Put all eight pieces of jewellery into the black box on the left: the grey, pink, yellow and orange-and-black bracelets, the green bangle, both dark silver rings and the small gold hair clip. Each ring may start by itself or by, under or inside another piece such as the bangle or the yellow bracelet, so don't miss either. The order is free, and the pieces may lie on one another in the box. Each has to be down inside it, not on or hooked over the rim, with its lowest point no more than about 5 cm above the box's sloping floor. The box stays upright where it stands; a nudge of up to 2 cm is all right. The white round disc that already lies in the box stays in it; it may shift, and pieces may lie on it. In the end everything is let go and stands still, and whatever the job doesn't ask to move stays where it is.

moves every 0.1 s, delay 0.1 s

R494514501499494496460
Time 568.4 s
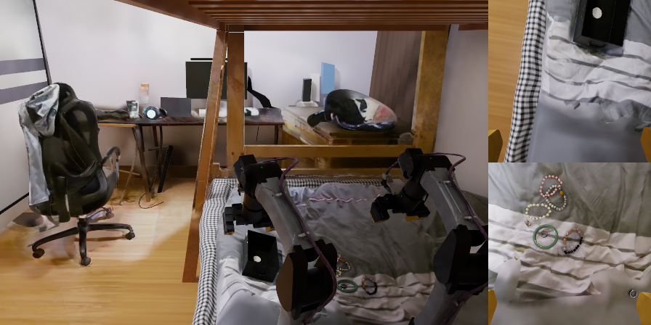C520 R616628472492588547599502513093 L507628454493587548599500514093

R488527502498487492460
R489524501498488493472
R490520502501485491492
R491517504503483489500
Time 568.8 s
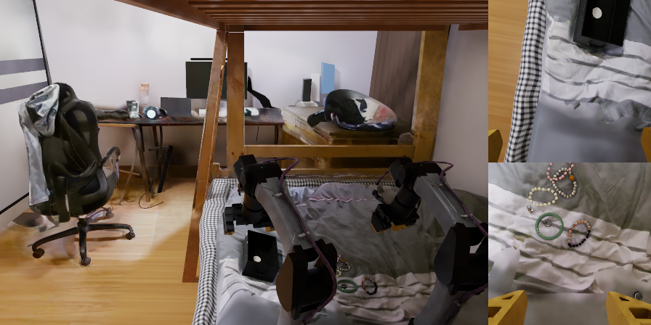C520 R612637472490591540597500523049 L507628454493587548599500514093

R489525503501479486500
R489526503500477486500
R491524504501476486500
R492524505500476486500
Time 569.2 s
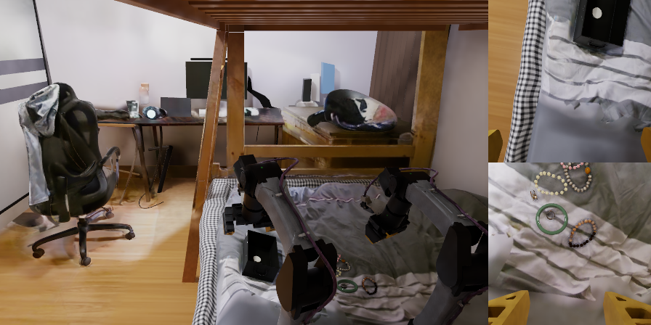C520 R607646472491593535590492543047 L507628454493587548599500514093

R492525505499475486500
R492526505498475487500
R492529505497474487500
R492530505497474487500
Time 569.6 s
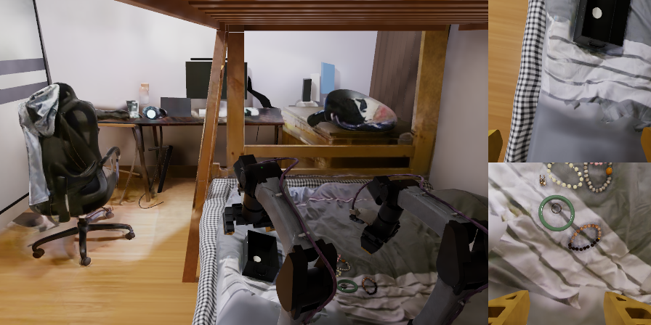C520 R604654472493595531575484564047 L507628454493587548599500514093

R492530505497473488500
R492530505497473488500
R493530504496473489500
R492531504496473489500
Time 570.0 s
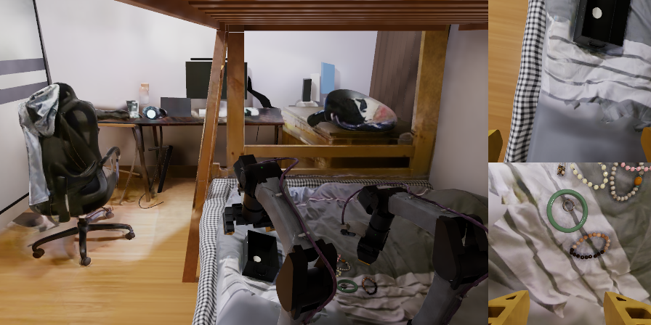C520 R600664473495597525555481582047 L507628454493587548599500514093

R493532504496473490500
R493534503495472490500
R493537503495472491500
R493539503495472491500
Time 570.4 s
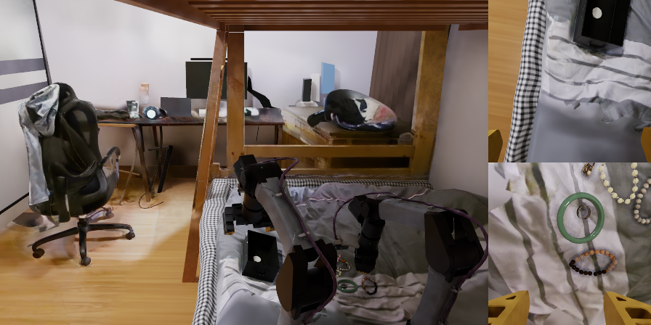C520 R597674474497598519530483594047 L507628454493587548599500514093

R495543503495475492500
R496543504496479494500
R497539505497483495500
R498533504499488496500
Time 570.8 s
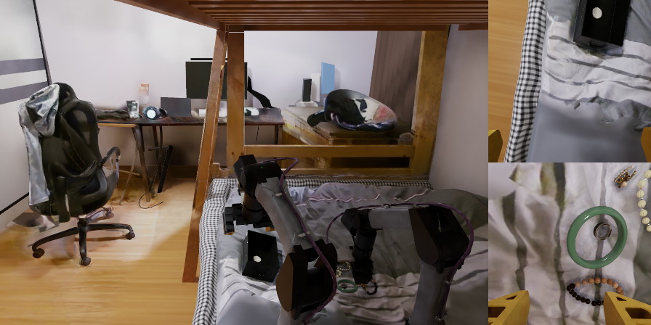C520 R596687474498599513507487599047 L507628454493587548599500514093

R499527504500492497500
R500522502500496498500
R501519501499497498500
R502517499
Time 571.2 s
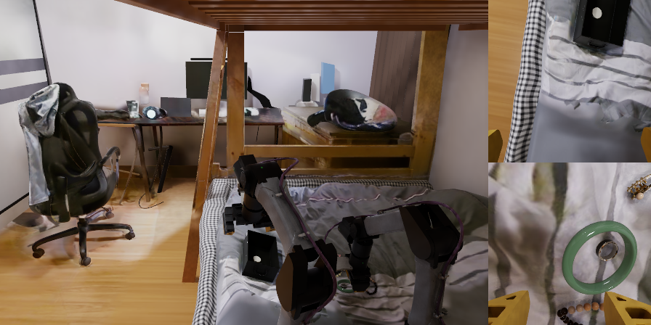C520 R595695476498599514500486599047 L507628454493587548599500514093

R502515498498499498500
R502513497498499498500
R503513496498499498500
R503513495498499498500
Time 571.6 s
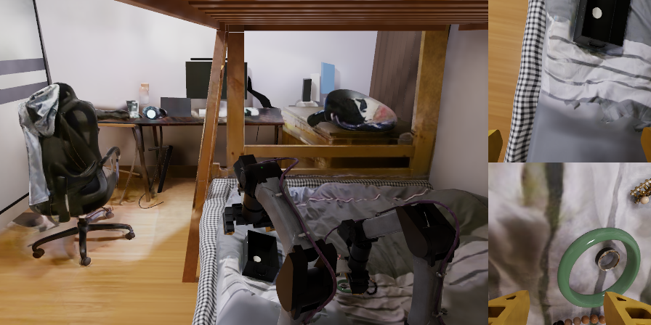C520 R595698477498599515499485599047 L507628454493587548599500514093

R503514494497500497500
R503513495497500497500
R504510494497500497500
R504507493497500498500
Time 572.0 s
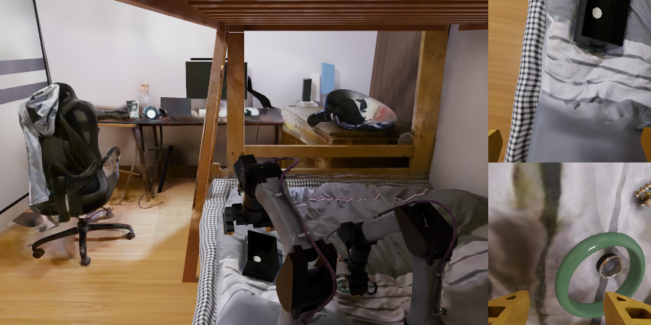C520 R594700478498599515499485599047 L507628454493587548599500514093

R503506493497500498500
R503505493497500498500
R504505493496500497500
R503505493496500498500
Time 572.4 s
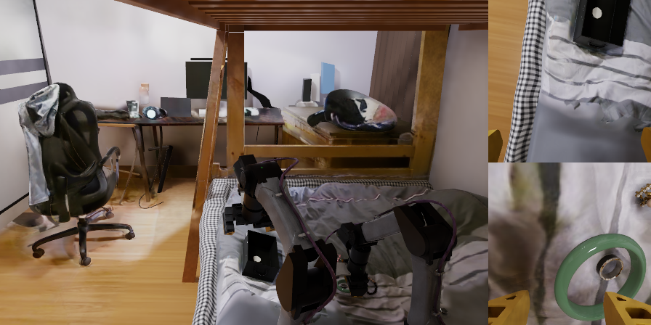C520 R595701478498599515499484599047 L507628454493587548599500514093

R503504495497500498500
R502502495
R501501496
R501501496
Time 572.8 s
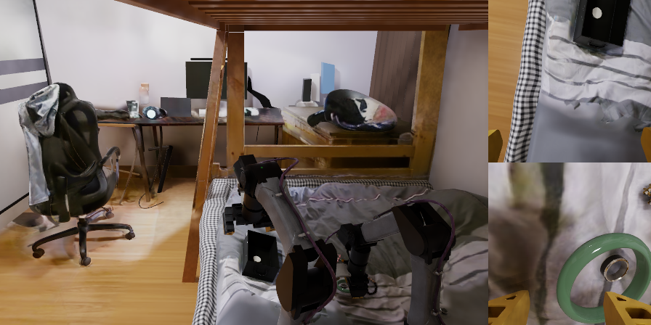C520 R595702478499599515499485599047 L507628454493587548599500514093

R501501496
R500501496
R500500497
hold
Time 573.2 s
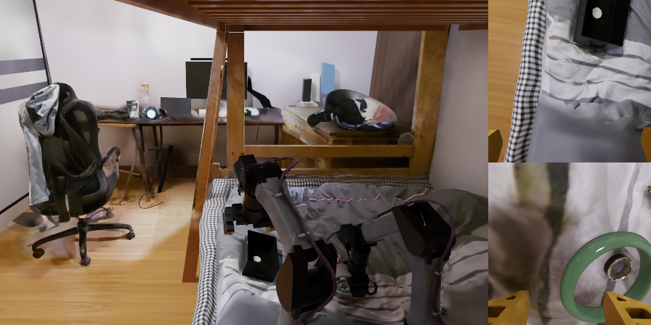C520 R595702477500599514498486599047 L507628454493587548599500514093

hold
hold
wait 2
R500502501500500500494
R500505501499500500494
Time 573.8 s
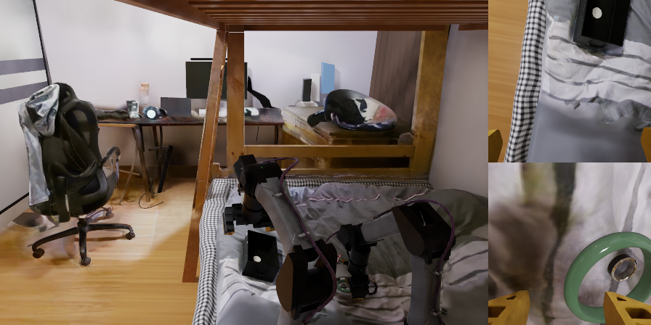C520 R595702476500599513498487599046 L507628454493587548599500514093

R500505501499500500488
R500503502499500500489
R499501503501500500488
R499501505501500500490
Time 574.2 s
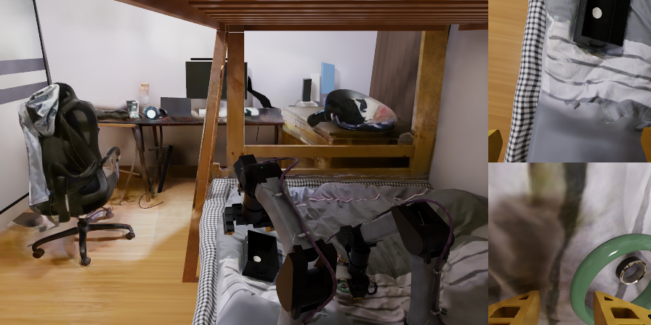C520 R596703475500599510498490599031 L507628454493587548599500514093

R499501505502500501488
R499501506502500501488
R498500507502500501489
R499500507502500501491
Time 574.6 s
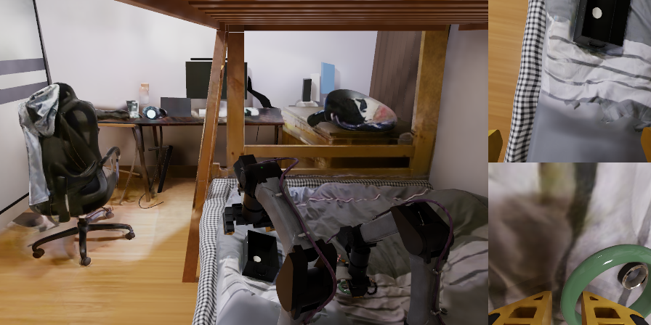C520 R596703475501600509498491600014 L507628454493587548599500514093

R498500507503500501493
R498500507503500501494
R498500507503500501495
R498500508503500501495
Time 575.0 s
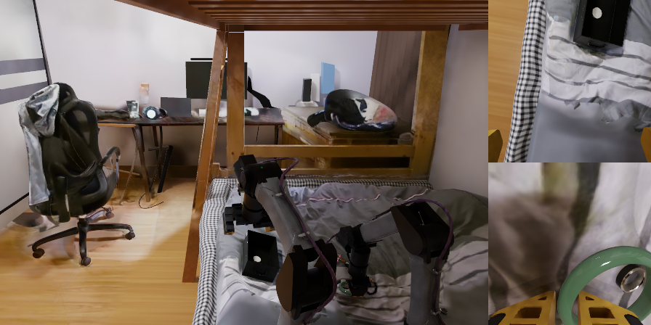C520 R596703474501600508498492600011 L507628454493587548599500514093

R497488508503500501504
R496476508
R489459512
R481443515
R485452506
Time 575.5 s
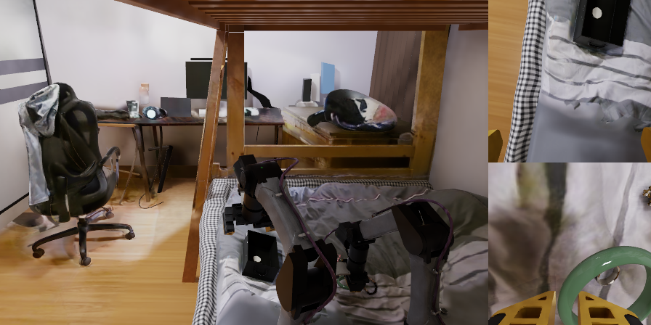C520 R594698479500599513497487599011 L507628454493587548599500514093

R494469494497502499500
R504486484494503498500
R506490484495503498500
R504489489497502499500
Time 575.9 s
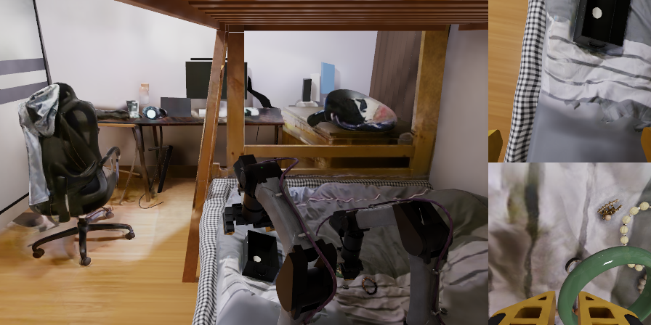C520 R590691481499599514496486599011 L507628454493587548599500514093

R503488492498502499500
R503488493
R502488496
R500490499
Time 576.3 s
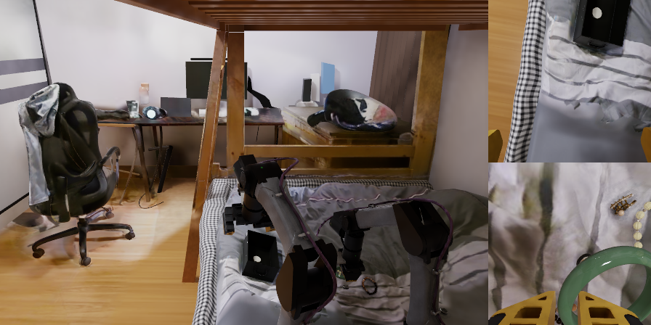C520 R591691479501600510497490599011 L507628454493587548599500514093

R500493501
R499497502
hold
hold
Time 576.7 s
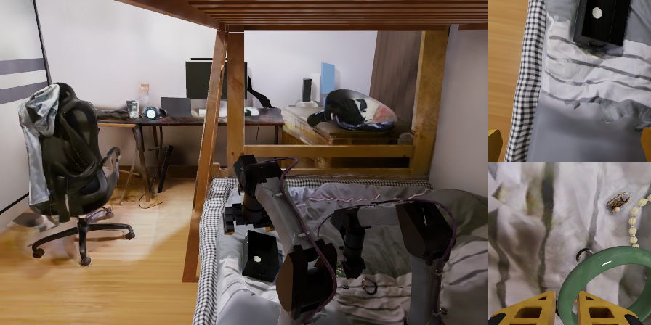C520 R591689479500599511498489599011 L507628454493587548599500514093

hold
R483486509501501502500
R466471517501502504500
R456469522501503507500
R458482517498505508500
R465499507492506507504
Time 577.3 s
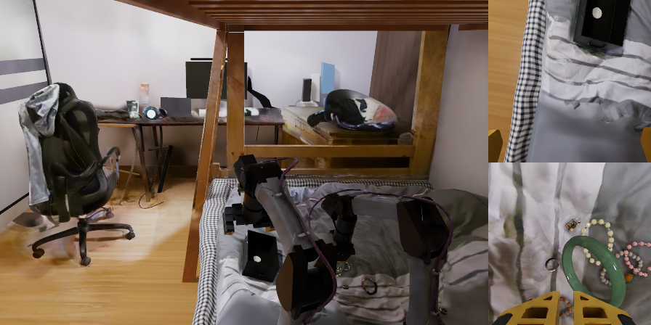C520 R581675487495598521499479598005 L507628454493587548599500514093

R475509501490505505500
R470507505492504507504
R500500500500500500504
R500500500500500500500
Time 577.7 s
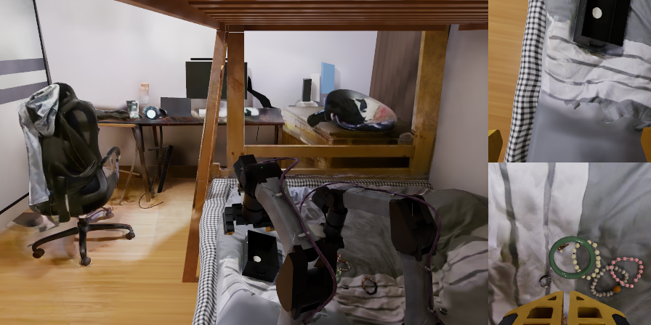C520 R573672490492598520504480598000 L507628454493587548599500514093

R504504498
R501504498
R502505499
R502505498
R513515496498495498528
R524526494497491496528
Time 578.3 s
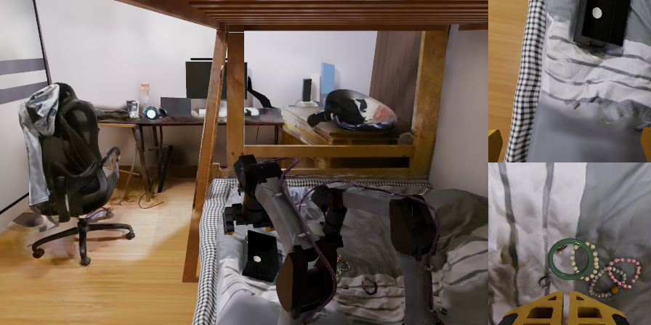C520 R573671490491598520504480598005 L507628454493587548599500514093

R522526494497491496518
R524529499498488496500
R522531503500485497500
R520532502500485497500
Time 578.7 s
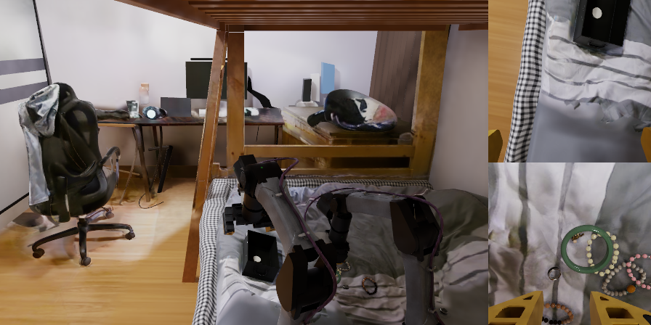C520 R579678487495599514495486599028 L507628454493587548599500514093

R517537503499485497500
R512539506500485497500
R510543507500486497500
R508537505499490498500
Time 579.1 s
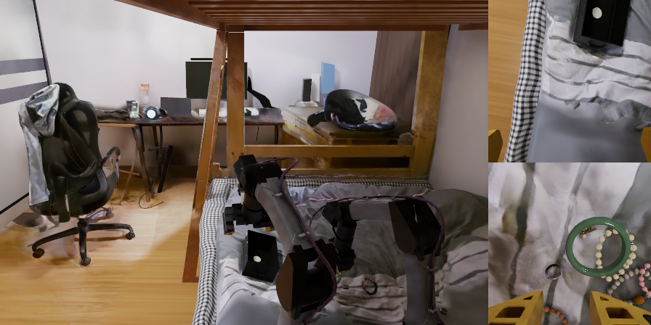C520 R584686486496599513482486597028 L507628454493587548599500514093

R506539505498493498500
R504538505498496499500
R504538504498497499500
R505537503497499499500
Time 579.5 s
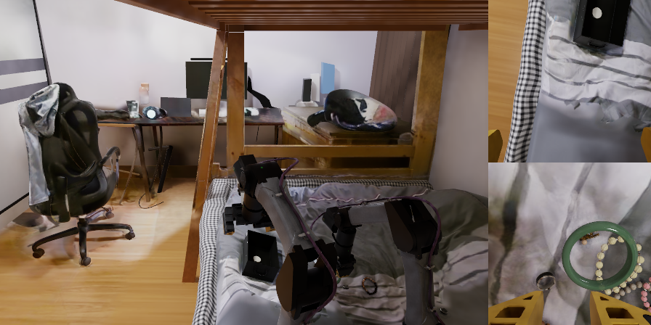C520 R585692488496599514476486596028 L507628454493587548599500514093

R505533502
R505531501
R505528499497499499500
R506528498497499499500
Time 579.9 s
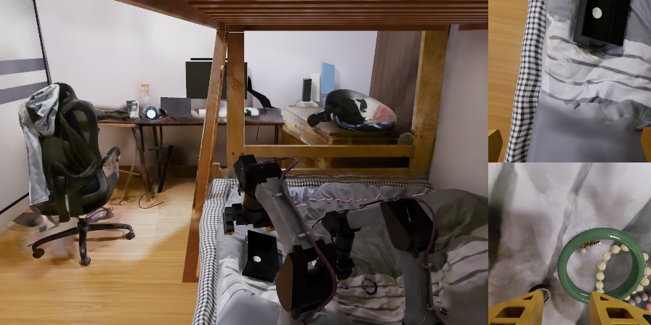C520 R584696489496599514475485596028 L507628454493587548599500514093

R505529498497499499500
R506531498496499499500
R506529498496499499500
R506526497496499499500
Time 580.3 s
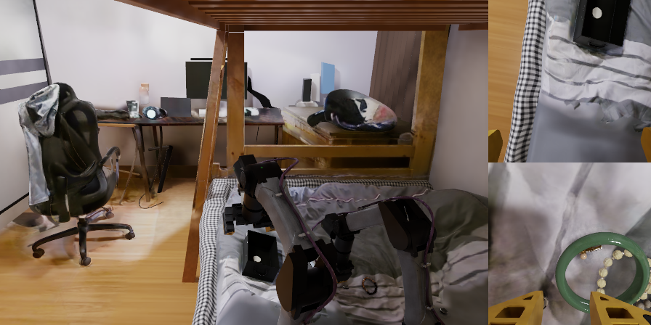C520 R584699490496599515475485596028 L507628454493587548599500514093

R506523496496500499500
R506522496496500499500
R506522495496500499500
R505518495496500499500
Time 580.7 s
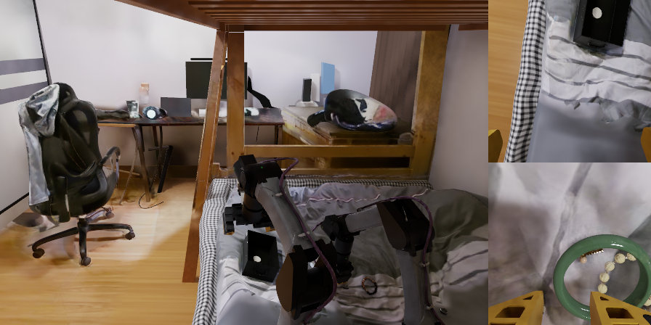C520 R585701490496599514475485596028 L507628454493587548599500514093

R503510497
R500502501
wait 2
R501504500
R502507499498500499500
R502507499
R502507499
R502507499498500499494
R501507500499500499494
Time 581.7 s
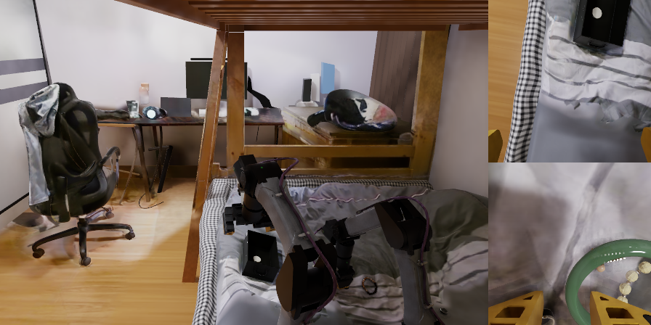C520 R586705489497599511475488596027 L507628454493587548599500514093

R501507500499500500488
R501507499499500500488
R501506498498500500490
R501506498498500499493
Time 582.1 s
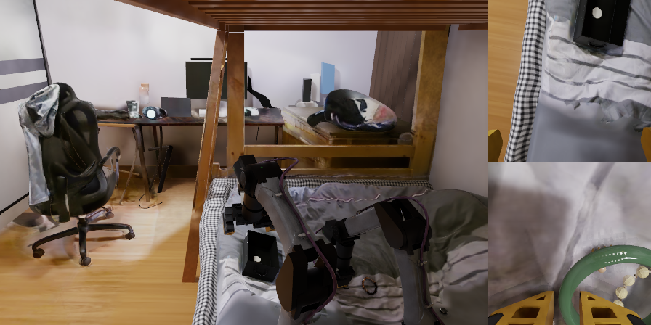C520 R586705489497599511475489596012 L507628454493587548599500514093

R501505498498500499494
R501505498499500499495
R500505499499500500495
R499493499499500500504
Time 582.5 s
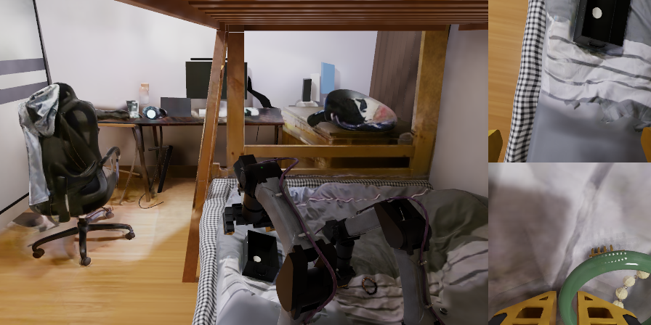C520 R586705489497599511475489596010 L507628454493587548599500514093

R498481498
R490463503
R482446507
R482451507
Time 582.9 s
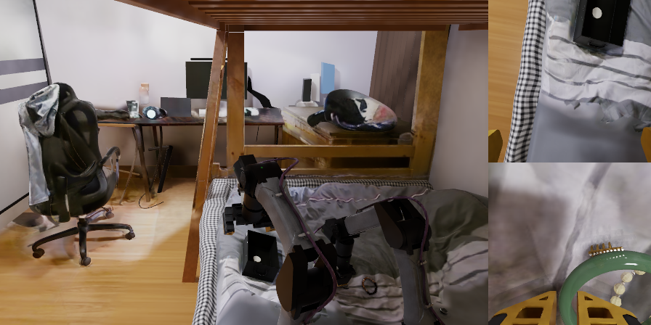C520 R586702490498599510475490596010 L507628454493587548599500514093

R488467498
R495484487496501499500
R498488488496502499500
R497487492
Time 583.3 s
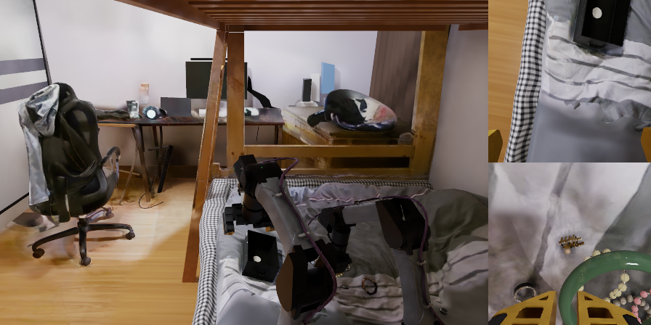C520 R583695492497599511474489596010 L507628454493587548599500514093

R496486495
R495487497
R495487500
R497489502
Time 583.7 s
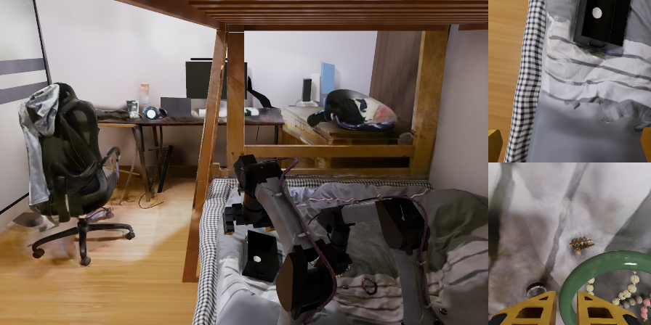C520 R583694490498600508475492597010 L507628454493587548599500514093

R499491502
R500492502
R500493502
R500494502
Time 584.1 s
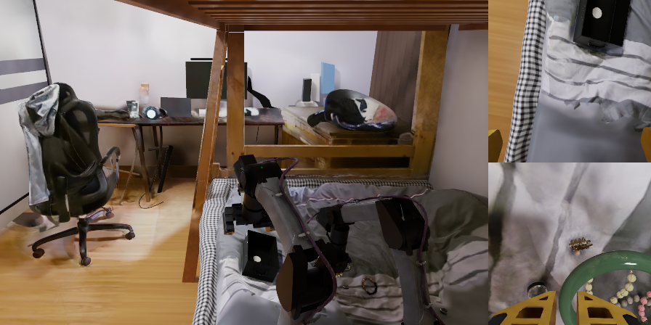C520 R582693490498600508476492597010 L507628454493587548599500514093

R500497501
hold
hold
hold
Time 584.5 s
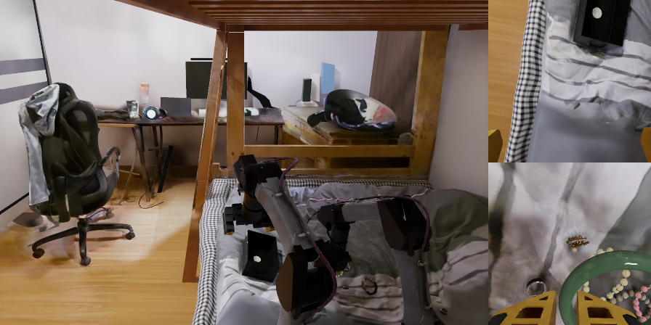C520 R582692491497600509476490597010 L507628454493587548599500514093

R484489507501502503500
R467477513502505505500
R455473517502507508500
R453483514500509510500
R458501507494510510500
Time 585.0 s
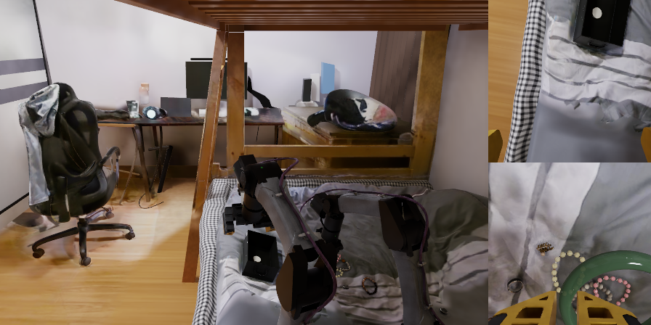C520 R572679497492598520479479596010 L507628454493587548599500514093

R461512505491511511500
R457511508492510513500
R454508510494510514500
R451507512495510515500
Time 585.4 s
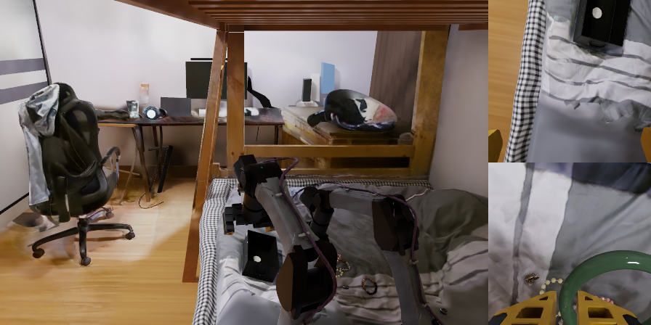C520 R561676501483597520491478597010 L507628454493587548599500514093

R450509514495510516500
R450512514495510516500
R449515516495509516500
R447516519496509517500
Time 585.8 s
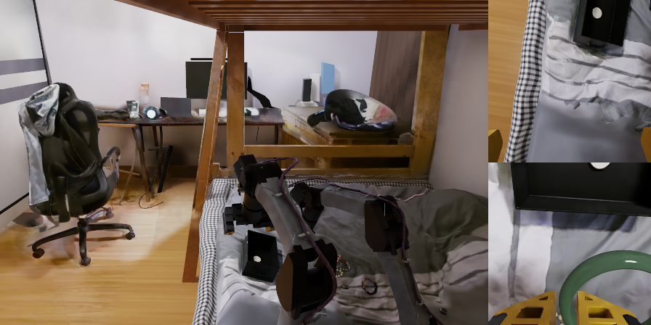C520 R549673504473594521502479598010 L507628454493587548599500514093

R444515522497508518500
R444520522497508517500
R444524522498507516500
R445528522498506515500
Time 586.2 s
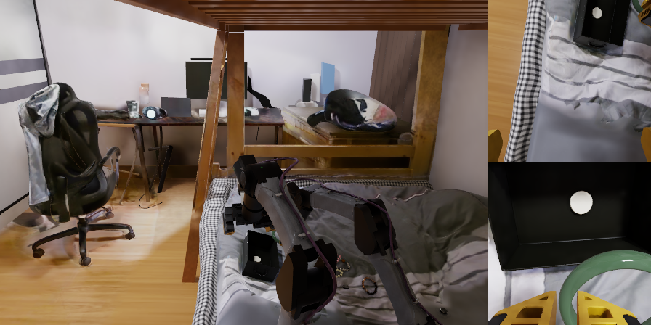C520 R536674509463590522513482597010 L507628454493587548599500514093

R452537519498504512500
R459540518499502510500
R466541515499501507500
R470537515500500506500
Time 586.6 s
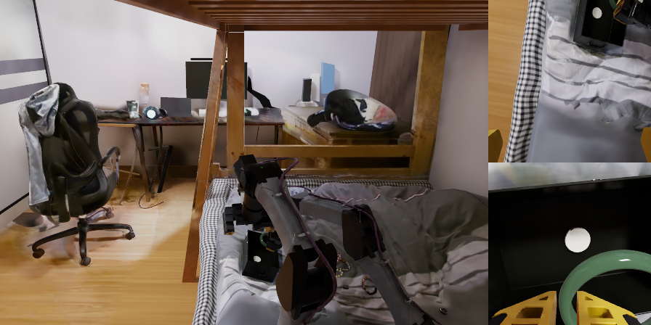C520 R525682512458588522519485597010 L507628454493587548599500514093

R475528513501500506500
R480526510501499506500
R483525509501499505500
R484528508501499505500
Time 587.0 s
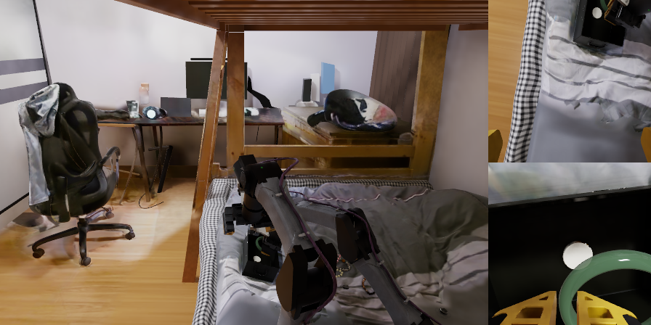C520 R521686514457587523520485597010 L507628454493587548599500514093

R485532506500499504500
R486535504499499503500
R487538503498498502500
R489541502497498502500
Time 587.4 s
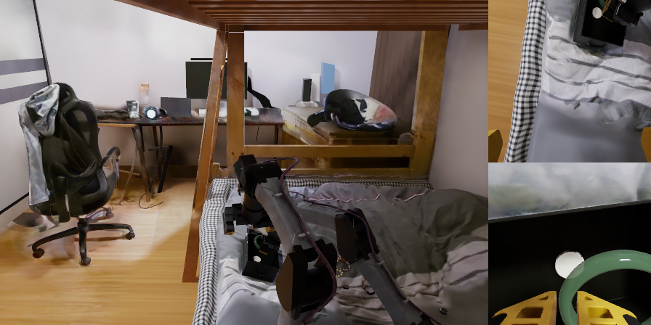C520 R520686516455586526521482596010 L507628454493587548599500514093

R489541501497498502500
R490536501498498502514
R490532501498499502513
R491531500498499502509
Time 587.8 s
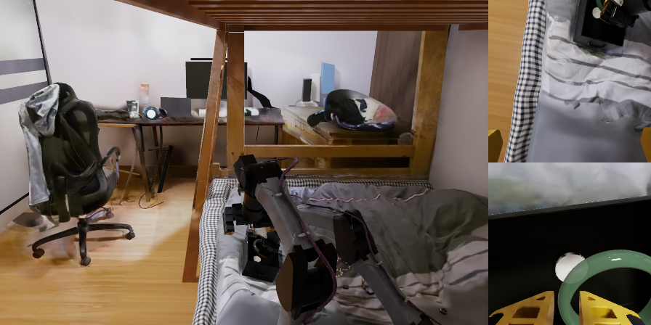C520 R519689516455586525521483596017 L507628454493587548599500514093

R491531499497498502500
R492532498497498501500
R492531498497498501500
R494529498497499501500
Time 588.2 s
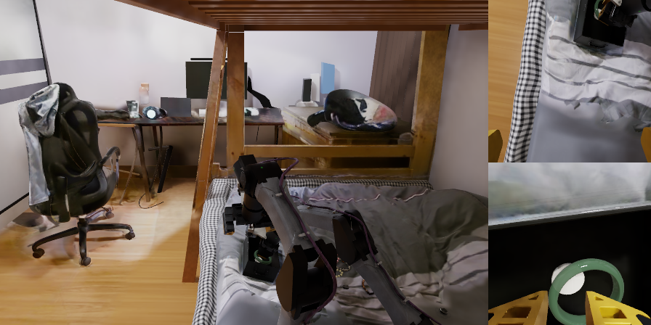C520 R518691517454585525521483596022 L507628454493587548599500514093

R496520498
R497507500
R498500501
hold
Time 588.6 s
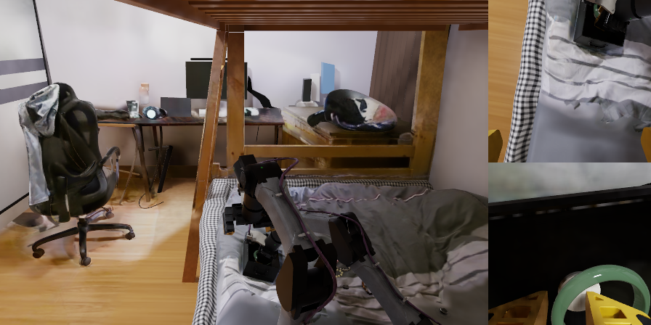C520 R517697516454586523520485597022 L507628454493587548599500514093

hold
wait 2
R508486501
R516471502
R530454502
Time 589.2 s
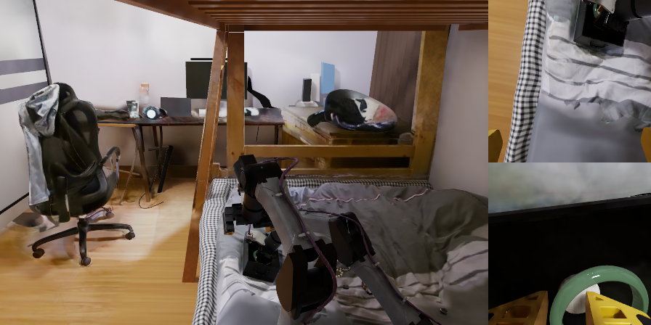C520 R517697516453585523520485597022 L507628454493587548599500514093

R541436500
R537436503502500500521
R545428499504499501521
R550430491504498501511
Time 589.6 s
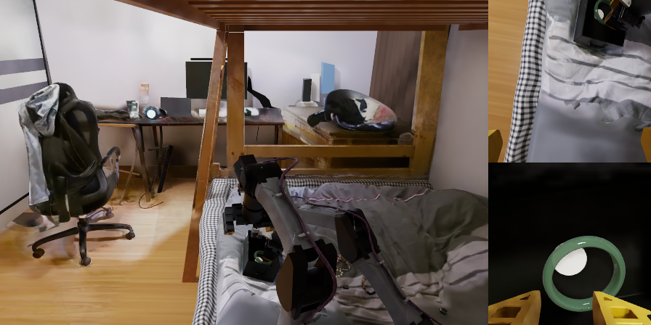C520 R525690517454586521522488597037 L507628454493587548599500514093

R554441482501498498500
R554447482500499497500
R552454483500500496500
R538466484500499496500
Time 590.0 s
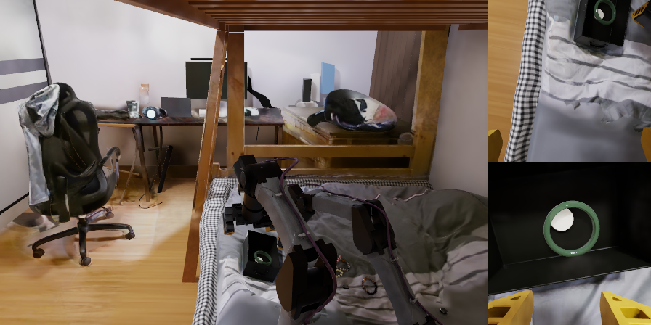C520 R538677514454586521522488597042 L507628454493587548599500514093

R539471481498500495500
R542472479497501495500
R551470476496502493500
R543469482498501495500
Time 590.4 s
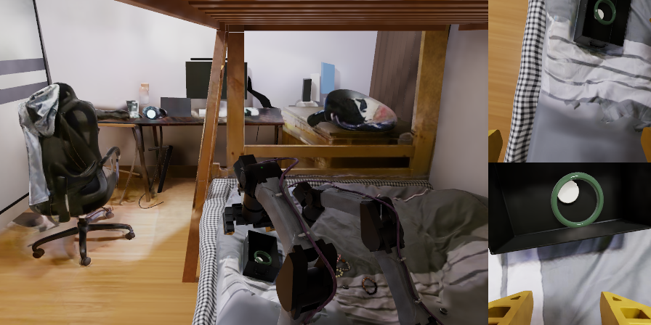C520 R547675511458589518523491597042 L507628454493587548599500514093

R543469481499502494500
R545473477498502493500
R552476472496503491500
R544476478498502492500
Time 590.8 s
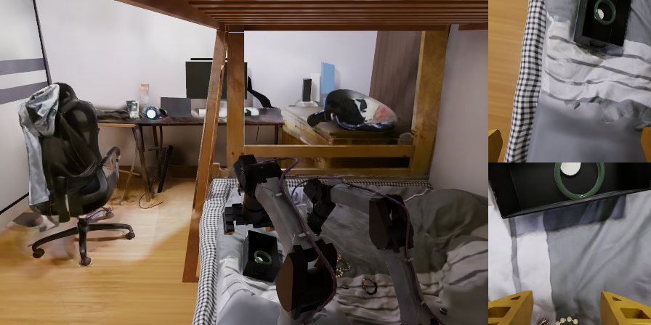C520 R557671507461591516525494597042 L507628454493587548599500514093

R547477478498503491500
R549480476497503490500
R556482471495504488500
R546481476497503490500
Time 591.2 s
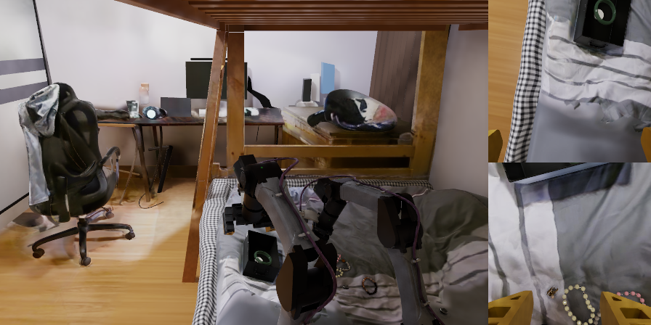C520 R567670503466593513529497596042 L507628454493587548599500514093

R547481475497503489500
R548483472496503489500
R555485468495504488500
R547484473496503489500
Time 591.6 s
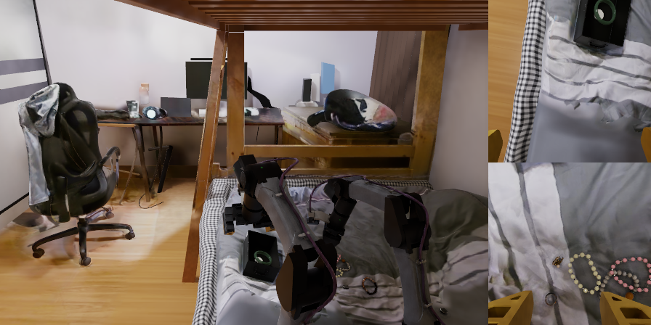C520 R577669499473596510533500594042 L507628454493587548599500514093

R546484472497503489500
R547485470496503489500
R554487466495504488500
R545485472496503489500
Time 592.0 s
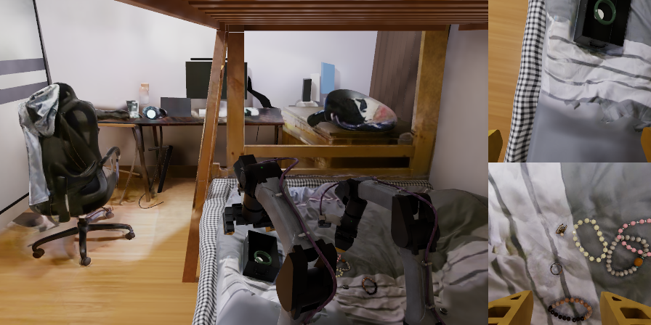C520 R588670495479598507538502593042 L507628454493587548599500514093

R545486471496503489500
R546488468496503489500
R553490463494504488500
R544488469496503490500
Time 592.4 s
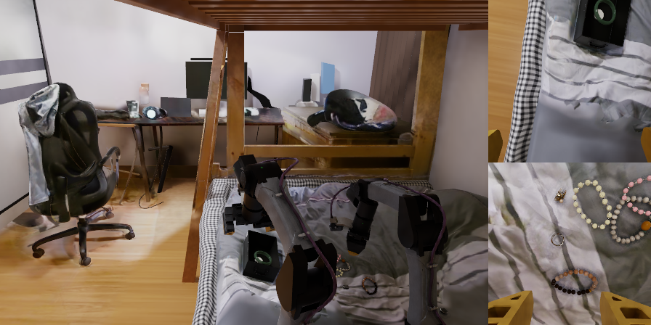C520 R599670490486599504543503590042 L507628454493587548599500514093

R543488469496503490500
R543491467496503490500
R551492463495504489500
R541489470497502491500
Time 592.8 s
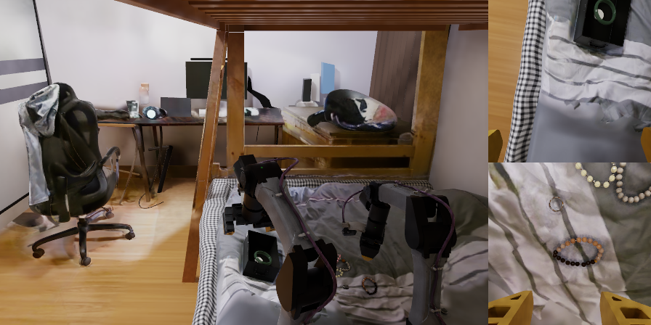C520 R609672485491600501548504587042 L507628454493587548599500514093

R540489471498502492500
R541492469498502493500
R548495466498503494500
R538492474499501494500
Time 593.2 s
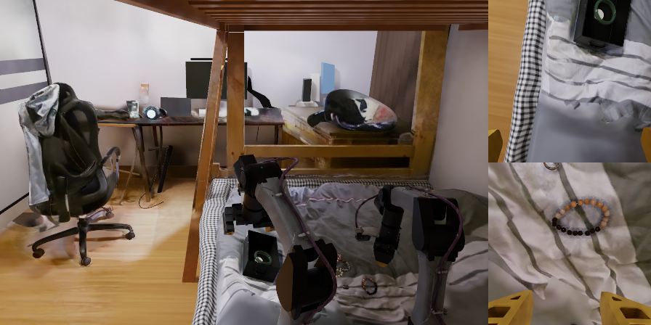C520 R620674479494600498554505584042 L507628454493587548599500514093

R536492476501500494500
R537495476501500495500
R543497471501502495500
R536494476501501495500
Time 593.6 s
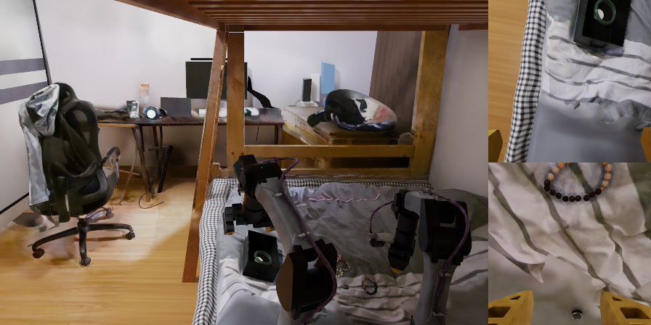C520 R631676474495600498558505581042 L507628454493587548599500514093

R533496477501500495500
R534498476501500496500
R540501472500501496500
R532497476500500496500
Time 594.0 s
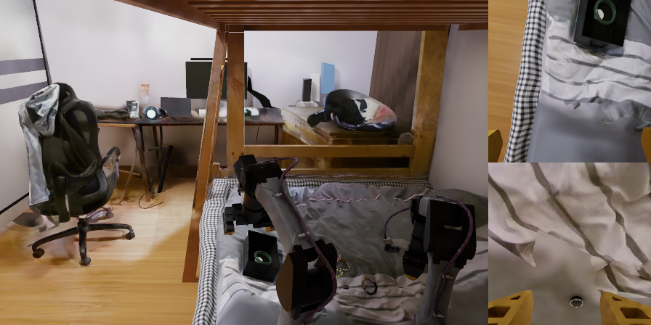C520 R641680469496600498562504578042 L507628454493587548599500514093

R530499478500499496500
R531503477500499496500
R537508472499500496500
R529504476499500496500
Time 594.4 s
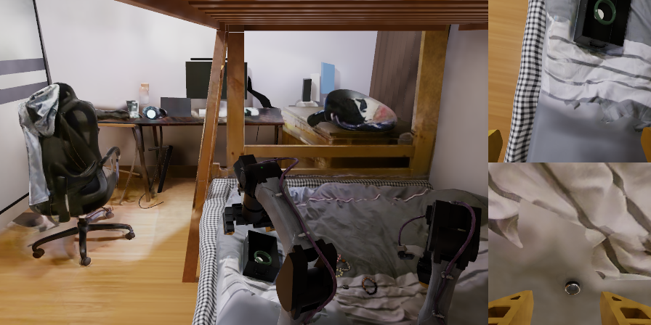C520 R651683464496600500565503576042 L507628454493587548599500514093

R524510480498499496500
R523517481498499497500
R524523479497499497500
R522519480496500498500
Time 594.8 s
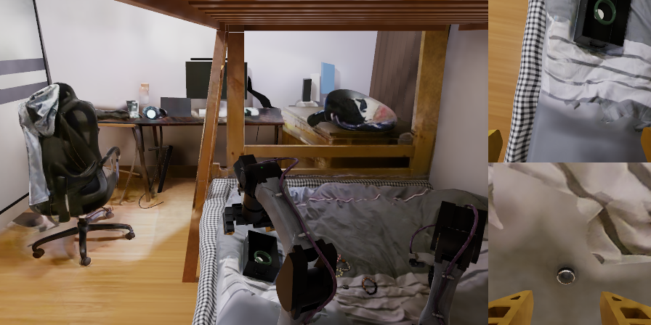C520 R658689460497600502568501574042 L507628454493587548599500514093

R514517486497498497500
R508515490497497497500
R504515489496498498500
R504514489496498498500
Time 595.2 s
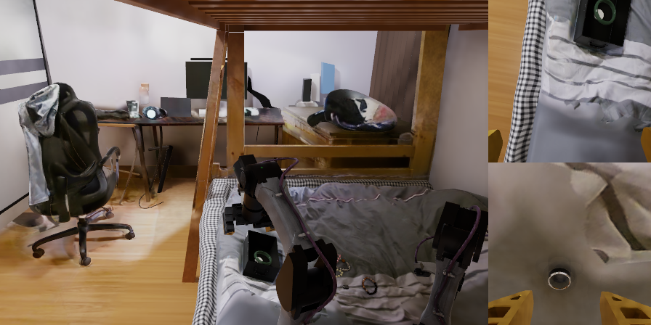C520 R661696459497600502568500573042 L507628454493587548599500514093

R504510489496498498500
R504508488496499498500
R504504488496499498500
R503505488496499498500
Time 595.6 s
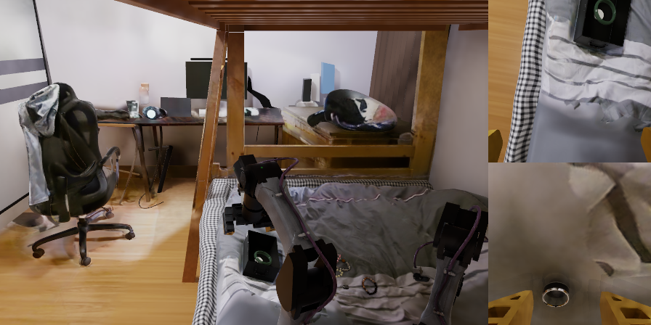C520 R662700459498600502568500574042 L507628454493587548599500514093

R503505487495499498500
R503506487495499499500
R503505487495499499500
R502502487495499499500
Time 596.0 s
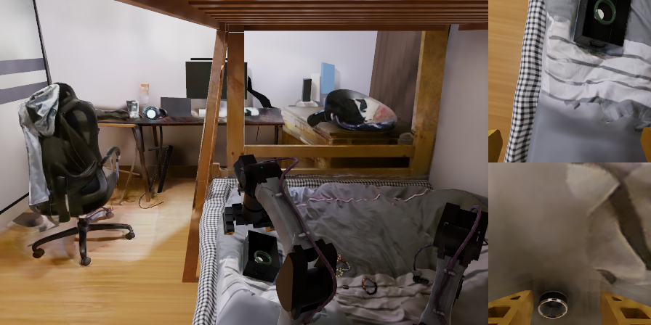C520 R662702459498600503568499574042 L507628454493587548599500514093

R502499486495499499500
R502498486495499499500
R502498486495499499500
R502498486495499499500
R502498486495499499500
R502498486495499499500
R502498486495499499500
R502498486495499499500
R502498486495499499500
R502498486495499499500
R502498486495499499500
R502498486495499499500
R503495485495499499500
R503491484495499499500
R503492484495499499500
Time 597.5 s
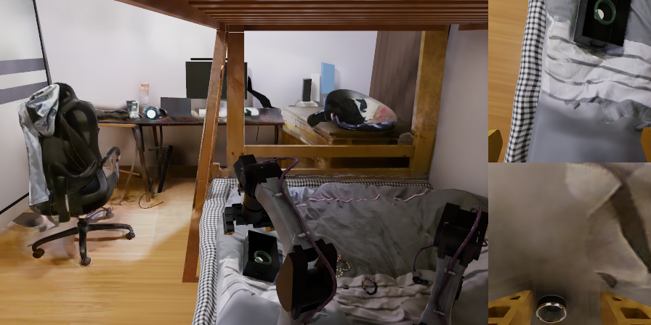C520 R662703459498600503567499574042 L507628454493587548599500514093

R503493483495499499500
R501496485495499499500
R500499486496499500500
R500500486496499500500
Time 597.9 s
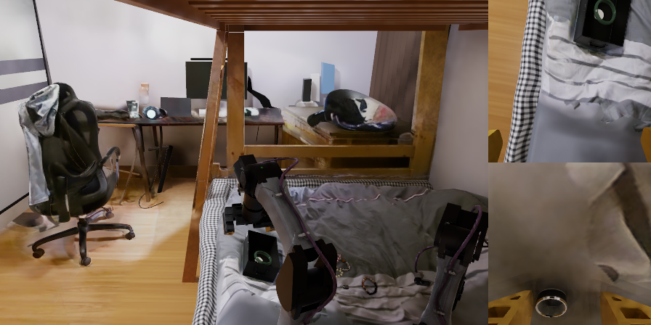C520 R663703458499600502567499574042 L507628454493587548599500514093

R500499487496499500500
R500499487496500500500
R500499487496500500500
R500499487496500500500
R500499487496500500500
R499499488496500500500
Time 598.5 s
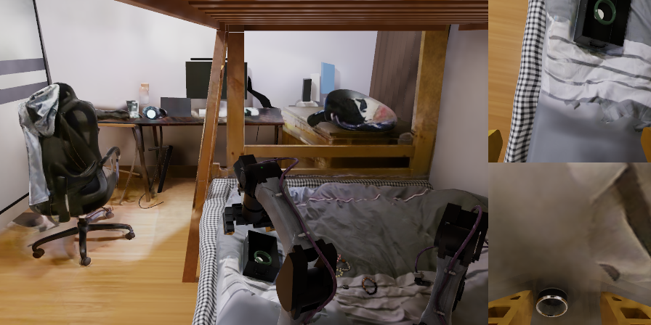C520 R663703458498600502567499574042 L507628454493587548599500514093

R498499489496499499500
R497499491496499500500
R497499493
R497499495
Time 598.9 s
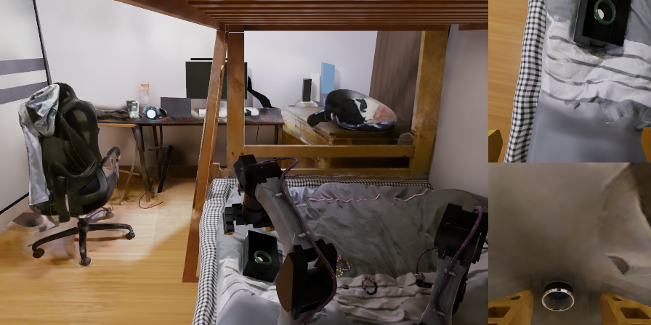C520 R664703456499600501567500574042 L507628454493587548599500514093

R497498495
R497498496
R497498497
R498498501
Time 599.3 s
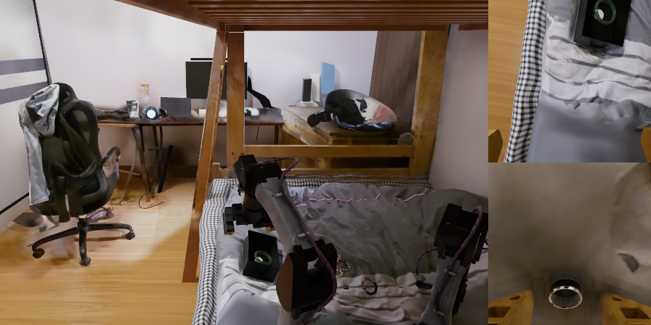C520 R663703455499600498567502574042 L507628454493587548599500514093

R500498503
R502498505
R502498505
R502498505
R502498505
R504500505
R505502506501501500500
R505503506501501500495
R505503506501501500495
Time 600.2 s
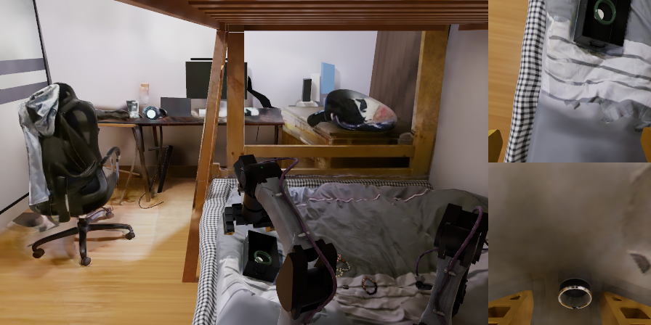C520 R662703454498600497567504574041 L507628454493587548599500514093

R505503505501501500494
R504503505501501500494
R504503505501501500494
R504503504501501500494
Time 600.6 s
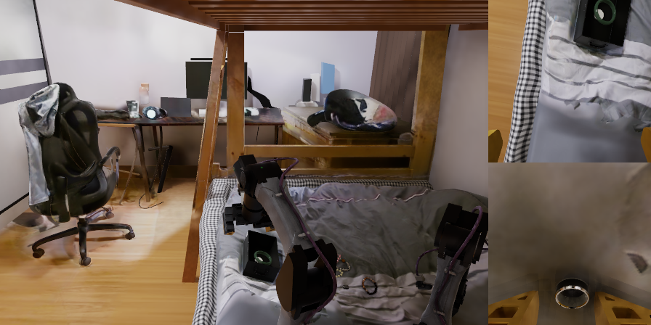C520 R663703454498600497567504574033 L507628454493587548599500514093

R503503503501500500494
R502502502501500500494
R501502502501500500494
R500502501500500500494
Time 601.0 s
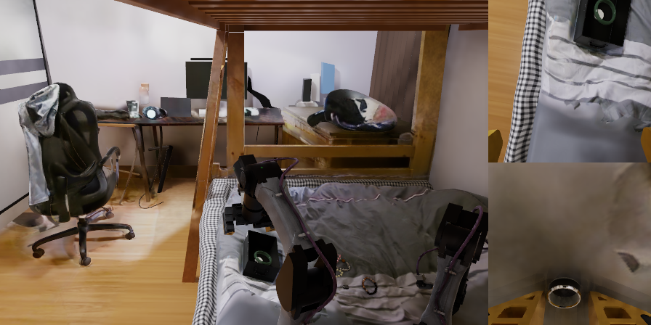C520 R664704455498600497567503574025 L507628454493587548599500514093

R500502501500500500494
R499502501500500500494
R499502501500500500494
R499502501500500500495
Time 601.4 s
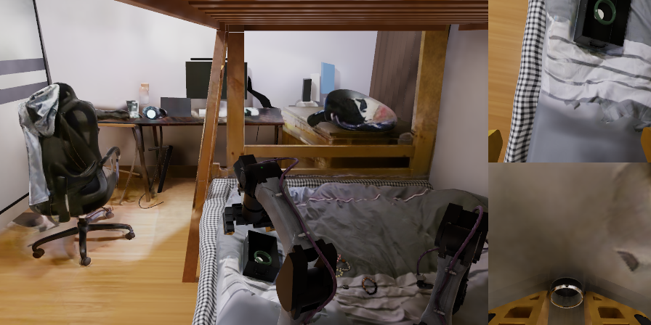C520 R664704455498600497567503574020 L507628454493587548599500514093

R499502501500500500495
R499490501500500500507
R498478502
R489460505
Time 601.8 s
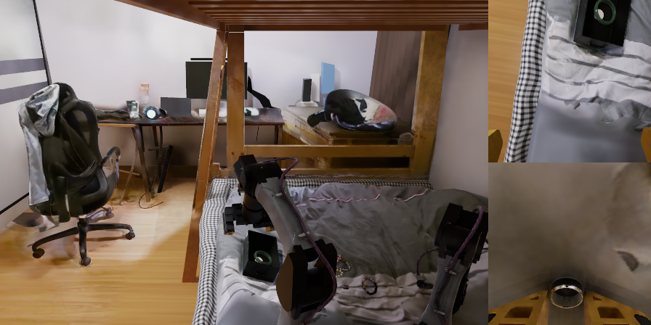C520 R664703455498600497567503574020 L507628454493587548599500514093

R480445507
R479452502
R482464497
R487479491
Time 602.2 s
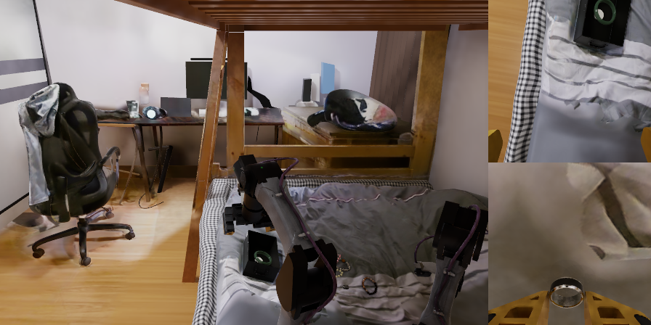C520 R662694459500600499567501575020 L507628454493587548599500514093

R489485491
R492485493
R493485495
R494487497
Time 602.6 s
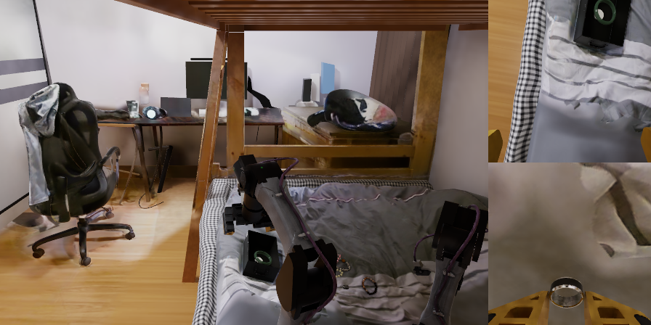C520 R661692457498600496568504574020 L507628454493587548599500514093

R496490499
R498494500
R499498501
hold
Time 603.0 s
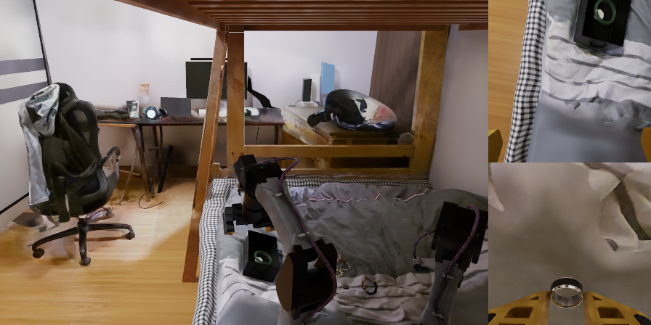C520 R660689457498600497568504573020 L507628454493587548599500514093

hold
hold
R488495506501498500500
R475489512501496501500
R465483515501495501500
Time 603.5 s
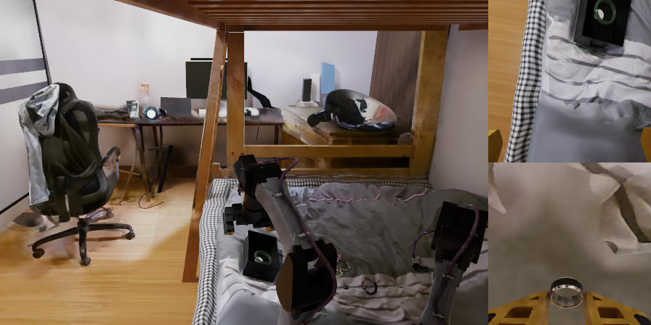C520 R658689458498600497567504574020 L507628454493587548599500514093

R473486510
R473489508501499503500
R469492508500499504500
R462492512501497505500
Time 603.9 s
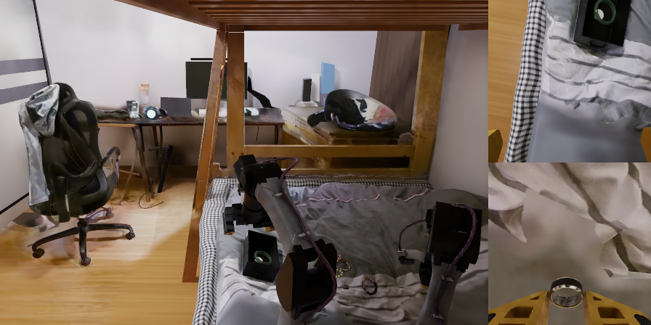C520 R648684462498600498562503578020 L507628454493587548599500514093

R469493511501497504500
R470493511502498504500
R468493512502497504500
R462492515503496505500
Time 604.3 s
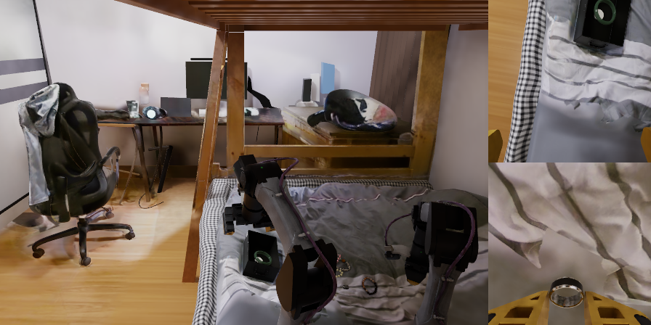C520 R637682466494600499557504582020 L507628454493587548599500514093

R469493512502497505500
R470494512502497505500
R468495512502497505500
R461495515503495505500
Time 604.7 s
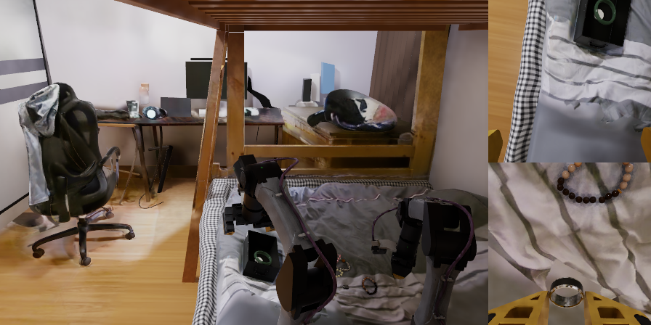C520 R627680471491600501552504585020 L507628454493587548599500514093

R468497512502496505500
R469498513502496505500
R468499516502496506500
R461500519502494506500
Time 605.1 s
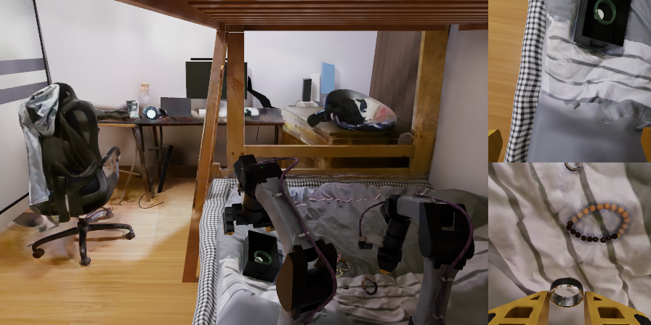C520 R616677475487599504546502589020 L507628454493587548599500514093

R468503515501496506500
R469506516501496505500
R467507518502496505500
R460505524503494506500
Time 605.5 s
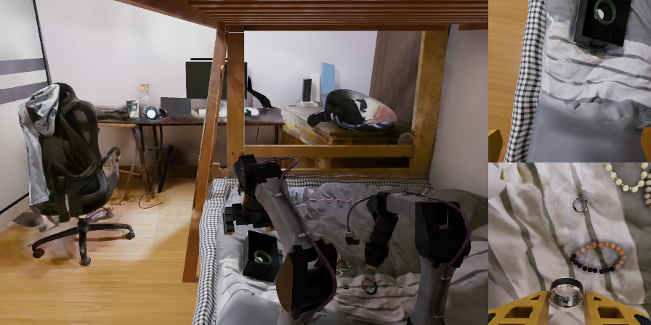C520 R605675478482598505539502592020 L507628454493587548599500514093

R467506522503495506500
R468506524504496506500
R466507524505496506500
R458506528506494506500
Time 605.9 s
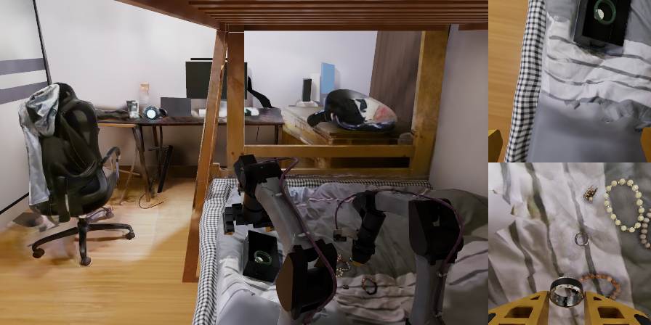C520 R595674481478597506533502595020 L507628454493587548599500514093

R466507525505495506500
R466507526505495506500
R464507526506495506500
R457507529506494506500
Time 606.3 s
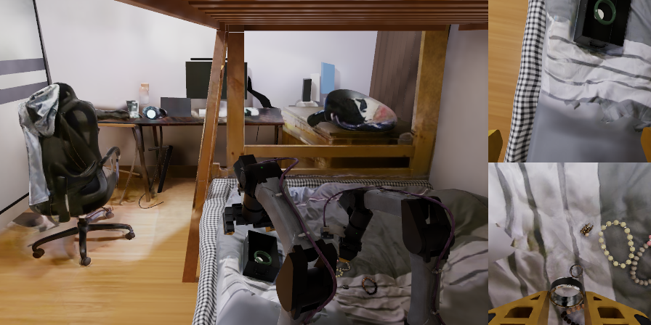C520 R584673485474596507526500597020 L507628454493587548599500514093

R464508524505495505500
R464509526505496505500
R464509526506496505500
R456509530507495506500
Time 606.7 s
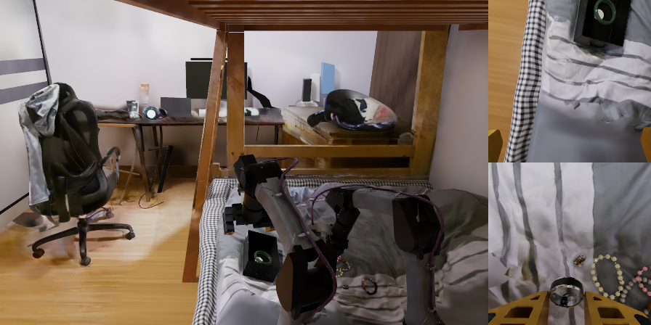C520 R574673490470595509520497598020 L507628454493587548599500514093

R463510525506496506500
R463510526505496506500
R462511527505496505500
R455511530506495506500
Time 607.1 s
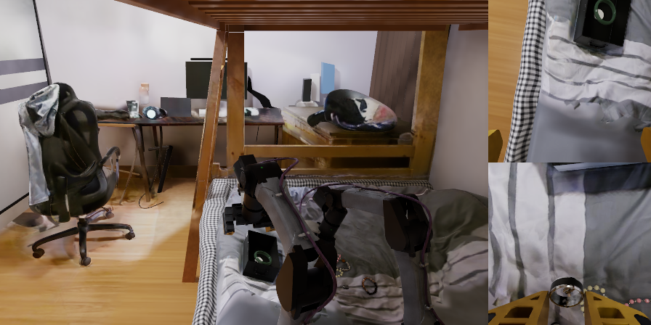C520 R563673494466594511514493599020 L507628454493587548599500514093

R463513524505496505500
R463514523505497505500
R462514526505498504500
R454515530506497505500
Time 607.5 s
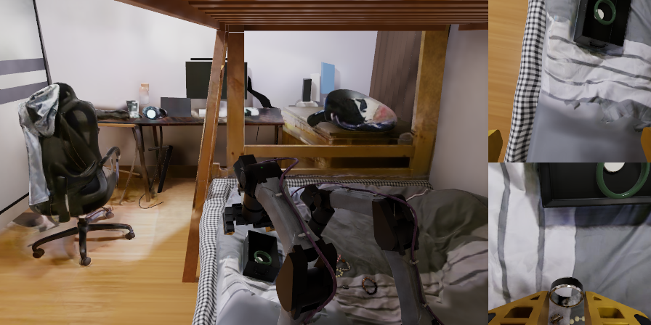C520 R552674499463592512510491599020 L507628454493587548599500514093

R462516525505497504500
R464520524503499503500
R464521526
R458523528
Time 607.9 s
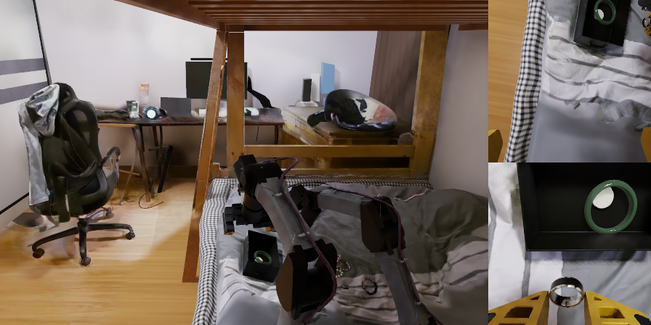C520 R541675504460590514506487599020 L507628454493587548599500514093

R468525519
R473534514
R477538514
R477540518500502499500
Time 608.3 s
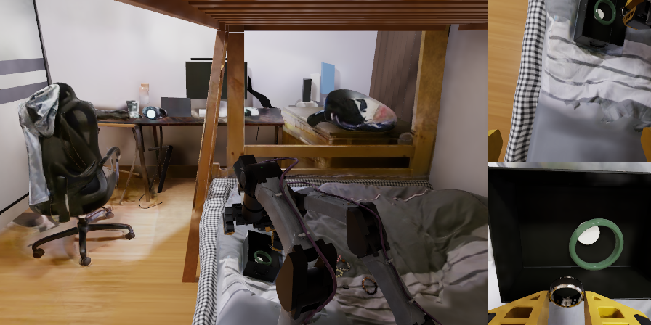C520 R529678509457589515506486599020 L507628454493587548599500514093

R479540516
R487533513
R491530513502502498500
R495529512502502498500
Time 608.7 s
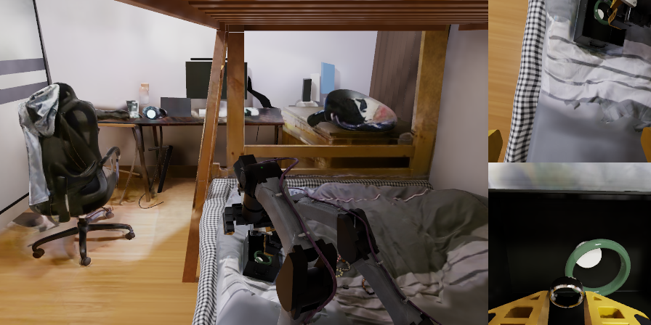C520 R523685511457589514506487599020 L507628454493587548599500514093

R496531512502502498500
R495533512
R495534512
R494533512
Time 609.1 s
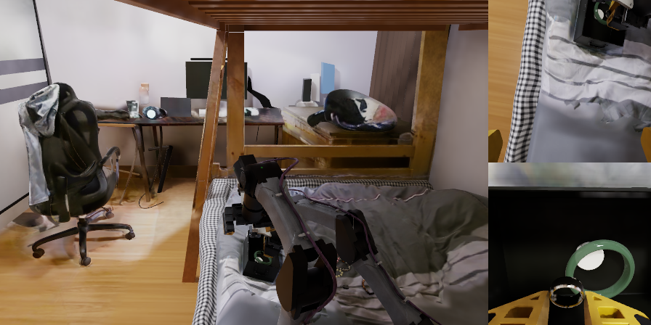C520 R523687511458590514506488599020 L507628454493587548599500514093

R494534512502501498500
R495537511
R496536511
R496528511502502499514
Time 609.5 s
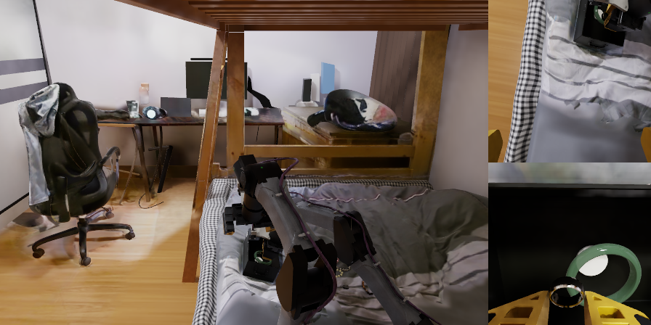C520 R522690511459590513506489599020 L507628454493587548599500514093

R496520512503502500510
R496518512503501500505
R497519512503501500500
R497519512503501500500
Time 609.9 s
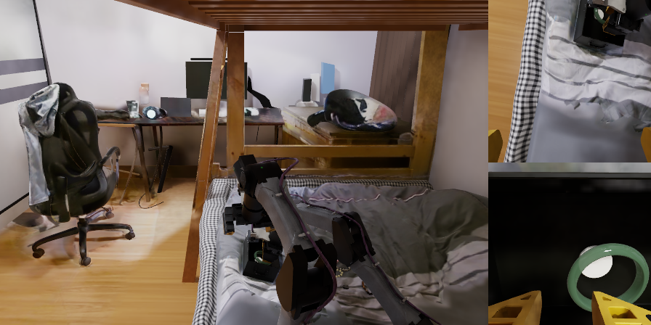C520 R522692511459590513507489599030 L507628454493587548599500514093

R497517511503501500500
R498512508
R499505506
R500501503
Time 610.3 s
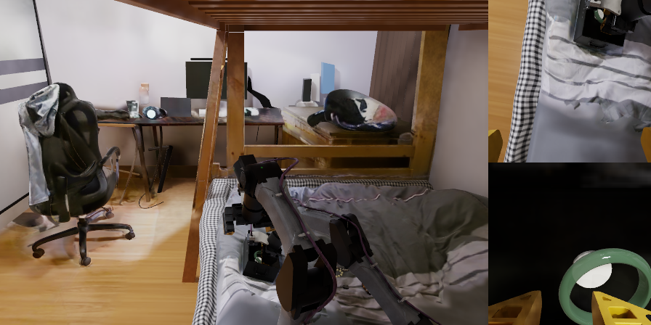C520 R521696514459590515507487599030 L507628454493587548599500514093

hold
R502502499
R502503498
R503503498
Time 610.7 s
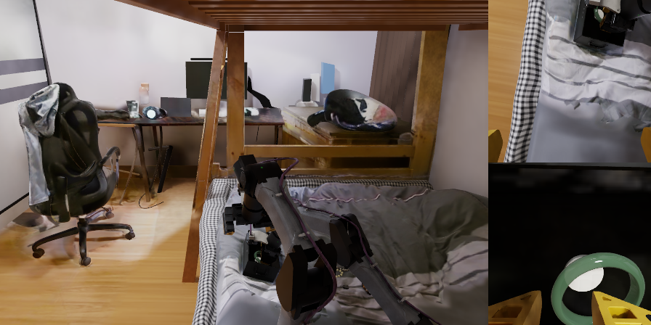C520 R521696515459590516507485599030 L507628454493587548599500514093

R502502498
R502502498
R501500498
R502500499
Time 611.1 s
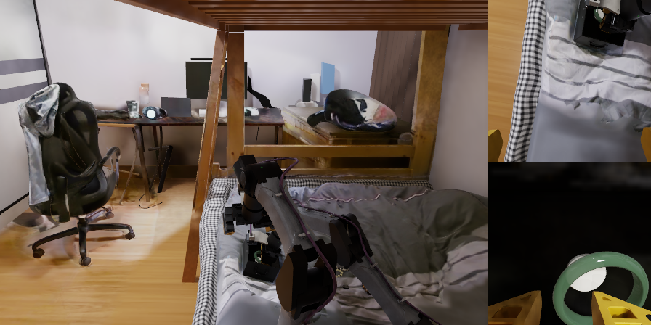C520 R521696514459590516507486599030 L507628454493587548599500514093

R501500499
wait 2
R509485498
R517471497
R529453493499499499512
R539433493500499499512
R532433496502499501507
R538433492501500500500
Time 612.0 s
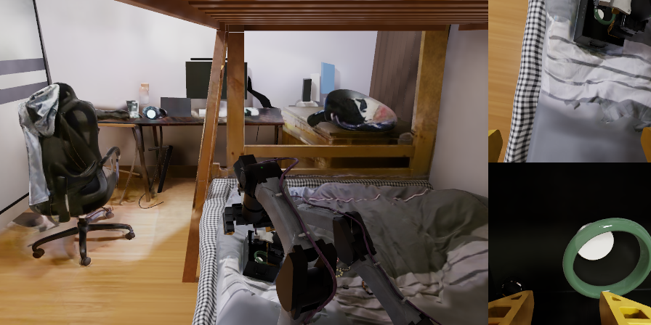C520 R528692513463592512509490599041 L507628454493587548599500514093

R544440486498500497500
R550452480494501494500
R553460479493502492500
R552463480493502492500
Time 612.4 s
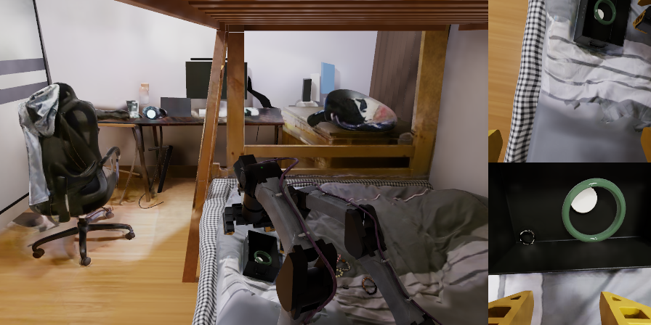C520 R540680511467594510512494599041 L507628454493587548599500514093

R551469479493503491500
R551473477493503489500
R550476477493503489500
R551481476493504489500
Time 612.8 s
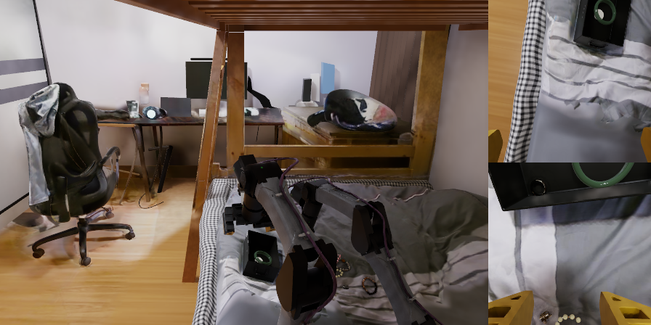C520 R554677507476597503517502599041 L507628454493587548599500514093

R552486475493504489500
R553489475494505489500
R539486482497503492500
R537488483497503494500
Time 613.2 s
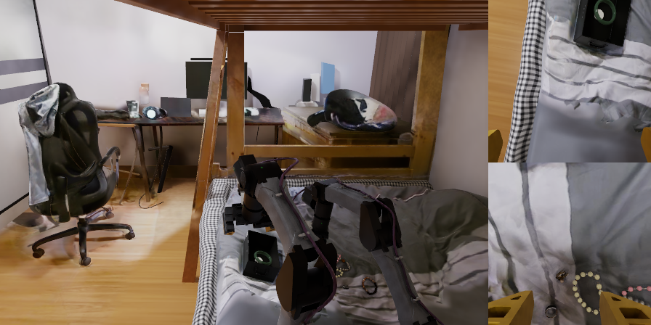C520 R568679501487599494524509597041 L507628454493587548599500514093

R537491482496503494500
R544496478493505494500
R534492485496503495500
R533495486498503497500
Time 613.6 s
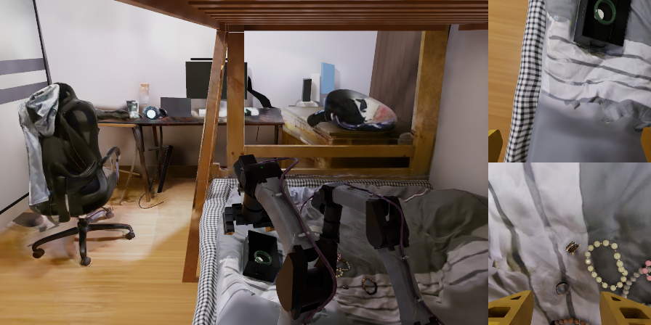C520 R578682497492599487531515594041 L507628454493587548599500514093

R532499483500503498500
R536504481500504498500
R527497492503502499500
R522502498505502500500
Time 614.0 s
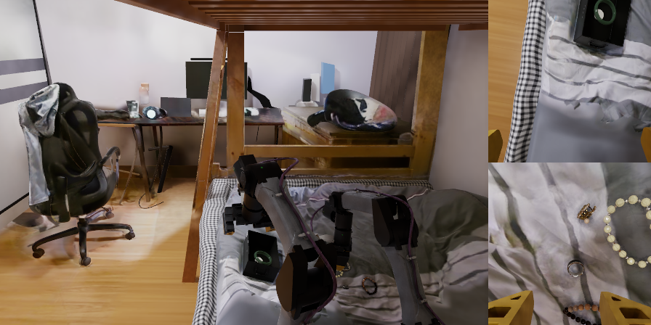C520 R588687490495598480537520591041 L507628454493587548599500514093

R518510497506501501500
R520516492505502500500
R517510497506501501500
R509506504507500501500
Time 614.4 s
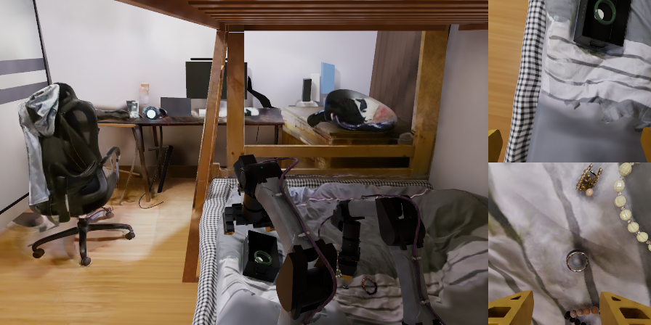C520 R594695486495598479541521589041 L507628454493587548599500514093

R502503507508498501500
R499502506507498501500
R499502504505498501500
R498500503505498501500
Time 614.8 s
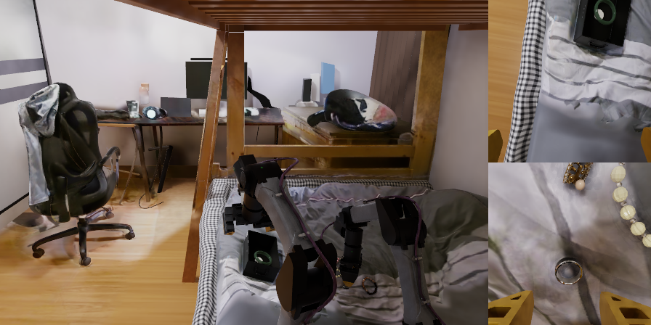C520 R595701486494598482542519589041 L507628454493587548599500514093

R498500502504498500500
R499499501503498500500
R499498501503498500500
R499500500
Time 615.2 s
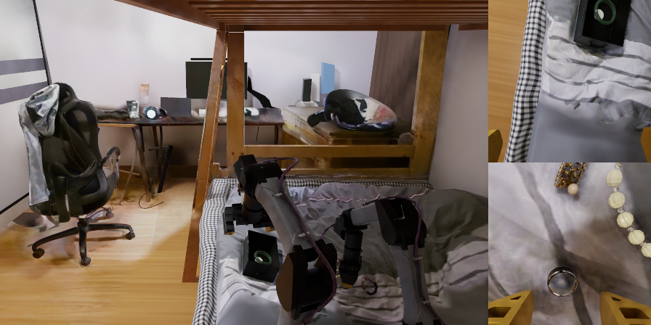C520 R595703487494599484542517589041 L507628454493587548599500514093

R499502498
R498500499
R498498499
R498496499
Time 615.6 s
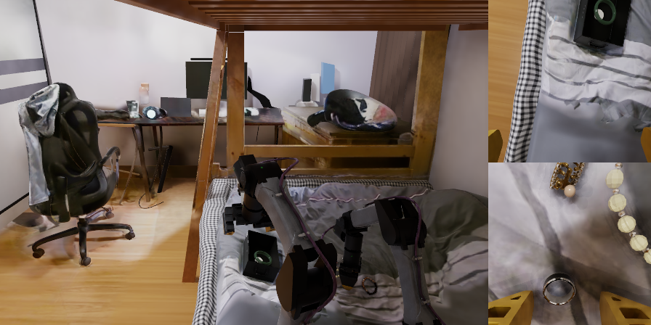C520 R595705487494599485542516589041 L507628454493587548599500514093

R499496498
R499496497
R499496497
R499496497
R500496498
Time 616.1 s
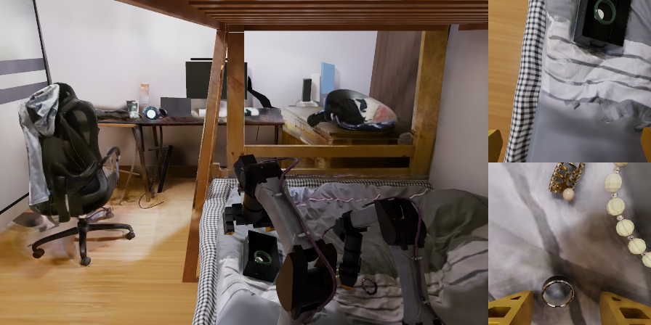C520 R595705487494599486542516590041 L507628454493587548599500514093

R500496498
R501496498
R501496498
R501496499
R500496500
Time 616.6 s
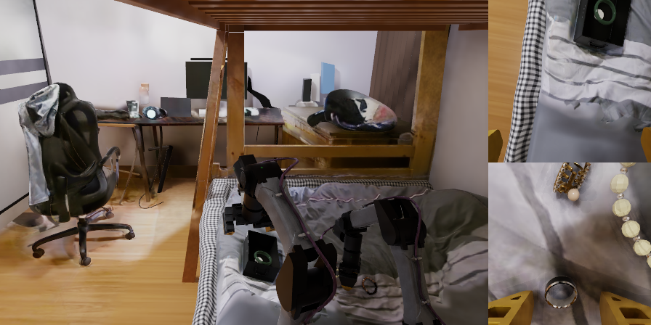C520 R594705487494599485541516590041 L507628454493587548599500514093

R500496500
R500497500
R500498499
hold
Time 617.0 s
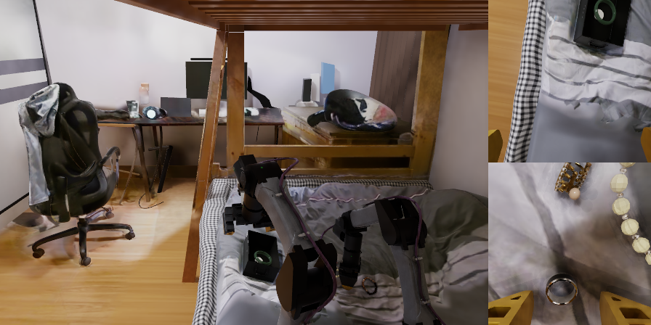C520 R595704487494599486541515590041 L507628454493587548599500514093

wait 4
R499502499499500500500
R499505498498500500500
R499505498498500500495
R499505498498500500495
R499505499498500500494
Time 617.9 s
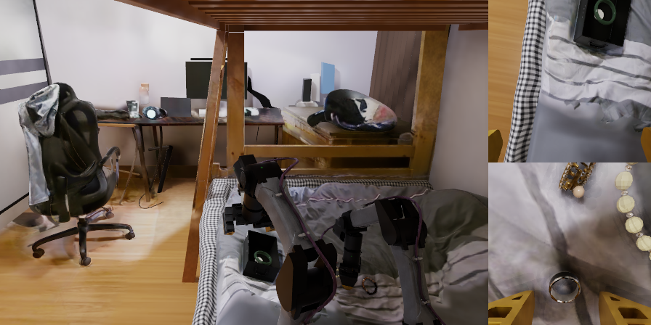C520 R595704486494599485541516590039 L507628454493587548599500514093

R499505499498500500495
R500505499498500500494
R500505500499500500494
R500505500499500499494
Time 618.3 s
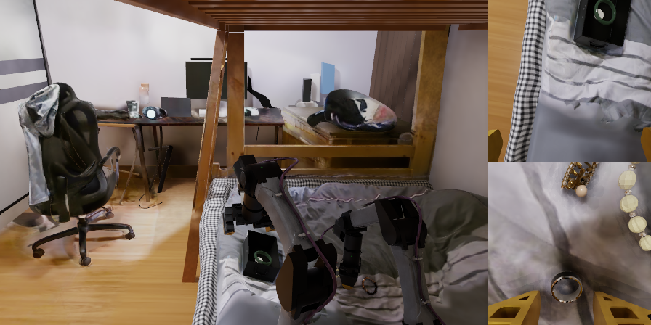C520 R594704486494599485541516590031 L507628454493587548599500514093

R500505500499500499494
R500505500499500500494
R500504500499500500494
R500502501500500500494
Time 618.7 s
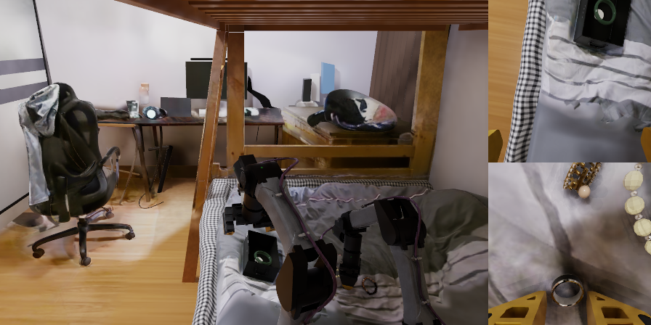C520 R594705486495599484540517590023 L507628454493587548599500514093

R500501502500500500494
R500501502500500500495
R500500501500500500495
R499489502501500500507
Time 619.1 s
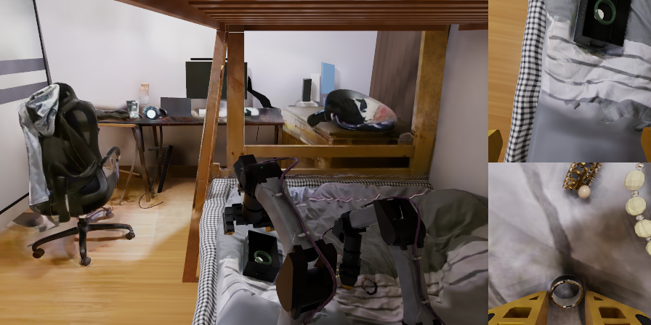C520 R594705486495598483540518590021 L507628454493587548599500514093

R498477502
R490459505
R482446506
R485455502
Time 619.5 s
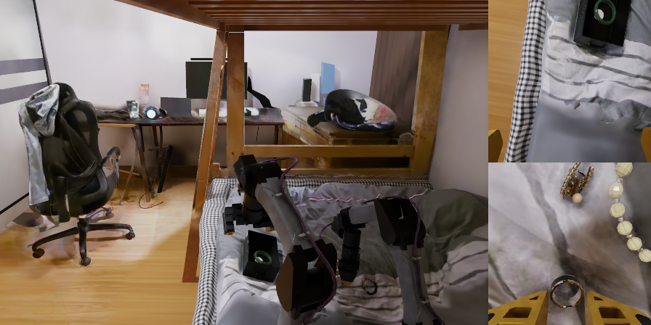C520 R593699488495599484540516590021 L507628454493587548599500514093

R492472494
R501487487496503499500
R503490490497503499500
R502491494499503500500
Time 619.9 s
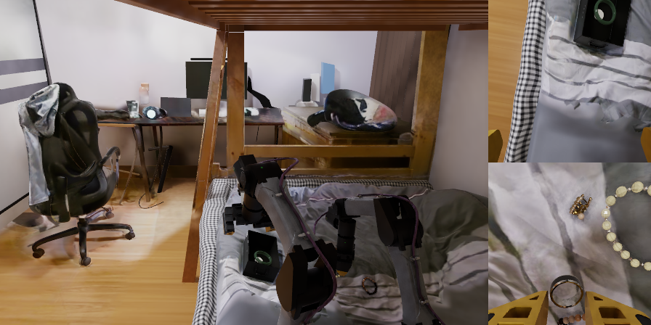C520 R589693489496599484538516591021 L507628454493587548599500514093

R502491497500503500500
R501492498
R500492499
R500492500
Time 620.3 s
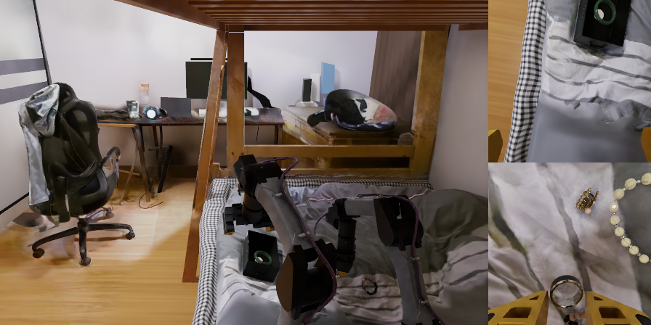C520 R590692488496598482540518590021 L507628454493587548599500514093

R500493501
R500495501
R499498501
hold
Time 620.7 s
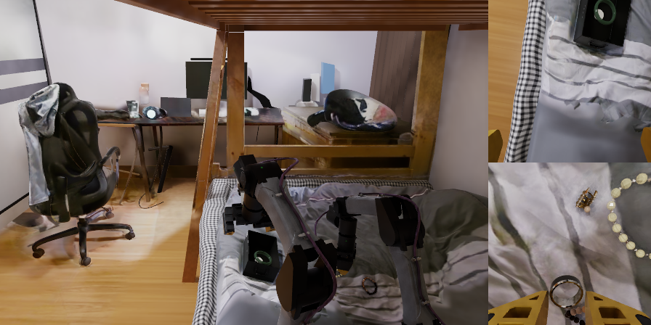C520 R590690488496599484540517590021 L507628454493587548599500514093

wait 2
R487493505501498502500
R475486510502496504500
R466481514503495505500
R458486513503494507500
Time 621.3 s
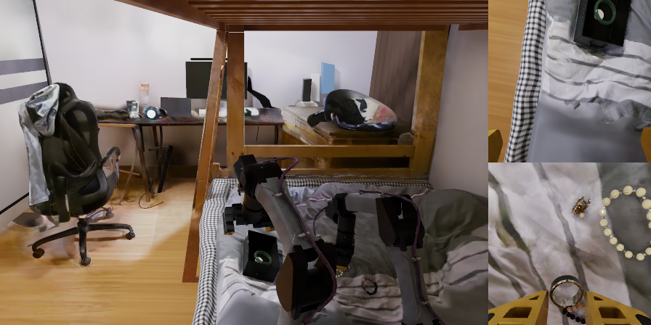C520 R587685491494599488538513591021 L507628454493587548599500514093

R456496509501493508500
R456504509500493508500
R455507511501493509500
R453507514503493509500
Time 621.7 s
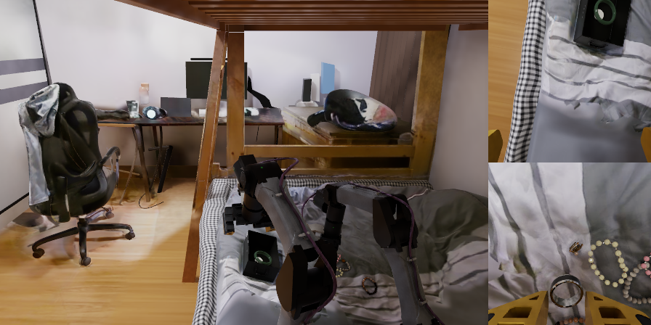C520 R574678495488599495530508595021 L507628454493587548599500514093

R452507516504492510500
R449508520506492511500
R448510523508492512500
R447511525509492512500
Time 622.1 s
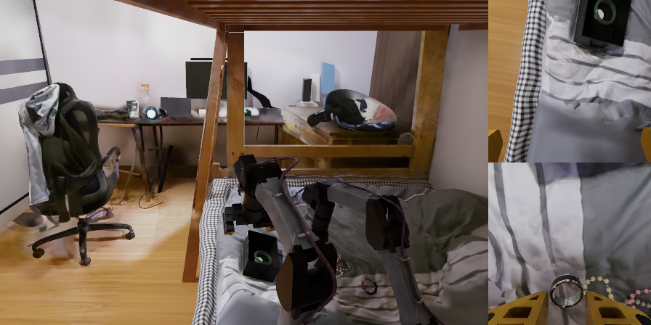C520 R562675498480598500522505597021 L507628454493587548599500514093

R445512527510492512500
R444514528511492512500
R443515528512492512500
R443519528511492511500
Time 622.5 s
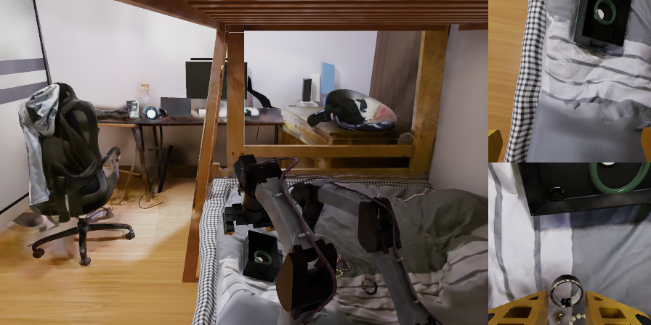C520 R549675502472596506515498599021 L507628454493587548599500514093

R443521530511493511500
R443523530511493510500
R449531527509495509500
R454535524507497507500
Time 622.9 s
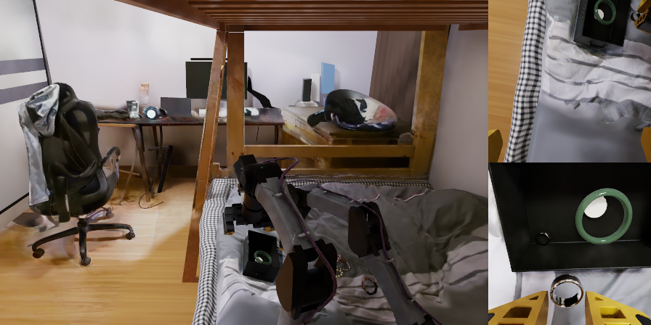C520 R535677507465593512508490599021 L507628454493587548599500514093

R461537522505498506500
R466534521505499506500
R474527517504500505500
R479524514503500504500
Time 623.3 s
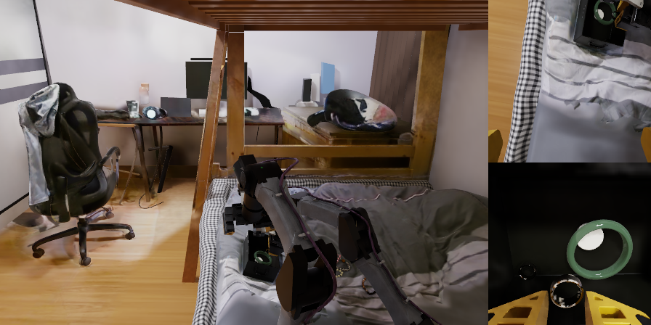C520 R527685510462592514507488599021 L507628454493587548599500514093

R481524513503500504500
R482526513503499504500
R484529511502499503500
R485530510
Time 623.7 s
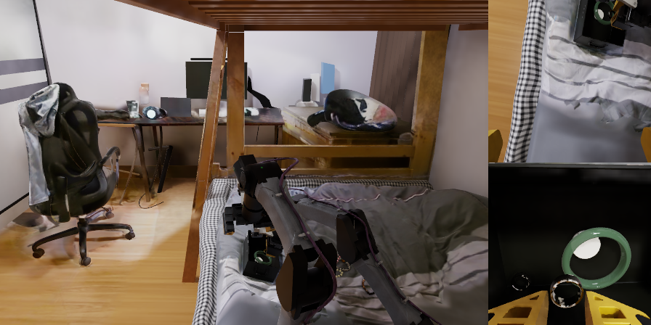C520 R526687512461591515507487599021 L507628454493587548599500514093

R485531509
R485530508
R485530508
R486528507501499502514
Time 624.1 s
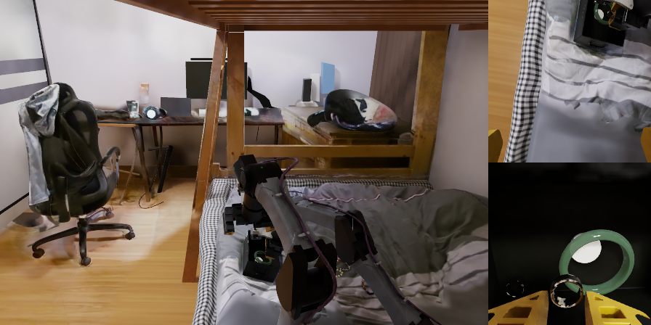C520 R525689513461591515507486599021 L507628454493587548599500514093

R487528506500499501510
R488528505500499501505
R488524505
R489520505
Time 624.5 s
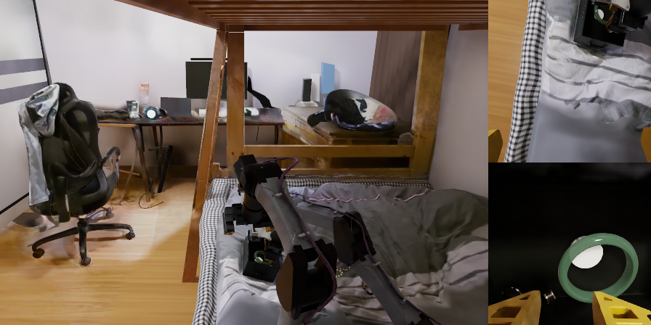C520 R524691513461591515507487599032 L507628454493587548599500514093

R489519506
R490518505
R493513504
R495503504
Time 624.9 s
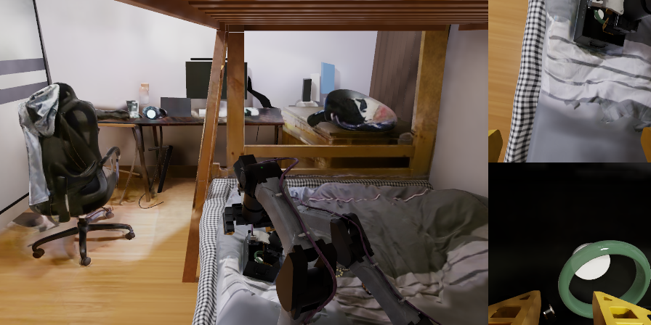C520 R522696513461591514506487599032 L507628454493587548599500514093

R497497503
R499497501
R500498500
R501499499
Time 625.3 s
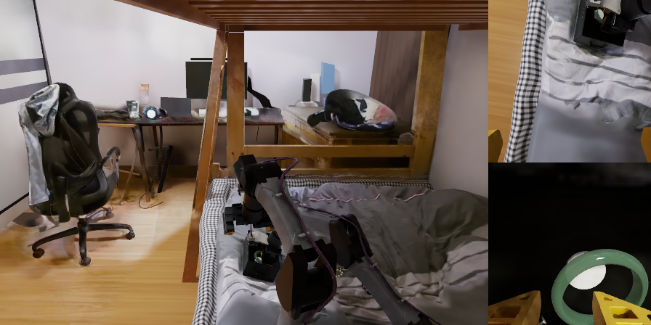C520 R521697515460590516507485599032 L507628454493587548599500514093

R501499499
R501499499
R501499499
R502499499
R502499499
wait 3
R509486498
R516472498
R529455495500500498500
R539438495501500497500
R553431496503500493500
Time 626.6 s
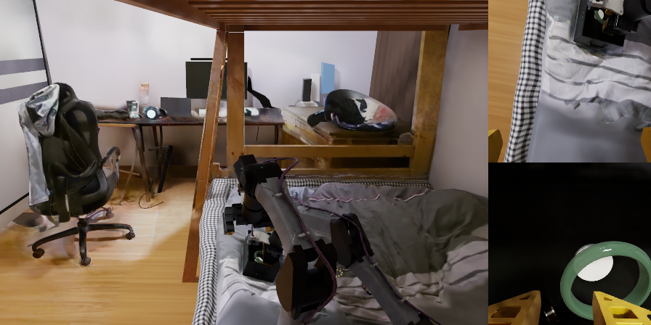C520 R524694513461591513506488599031 L507628454493587548599500514093

R562435495505499489500
R563453493504498484500
R562470491503497481500
R560484489500497479500
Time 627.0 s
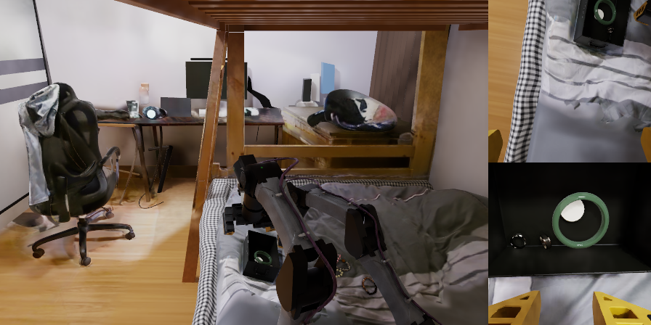C520 R538676513466593517506484599031 L507628454493587548599500514093

R560493489498497477500
R562495489497497477500
R558493491497497479500
R558495492499497482500
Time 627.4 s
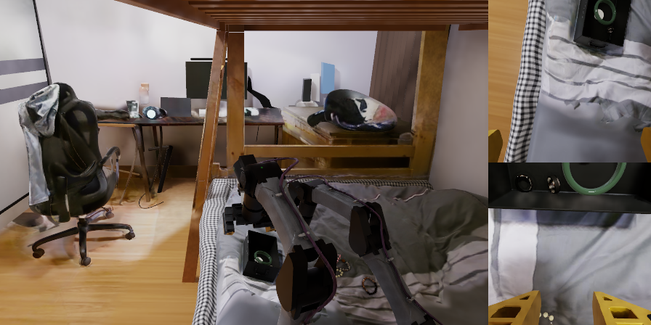C520 R552677511482598513502487599031 L507628454493587548599500514093

R559497491500496484500
R559498491501495485500
R555499498504495490500
R550503503506494494500
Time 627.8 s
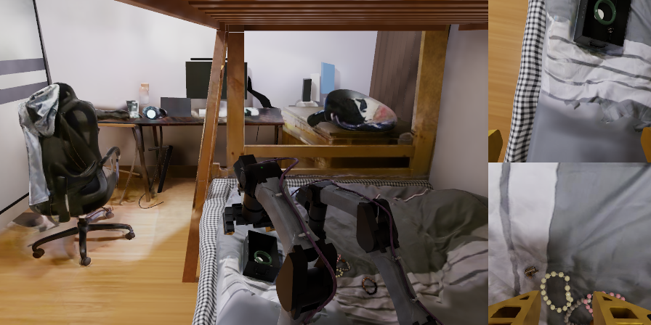C520 R567681506495600506499494600031 L507628454493587548599500514093

R547507505507494496500
R541514507507494496500
R535518510508494497500
R529519511508494497500
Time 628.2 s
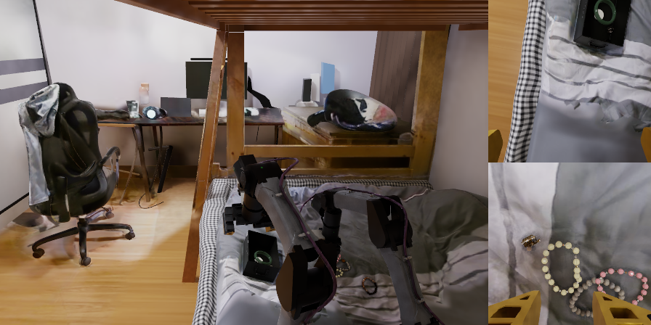C520 R580688504497600505496495600031 L507628454493587548599500514093

R521511511508495497500
R513506513508496498500
R507504513507496498500
R506506510506497497500
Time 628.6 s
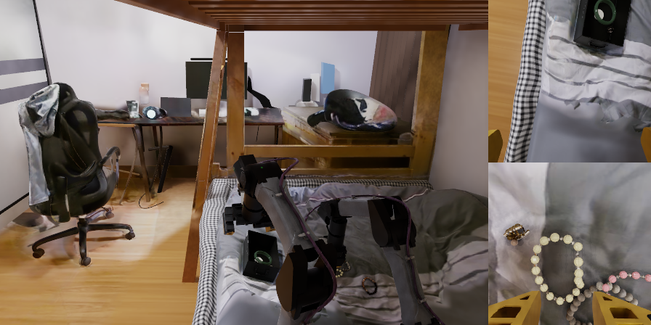C520 R584695505497600507493492599031 L507628454493587548599500514093

R507508507504498497500
R507510505503499496500
R507511504502499496500
R507510503501499496500
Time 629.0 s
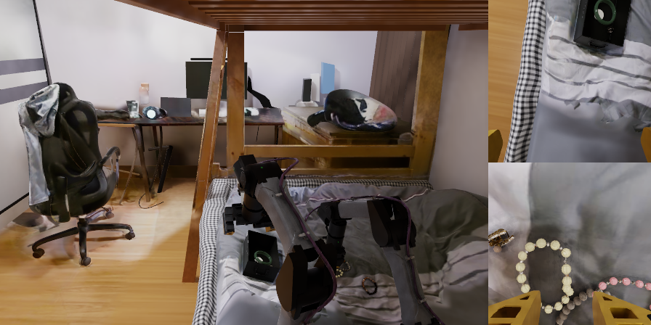C520 R584697507496599511492488599031 L507628454493587548599500514093

R507512501500499496500
R507514501499499496500
R507517500499499495500
R507518499498499495500
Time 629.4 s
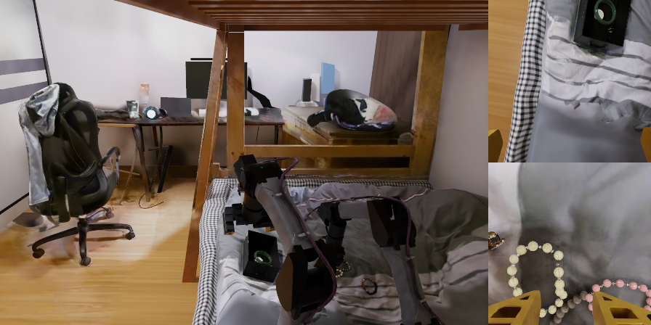C520 R583698509495599513492486599031 L507628454493587548599500514093

R508517498498499495500
R508514497498499495500
R508512497498499495500
R508511497498499495500
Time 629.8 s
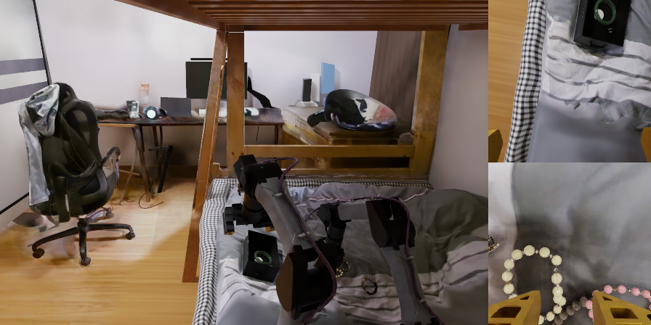C520 R583699509495599513492486599031 L507628454493587548599500514093

R509511497498499495500
R507510497498499496500
R506507498499499497500
R503503499
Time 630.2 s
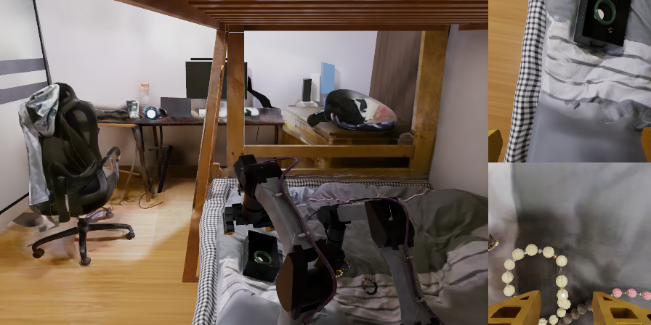C520 R585702508498599512491488599031 L507628454493587548599500514093

R502500500
R501499501
R500498501
hold
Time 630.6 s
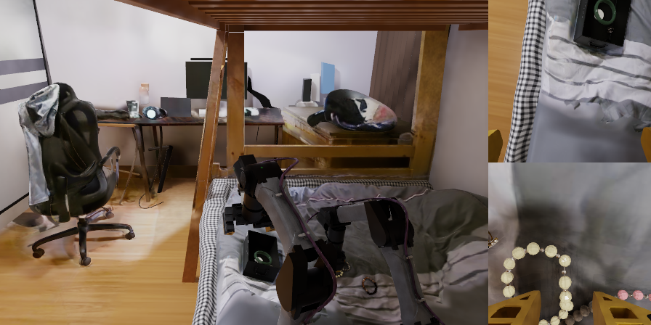C520 R585702508499599512490488599031 L507628454493587548599500514093

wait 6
R500498501500500500495
R500498500500500500495
R500498500500500500492
R500499500500500500492
R500499500500500500492
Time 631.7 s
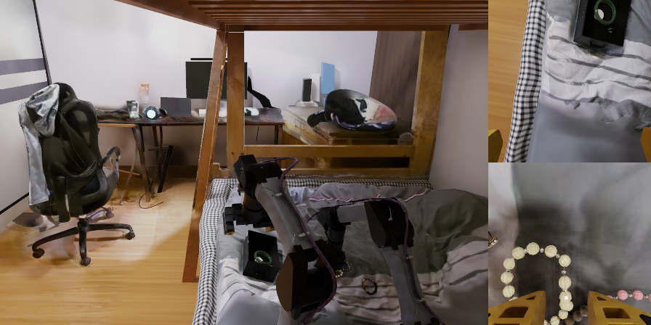C520 R585702508499599512490488599023 L507628454493587548599500514093

R500498500500500500492
R500499500500500500492
R500499501500500500493
R500499500500500500495
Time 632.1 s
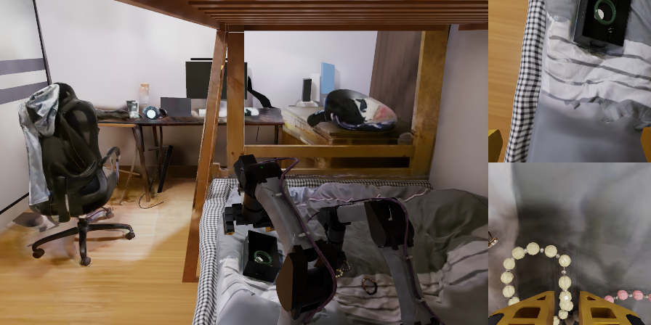C520 R585702508499599512490488599011 L507628454493587548599500514093

R500499500500500500495
R500499500500500500495
R500499500500500500495
R500499500500500500495
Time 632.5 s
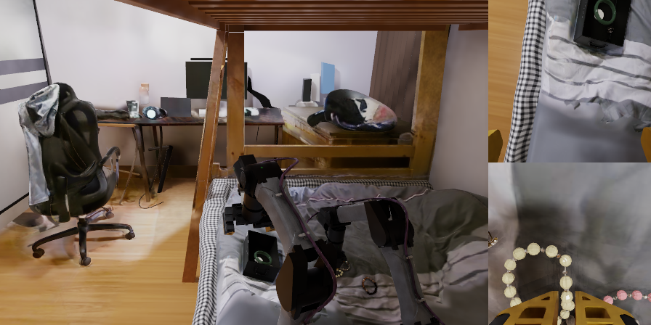C520 R585702508499599512490488599007 L507628454493587548599500514093

R500499500500500500506
R499487501
R498475501
R489458502
R481446502
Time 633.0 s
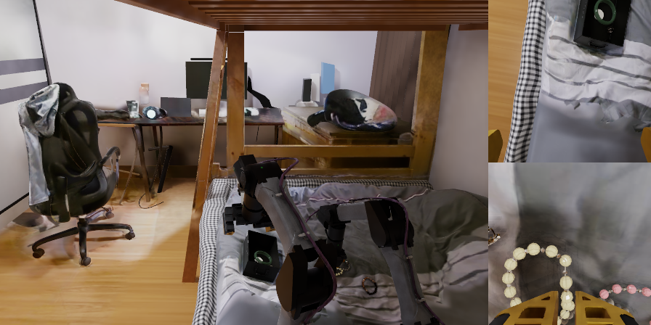C520 R585699509499599512490488599007 L507628454493587548599500514093

R483457498
R488477492
R495496486495501498500
R499499489496501499500
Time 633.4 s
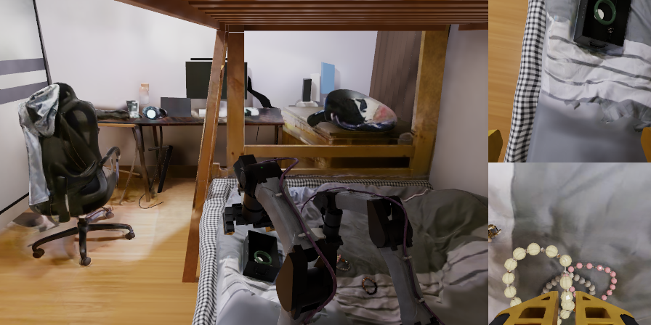C520 R581688511498599514490486598007 L507628454493587548599500514093

R498498494
R497498496
R497498497
R497497498
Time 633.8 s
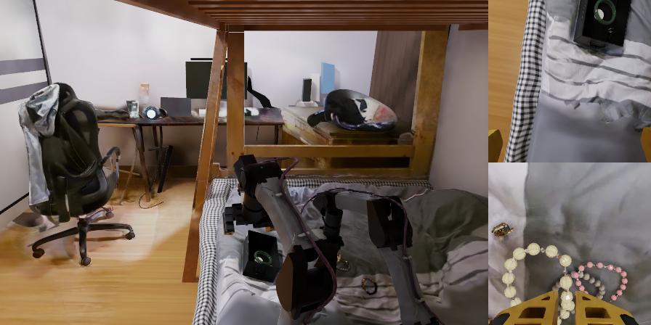C520 R582688510499599511490489599007 L507628454493587548599500514093

R497497499
R499497500
R499497501
R500497501
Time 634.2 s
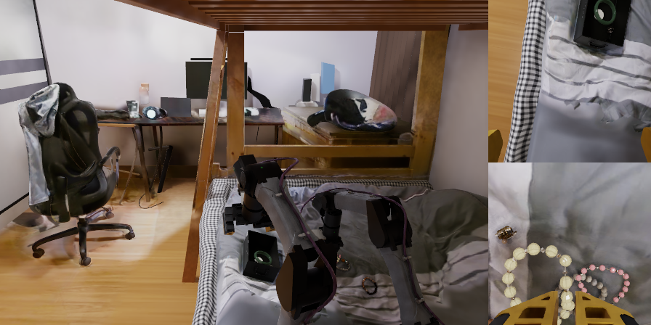C520 R581688509499599511491489599007 L507628454493587548599500514093

R500497501
R500498501
R500498501
R500498501
R500498501
R500498501
R500498501
R484484501501501503500
R467470501501501506500
R456466500500502510500
R452476496497502512500
R458494489491502513500
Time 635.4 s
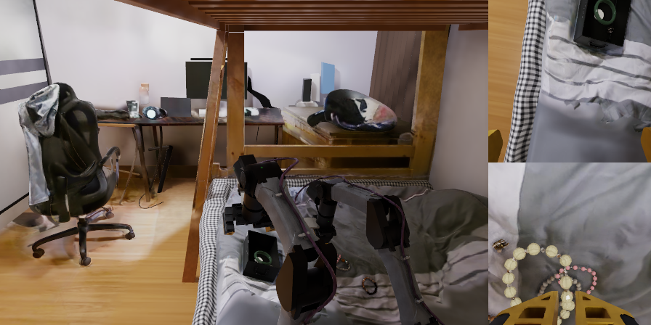C520 R572674512493598520491480598007 L507628454493587548599500514093

R459505489489502514500
R457511491488502515500
R453511493489502516500
R449511495490502517500
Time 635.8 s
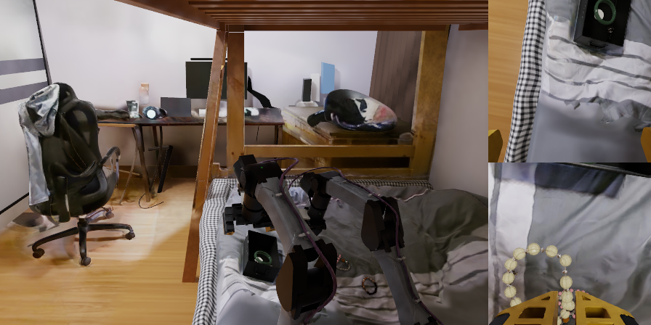C520 R560667511480596519495480598007 L507628454493587548599500514093

R447512495491501518500
R449514496491501518500
R448519498492501518500
R445521502493501519500
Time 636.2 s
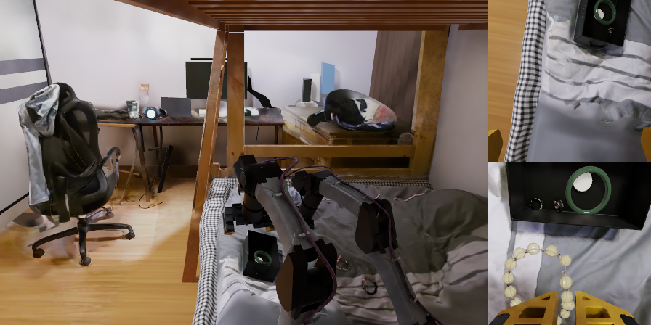C520 R547665508467593514499484599007 L507628454493587548599500514093

R444522506494501518500
R446532507494500517500
R448540508494500516500
R451543508495500516500
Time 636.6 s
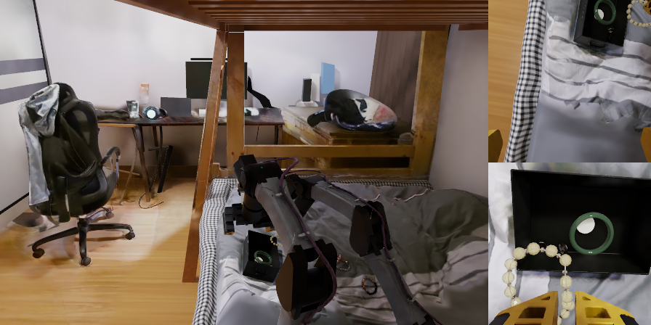C520 R534667508455588512502487599007 L507628454493587548599500514093

R459552507495500512500
R466557507496500509500
R473556507497500507500
R477551507497499506500
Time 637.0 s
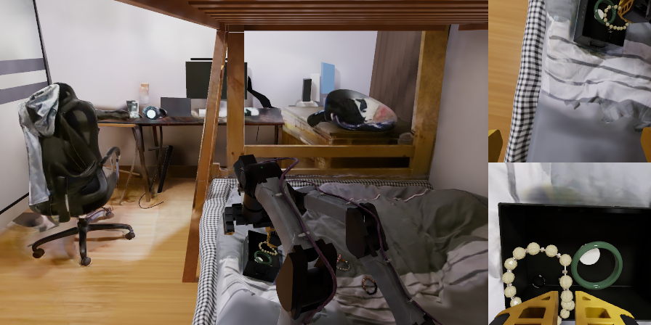C520 R525676508448585511504490599007 L507628454493587548599500514093

R481540507498499505500
R484537505498499505500
R486537503497498504500
R488538501497498503500
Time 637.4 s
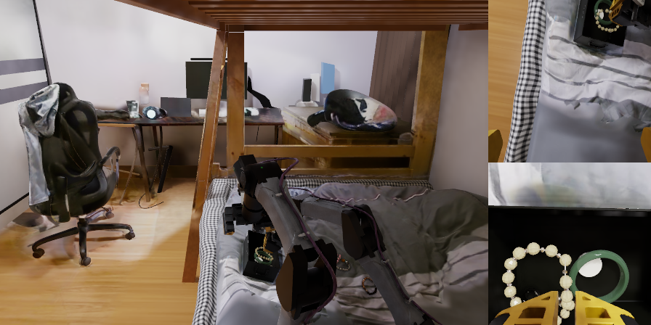C520 R523682510446583512505489599007 L507628454493587548599500514093

R488537501497498503500
R489537499496498503500
R489539499496498502500
R490540499496498502500
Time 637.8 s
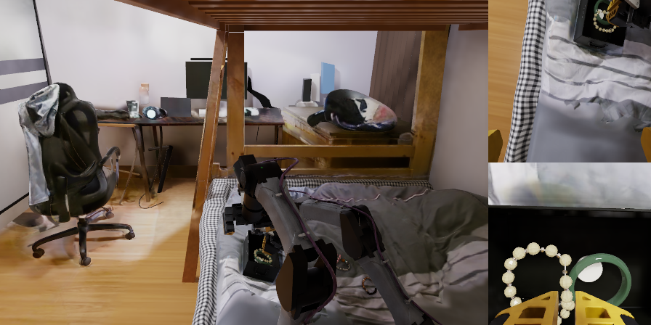C520 R522684510445583513505488599007 L507628454493587548599500514093

R490539498496498502500
R491537498495498502514
R492533498496498502513
R492531498496499502508
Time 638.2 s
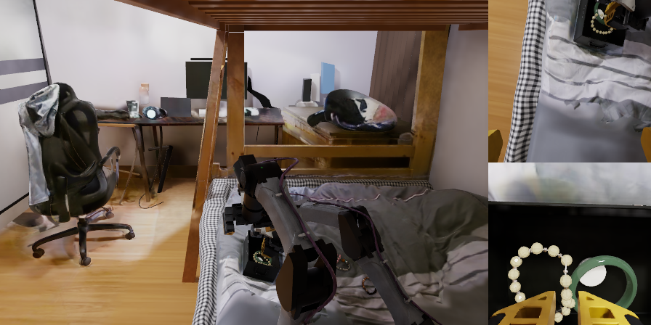C520 R521687511446583512505488599015 L507628454493587548599500514093

R492529498496499502500
R493529497496498502500
R493529497496498502500
R495526497496498501500
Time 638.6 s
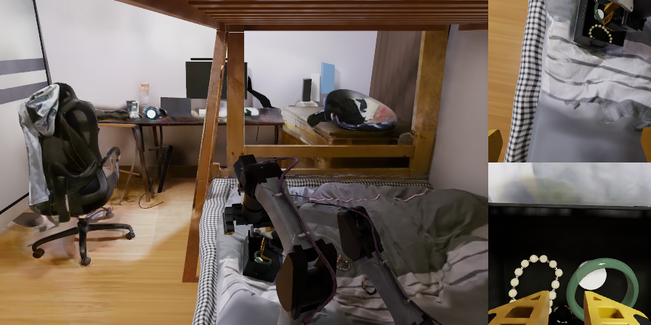C520 R520689511445582512505489599019 L507628454493587548599500514093

R496518497497499501500
R497506499
R498497500
R498494502
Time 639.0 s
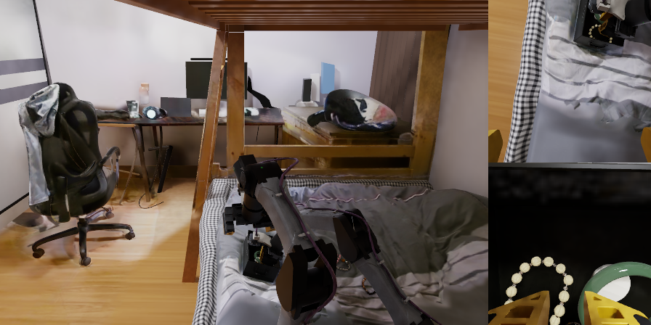C520 R519695510444583508504492600019 L507628454493587548599500514093

R500496501
R501496500
R501496500
R501497500
R501496501
R501497500
R501497500
R501497500
R509483504
R517470508
R530455509499501497519
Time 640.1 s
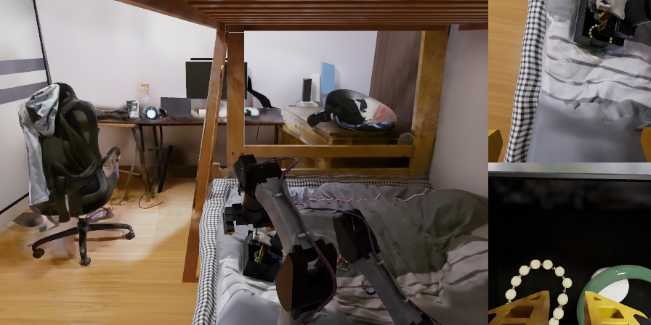C520 R519695509444583508504493600019 L507628454493587548599500514093

R540442510500503495519
R549447505498507490510
R552457496495511484500
R550467489495513480500
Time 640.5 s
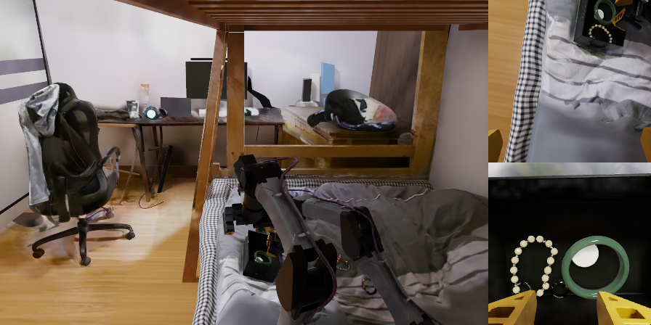C520 R528684513448585508508495600038 L507628454493587548599500514093

R549475486495516478500
R550483485495518477500
R550484486496520477500
R548485487497520477500
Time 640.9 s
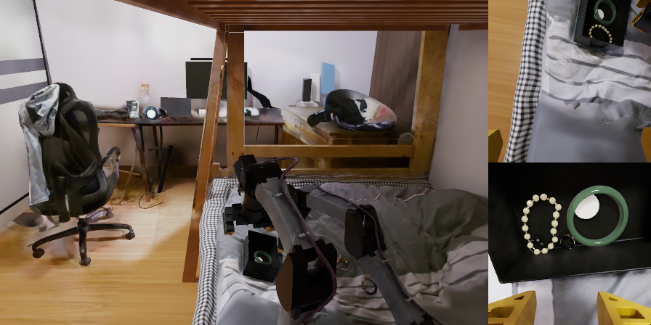C520 R538680510465593508520499598038 L507628454493587548599500514093

R547487487497521477500
R546490486497521477500
R546491486497521477500
R546492485498521478500
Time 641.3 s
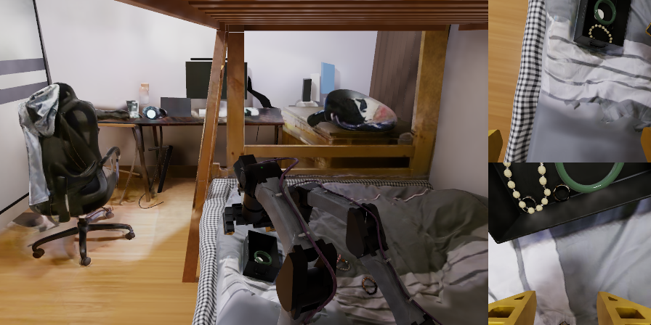C520 R548680507484598508538499593038 L507628454493587548599500514093

R546493483498521478500
R549497480499523481500
R552501478500525483500
R552505480502525488500
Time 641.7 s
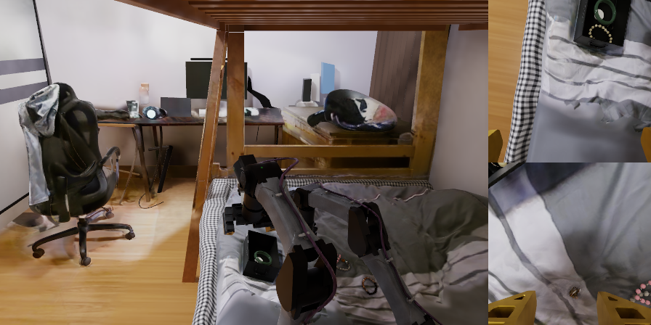C520 R558683501502600503555496584038 L507628454493587548599500514093

R547506489507525494500
R540504499509521497500
R536510505510519498500
R531516507510518498500
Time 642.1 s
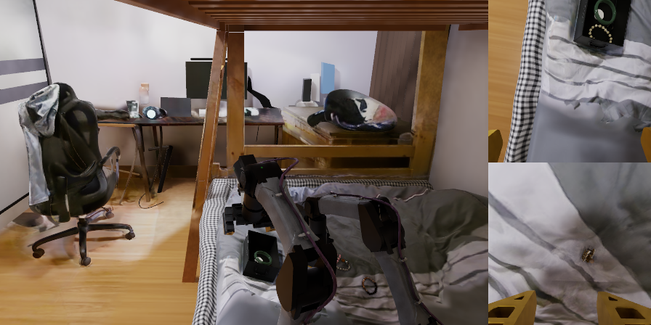C520 R570688493509600499571494570038 L507628454493587548599500514093

R530521504508516498500
R525514506507513498500
R517510511508509498500
R511507513508505498500
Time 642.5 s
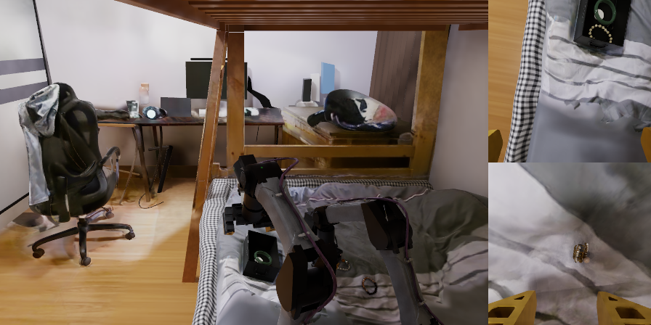C520 R577697492509600500580493560038 L507628454493587548599500514093

R510507511507503497500
R511508509505502496500
R511508507504502496500
R512508506503501495500
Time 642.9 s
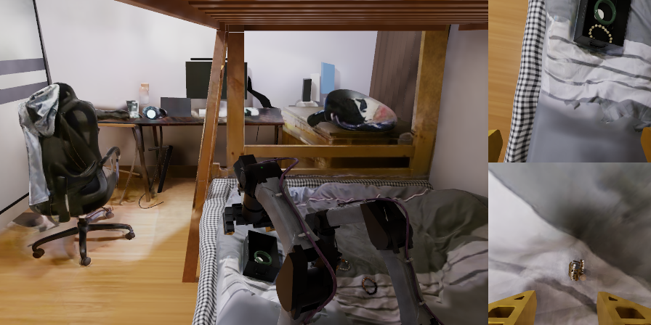C520 R576700494507600504581492557038 L507628454493587548599500514093

R513508504501501495500
R513509504501501495500
R514511503500501494500
R514514502500501494500
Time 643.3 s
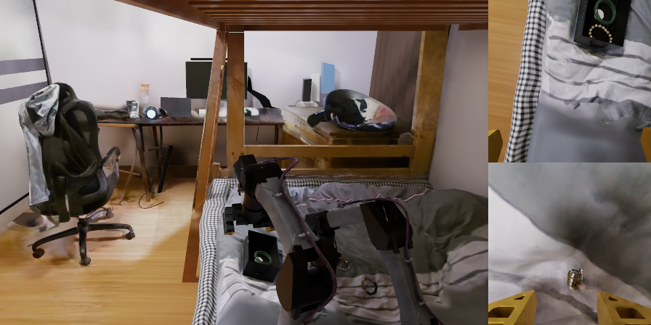C520 R575701495506600506582492557038 L507628454493587548599500514093

R515514501499501494500
R515514500499502494500
R515512500498501493500
R516512499498501493500
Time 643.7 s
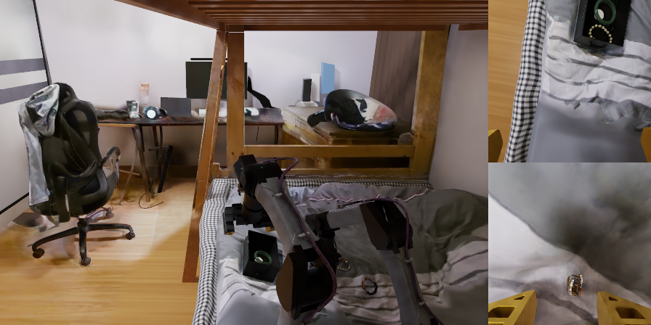C520 R575702495505600508582491557038 L507628454493587548599500514093

R516511499498502493500
R516510499498502493500
R514509499498501494500
R510506498499501496500
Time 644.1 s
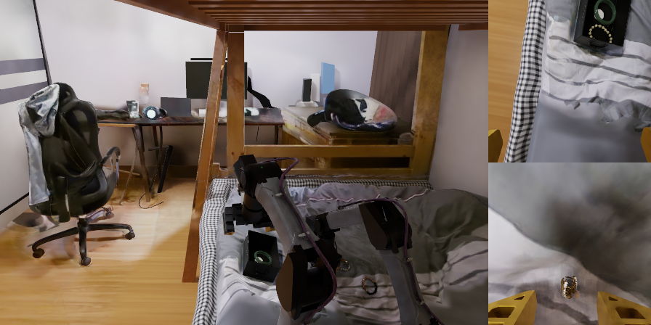C520 R577703496508599507582489556038 L507628454493587548599500514093

R506503498
R502500498
hold
R499498500
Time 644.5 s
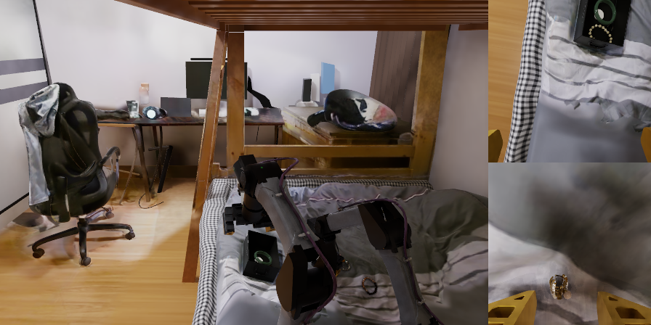C520 R579705495511599506582487556038 L507628454493587548599500514093

R499498500
R499498500
R499498500
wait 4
R496503500499499500495
R492508500498498499495
R493508500498498499494
R494508501498498500494
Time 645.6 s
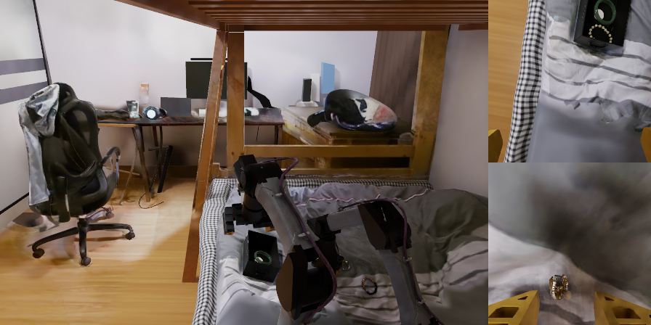C520 R579706495512599505582487556033 L507628454493587548599500514093

R494504502499499500494
R494504502499499500494
R494504502499499500494
R493504502499499501494
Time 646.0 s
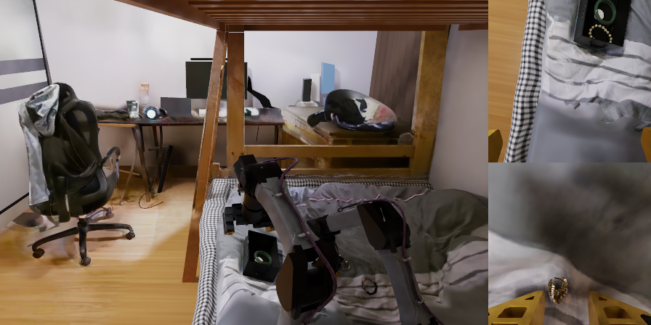C520 R580706495512599505582487556025 L507628454493587548599500514093

R494504501499499501494
R495504499499499501494
R496504498499499501494
R498501500500499501494
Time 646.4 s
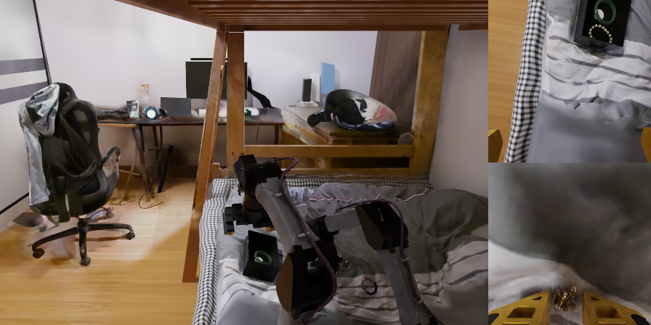C520 R578707495512599504581487557016 L507628454493587548599500514093

R499498501500500501495
R500498502501500501495
R500498502501500500495
R500498502501500500495
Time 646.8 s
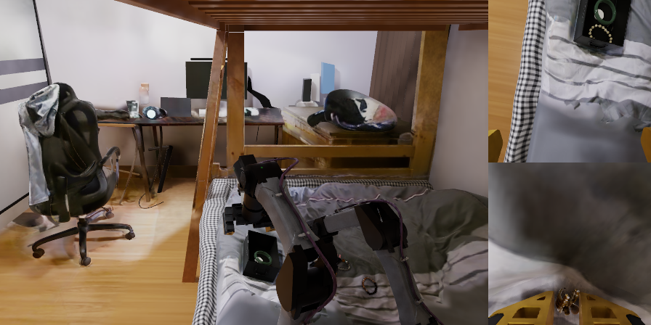C520 R578708495512599504581488557013 L507628454493587548599500514093

R499486502501500500507
R498474502
R490457505
R483444505
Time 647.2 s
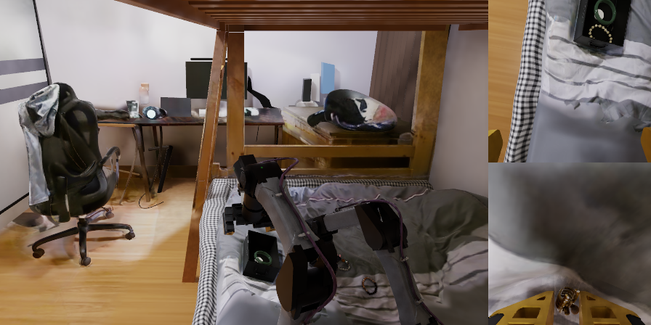C520 R577705497512599505581487557013 L507628454493587548599500514093

R486455499
R494475490496501498500
R505496481493501497500
R507499484493502497500
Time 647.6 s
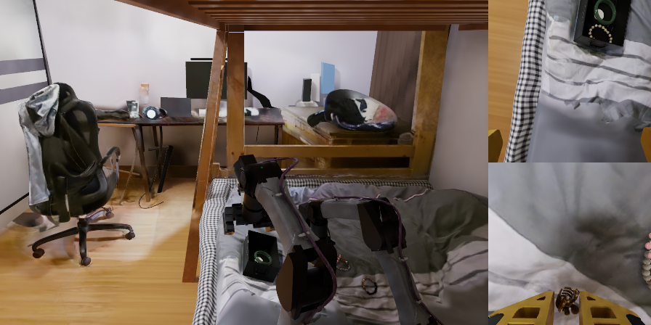C520 R572693501510599509580487558013 L507628454493587548599500514093

R505499489496502498500
R505498491497502498500
R503498493
R502498495
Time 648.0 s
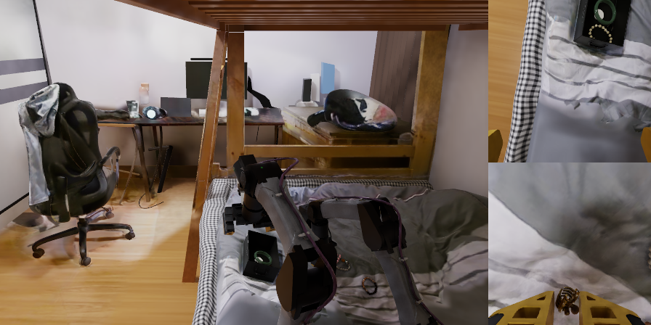C520 R573693498512599505581487558013 L507628454493587548599500514093

R501498497
R500498498
R500499499
hold
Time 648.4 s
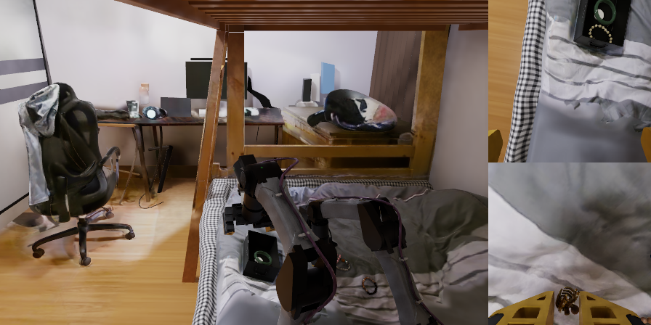C520 R573693497512599504581488557013 L507628454493587548599500514093

hold
R484486508502493503500
R468472518504487506500
R457467525506482509500
R455474526507479511500
R470493514502482507500
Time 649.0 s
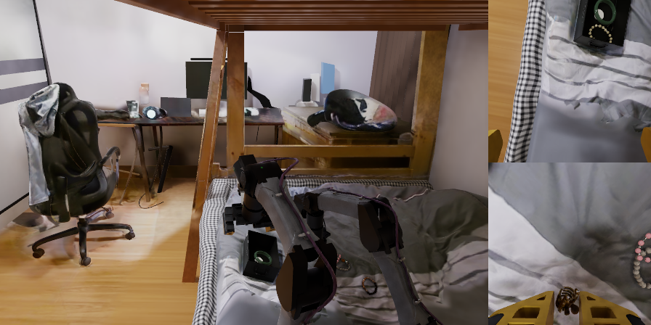C520 R564682503505599513576488563013 L507628454493587548599500514093

R471501514502482506500
R466499519505480508500
R470498518506483507500
R464496521509481509500
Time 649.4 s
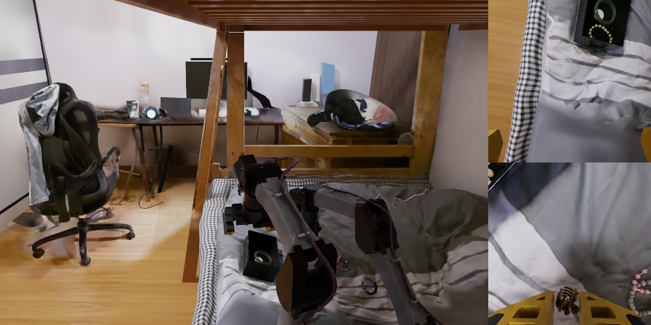C520 R557680506496599516566491574013 L507628454493587548599500514093

R460496527512480510500
R465497527511484509500
R460498530513483510500
R456498532515481511500
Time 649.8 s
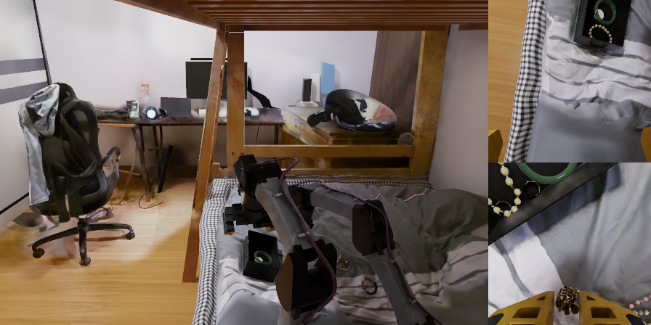C520 R549678509488597520555490583013 L507628454493587548599500514093

R461499530513484510500
R456501532515483510500
R453503534516483511500
R454504534516484511500
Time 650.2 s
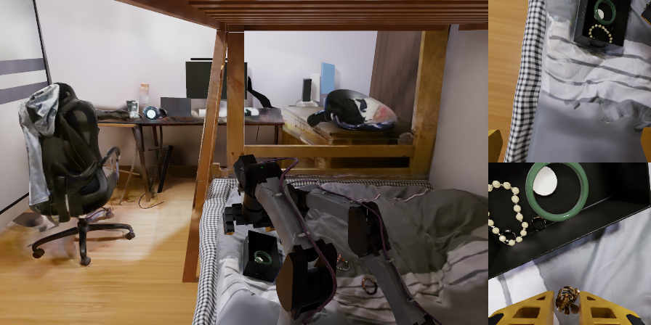C520 R541678513478594525544486589013 L507628454493587548599500514093

R455513533515486510500
R458518532514489509500
R461520531513491508500
R464518529512492508500
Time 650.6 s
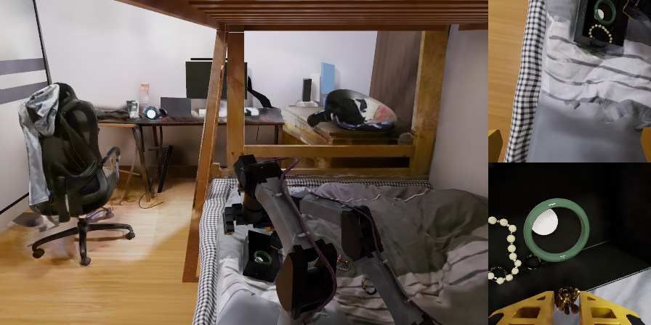C520 R532684518471591530536482592013 L507628454493587548599500514093

R471508525511494507500
R477505522509496507500
R480505520508496506500
R482508519507497505500
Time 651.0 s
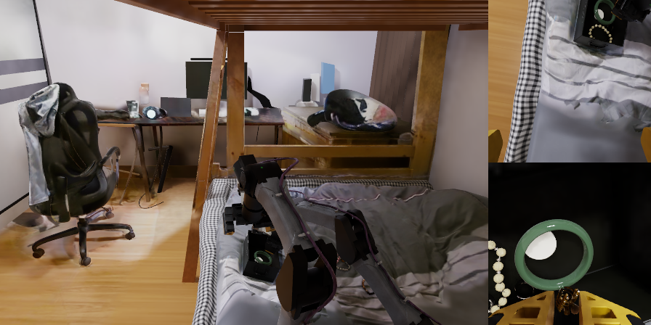C520 R527689521468590531533479592013 L507628454493587548599500514093

R483511517506497505500
R484511515506497504500
R484509515506497504500
R484509514506497504500
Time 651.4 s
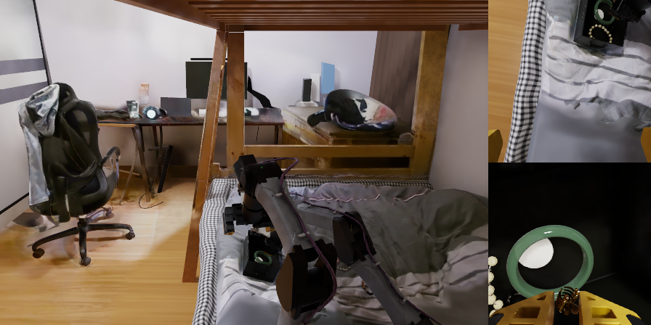C520 R526692522468589532533479592013 L507628454493587548599500514093

R485510514506497504500
R486508515506497504500
R486506514506497504514
R487505514506497504513
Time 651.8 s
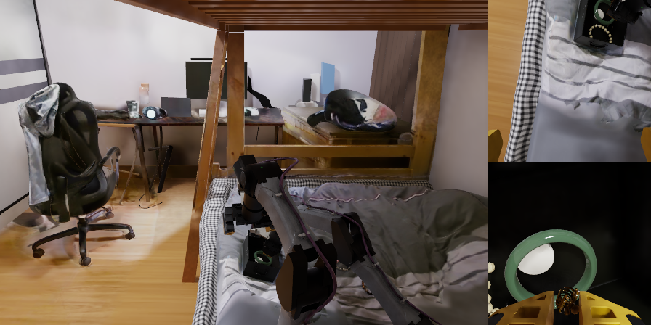C520 R525694522468589532533479592015 L507628454493587548599500514093

R487504514506497504508
R487502514506497504500
R488502513506497504500
R489502511505498504500
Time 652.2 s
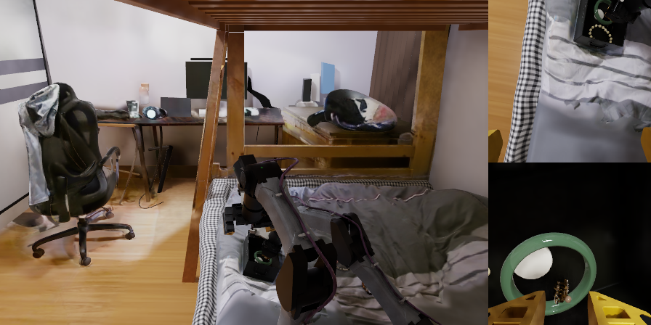C520 R525695523467589532532478592025 L507628454493587548599500514093

R492499508504498503500
R494497505503499502500
R497497503
R498498501
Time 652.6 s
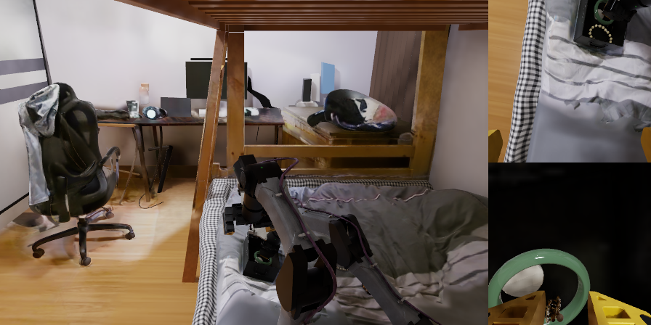C520 R522695525465587535531476592025 L507628454493587548599500514093

hold
hold
hold
hold
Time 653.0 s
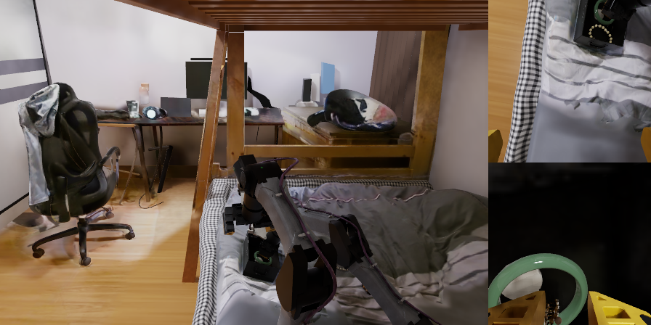C520 R522695526464586536531475592025 L507628454493587548599500514093

hold
R506486492
R511471485
R523454476499500500507
R532433470501500501507
R525433478503500503500
R528439481501503502500
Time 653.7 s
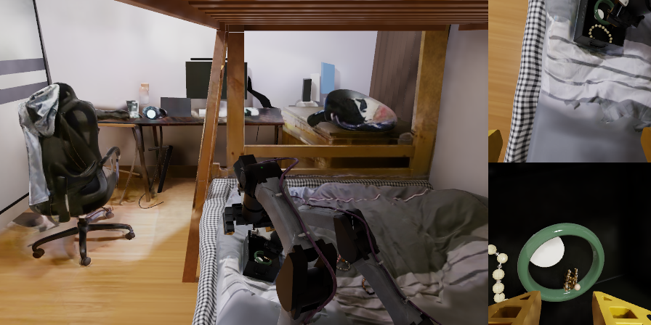C520 R526689519465588533530477593031 L507628454493587548599500514093

R534459481495505499500
R546476474488508495500
R543485477489508495500
R547482475487511495500
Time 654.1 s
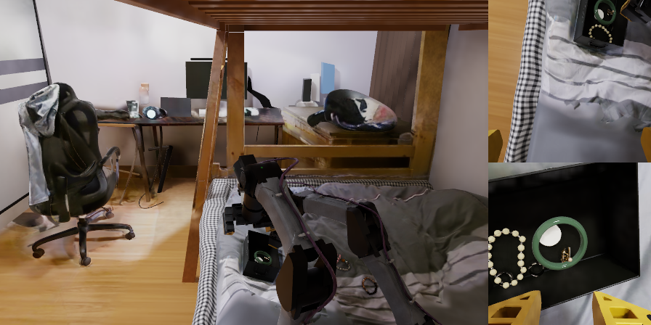C520 R532677516465588533532478592031 L507628454493587548599500514093

R549479473486513495500
R548478473486514495500
R553479472485516494500
R556480471484518494500
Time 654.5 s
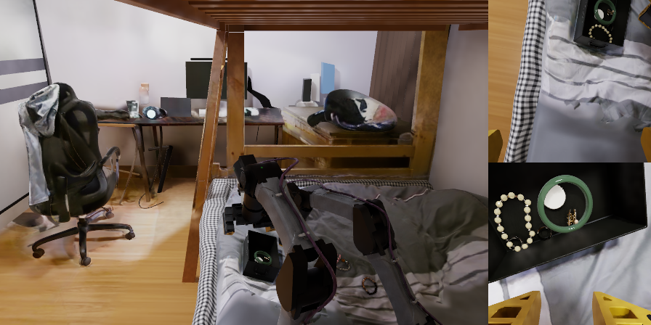C520 R541675511472592526539486591031 L507628454493587548599500514093

R548482473487516494500
R551484472486518493500
R553486470485520492500
R547488473488517493500
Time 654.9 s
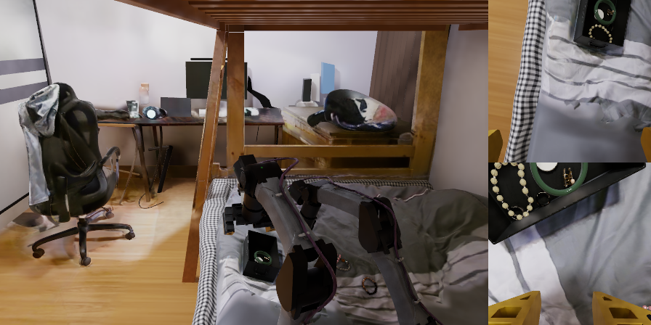C520 R551673508478596519551495586031 L507628454493587548599500514093

R551490472487519491500
R555491470487520490500
R548491473489517491500
R552493471489519490500
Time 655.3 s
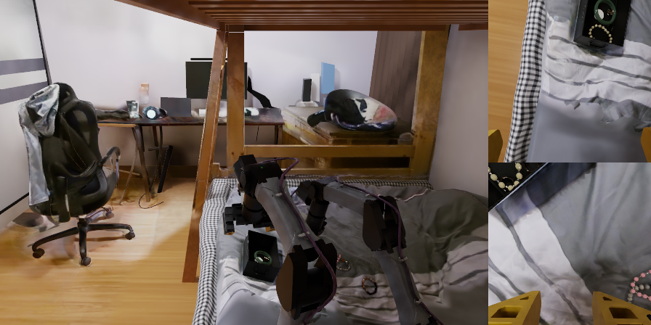C520 R561674504484598511563502578031 L507628454493587548599500514093

R555494470489521489500
R549493471490518490500
R552494472491519490500
R554495471492521490500
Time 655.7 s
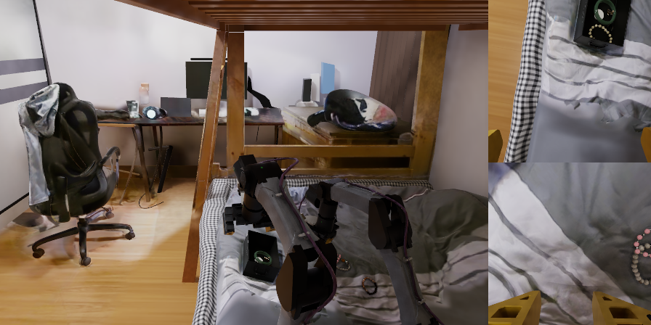C520 R571675501491599504574504567031 L507628454493587548599500514093

R551496470492519491500
R552497472495520493500
R553499472497520494500
R552501473498520495500
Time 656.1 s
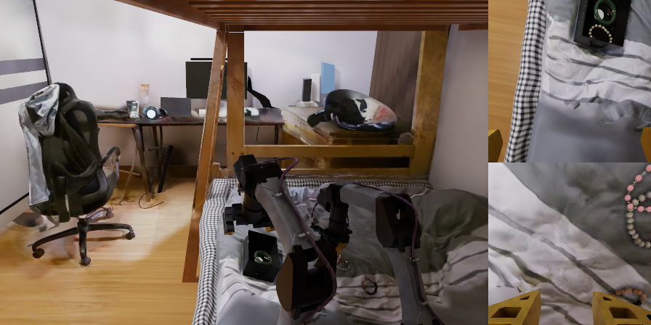C520 R583678496495600498584505553031 L507628454493587548599500514093

R550503478500520495500
R549507481502520496500
R549511479501520496500
R538505483502515496500
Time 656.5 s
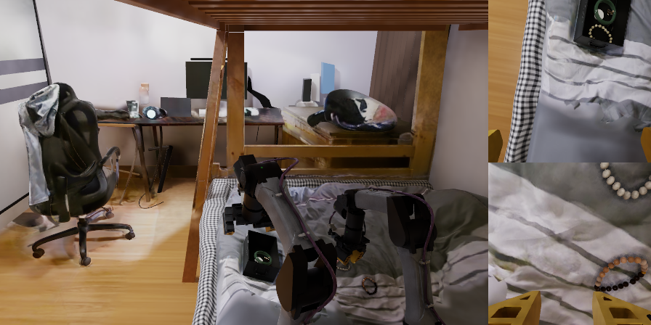C520 R596683490496600496593505537031 L507628454493587548599500514093

R533509486502514496500
R531516486502513496500
R533522482501514496500
R531517484501513496500
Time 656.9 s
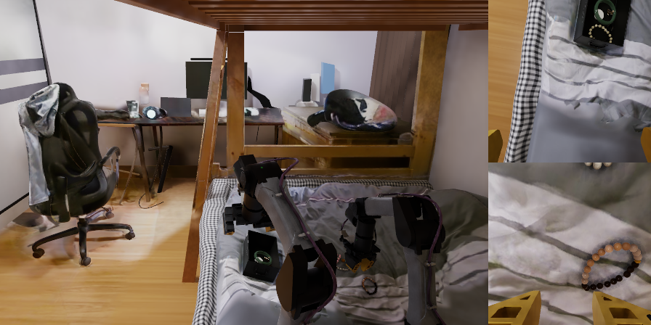C520 R604690487496600497597505526031 L507628454493587548599500514093

R521512490502509497500
R512509494503506497500
R509509493502504497500
R509510490500504496500
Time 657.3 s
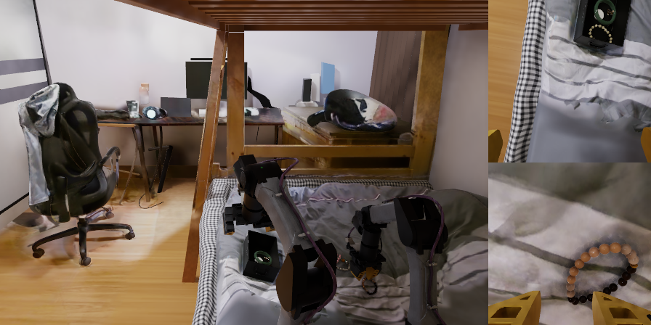C520 R608696487496600499598504519031 L507628454493587548599500514093

R508510489499504496500
R508510488498504496500
R509510486497503496500
R509511485496503496500
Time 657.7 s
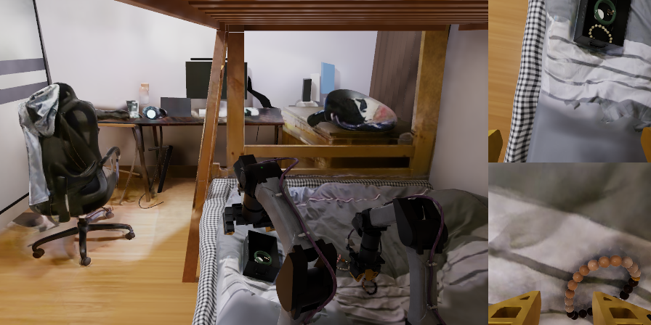C520 R608698488496600502598504518031 L507628454493587548599500514093

R509512484495503496500
R509514484495503496500
R509514483494503496500
R509512482494503496500
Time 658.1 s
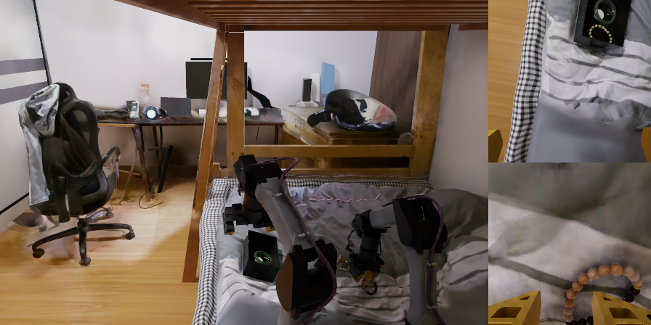C520 R607700489495600504598504518031 L507628454493587548599500514093

R509509483494503496500
R510507482494503496500
R509506482494503496500
R509506482494503496500
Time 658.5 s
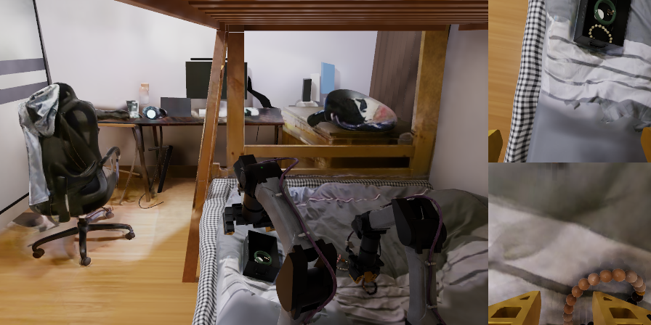C520 R607701489495600504598504518031 L507628454493587548599500514093

R510506482494503496500
R509505484495502496500
R506502488496501497500
R504499492497501498500
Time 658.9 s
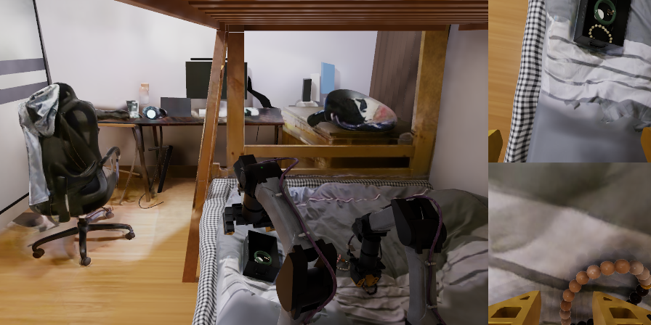C520 R609703486498600500599502517031 L507628454493587548599500514093

R502498494
R501498495
R500498497
R500498498
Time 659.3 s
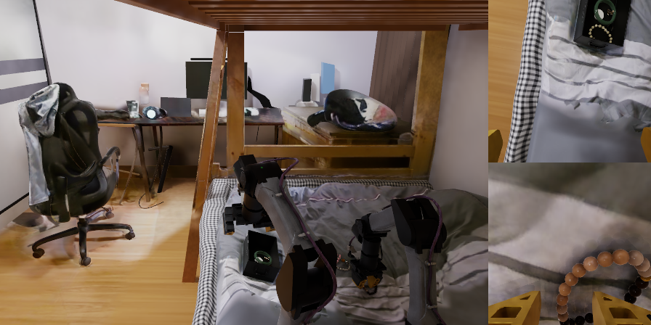C520 R609703485499600498599501516031 L507628454493587548599500514093

R500498500
R500498500
R500498501
R500498501
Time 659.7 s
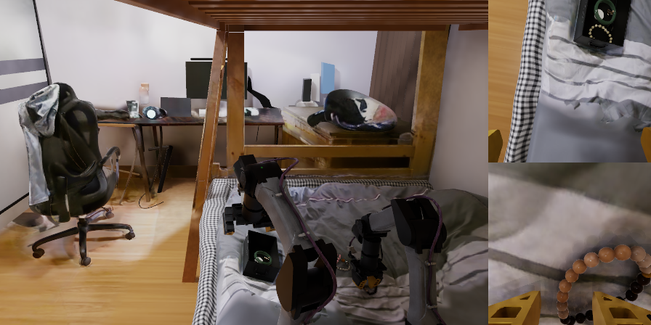C520 R609703484499600497599501516031 L507628454493587548599500514093

R500498501
R500498501
R500498501
R500498501
R500498501
R500498501501500501495
R500498501501500501495
R500499501501500501492
R499499501501500501492
R499500500500500500492
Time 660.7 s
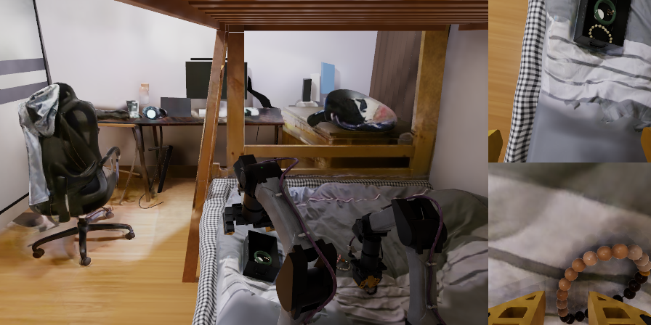C520 R609703485499600498599501516023 L507628454493587548599500514093

R499500501500500500492
R499500501500500500492
R499500501500500500493
R499500501500500500495
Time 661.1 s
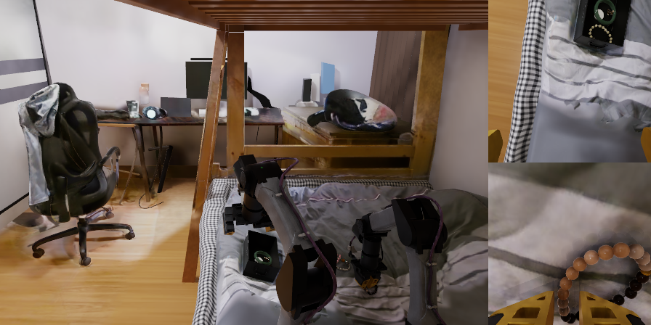C520 R610703484499600498599501516011 L507628454493587548599500514093

R499500501500500500495
R499500501500500500495
R499500501500500501495
R499500501500500500495
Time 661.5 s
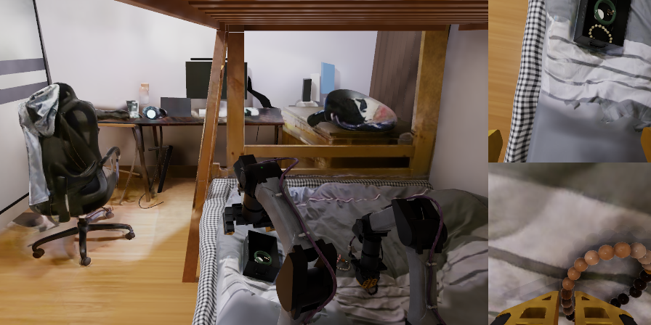C520 R610703484499600498599501516006 L507628454493587548599500514093

R499500501500500500506
R499489501
R498477502
R489459505
R481444511
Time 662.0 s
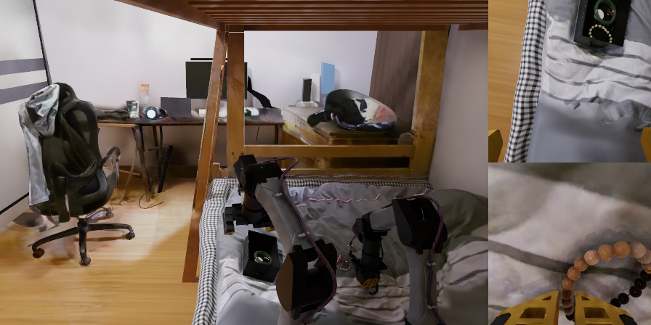C520 R610700484500600496599501516006 L507628454493587548599500514093

R483455508
R488474499
R497492491497501500500
R499498492497501500500
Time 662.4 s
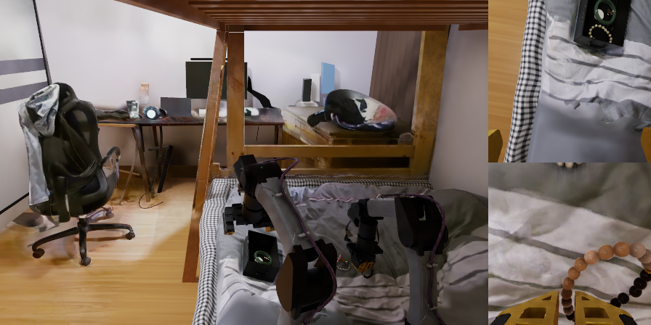C520 R605688488499600500599501516006 L507628454493587548599500514093

R499498497
R499498498
R499498499
R499498500
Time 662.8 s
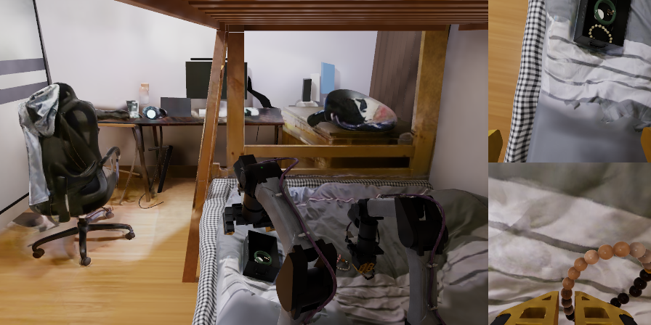C520 R606688487499600498599501515006 L507628454493587548599500514093

R499498501
R499498501
R499498501
R499498501
R499499501
hold
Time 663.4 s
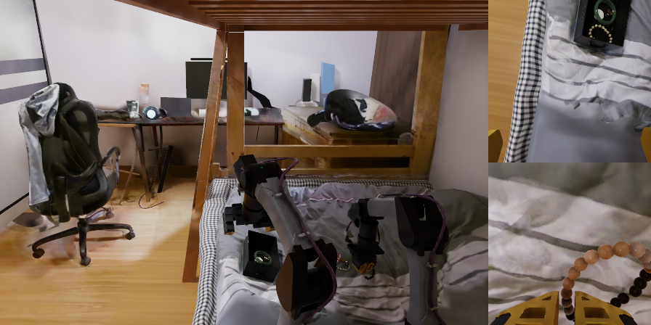C520 R606688487499600498599501515006 L507628454493587548599500514093

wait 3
R482489507501493502500
R465478513502487503500
R454475518503482505500
R454484515502480507500
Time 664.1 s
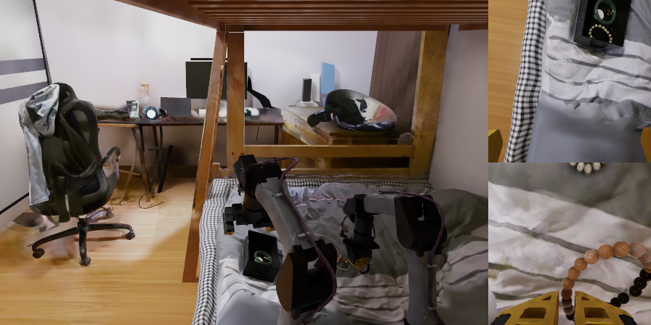C520 R599681490498600503598501522006 L507628454493587548599500514093

R467500507497483505500
R469508506496483505500
R465507510498480506500
R470507509499483506500
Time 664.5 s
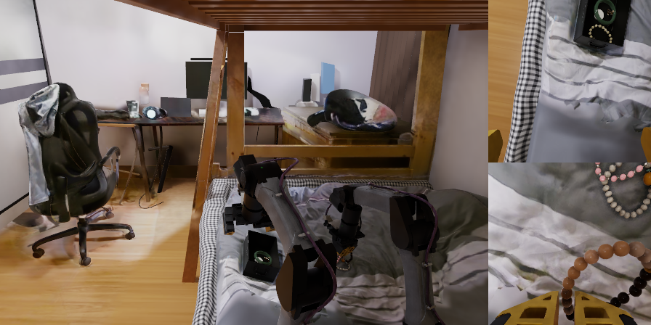C520 R587675494492599507592505538006 L507628454493587548599500514093

R467506511501481506500
R465506513502480507500
R458506517504477508500
R454506518505475508500
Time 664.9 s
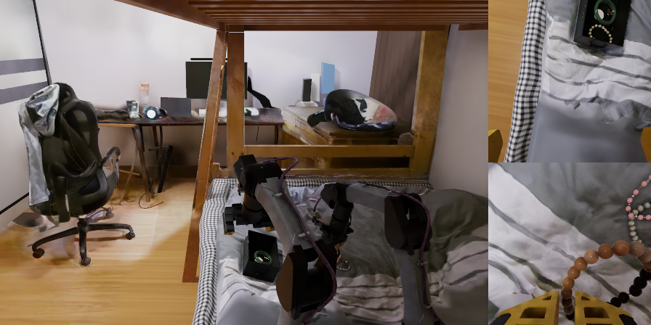C520 R577672497484598509584508554006 L507628454493587548599500514093

R453508519506475508500
R453508521508475509500
R452509522509475509500
R451510524511475509500
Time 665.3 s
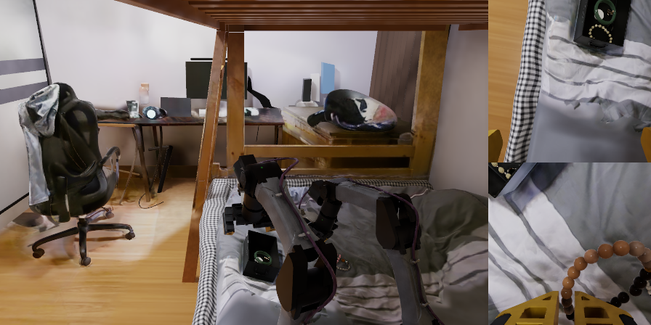C520 R564670499476597510569510572006 L507628454493587548599500514093

R462510522509481507500
R461512523509482507500
R458512525510481507500
R463512523509484507500
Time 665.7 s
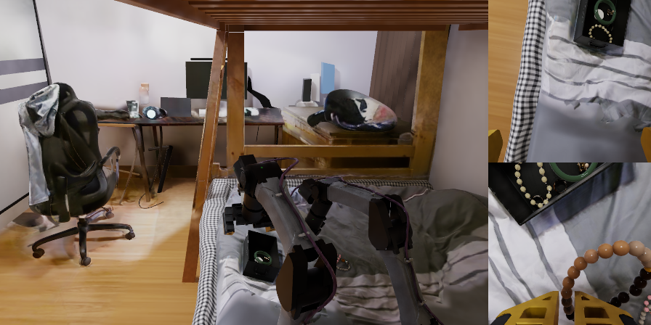C520 R554670503469594513554507584006 L507628454493587548599500514093

R459515523510483507500
R456516523510483507500
R456516525511484507500
R453521525510485507500
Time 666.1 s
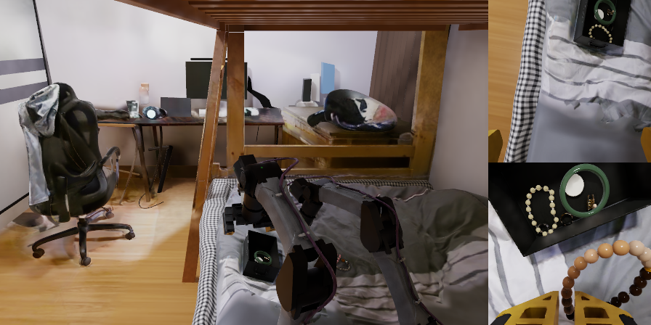C520 R543670507463591516542502591006 L507628454493587548599500514093

R453524524509486506500
R451526527510487506500
R455534524508490505500
R461539521506493505500
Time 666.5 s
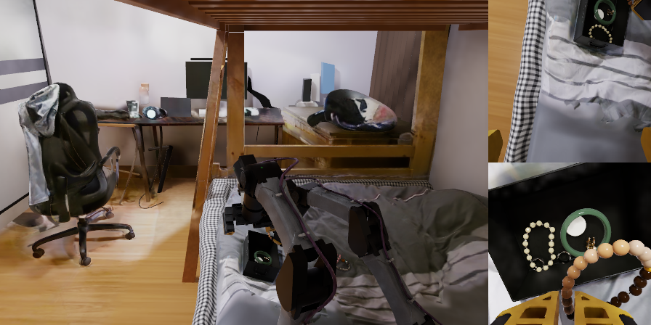C520 R531674511458589518531496595006 L507628454493587548599500514093

R467540519504496504500
R472536519504497504500
R479527518504498504500
R484524515504499504500
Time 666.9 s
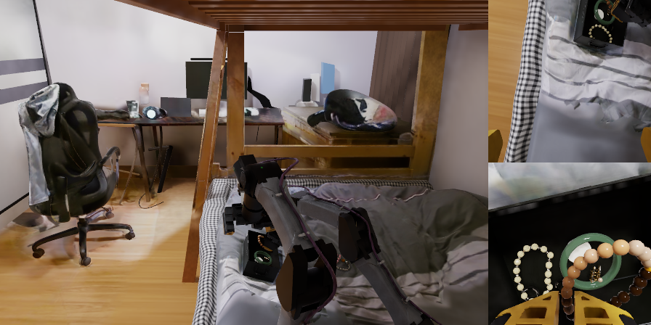C520 R524682513456588517527495596006 L507628454493587548599500514093

R487524514503499503500
R488527513502499503500
R489531511
R489532510
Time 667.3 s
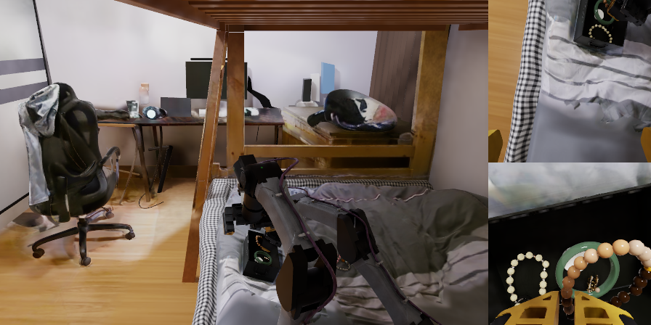C520 R522683515455587519527493596006 L507628454493587548599500514093

R489531510
R489531509
R490533508
R491532508499499501514
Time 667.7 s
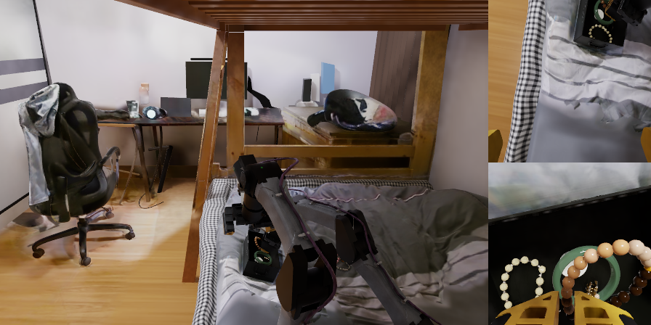C520 R521685516454587520527492596006 L507628454493587548599500514093

R492532506499499500513
R493530506499500500508
R494525506
R494521506
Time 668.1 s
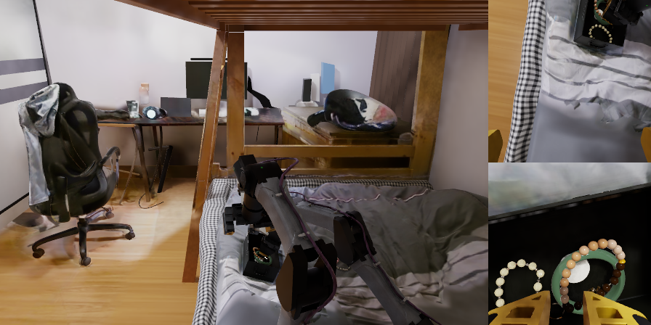C520 R521688516455587519527493596018 L507628454493587548599500514093

R494521507
R495520506
R496515504
R497505503
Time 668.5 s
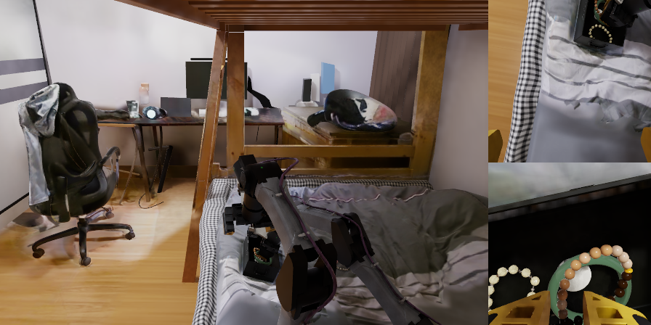C520 R520693517455587518527493596018 L507628454493587548599500514093

R498498502
R499497501
R500498499
R500498499
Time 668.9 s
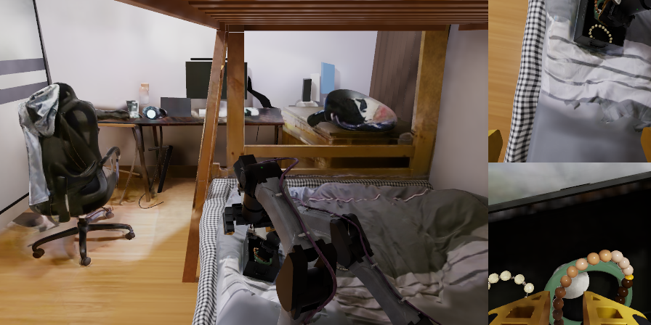C520 R519694518454587519527493596018 L507628454493587548599500514093

R501499498
R501499498
R501499498
R501499498
R501499498
R501499498
R509484496
R517468494
R533451494500499498510
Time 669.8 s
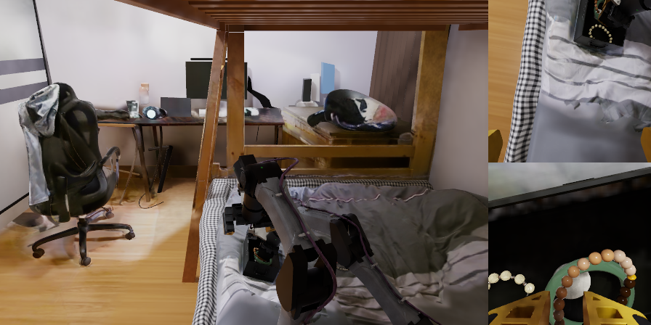C520 R519695517455587518527494596018 L507628454493587548599500514093

R544432496502499497510
R539438501503499499506
R544452504504499495500
R545467503505497491500
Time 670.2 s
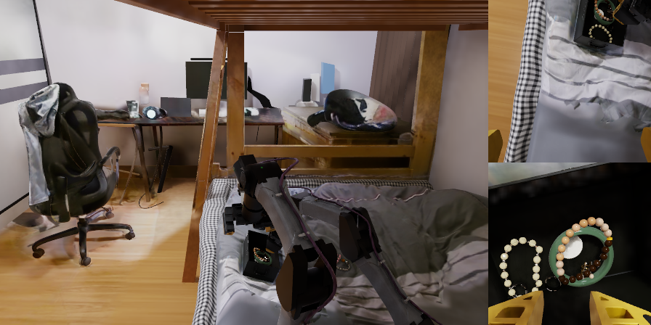C520 R528682516456588518527493596028 L507628454493587548599500514093

R548472502505496488500
R541472503506496489500
R547472507508497487500
R551474509509496484500
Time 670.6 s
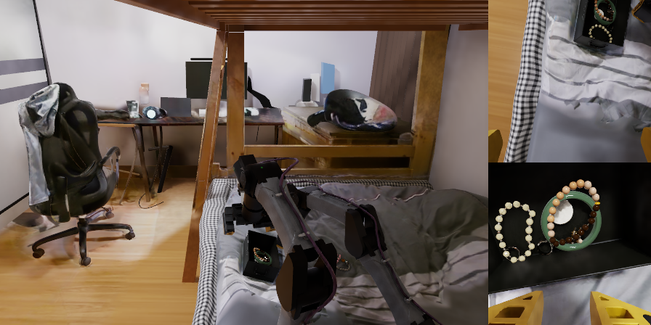C520 R538680516463591517523491597028 L507628454493587548599500514093

R557474511510496482500
R561477512509495481500
R562479512509495480500
R562481511508494479500
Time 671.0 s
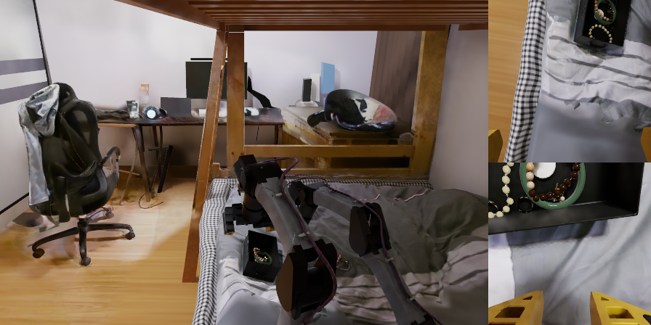C520 R550679519474594520518484597028 L507628454493587548599500514093

R561485511506493480500
R561488509504493481500
R561491510502492482500
R548490507502494486500
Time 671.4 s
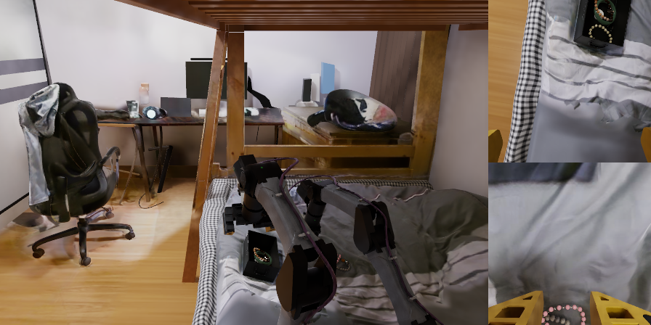C520 R564679522487597522510479597028 L507628454493587548599500514093

R546495507500493489500
R546502507499492490500
R551508508497491491500
R545509506497493492500
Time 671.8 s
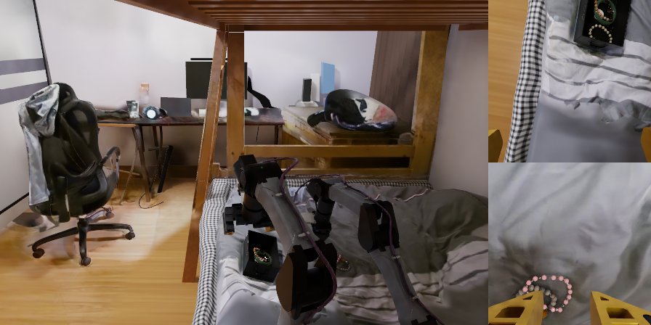C520 R575679525492597523502477597028 L507628454493587548599500514093

R541519506496493492500
R536530506495492492500
R534538506494492493500
R531539505494493493500
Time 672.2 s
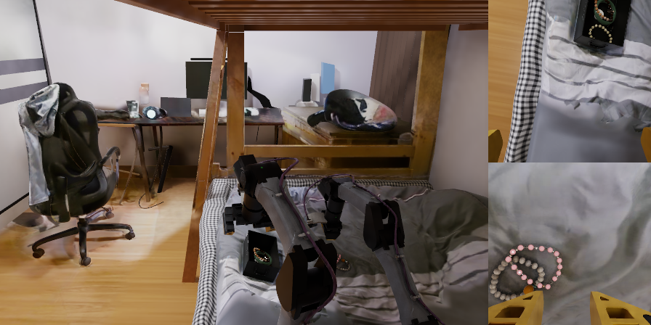C520 R585681528494597522496478597028 L507628454493587548599500514093

R523538505495495494500
R514533504497497496500
R508529503498497496500
R507528502498498496500
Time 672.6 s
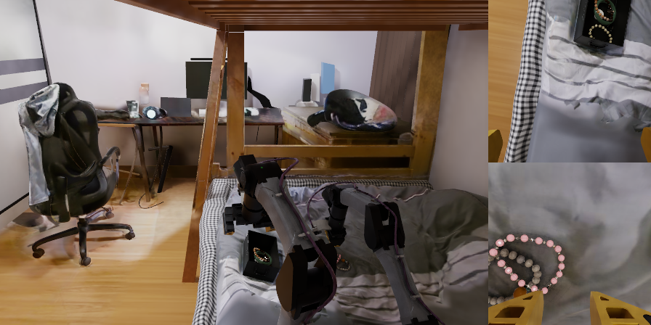C520 R590690529496598519493481598028 L507628454493587548599500514093

R507525503498499497500
R506524502498499497500
R507521501497499496500
R506521499497499496500
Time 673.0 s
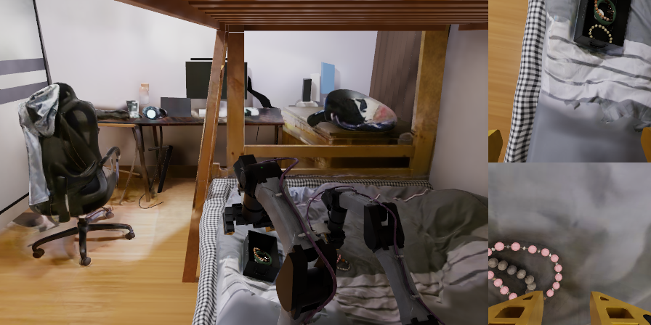C520 R590694530495598520492480598028 L507628454493587548599500514093

R507521499497499496500
R507521500498499497500
R508520500497499496500
R508518499497499496500
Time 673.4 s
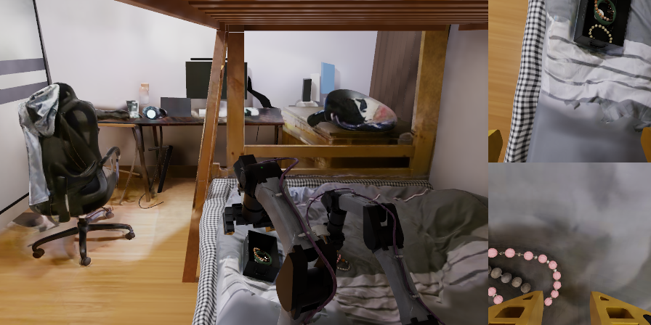C520 R590696531495598520492480598028 L507628454493587548599500514093

R508515498497499496500
R508511499498499497500
R508510499498499496500
R509511498497499496500
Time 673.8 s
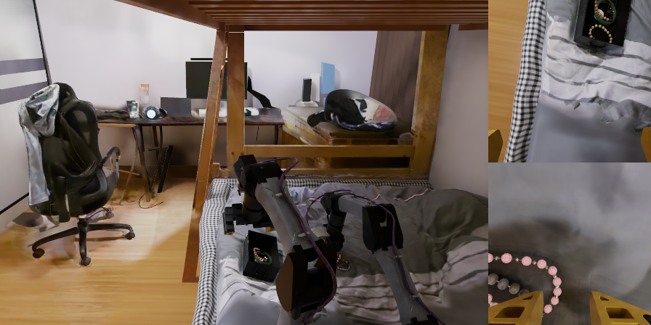C520 R590698531495598520492480598028 L507628454493587548599500514093

R507510497497499497500
R506508498498500497500
R504502500
R503498500
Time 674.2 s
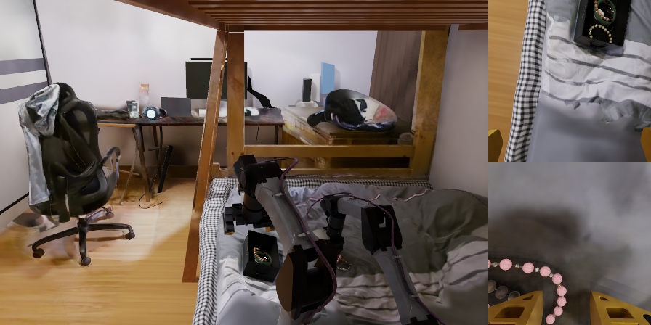C520 R590701531497598517490482598028 L507628454493587548599500514093

R502498500
R501498500
R501498500
hold
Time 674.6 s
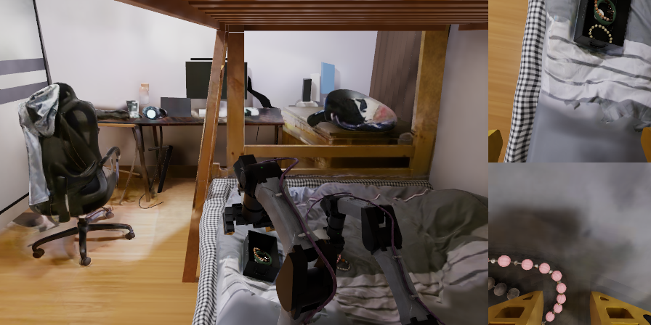C520 R591701531498598518490482598028 L507628454493587548599500514093

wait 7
R500501500
R500504501
R500504501
R500504501
R500504501499500500495
R500504501499500500495
R500504501499500500492
R500503501499500500492
R500501502500500500492
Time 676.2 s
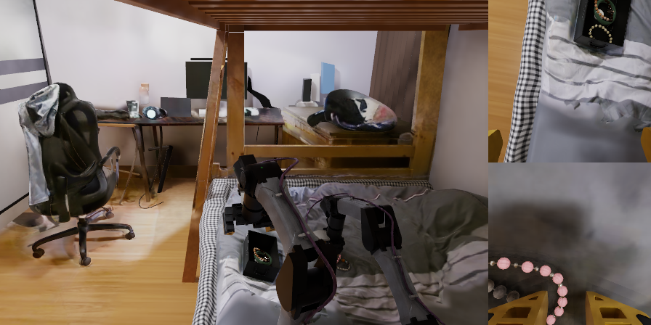C520 R591702531498598517490483598020 L507628454493587548599500514093

R500500501500500500492
R500500500500500500493
R500500500500500500495
R500500500500500500495
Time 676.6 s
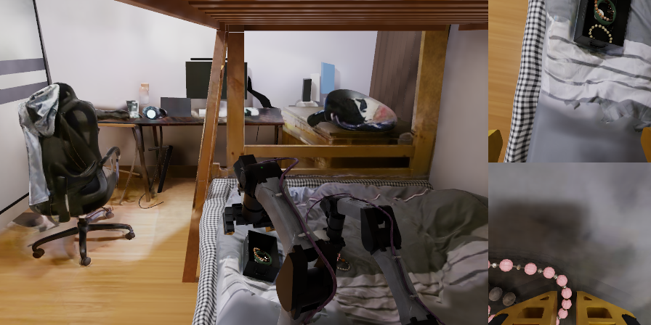C520 R591702531498598517490483598008 L507628454493587548599500514093

R500500500500500500495
R500500500500500500495
R500500500500500500495
R500500500500500500495
R499488499500500500506
R498476499
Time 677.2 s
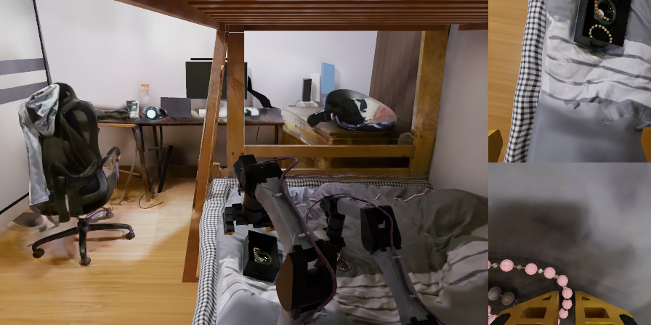C520 R591702531498598517490482598007 L507628454493587548599500514093

R490459497503500501500
R481450493505500502500
R483462489
R486465491503500501500
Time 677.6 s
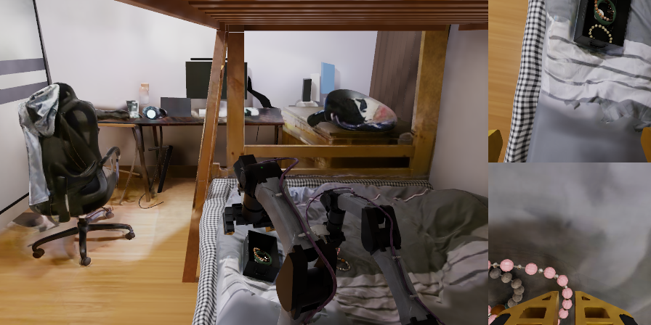C520 R590696532498598518491481598007 L507628454493587548599500514093

R488465496505500501500
R492466499505501501500
R493468499505501501500
R493470499505501501500
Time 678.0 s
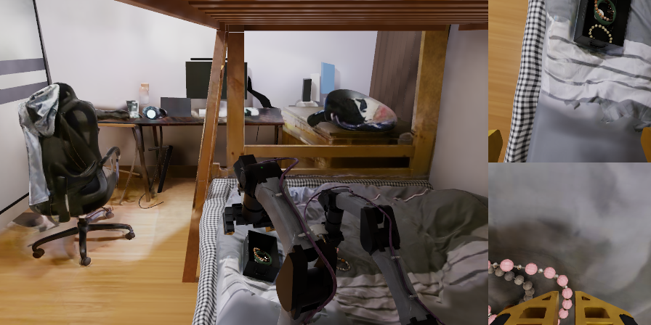C520 R588694531498598517490482598007 L507628454493587548599500514093

R494475498505500501500
R495481499504500501500
R498491499
R501503499
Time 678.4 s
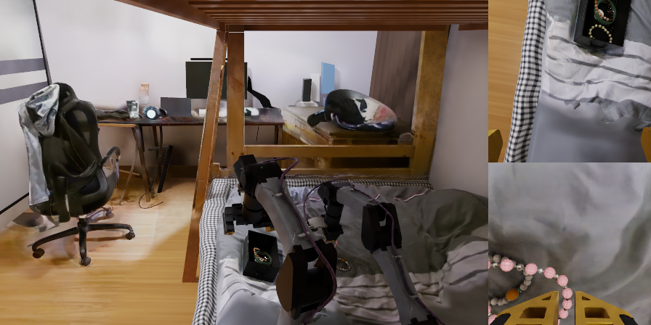C520 R586685531497597523491477597007 L507628454493587548599500514093

R502511498
R502512499
R501510500
R501507501
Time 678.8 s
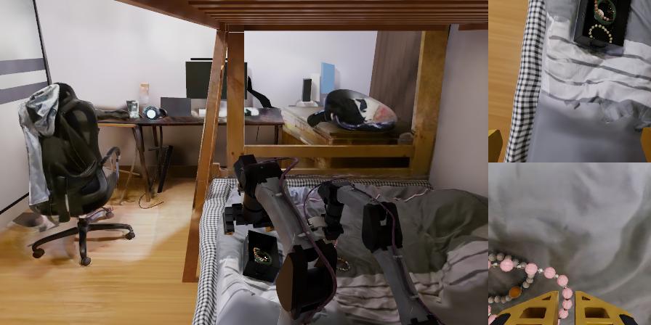C520 R586685530497597523491477597007 L507628454493587548599500514093

R501506502
R501506502
R501505502
R500505501
R500505501
R487499497500501502500
R474492493501502504500
R463485490501504506500
R467485491502503505500
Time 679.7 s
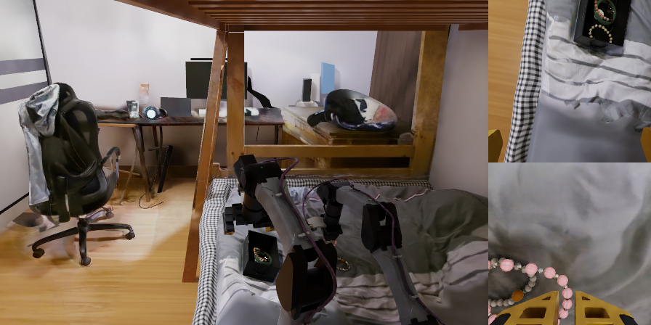C520 R584686529496597522493478597007 L507628454493587548599500514093

R465481491502504507500
R463478491503505509500
R458475490503506511500
R463474492503505511500
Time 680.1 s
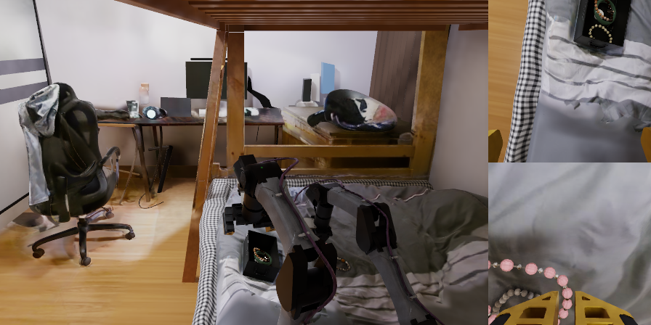C520 R574686527495597522497478597007 L507628454493587548599500514093

R459473490503505513500
R456471490503506515500
R451469490504506516500
R458469492505505515500
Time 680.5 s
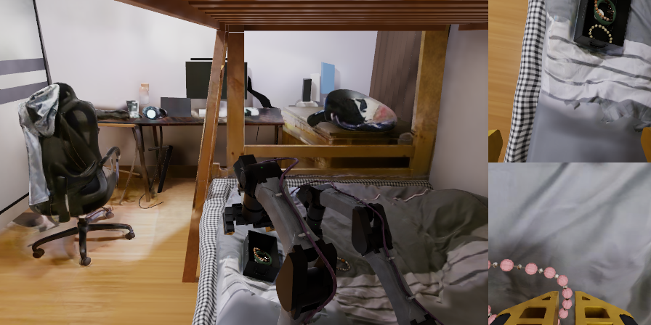C520 R564685523490597521503480598007 L507628454493587548599500514093

R456470492505505515500
R455470492505505516500
R450470491505506518500
R458470492505504516500
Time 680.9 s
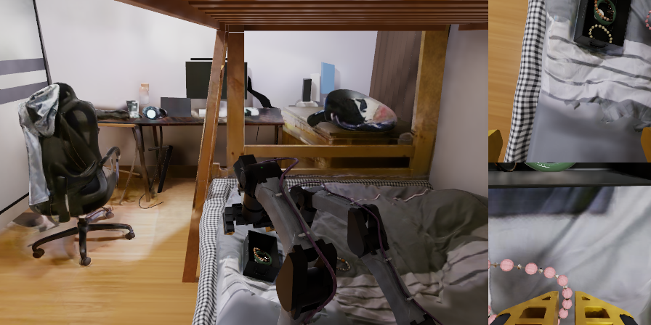C520 R552685520484596521510480597007 L507628454493587548599500514093

R455471492505504516500
R454472493506504516500
R449474493506505517500
R457474493505503515500
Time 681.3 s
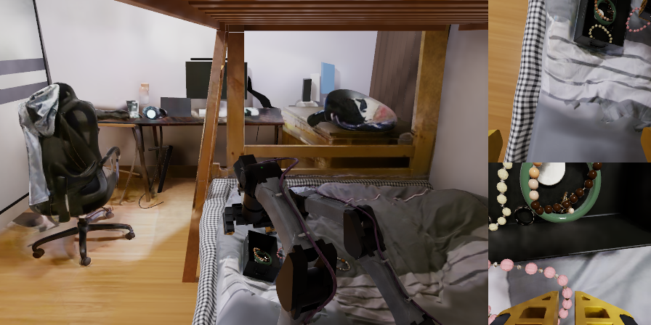C520 R541687517477595523516481597007 L507628454493587548599500514093

R458480495505502514500
R462487497505502512500
R464494498504502510500
R461498497504500510500
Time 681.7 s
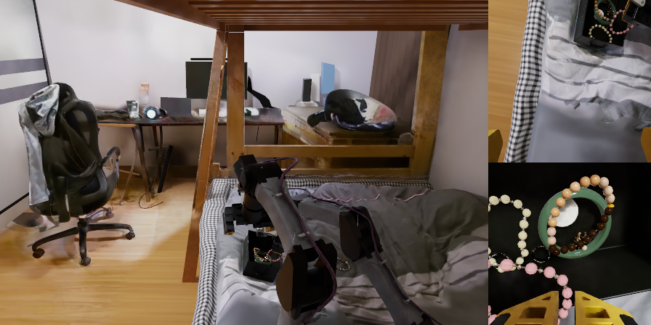C520 R533687515473593525520480596007 L507628454493587548599500514093

R462498497504498510500
R461504497504497510500
R461509497503496510500
R463513496502495509500
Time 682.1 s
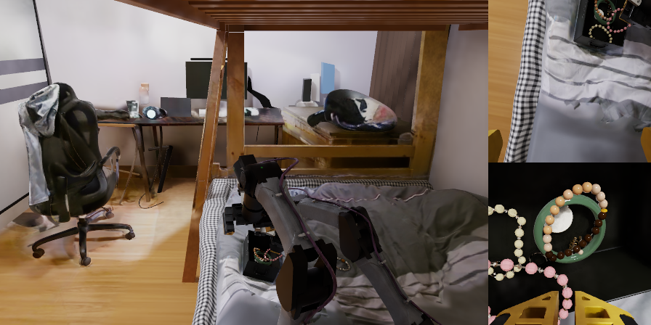C520 R531686516474592529524477594007 L507628454493587548599500514093

R468517495500495508500
R479516496499497506500
R486510501500498506500
R488506502501499506500
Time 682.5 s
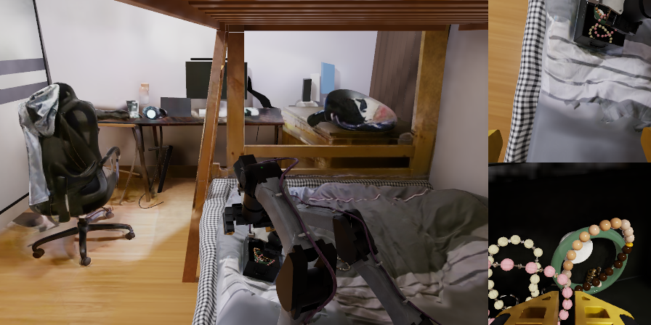C520 R524691514470591528521478595007 L507628454493587548599500514093

R488506503501499506500
R489506502500499505500
R489503502500499505514
R490501501500499505513
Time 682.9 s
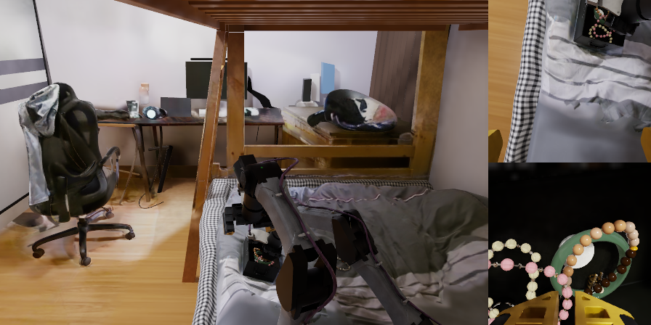C520 R524693514470591528522478595009 L507628454493587548599500514093

R490499501500499505508
R490498501501499505500
R491499501500498505500
R492499500500498504500
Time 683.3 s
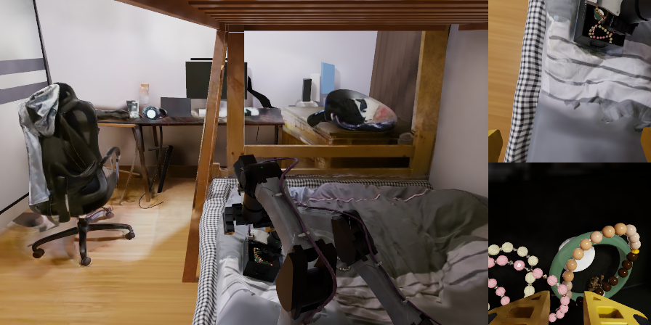C520 R523694514468590528522478595019 L507628454493587548599500514093

R494500499
R497501499
hold
hold
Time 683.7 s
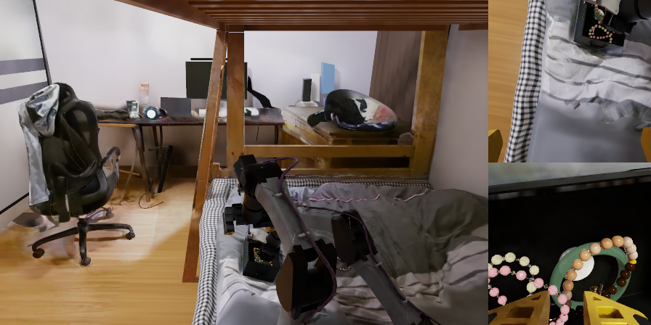C520 R521693515465589528522478595019 L507628454493587548599500514093

R501502499
R501502499
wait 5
R509485502
R517471504
R534455504499501498513
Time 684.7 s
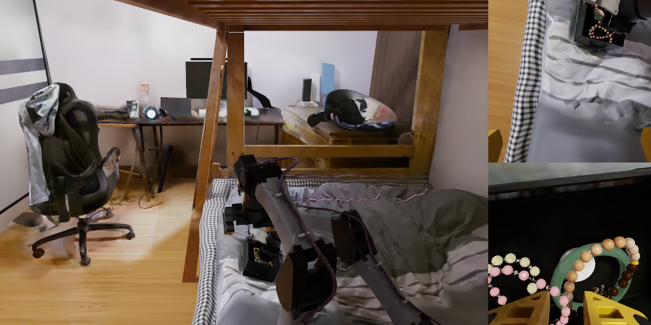C520 R521694514465590527521479595019 L507628454493587548599500514093

R547438505500501498513
R541439508502501499508
R542436506502502498500
R540439501502502496500
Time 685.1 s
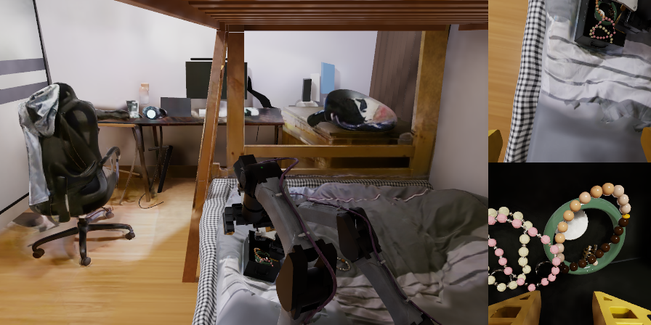C520 R532690515470593523522483596032 L507628454493587548599500514093

R545445495499502492500
R539451494500502493500
R546456496500504491500
R552463494500505489500
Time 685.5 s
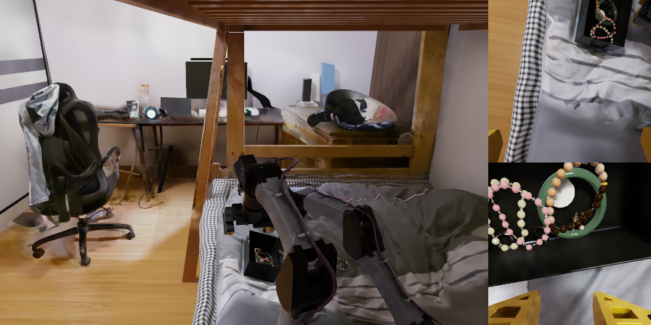C520 R540683515475595519522486596032 L507628454493587548599500514093

R558464493499506487500
R549462496502504489500
R551465494500504488500
R553469492499504487500
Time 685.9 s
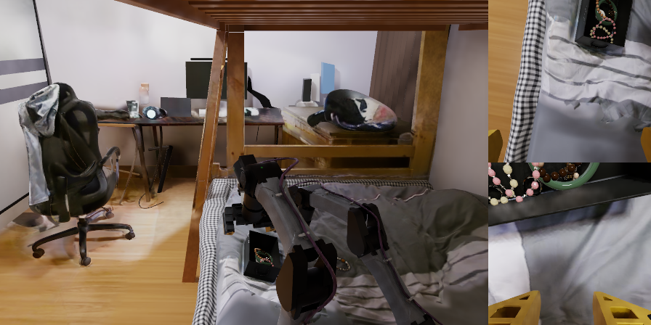C520 R552682514485598515525489596032 L507628454493587548599500514093

R557472491497505486500
R560474491499506487500
R561477491500505488500
R561480489500505489500
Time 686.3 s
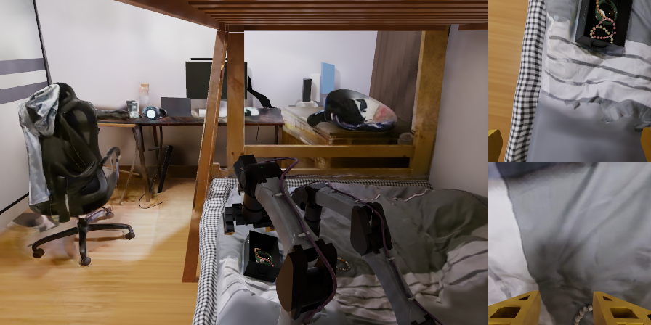C520 R564684512497600509529492595032 L507628454493587548599500514093

R547478493503503492500
R544482497505503495500
R544487499506502497500
R548490499507502499500
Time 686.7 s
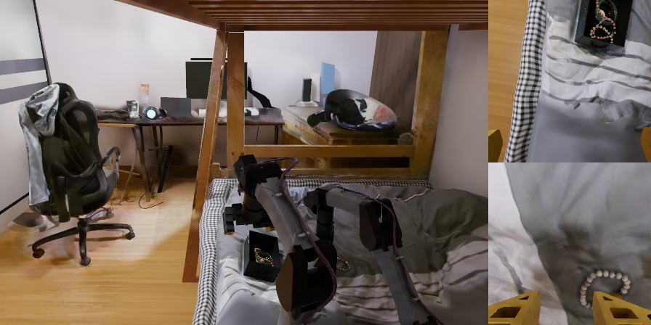C520 R578687508504600504532495595032 L507628454493587548599500514093

R540486504508502499500
R535491507509501499500
R530497509509501500500
R530504505508501499500
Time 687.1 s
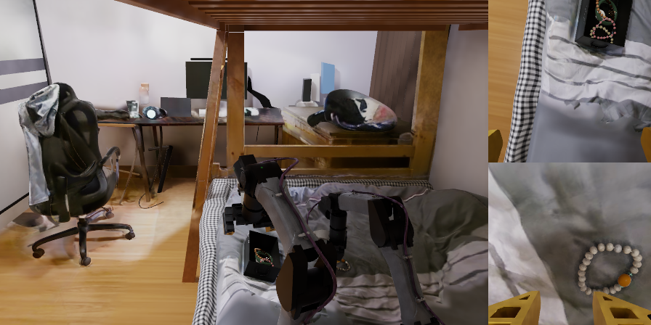C520 R589692507504600504535495593032 L507628454493587548599500514093

R528499507508501499500
R519496510508500499500
R510492513509499500500
R506492511508499499500
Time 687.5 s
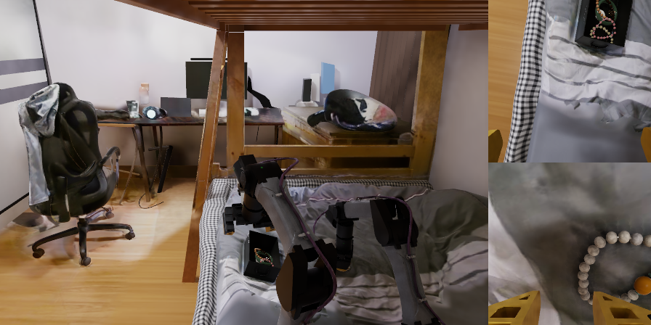C520 R595700507504600505536494593032 L507628454493587548599500514093

R506494508506500499500
R506494507505500499500
R506495505504500499500
R506495504503500498500
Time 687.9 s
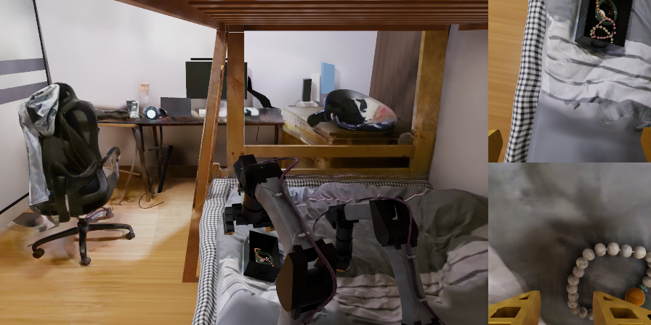C520 R594702509503600509536491593032 L507628454493587548599500514093

R507497502
R507499502
R507501501
R507501501
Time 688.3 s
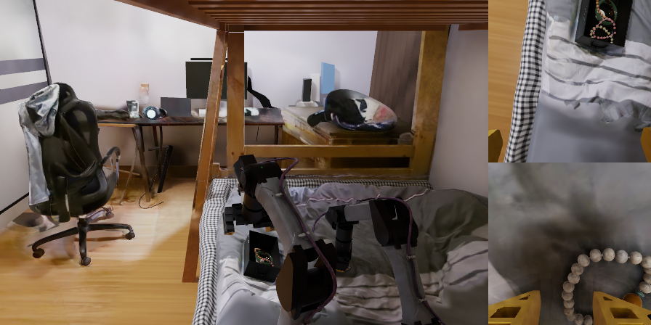C520 R594703510503599511536489593032 L507628454493587548599500514093

R507500500
R507500499
R508499498
R508499498
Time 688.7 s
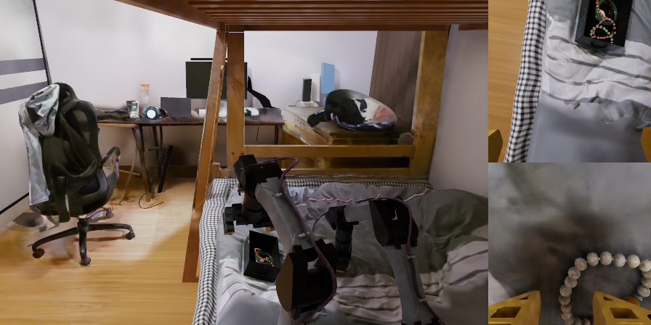C520 R594703510503599512536488593032 L507628454493587548599500514093

R508498498
R508498498
R507498498
R507498498
R506499498
R505499498
R503499497
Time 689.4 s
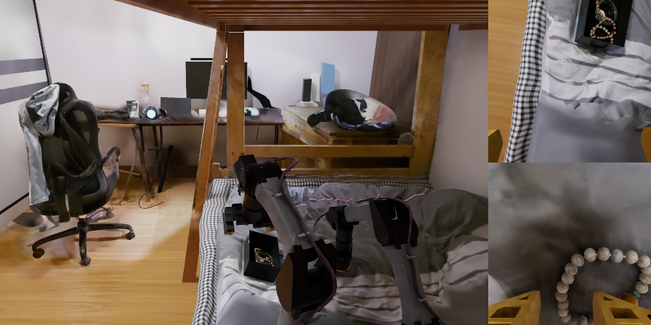C520 R595703510504599512535487593032 L507628454493587548599500514093

R501499497
R500499497
R500499498
hold
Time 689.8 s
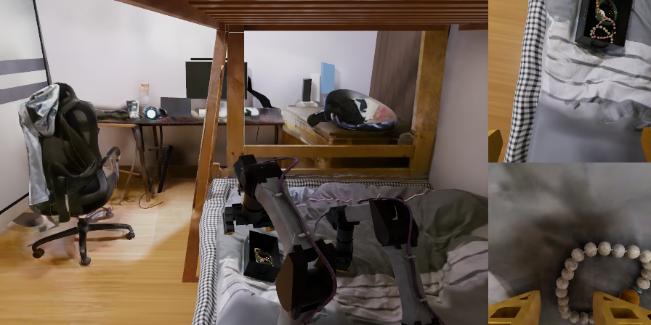C520 R596703510505599511535488593032 L507628454493587548599500514093

hold
hold
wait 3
R500501501500500501495
R500503501499500500495
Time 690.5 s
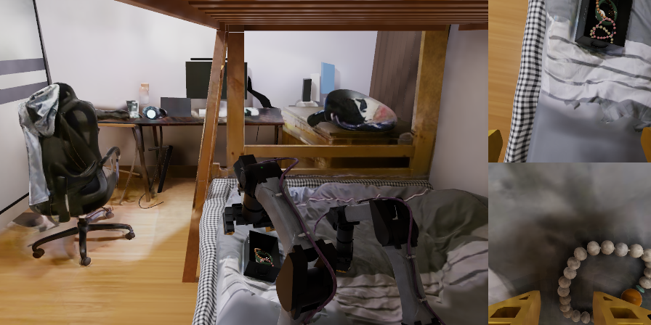C520 R596703510505599511535488593031 L507628454493587548599500514093

R500503501499500500492
R500503501499500500495
R499503501500500501492
R499503502500500501492
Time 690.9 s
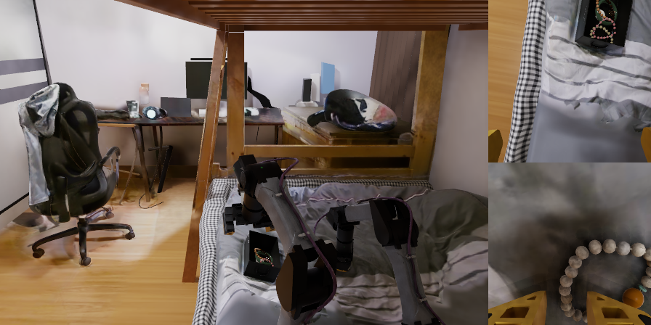C520 R596703509505599510535488593022 L507628454493587548599500514093

R499502502500500501492
R499502502500500501493
R499501502500500501494
R499499503501500500495
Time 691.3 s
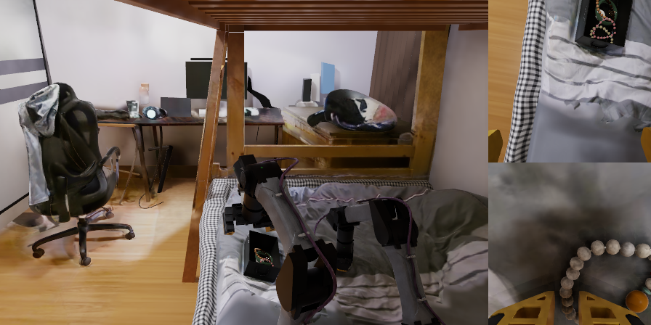C520 R596704509506599509536489593011 L507628454493587548599500514093

R499498503501500500495
R499498503501500500495
R499498503501500500495
R499498503501500500495
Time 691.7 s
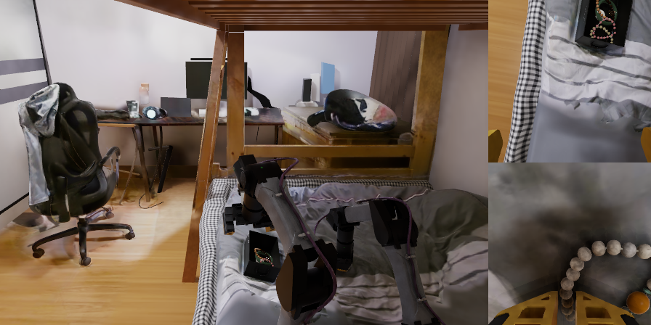C520 R596704509506599509536489593008 L507628454493587548599500514093

R499498502501500500506
R498487501
R497475501
R488459501
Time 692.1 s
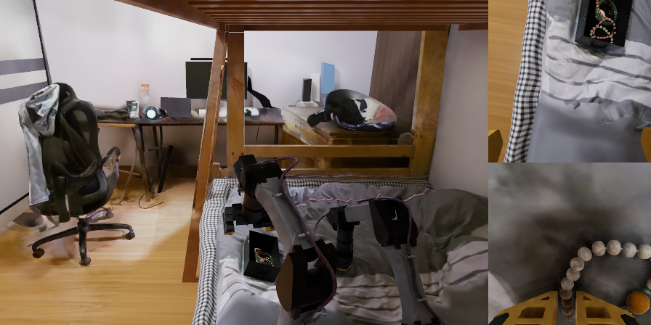C520 R596703510506599510536489593008 L507628454493587548599500514093

R480447499
R483458495
R487476489
R495492484496501499500
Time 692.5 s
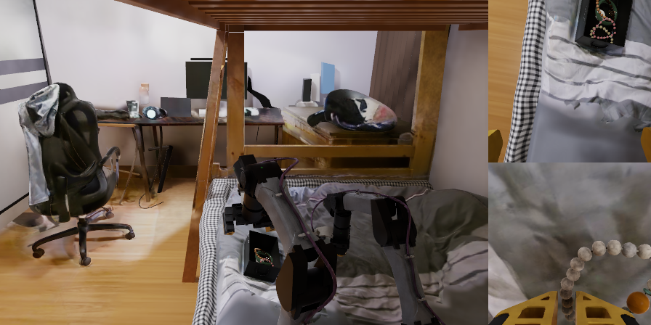C520 R592691514504599513535486593008 L507628454493587548599500514093

R499495487497502500500
R499495491
R498495493
R498494494
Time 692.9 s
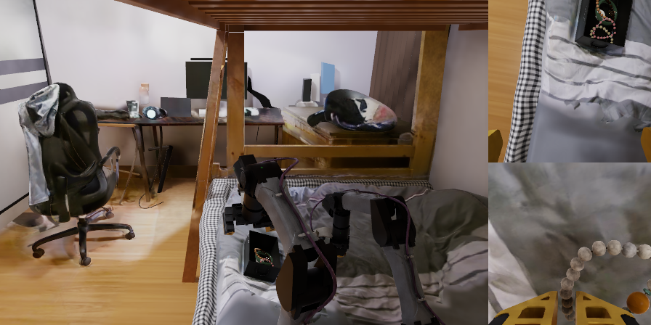C520 R592690512505599510535488593008 L507628454493587548599500514093

R498495494
R498494496
R498494498
R499494500
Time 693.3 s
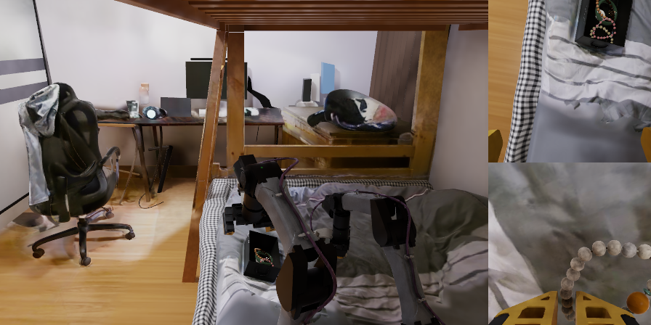C520 R592690510505599509536490593008 L507628454493587548599500514093

R500496501
hold
hold
hold
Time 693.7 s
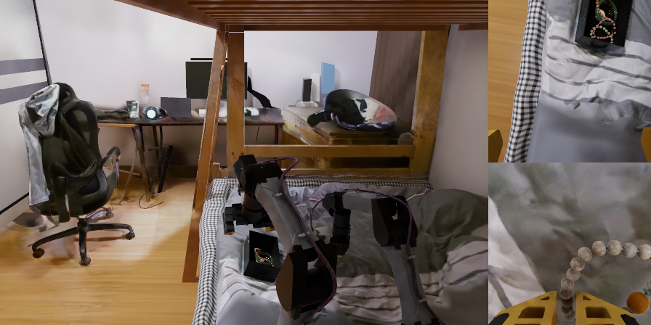C520 R592689510505599510536489592008 L507628454493587548599500514093

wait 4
R487494502500499501500
R474486503500498503500
R465481504501497505500
R457483506501497508500
R455493502498497510500
R456499501497497511500
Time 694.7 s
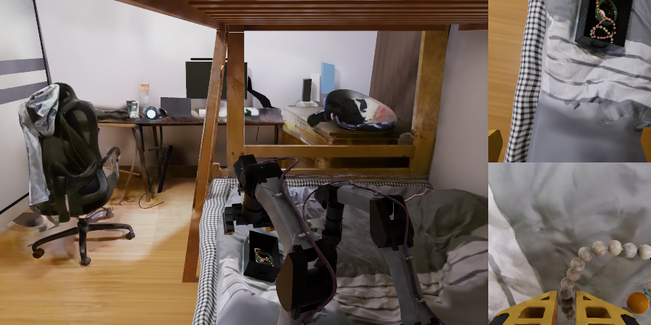C520 R581680512500599516533485593008 L507628454493587548599500514093

R454504502496497513500
R452505502497496514500
R451504504498496515500
R449504505499496516500
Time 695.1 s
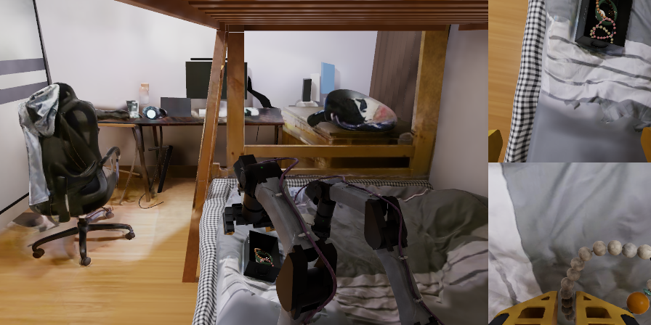C520 R569677512488598516530488595008 L507628454493587548599500514093

R446505508500496517500
R447506510500496517500
R445507512502496517500
R443507514503496517500
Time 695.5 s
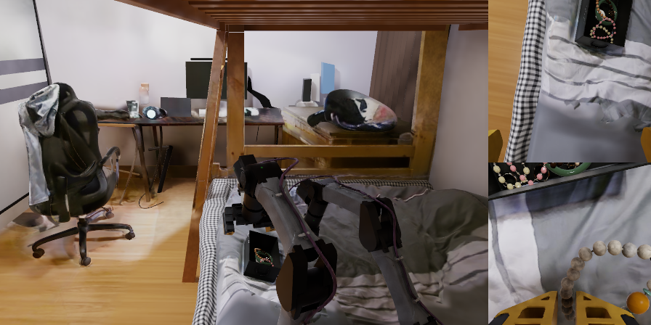C520 R556675511476596515526492596008 L507628454493587548599500514093

R443507514503496517500
R441509516504496517500
R441512516504496516500
R443513516504497516500
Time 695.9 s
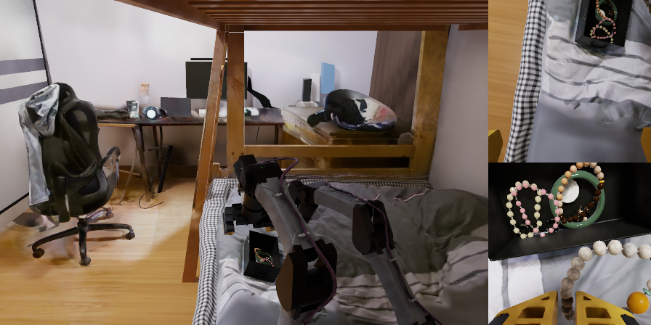C520 R542676512464592516523493597008 L507628454493587548599500514093

R447519516504498513500
R453523515503499511500
R459524516503500509500
R465523515503500507500
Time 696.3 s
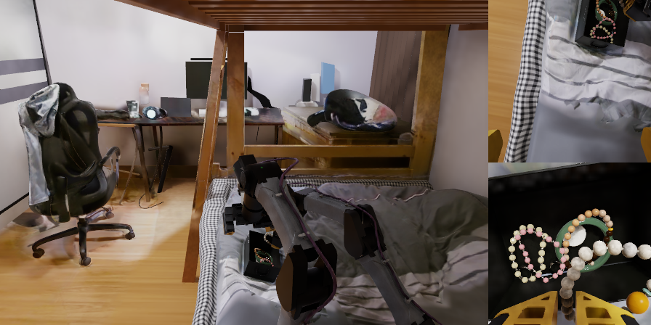C520 R530680513456589516521493597008 L507628454493587548599500514093

R473516514503500507500
R479515513503500506500
R483515513502500505500
R484518512502500504500
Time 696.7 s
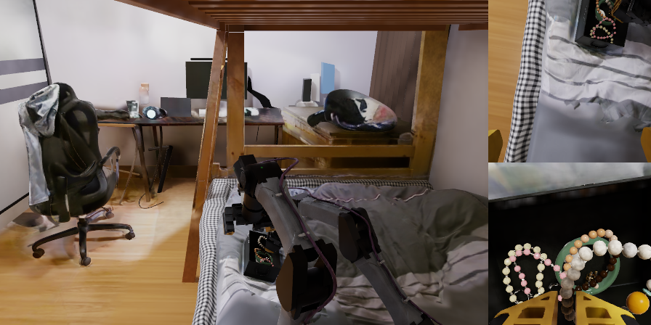C520 R525684514455588517522492597008 L507628454493587548599500514093

R484521510501500504500
R485521509501500504500
R485520509501500503500
R486523509
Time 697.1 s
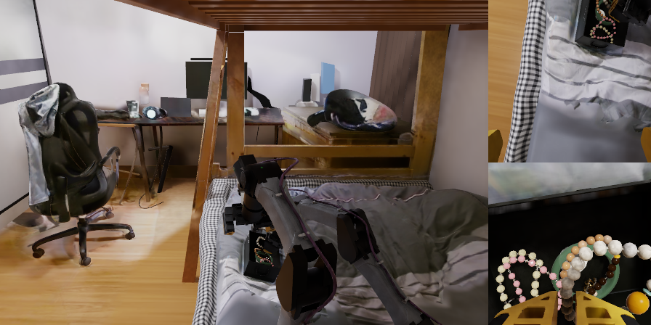C520 R523686515454587518522492597008 L507628454493587548599500514093

R488525508
R488519508501499503514
R488513509502499504513
R489511509502499504508
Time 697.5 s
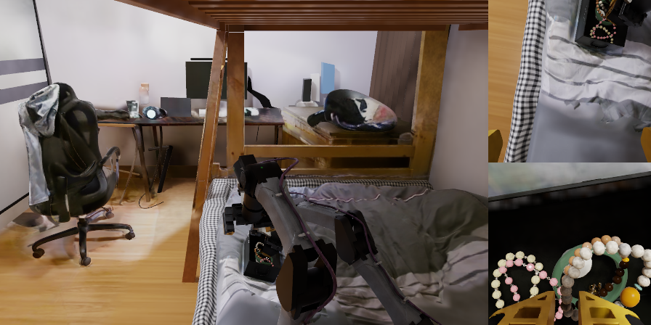C520 R523689515455588516522493597016 L507628454493587548599500514093

R490512508501499503500
R490512507501499503500
R490512507501499503500
R491511506
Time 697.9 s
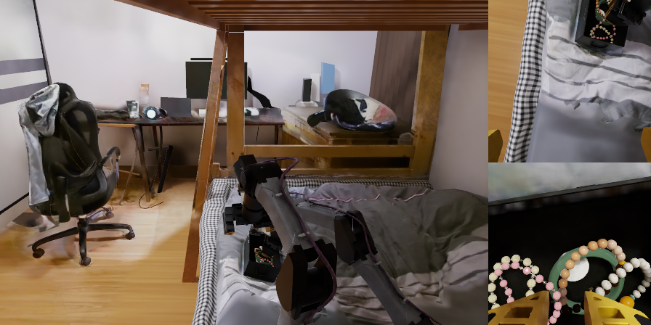C520 R522690516454587517522492597020 L507628454493587548599500514093

R493506504
R494499503
R496495502
R498496501
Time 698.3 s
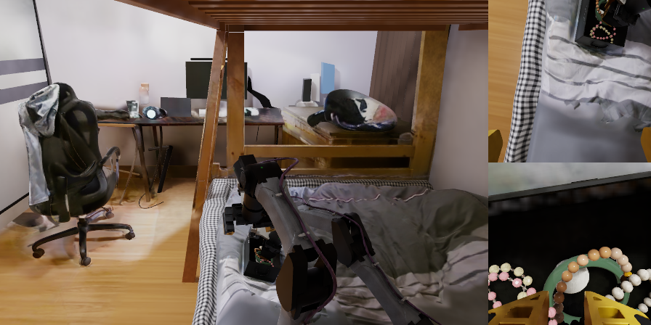C520 R521693517453586517521493597020 L507628454493587548599500514093

hold
R501502498
R502502498
R502502498
R502502498
R502502498
R502502498
R502502498
R502502498
R501501499
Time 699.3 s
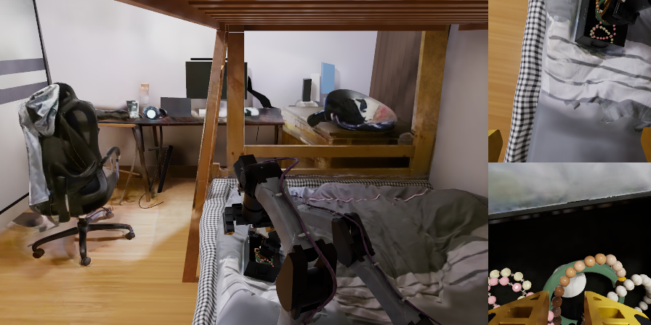C520 R520692518452586518521492597020 L507628454493587548599500514093

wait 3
R507483497
R514468493
R522449487500503498540
R528429483502506496540
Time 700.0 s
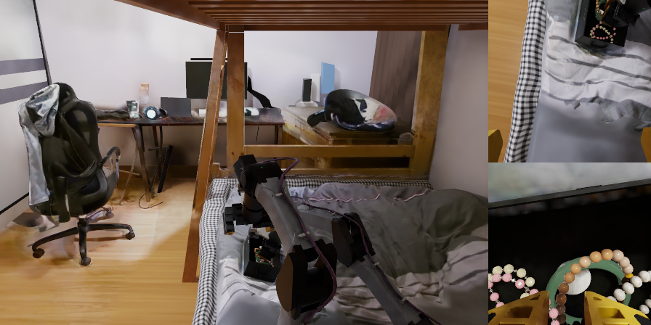C520 R521692516453587516521494598029 L507628454493587548599500514093

R522434488503505497540
R524436486505510493534
R526445482504514488525
R526448471504518484508
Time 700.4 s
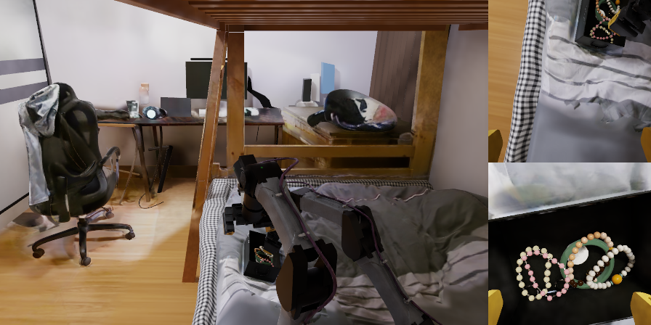C520 R526676512456588519526492596089 L507628454493587548599500514093

R521442462505518484500
R517449471506514489500
R517461485506510493500
R518475499505508496500
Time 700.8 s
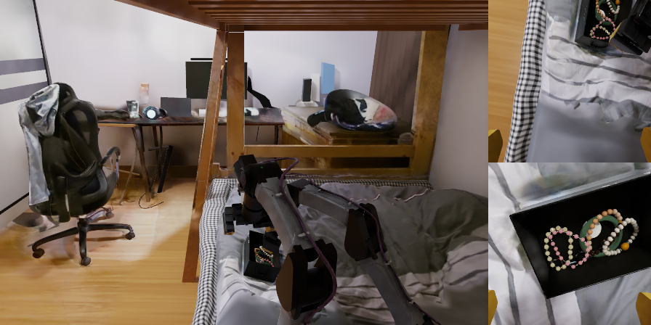C520 R526666501470592524535487593092 L507628454493587548599500514093

R519483505504506496500
R516483505504505497500
R515483505504504498500
R511482505504503499500
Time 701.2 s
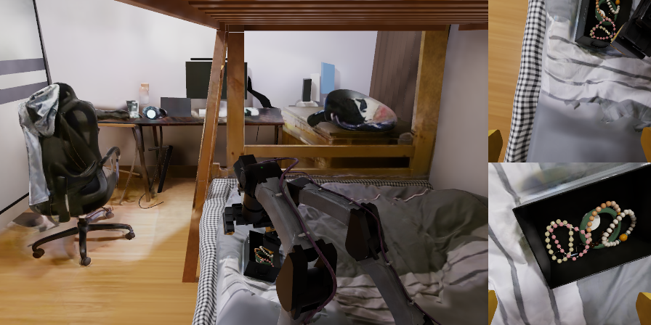C520 R528665500474593525537486592092 L507628454493587548599500514093

R508483505504502501500
R504486503503501501500
R501493500
hold
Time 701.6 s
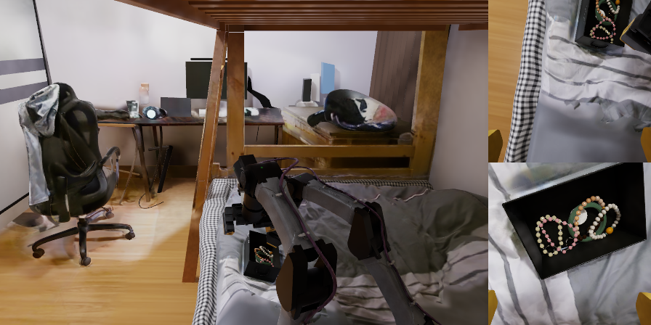C520 R531660502475592529540482590092 L507628454493587548599500514093

R498504499
R498504499
R498504499
R497504500
R498504500
R498504500
R498505500
R498504500
R498504500
R498504500
R499505500
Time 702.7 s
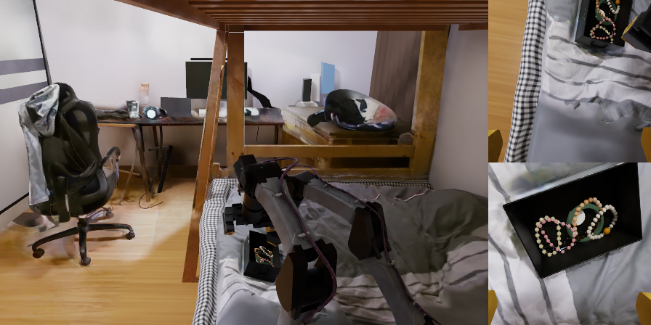C520 R531659502474592530540482590092 L507628454493587548599500514093

R499505500
R499505500
R499505500
R499505500
R500505500
R499504500
R500503500
R500502500
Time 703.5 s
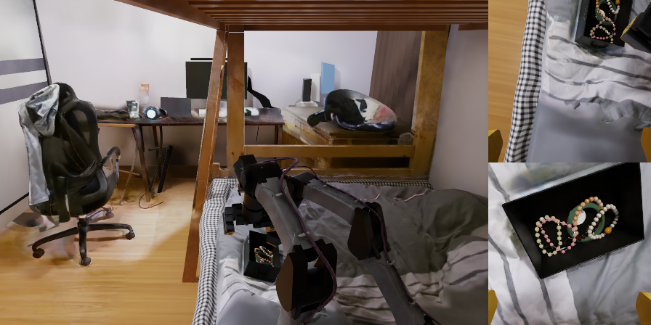C520 R531660502475592530540482590092 L507628454493587548599500514093

done
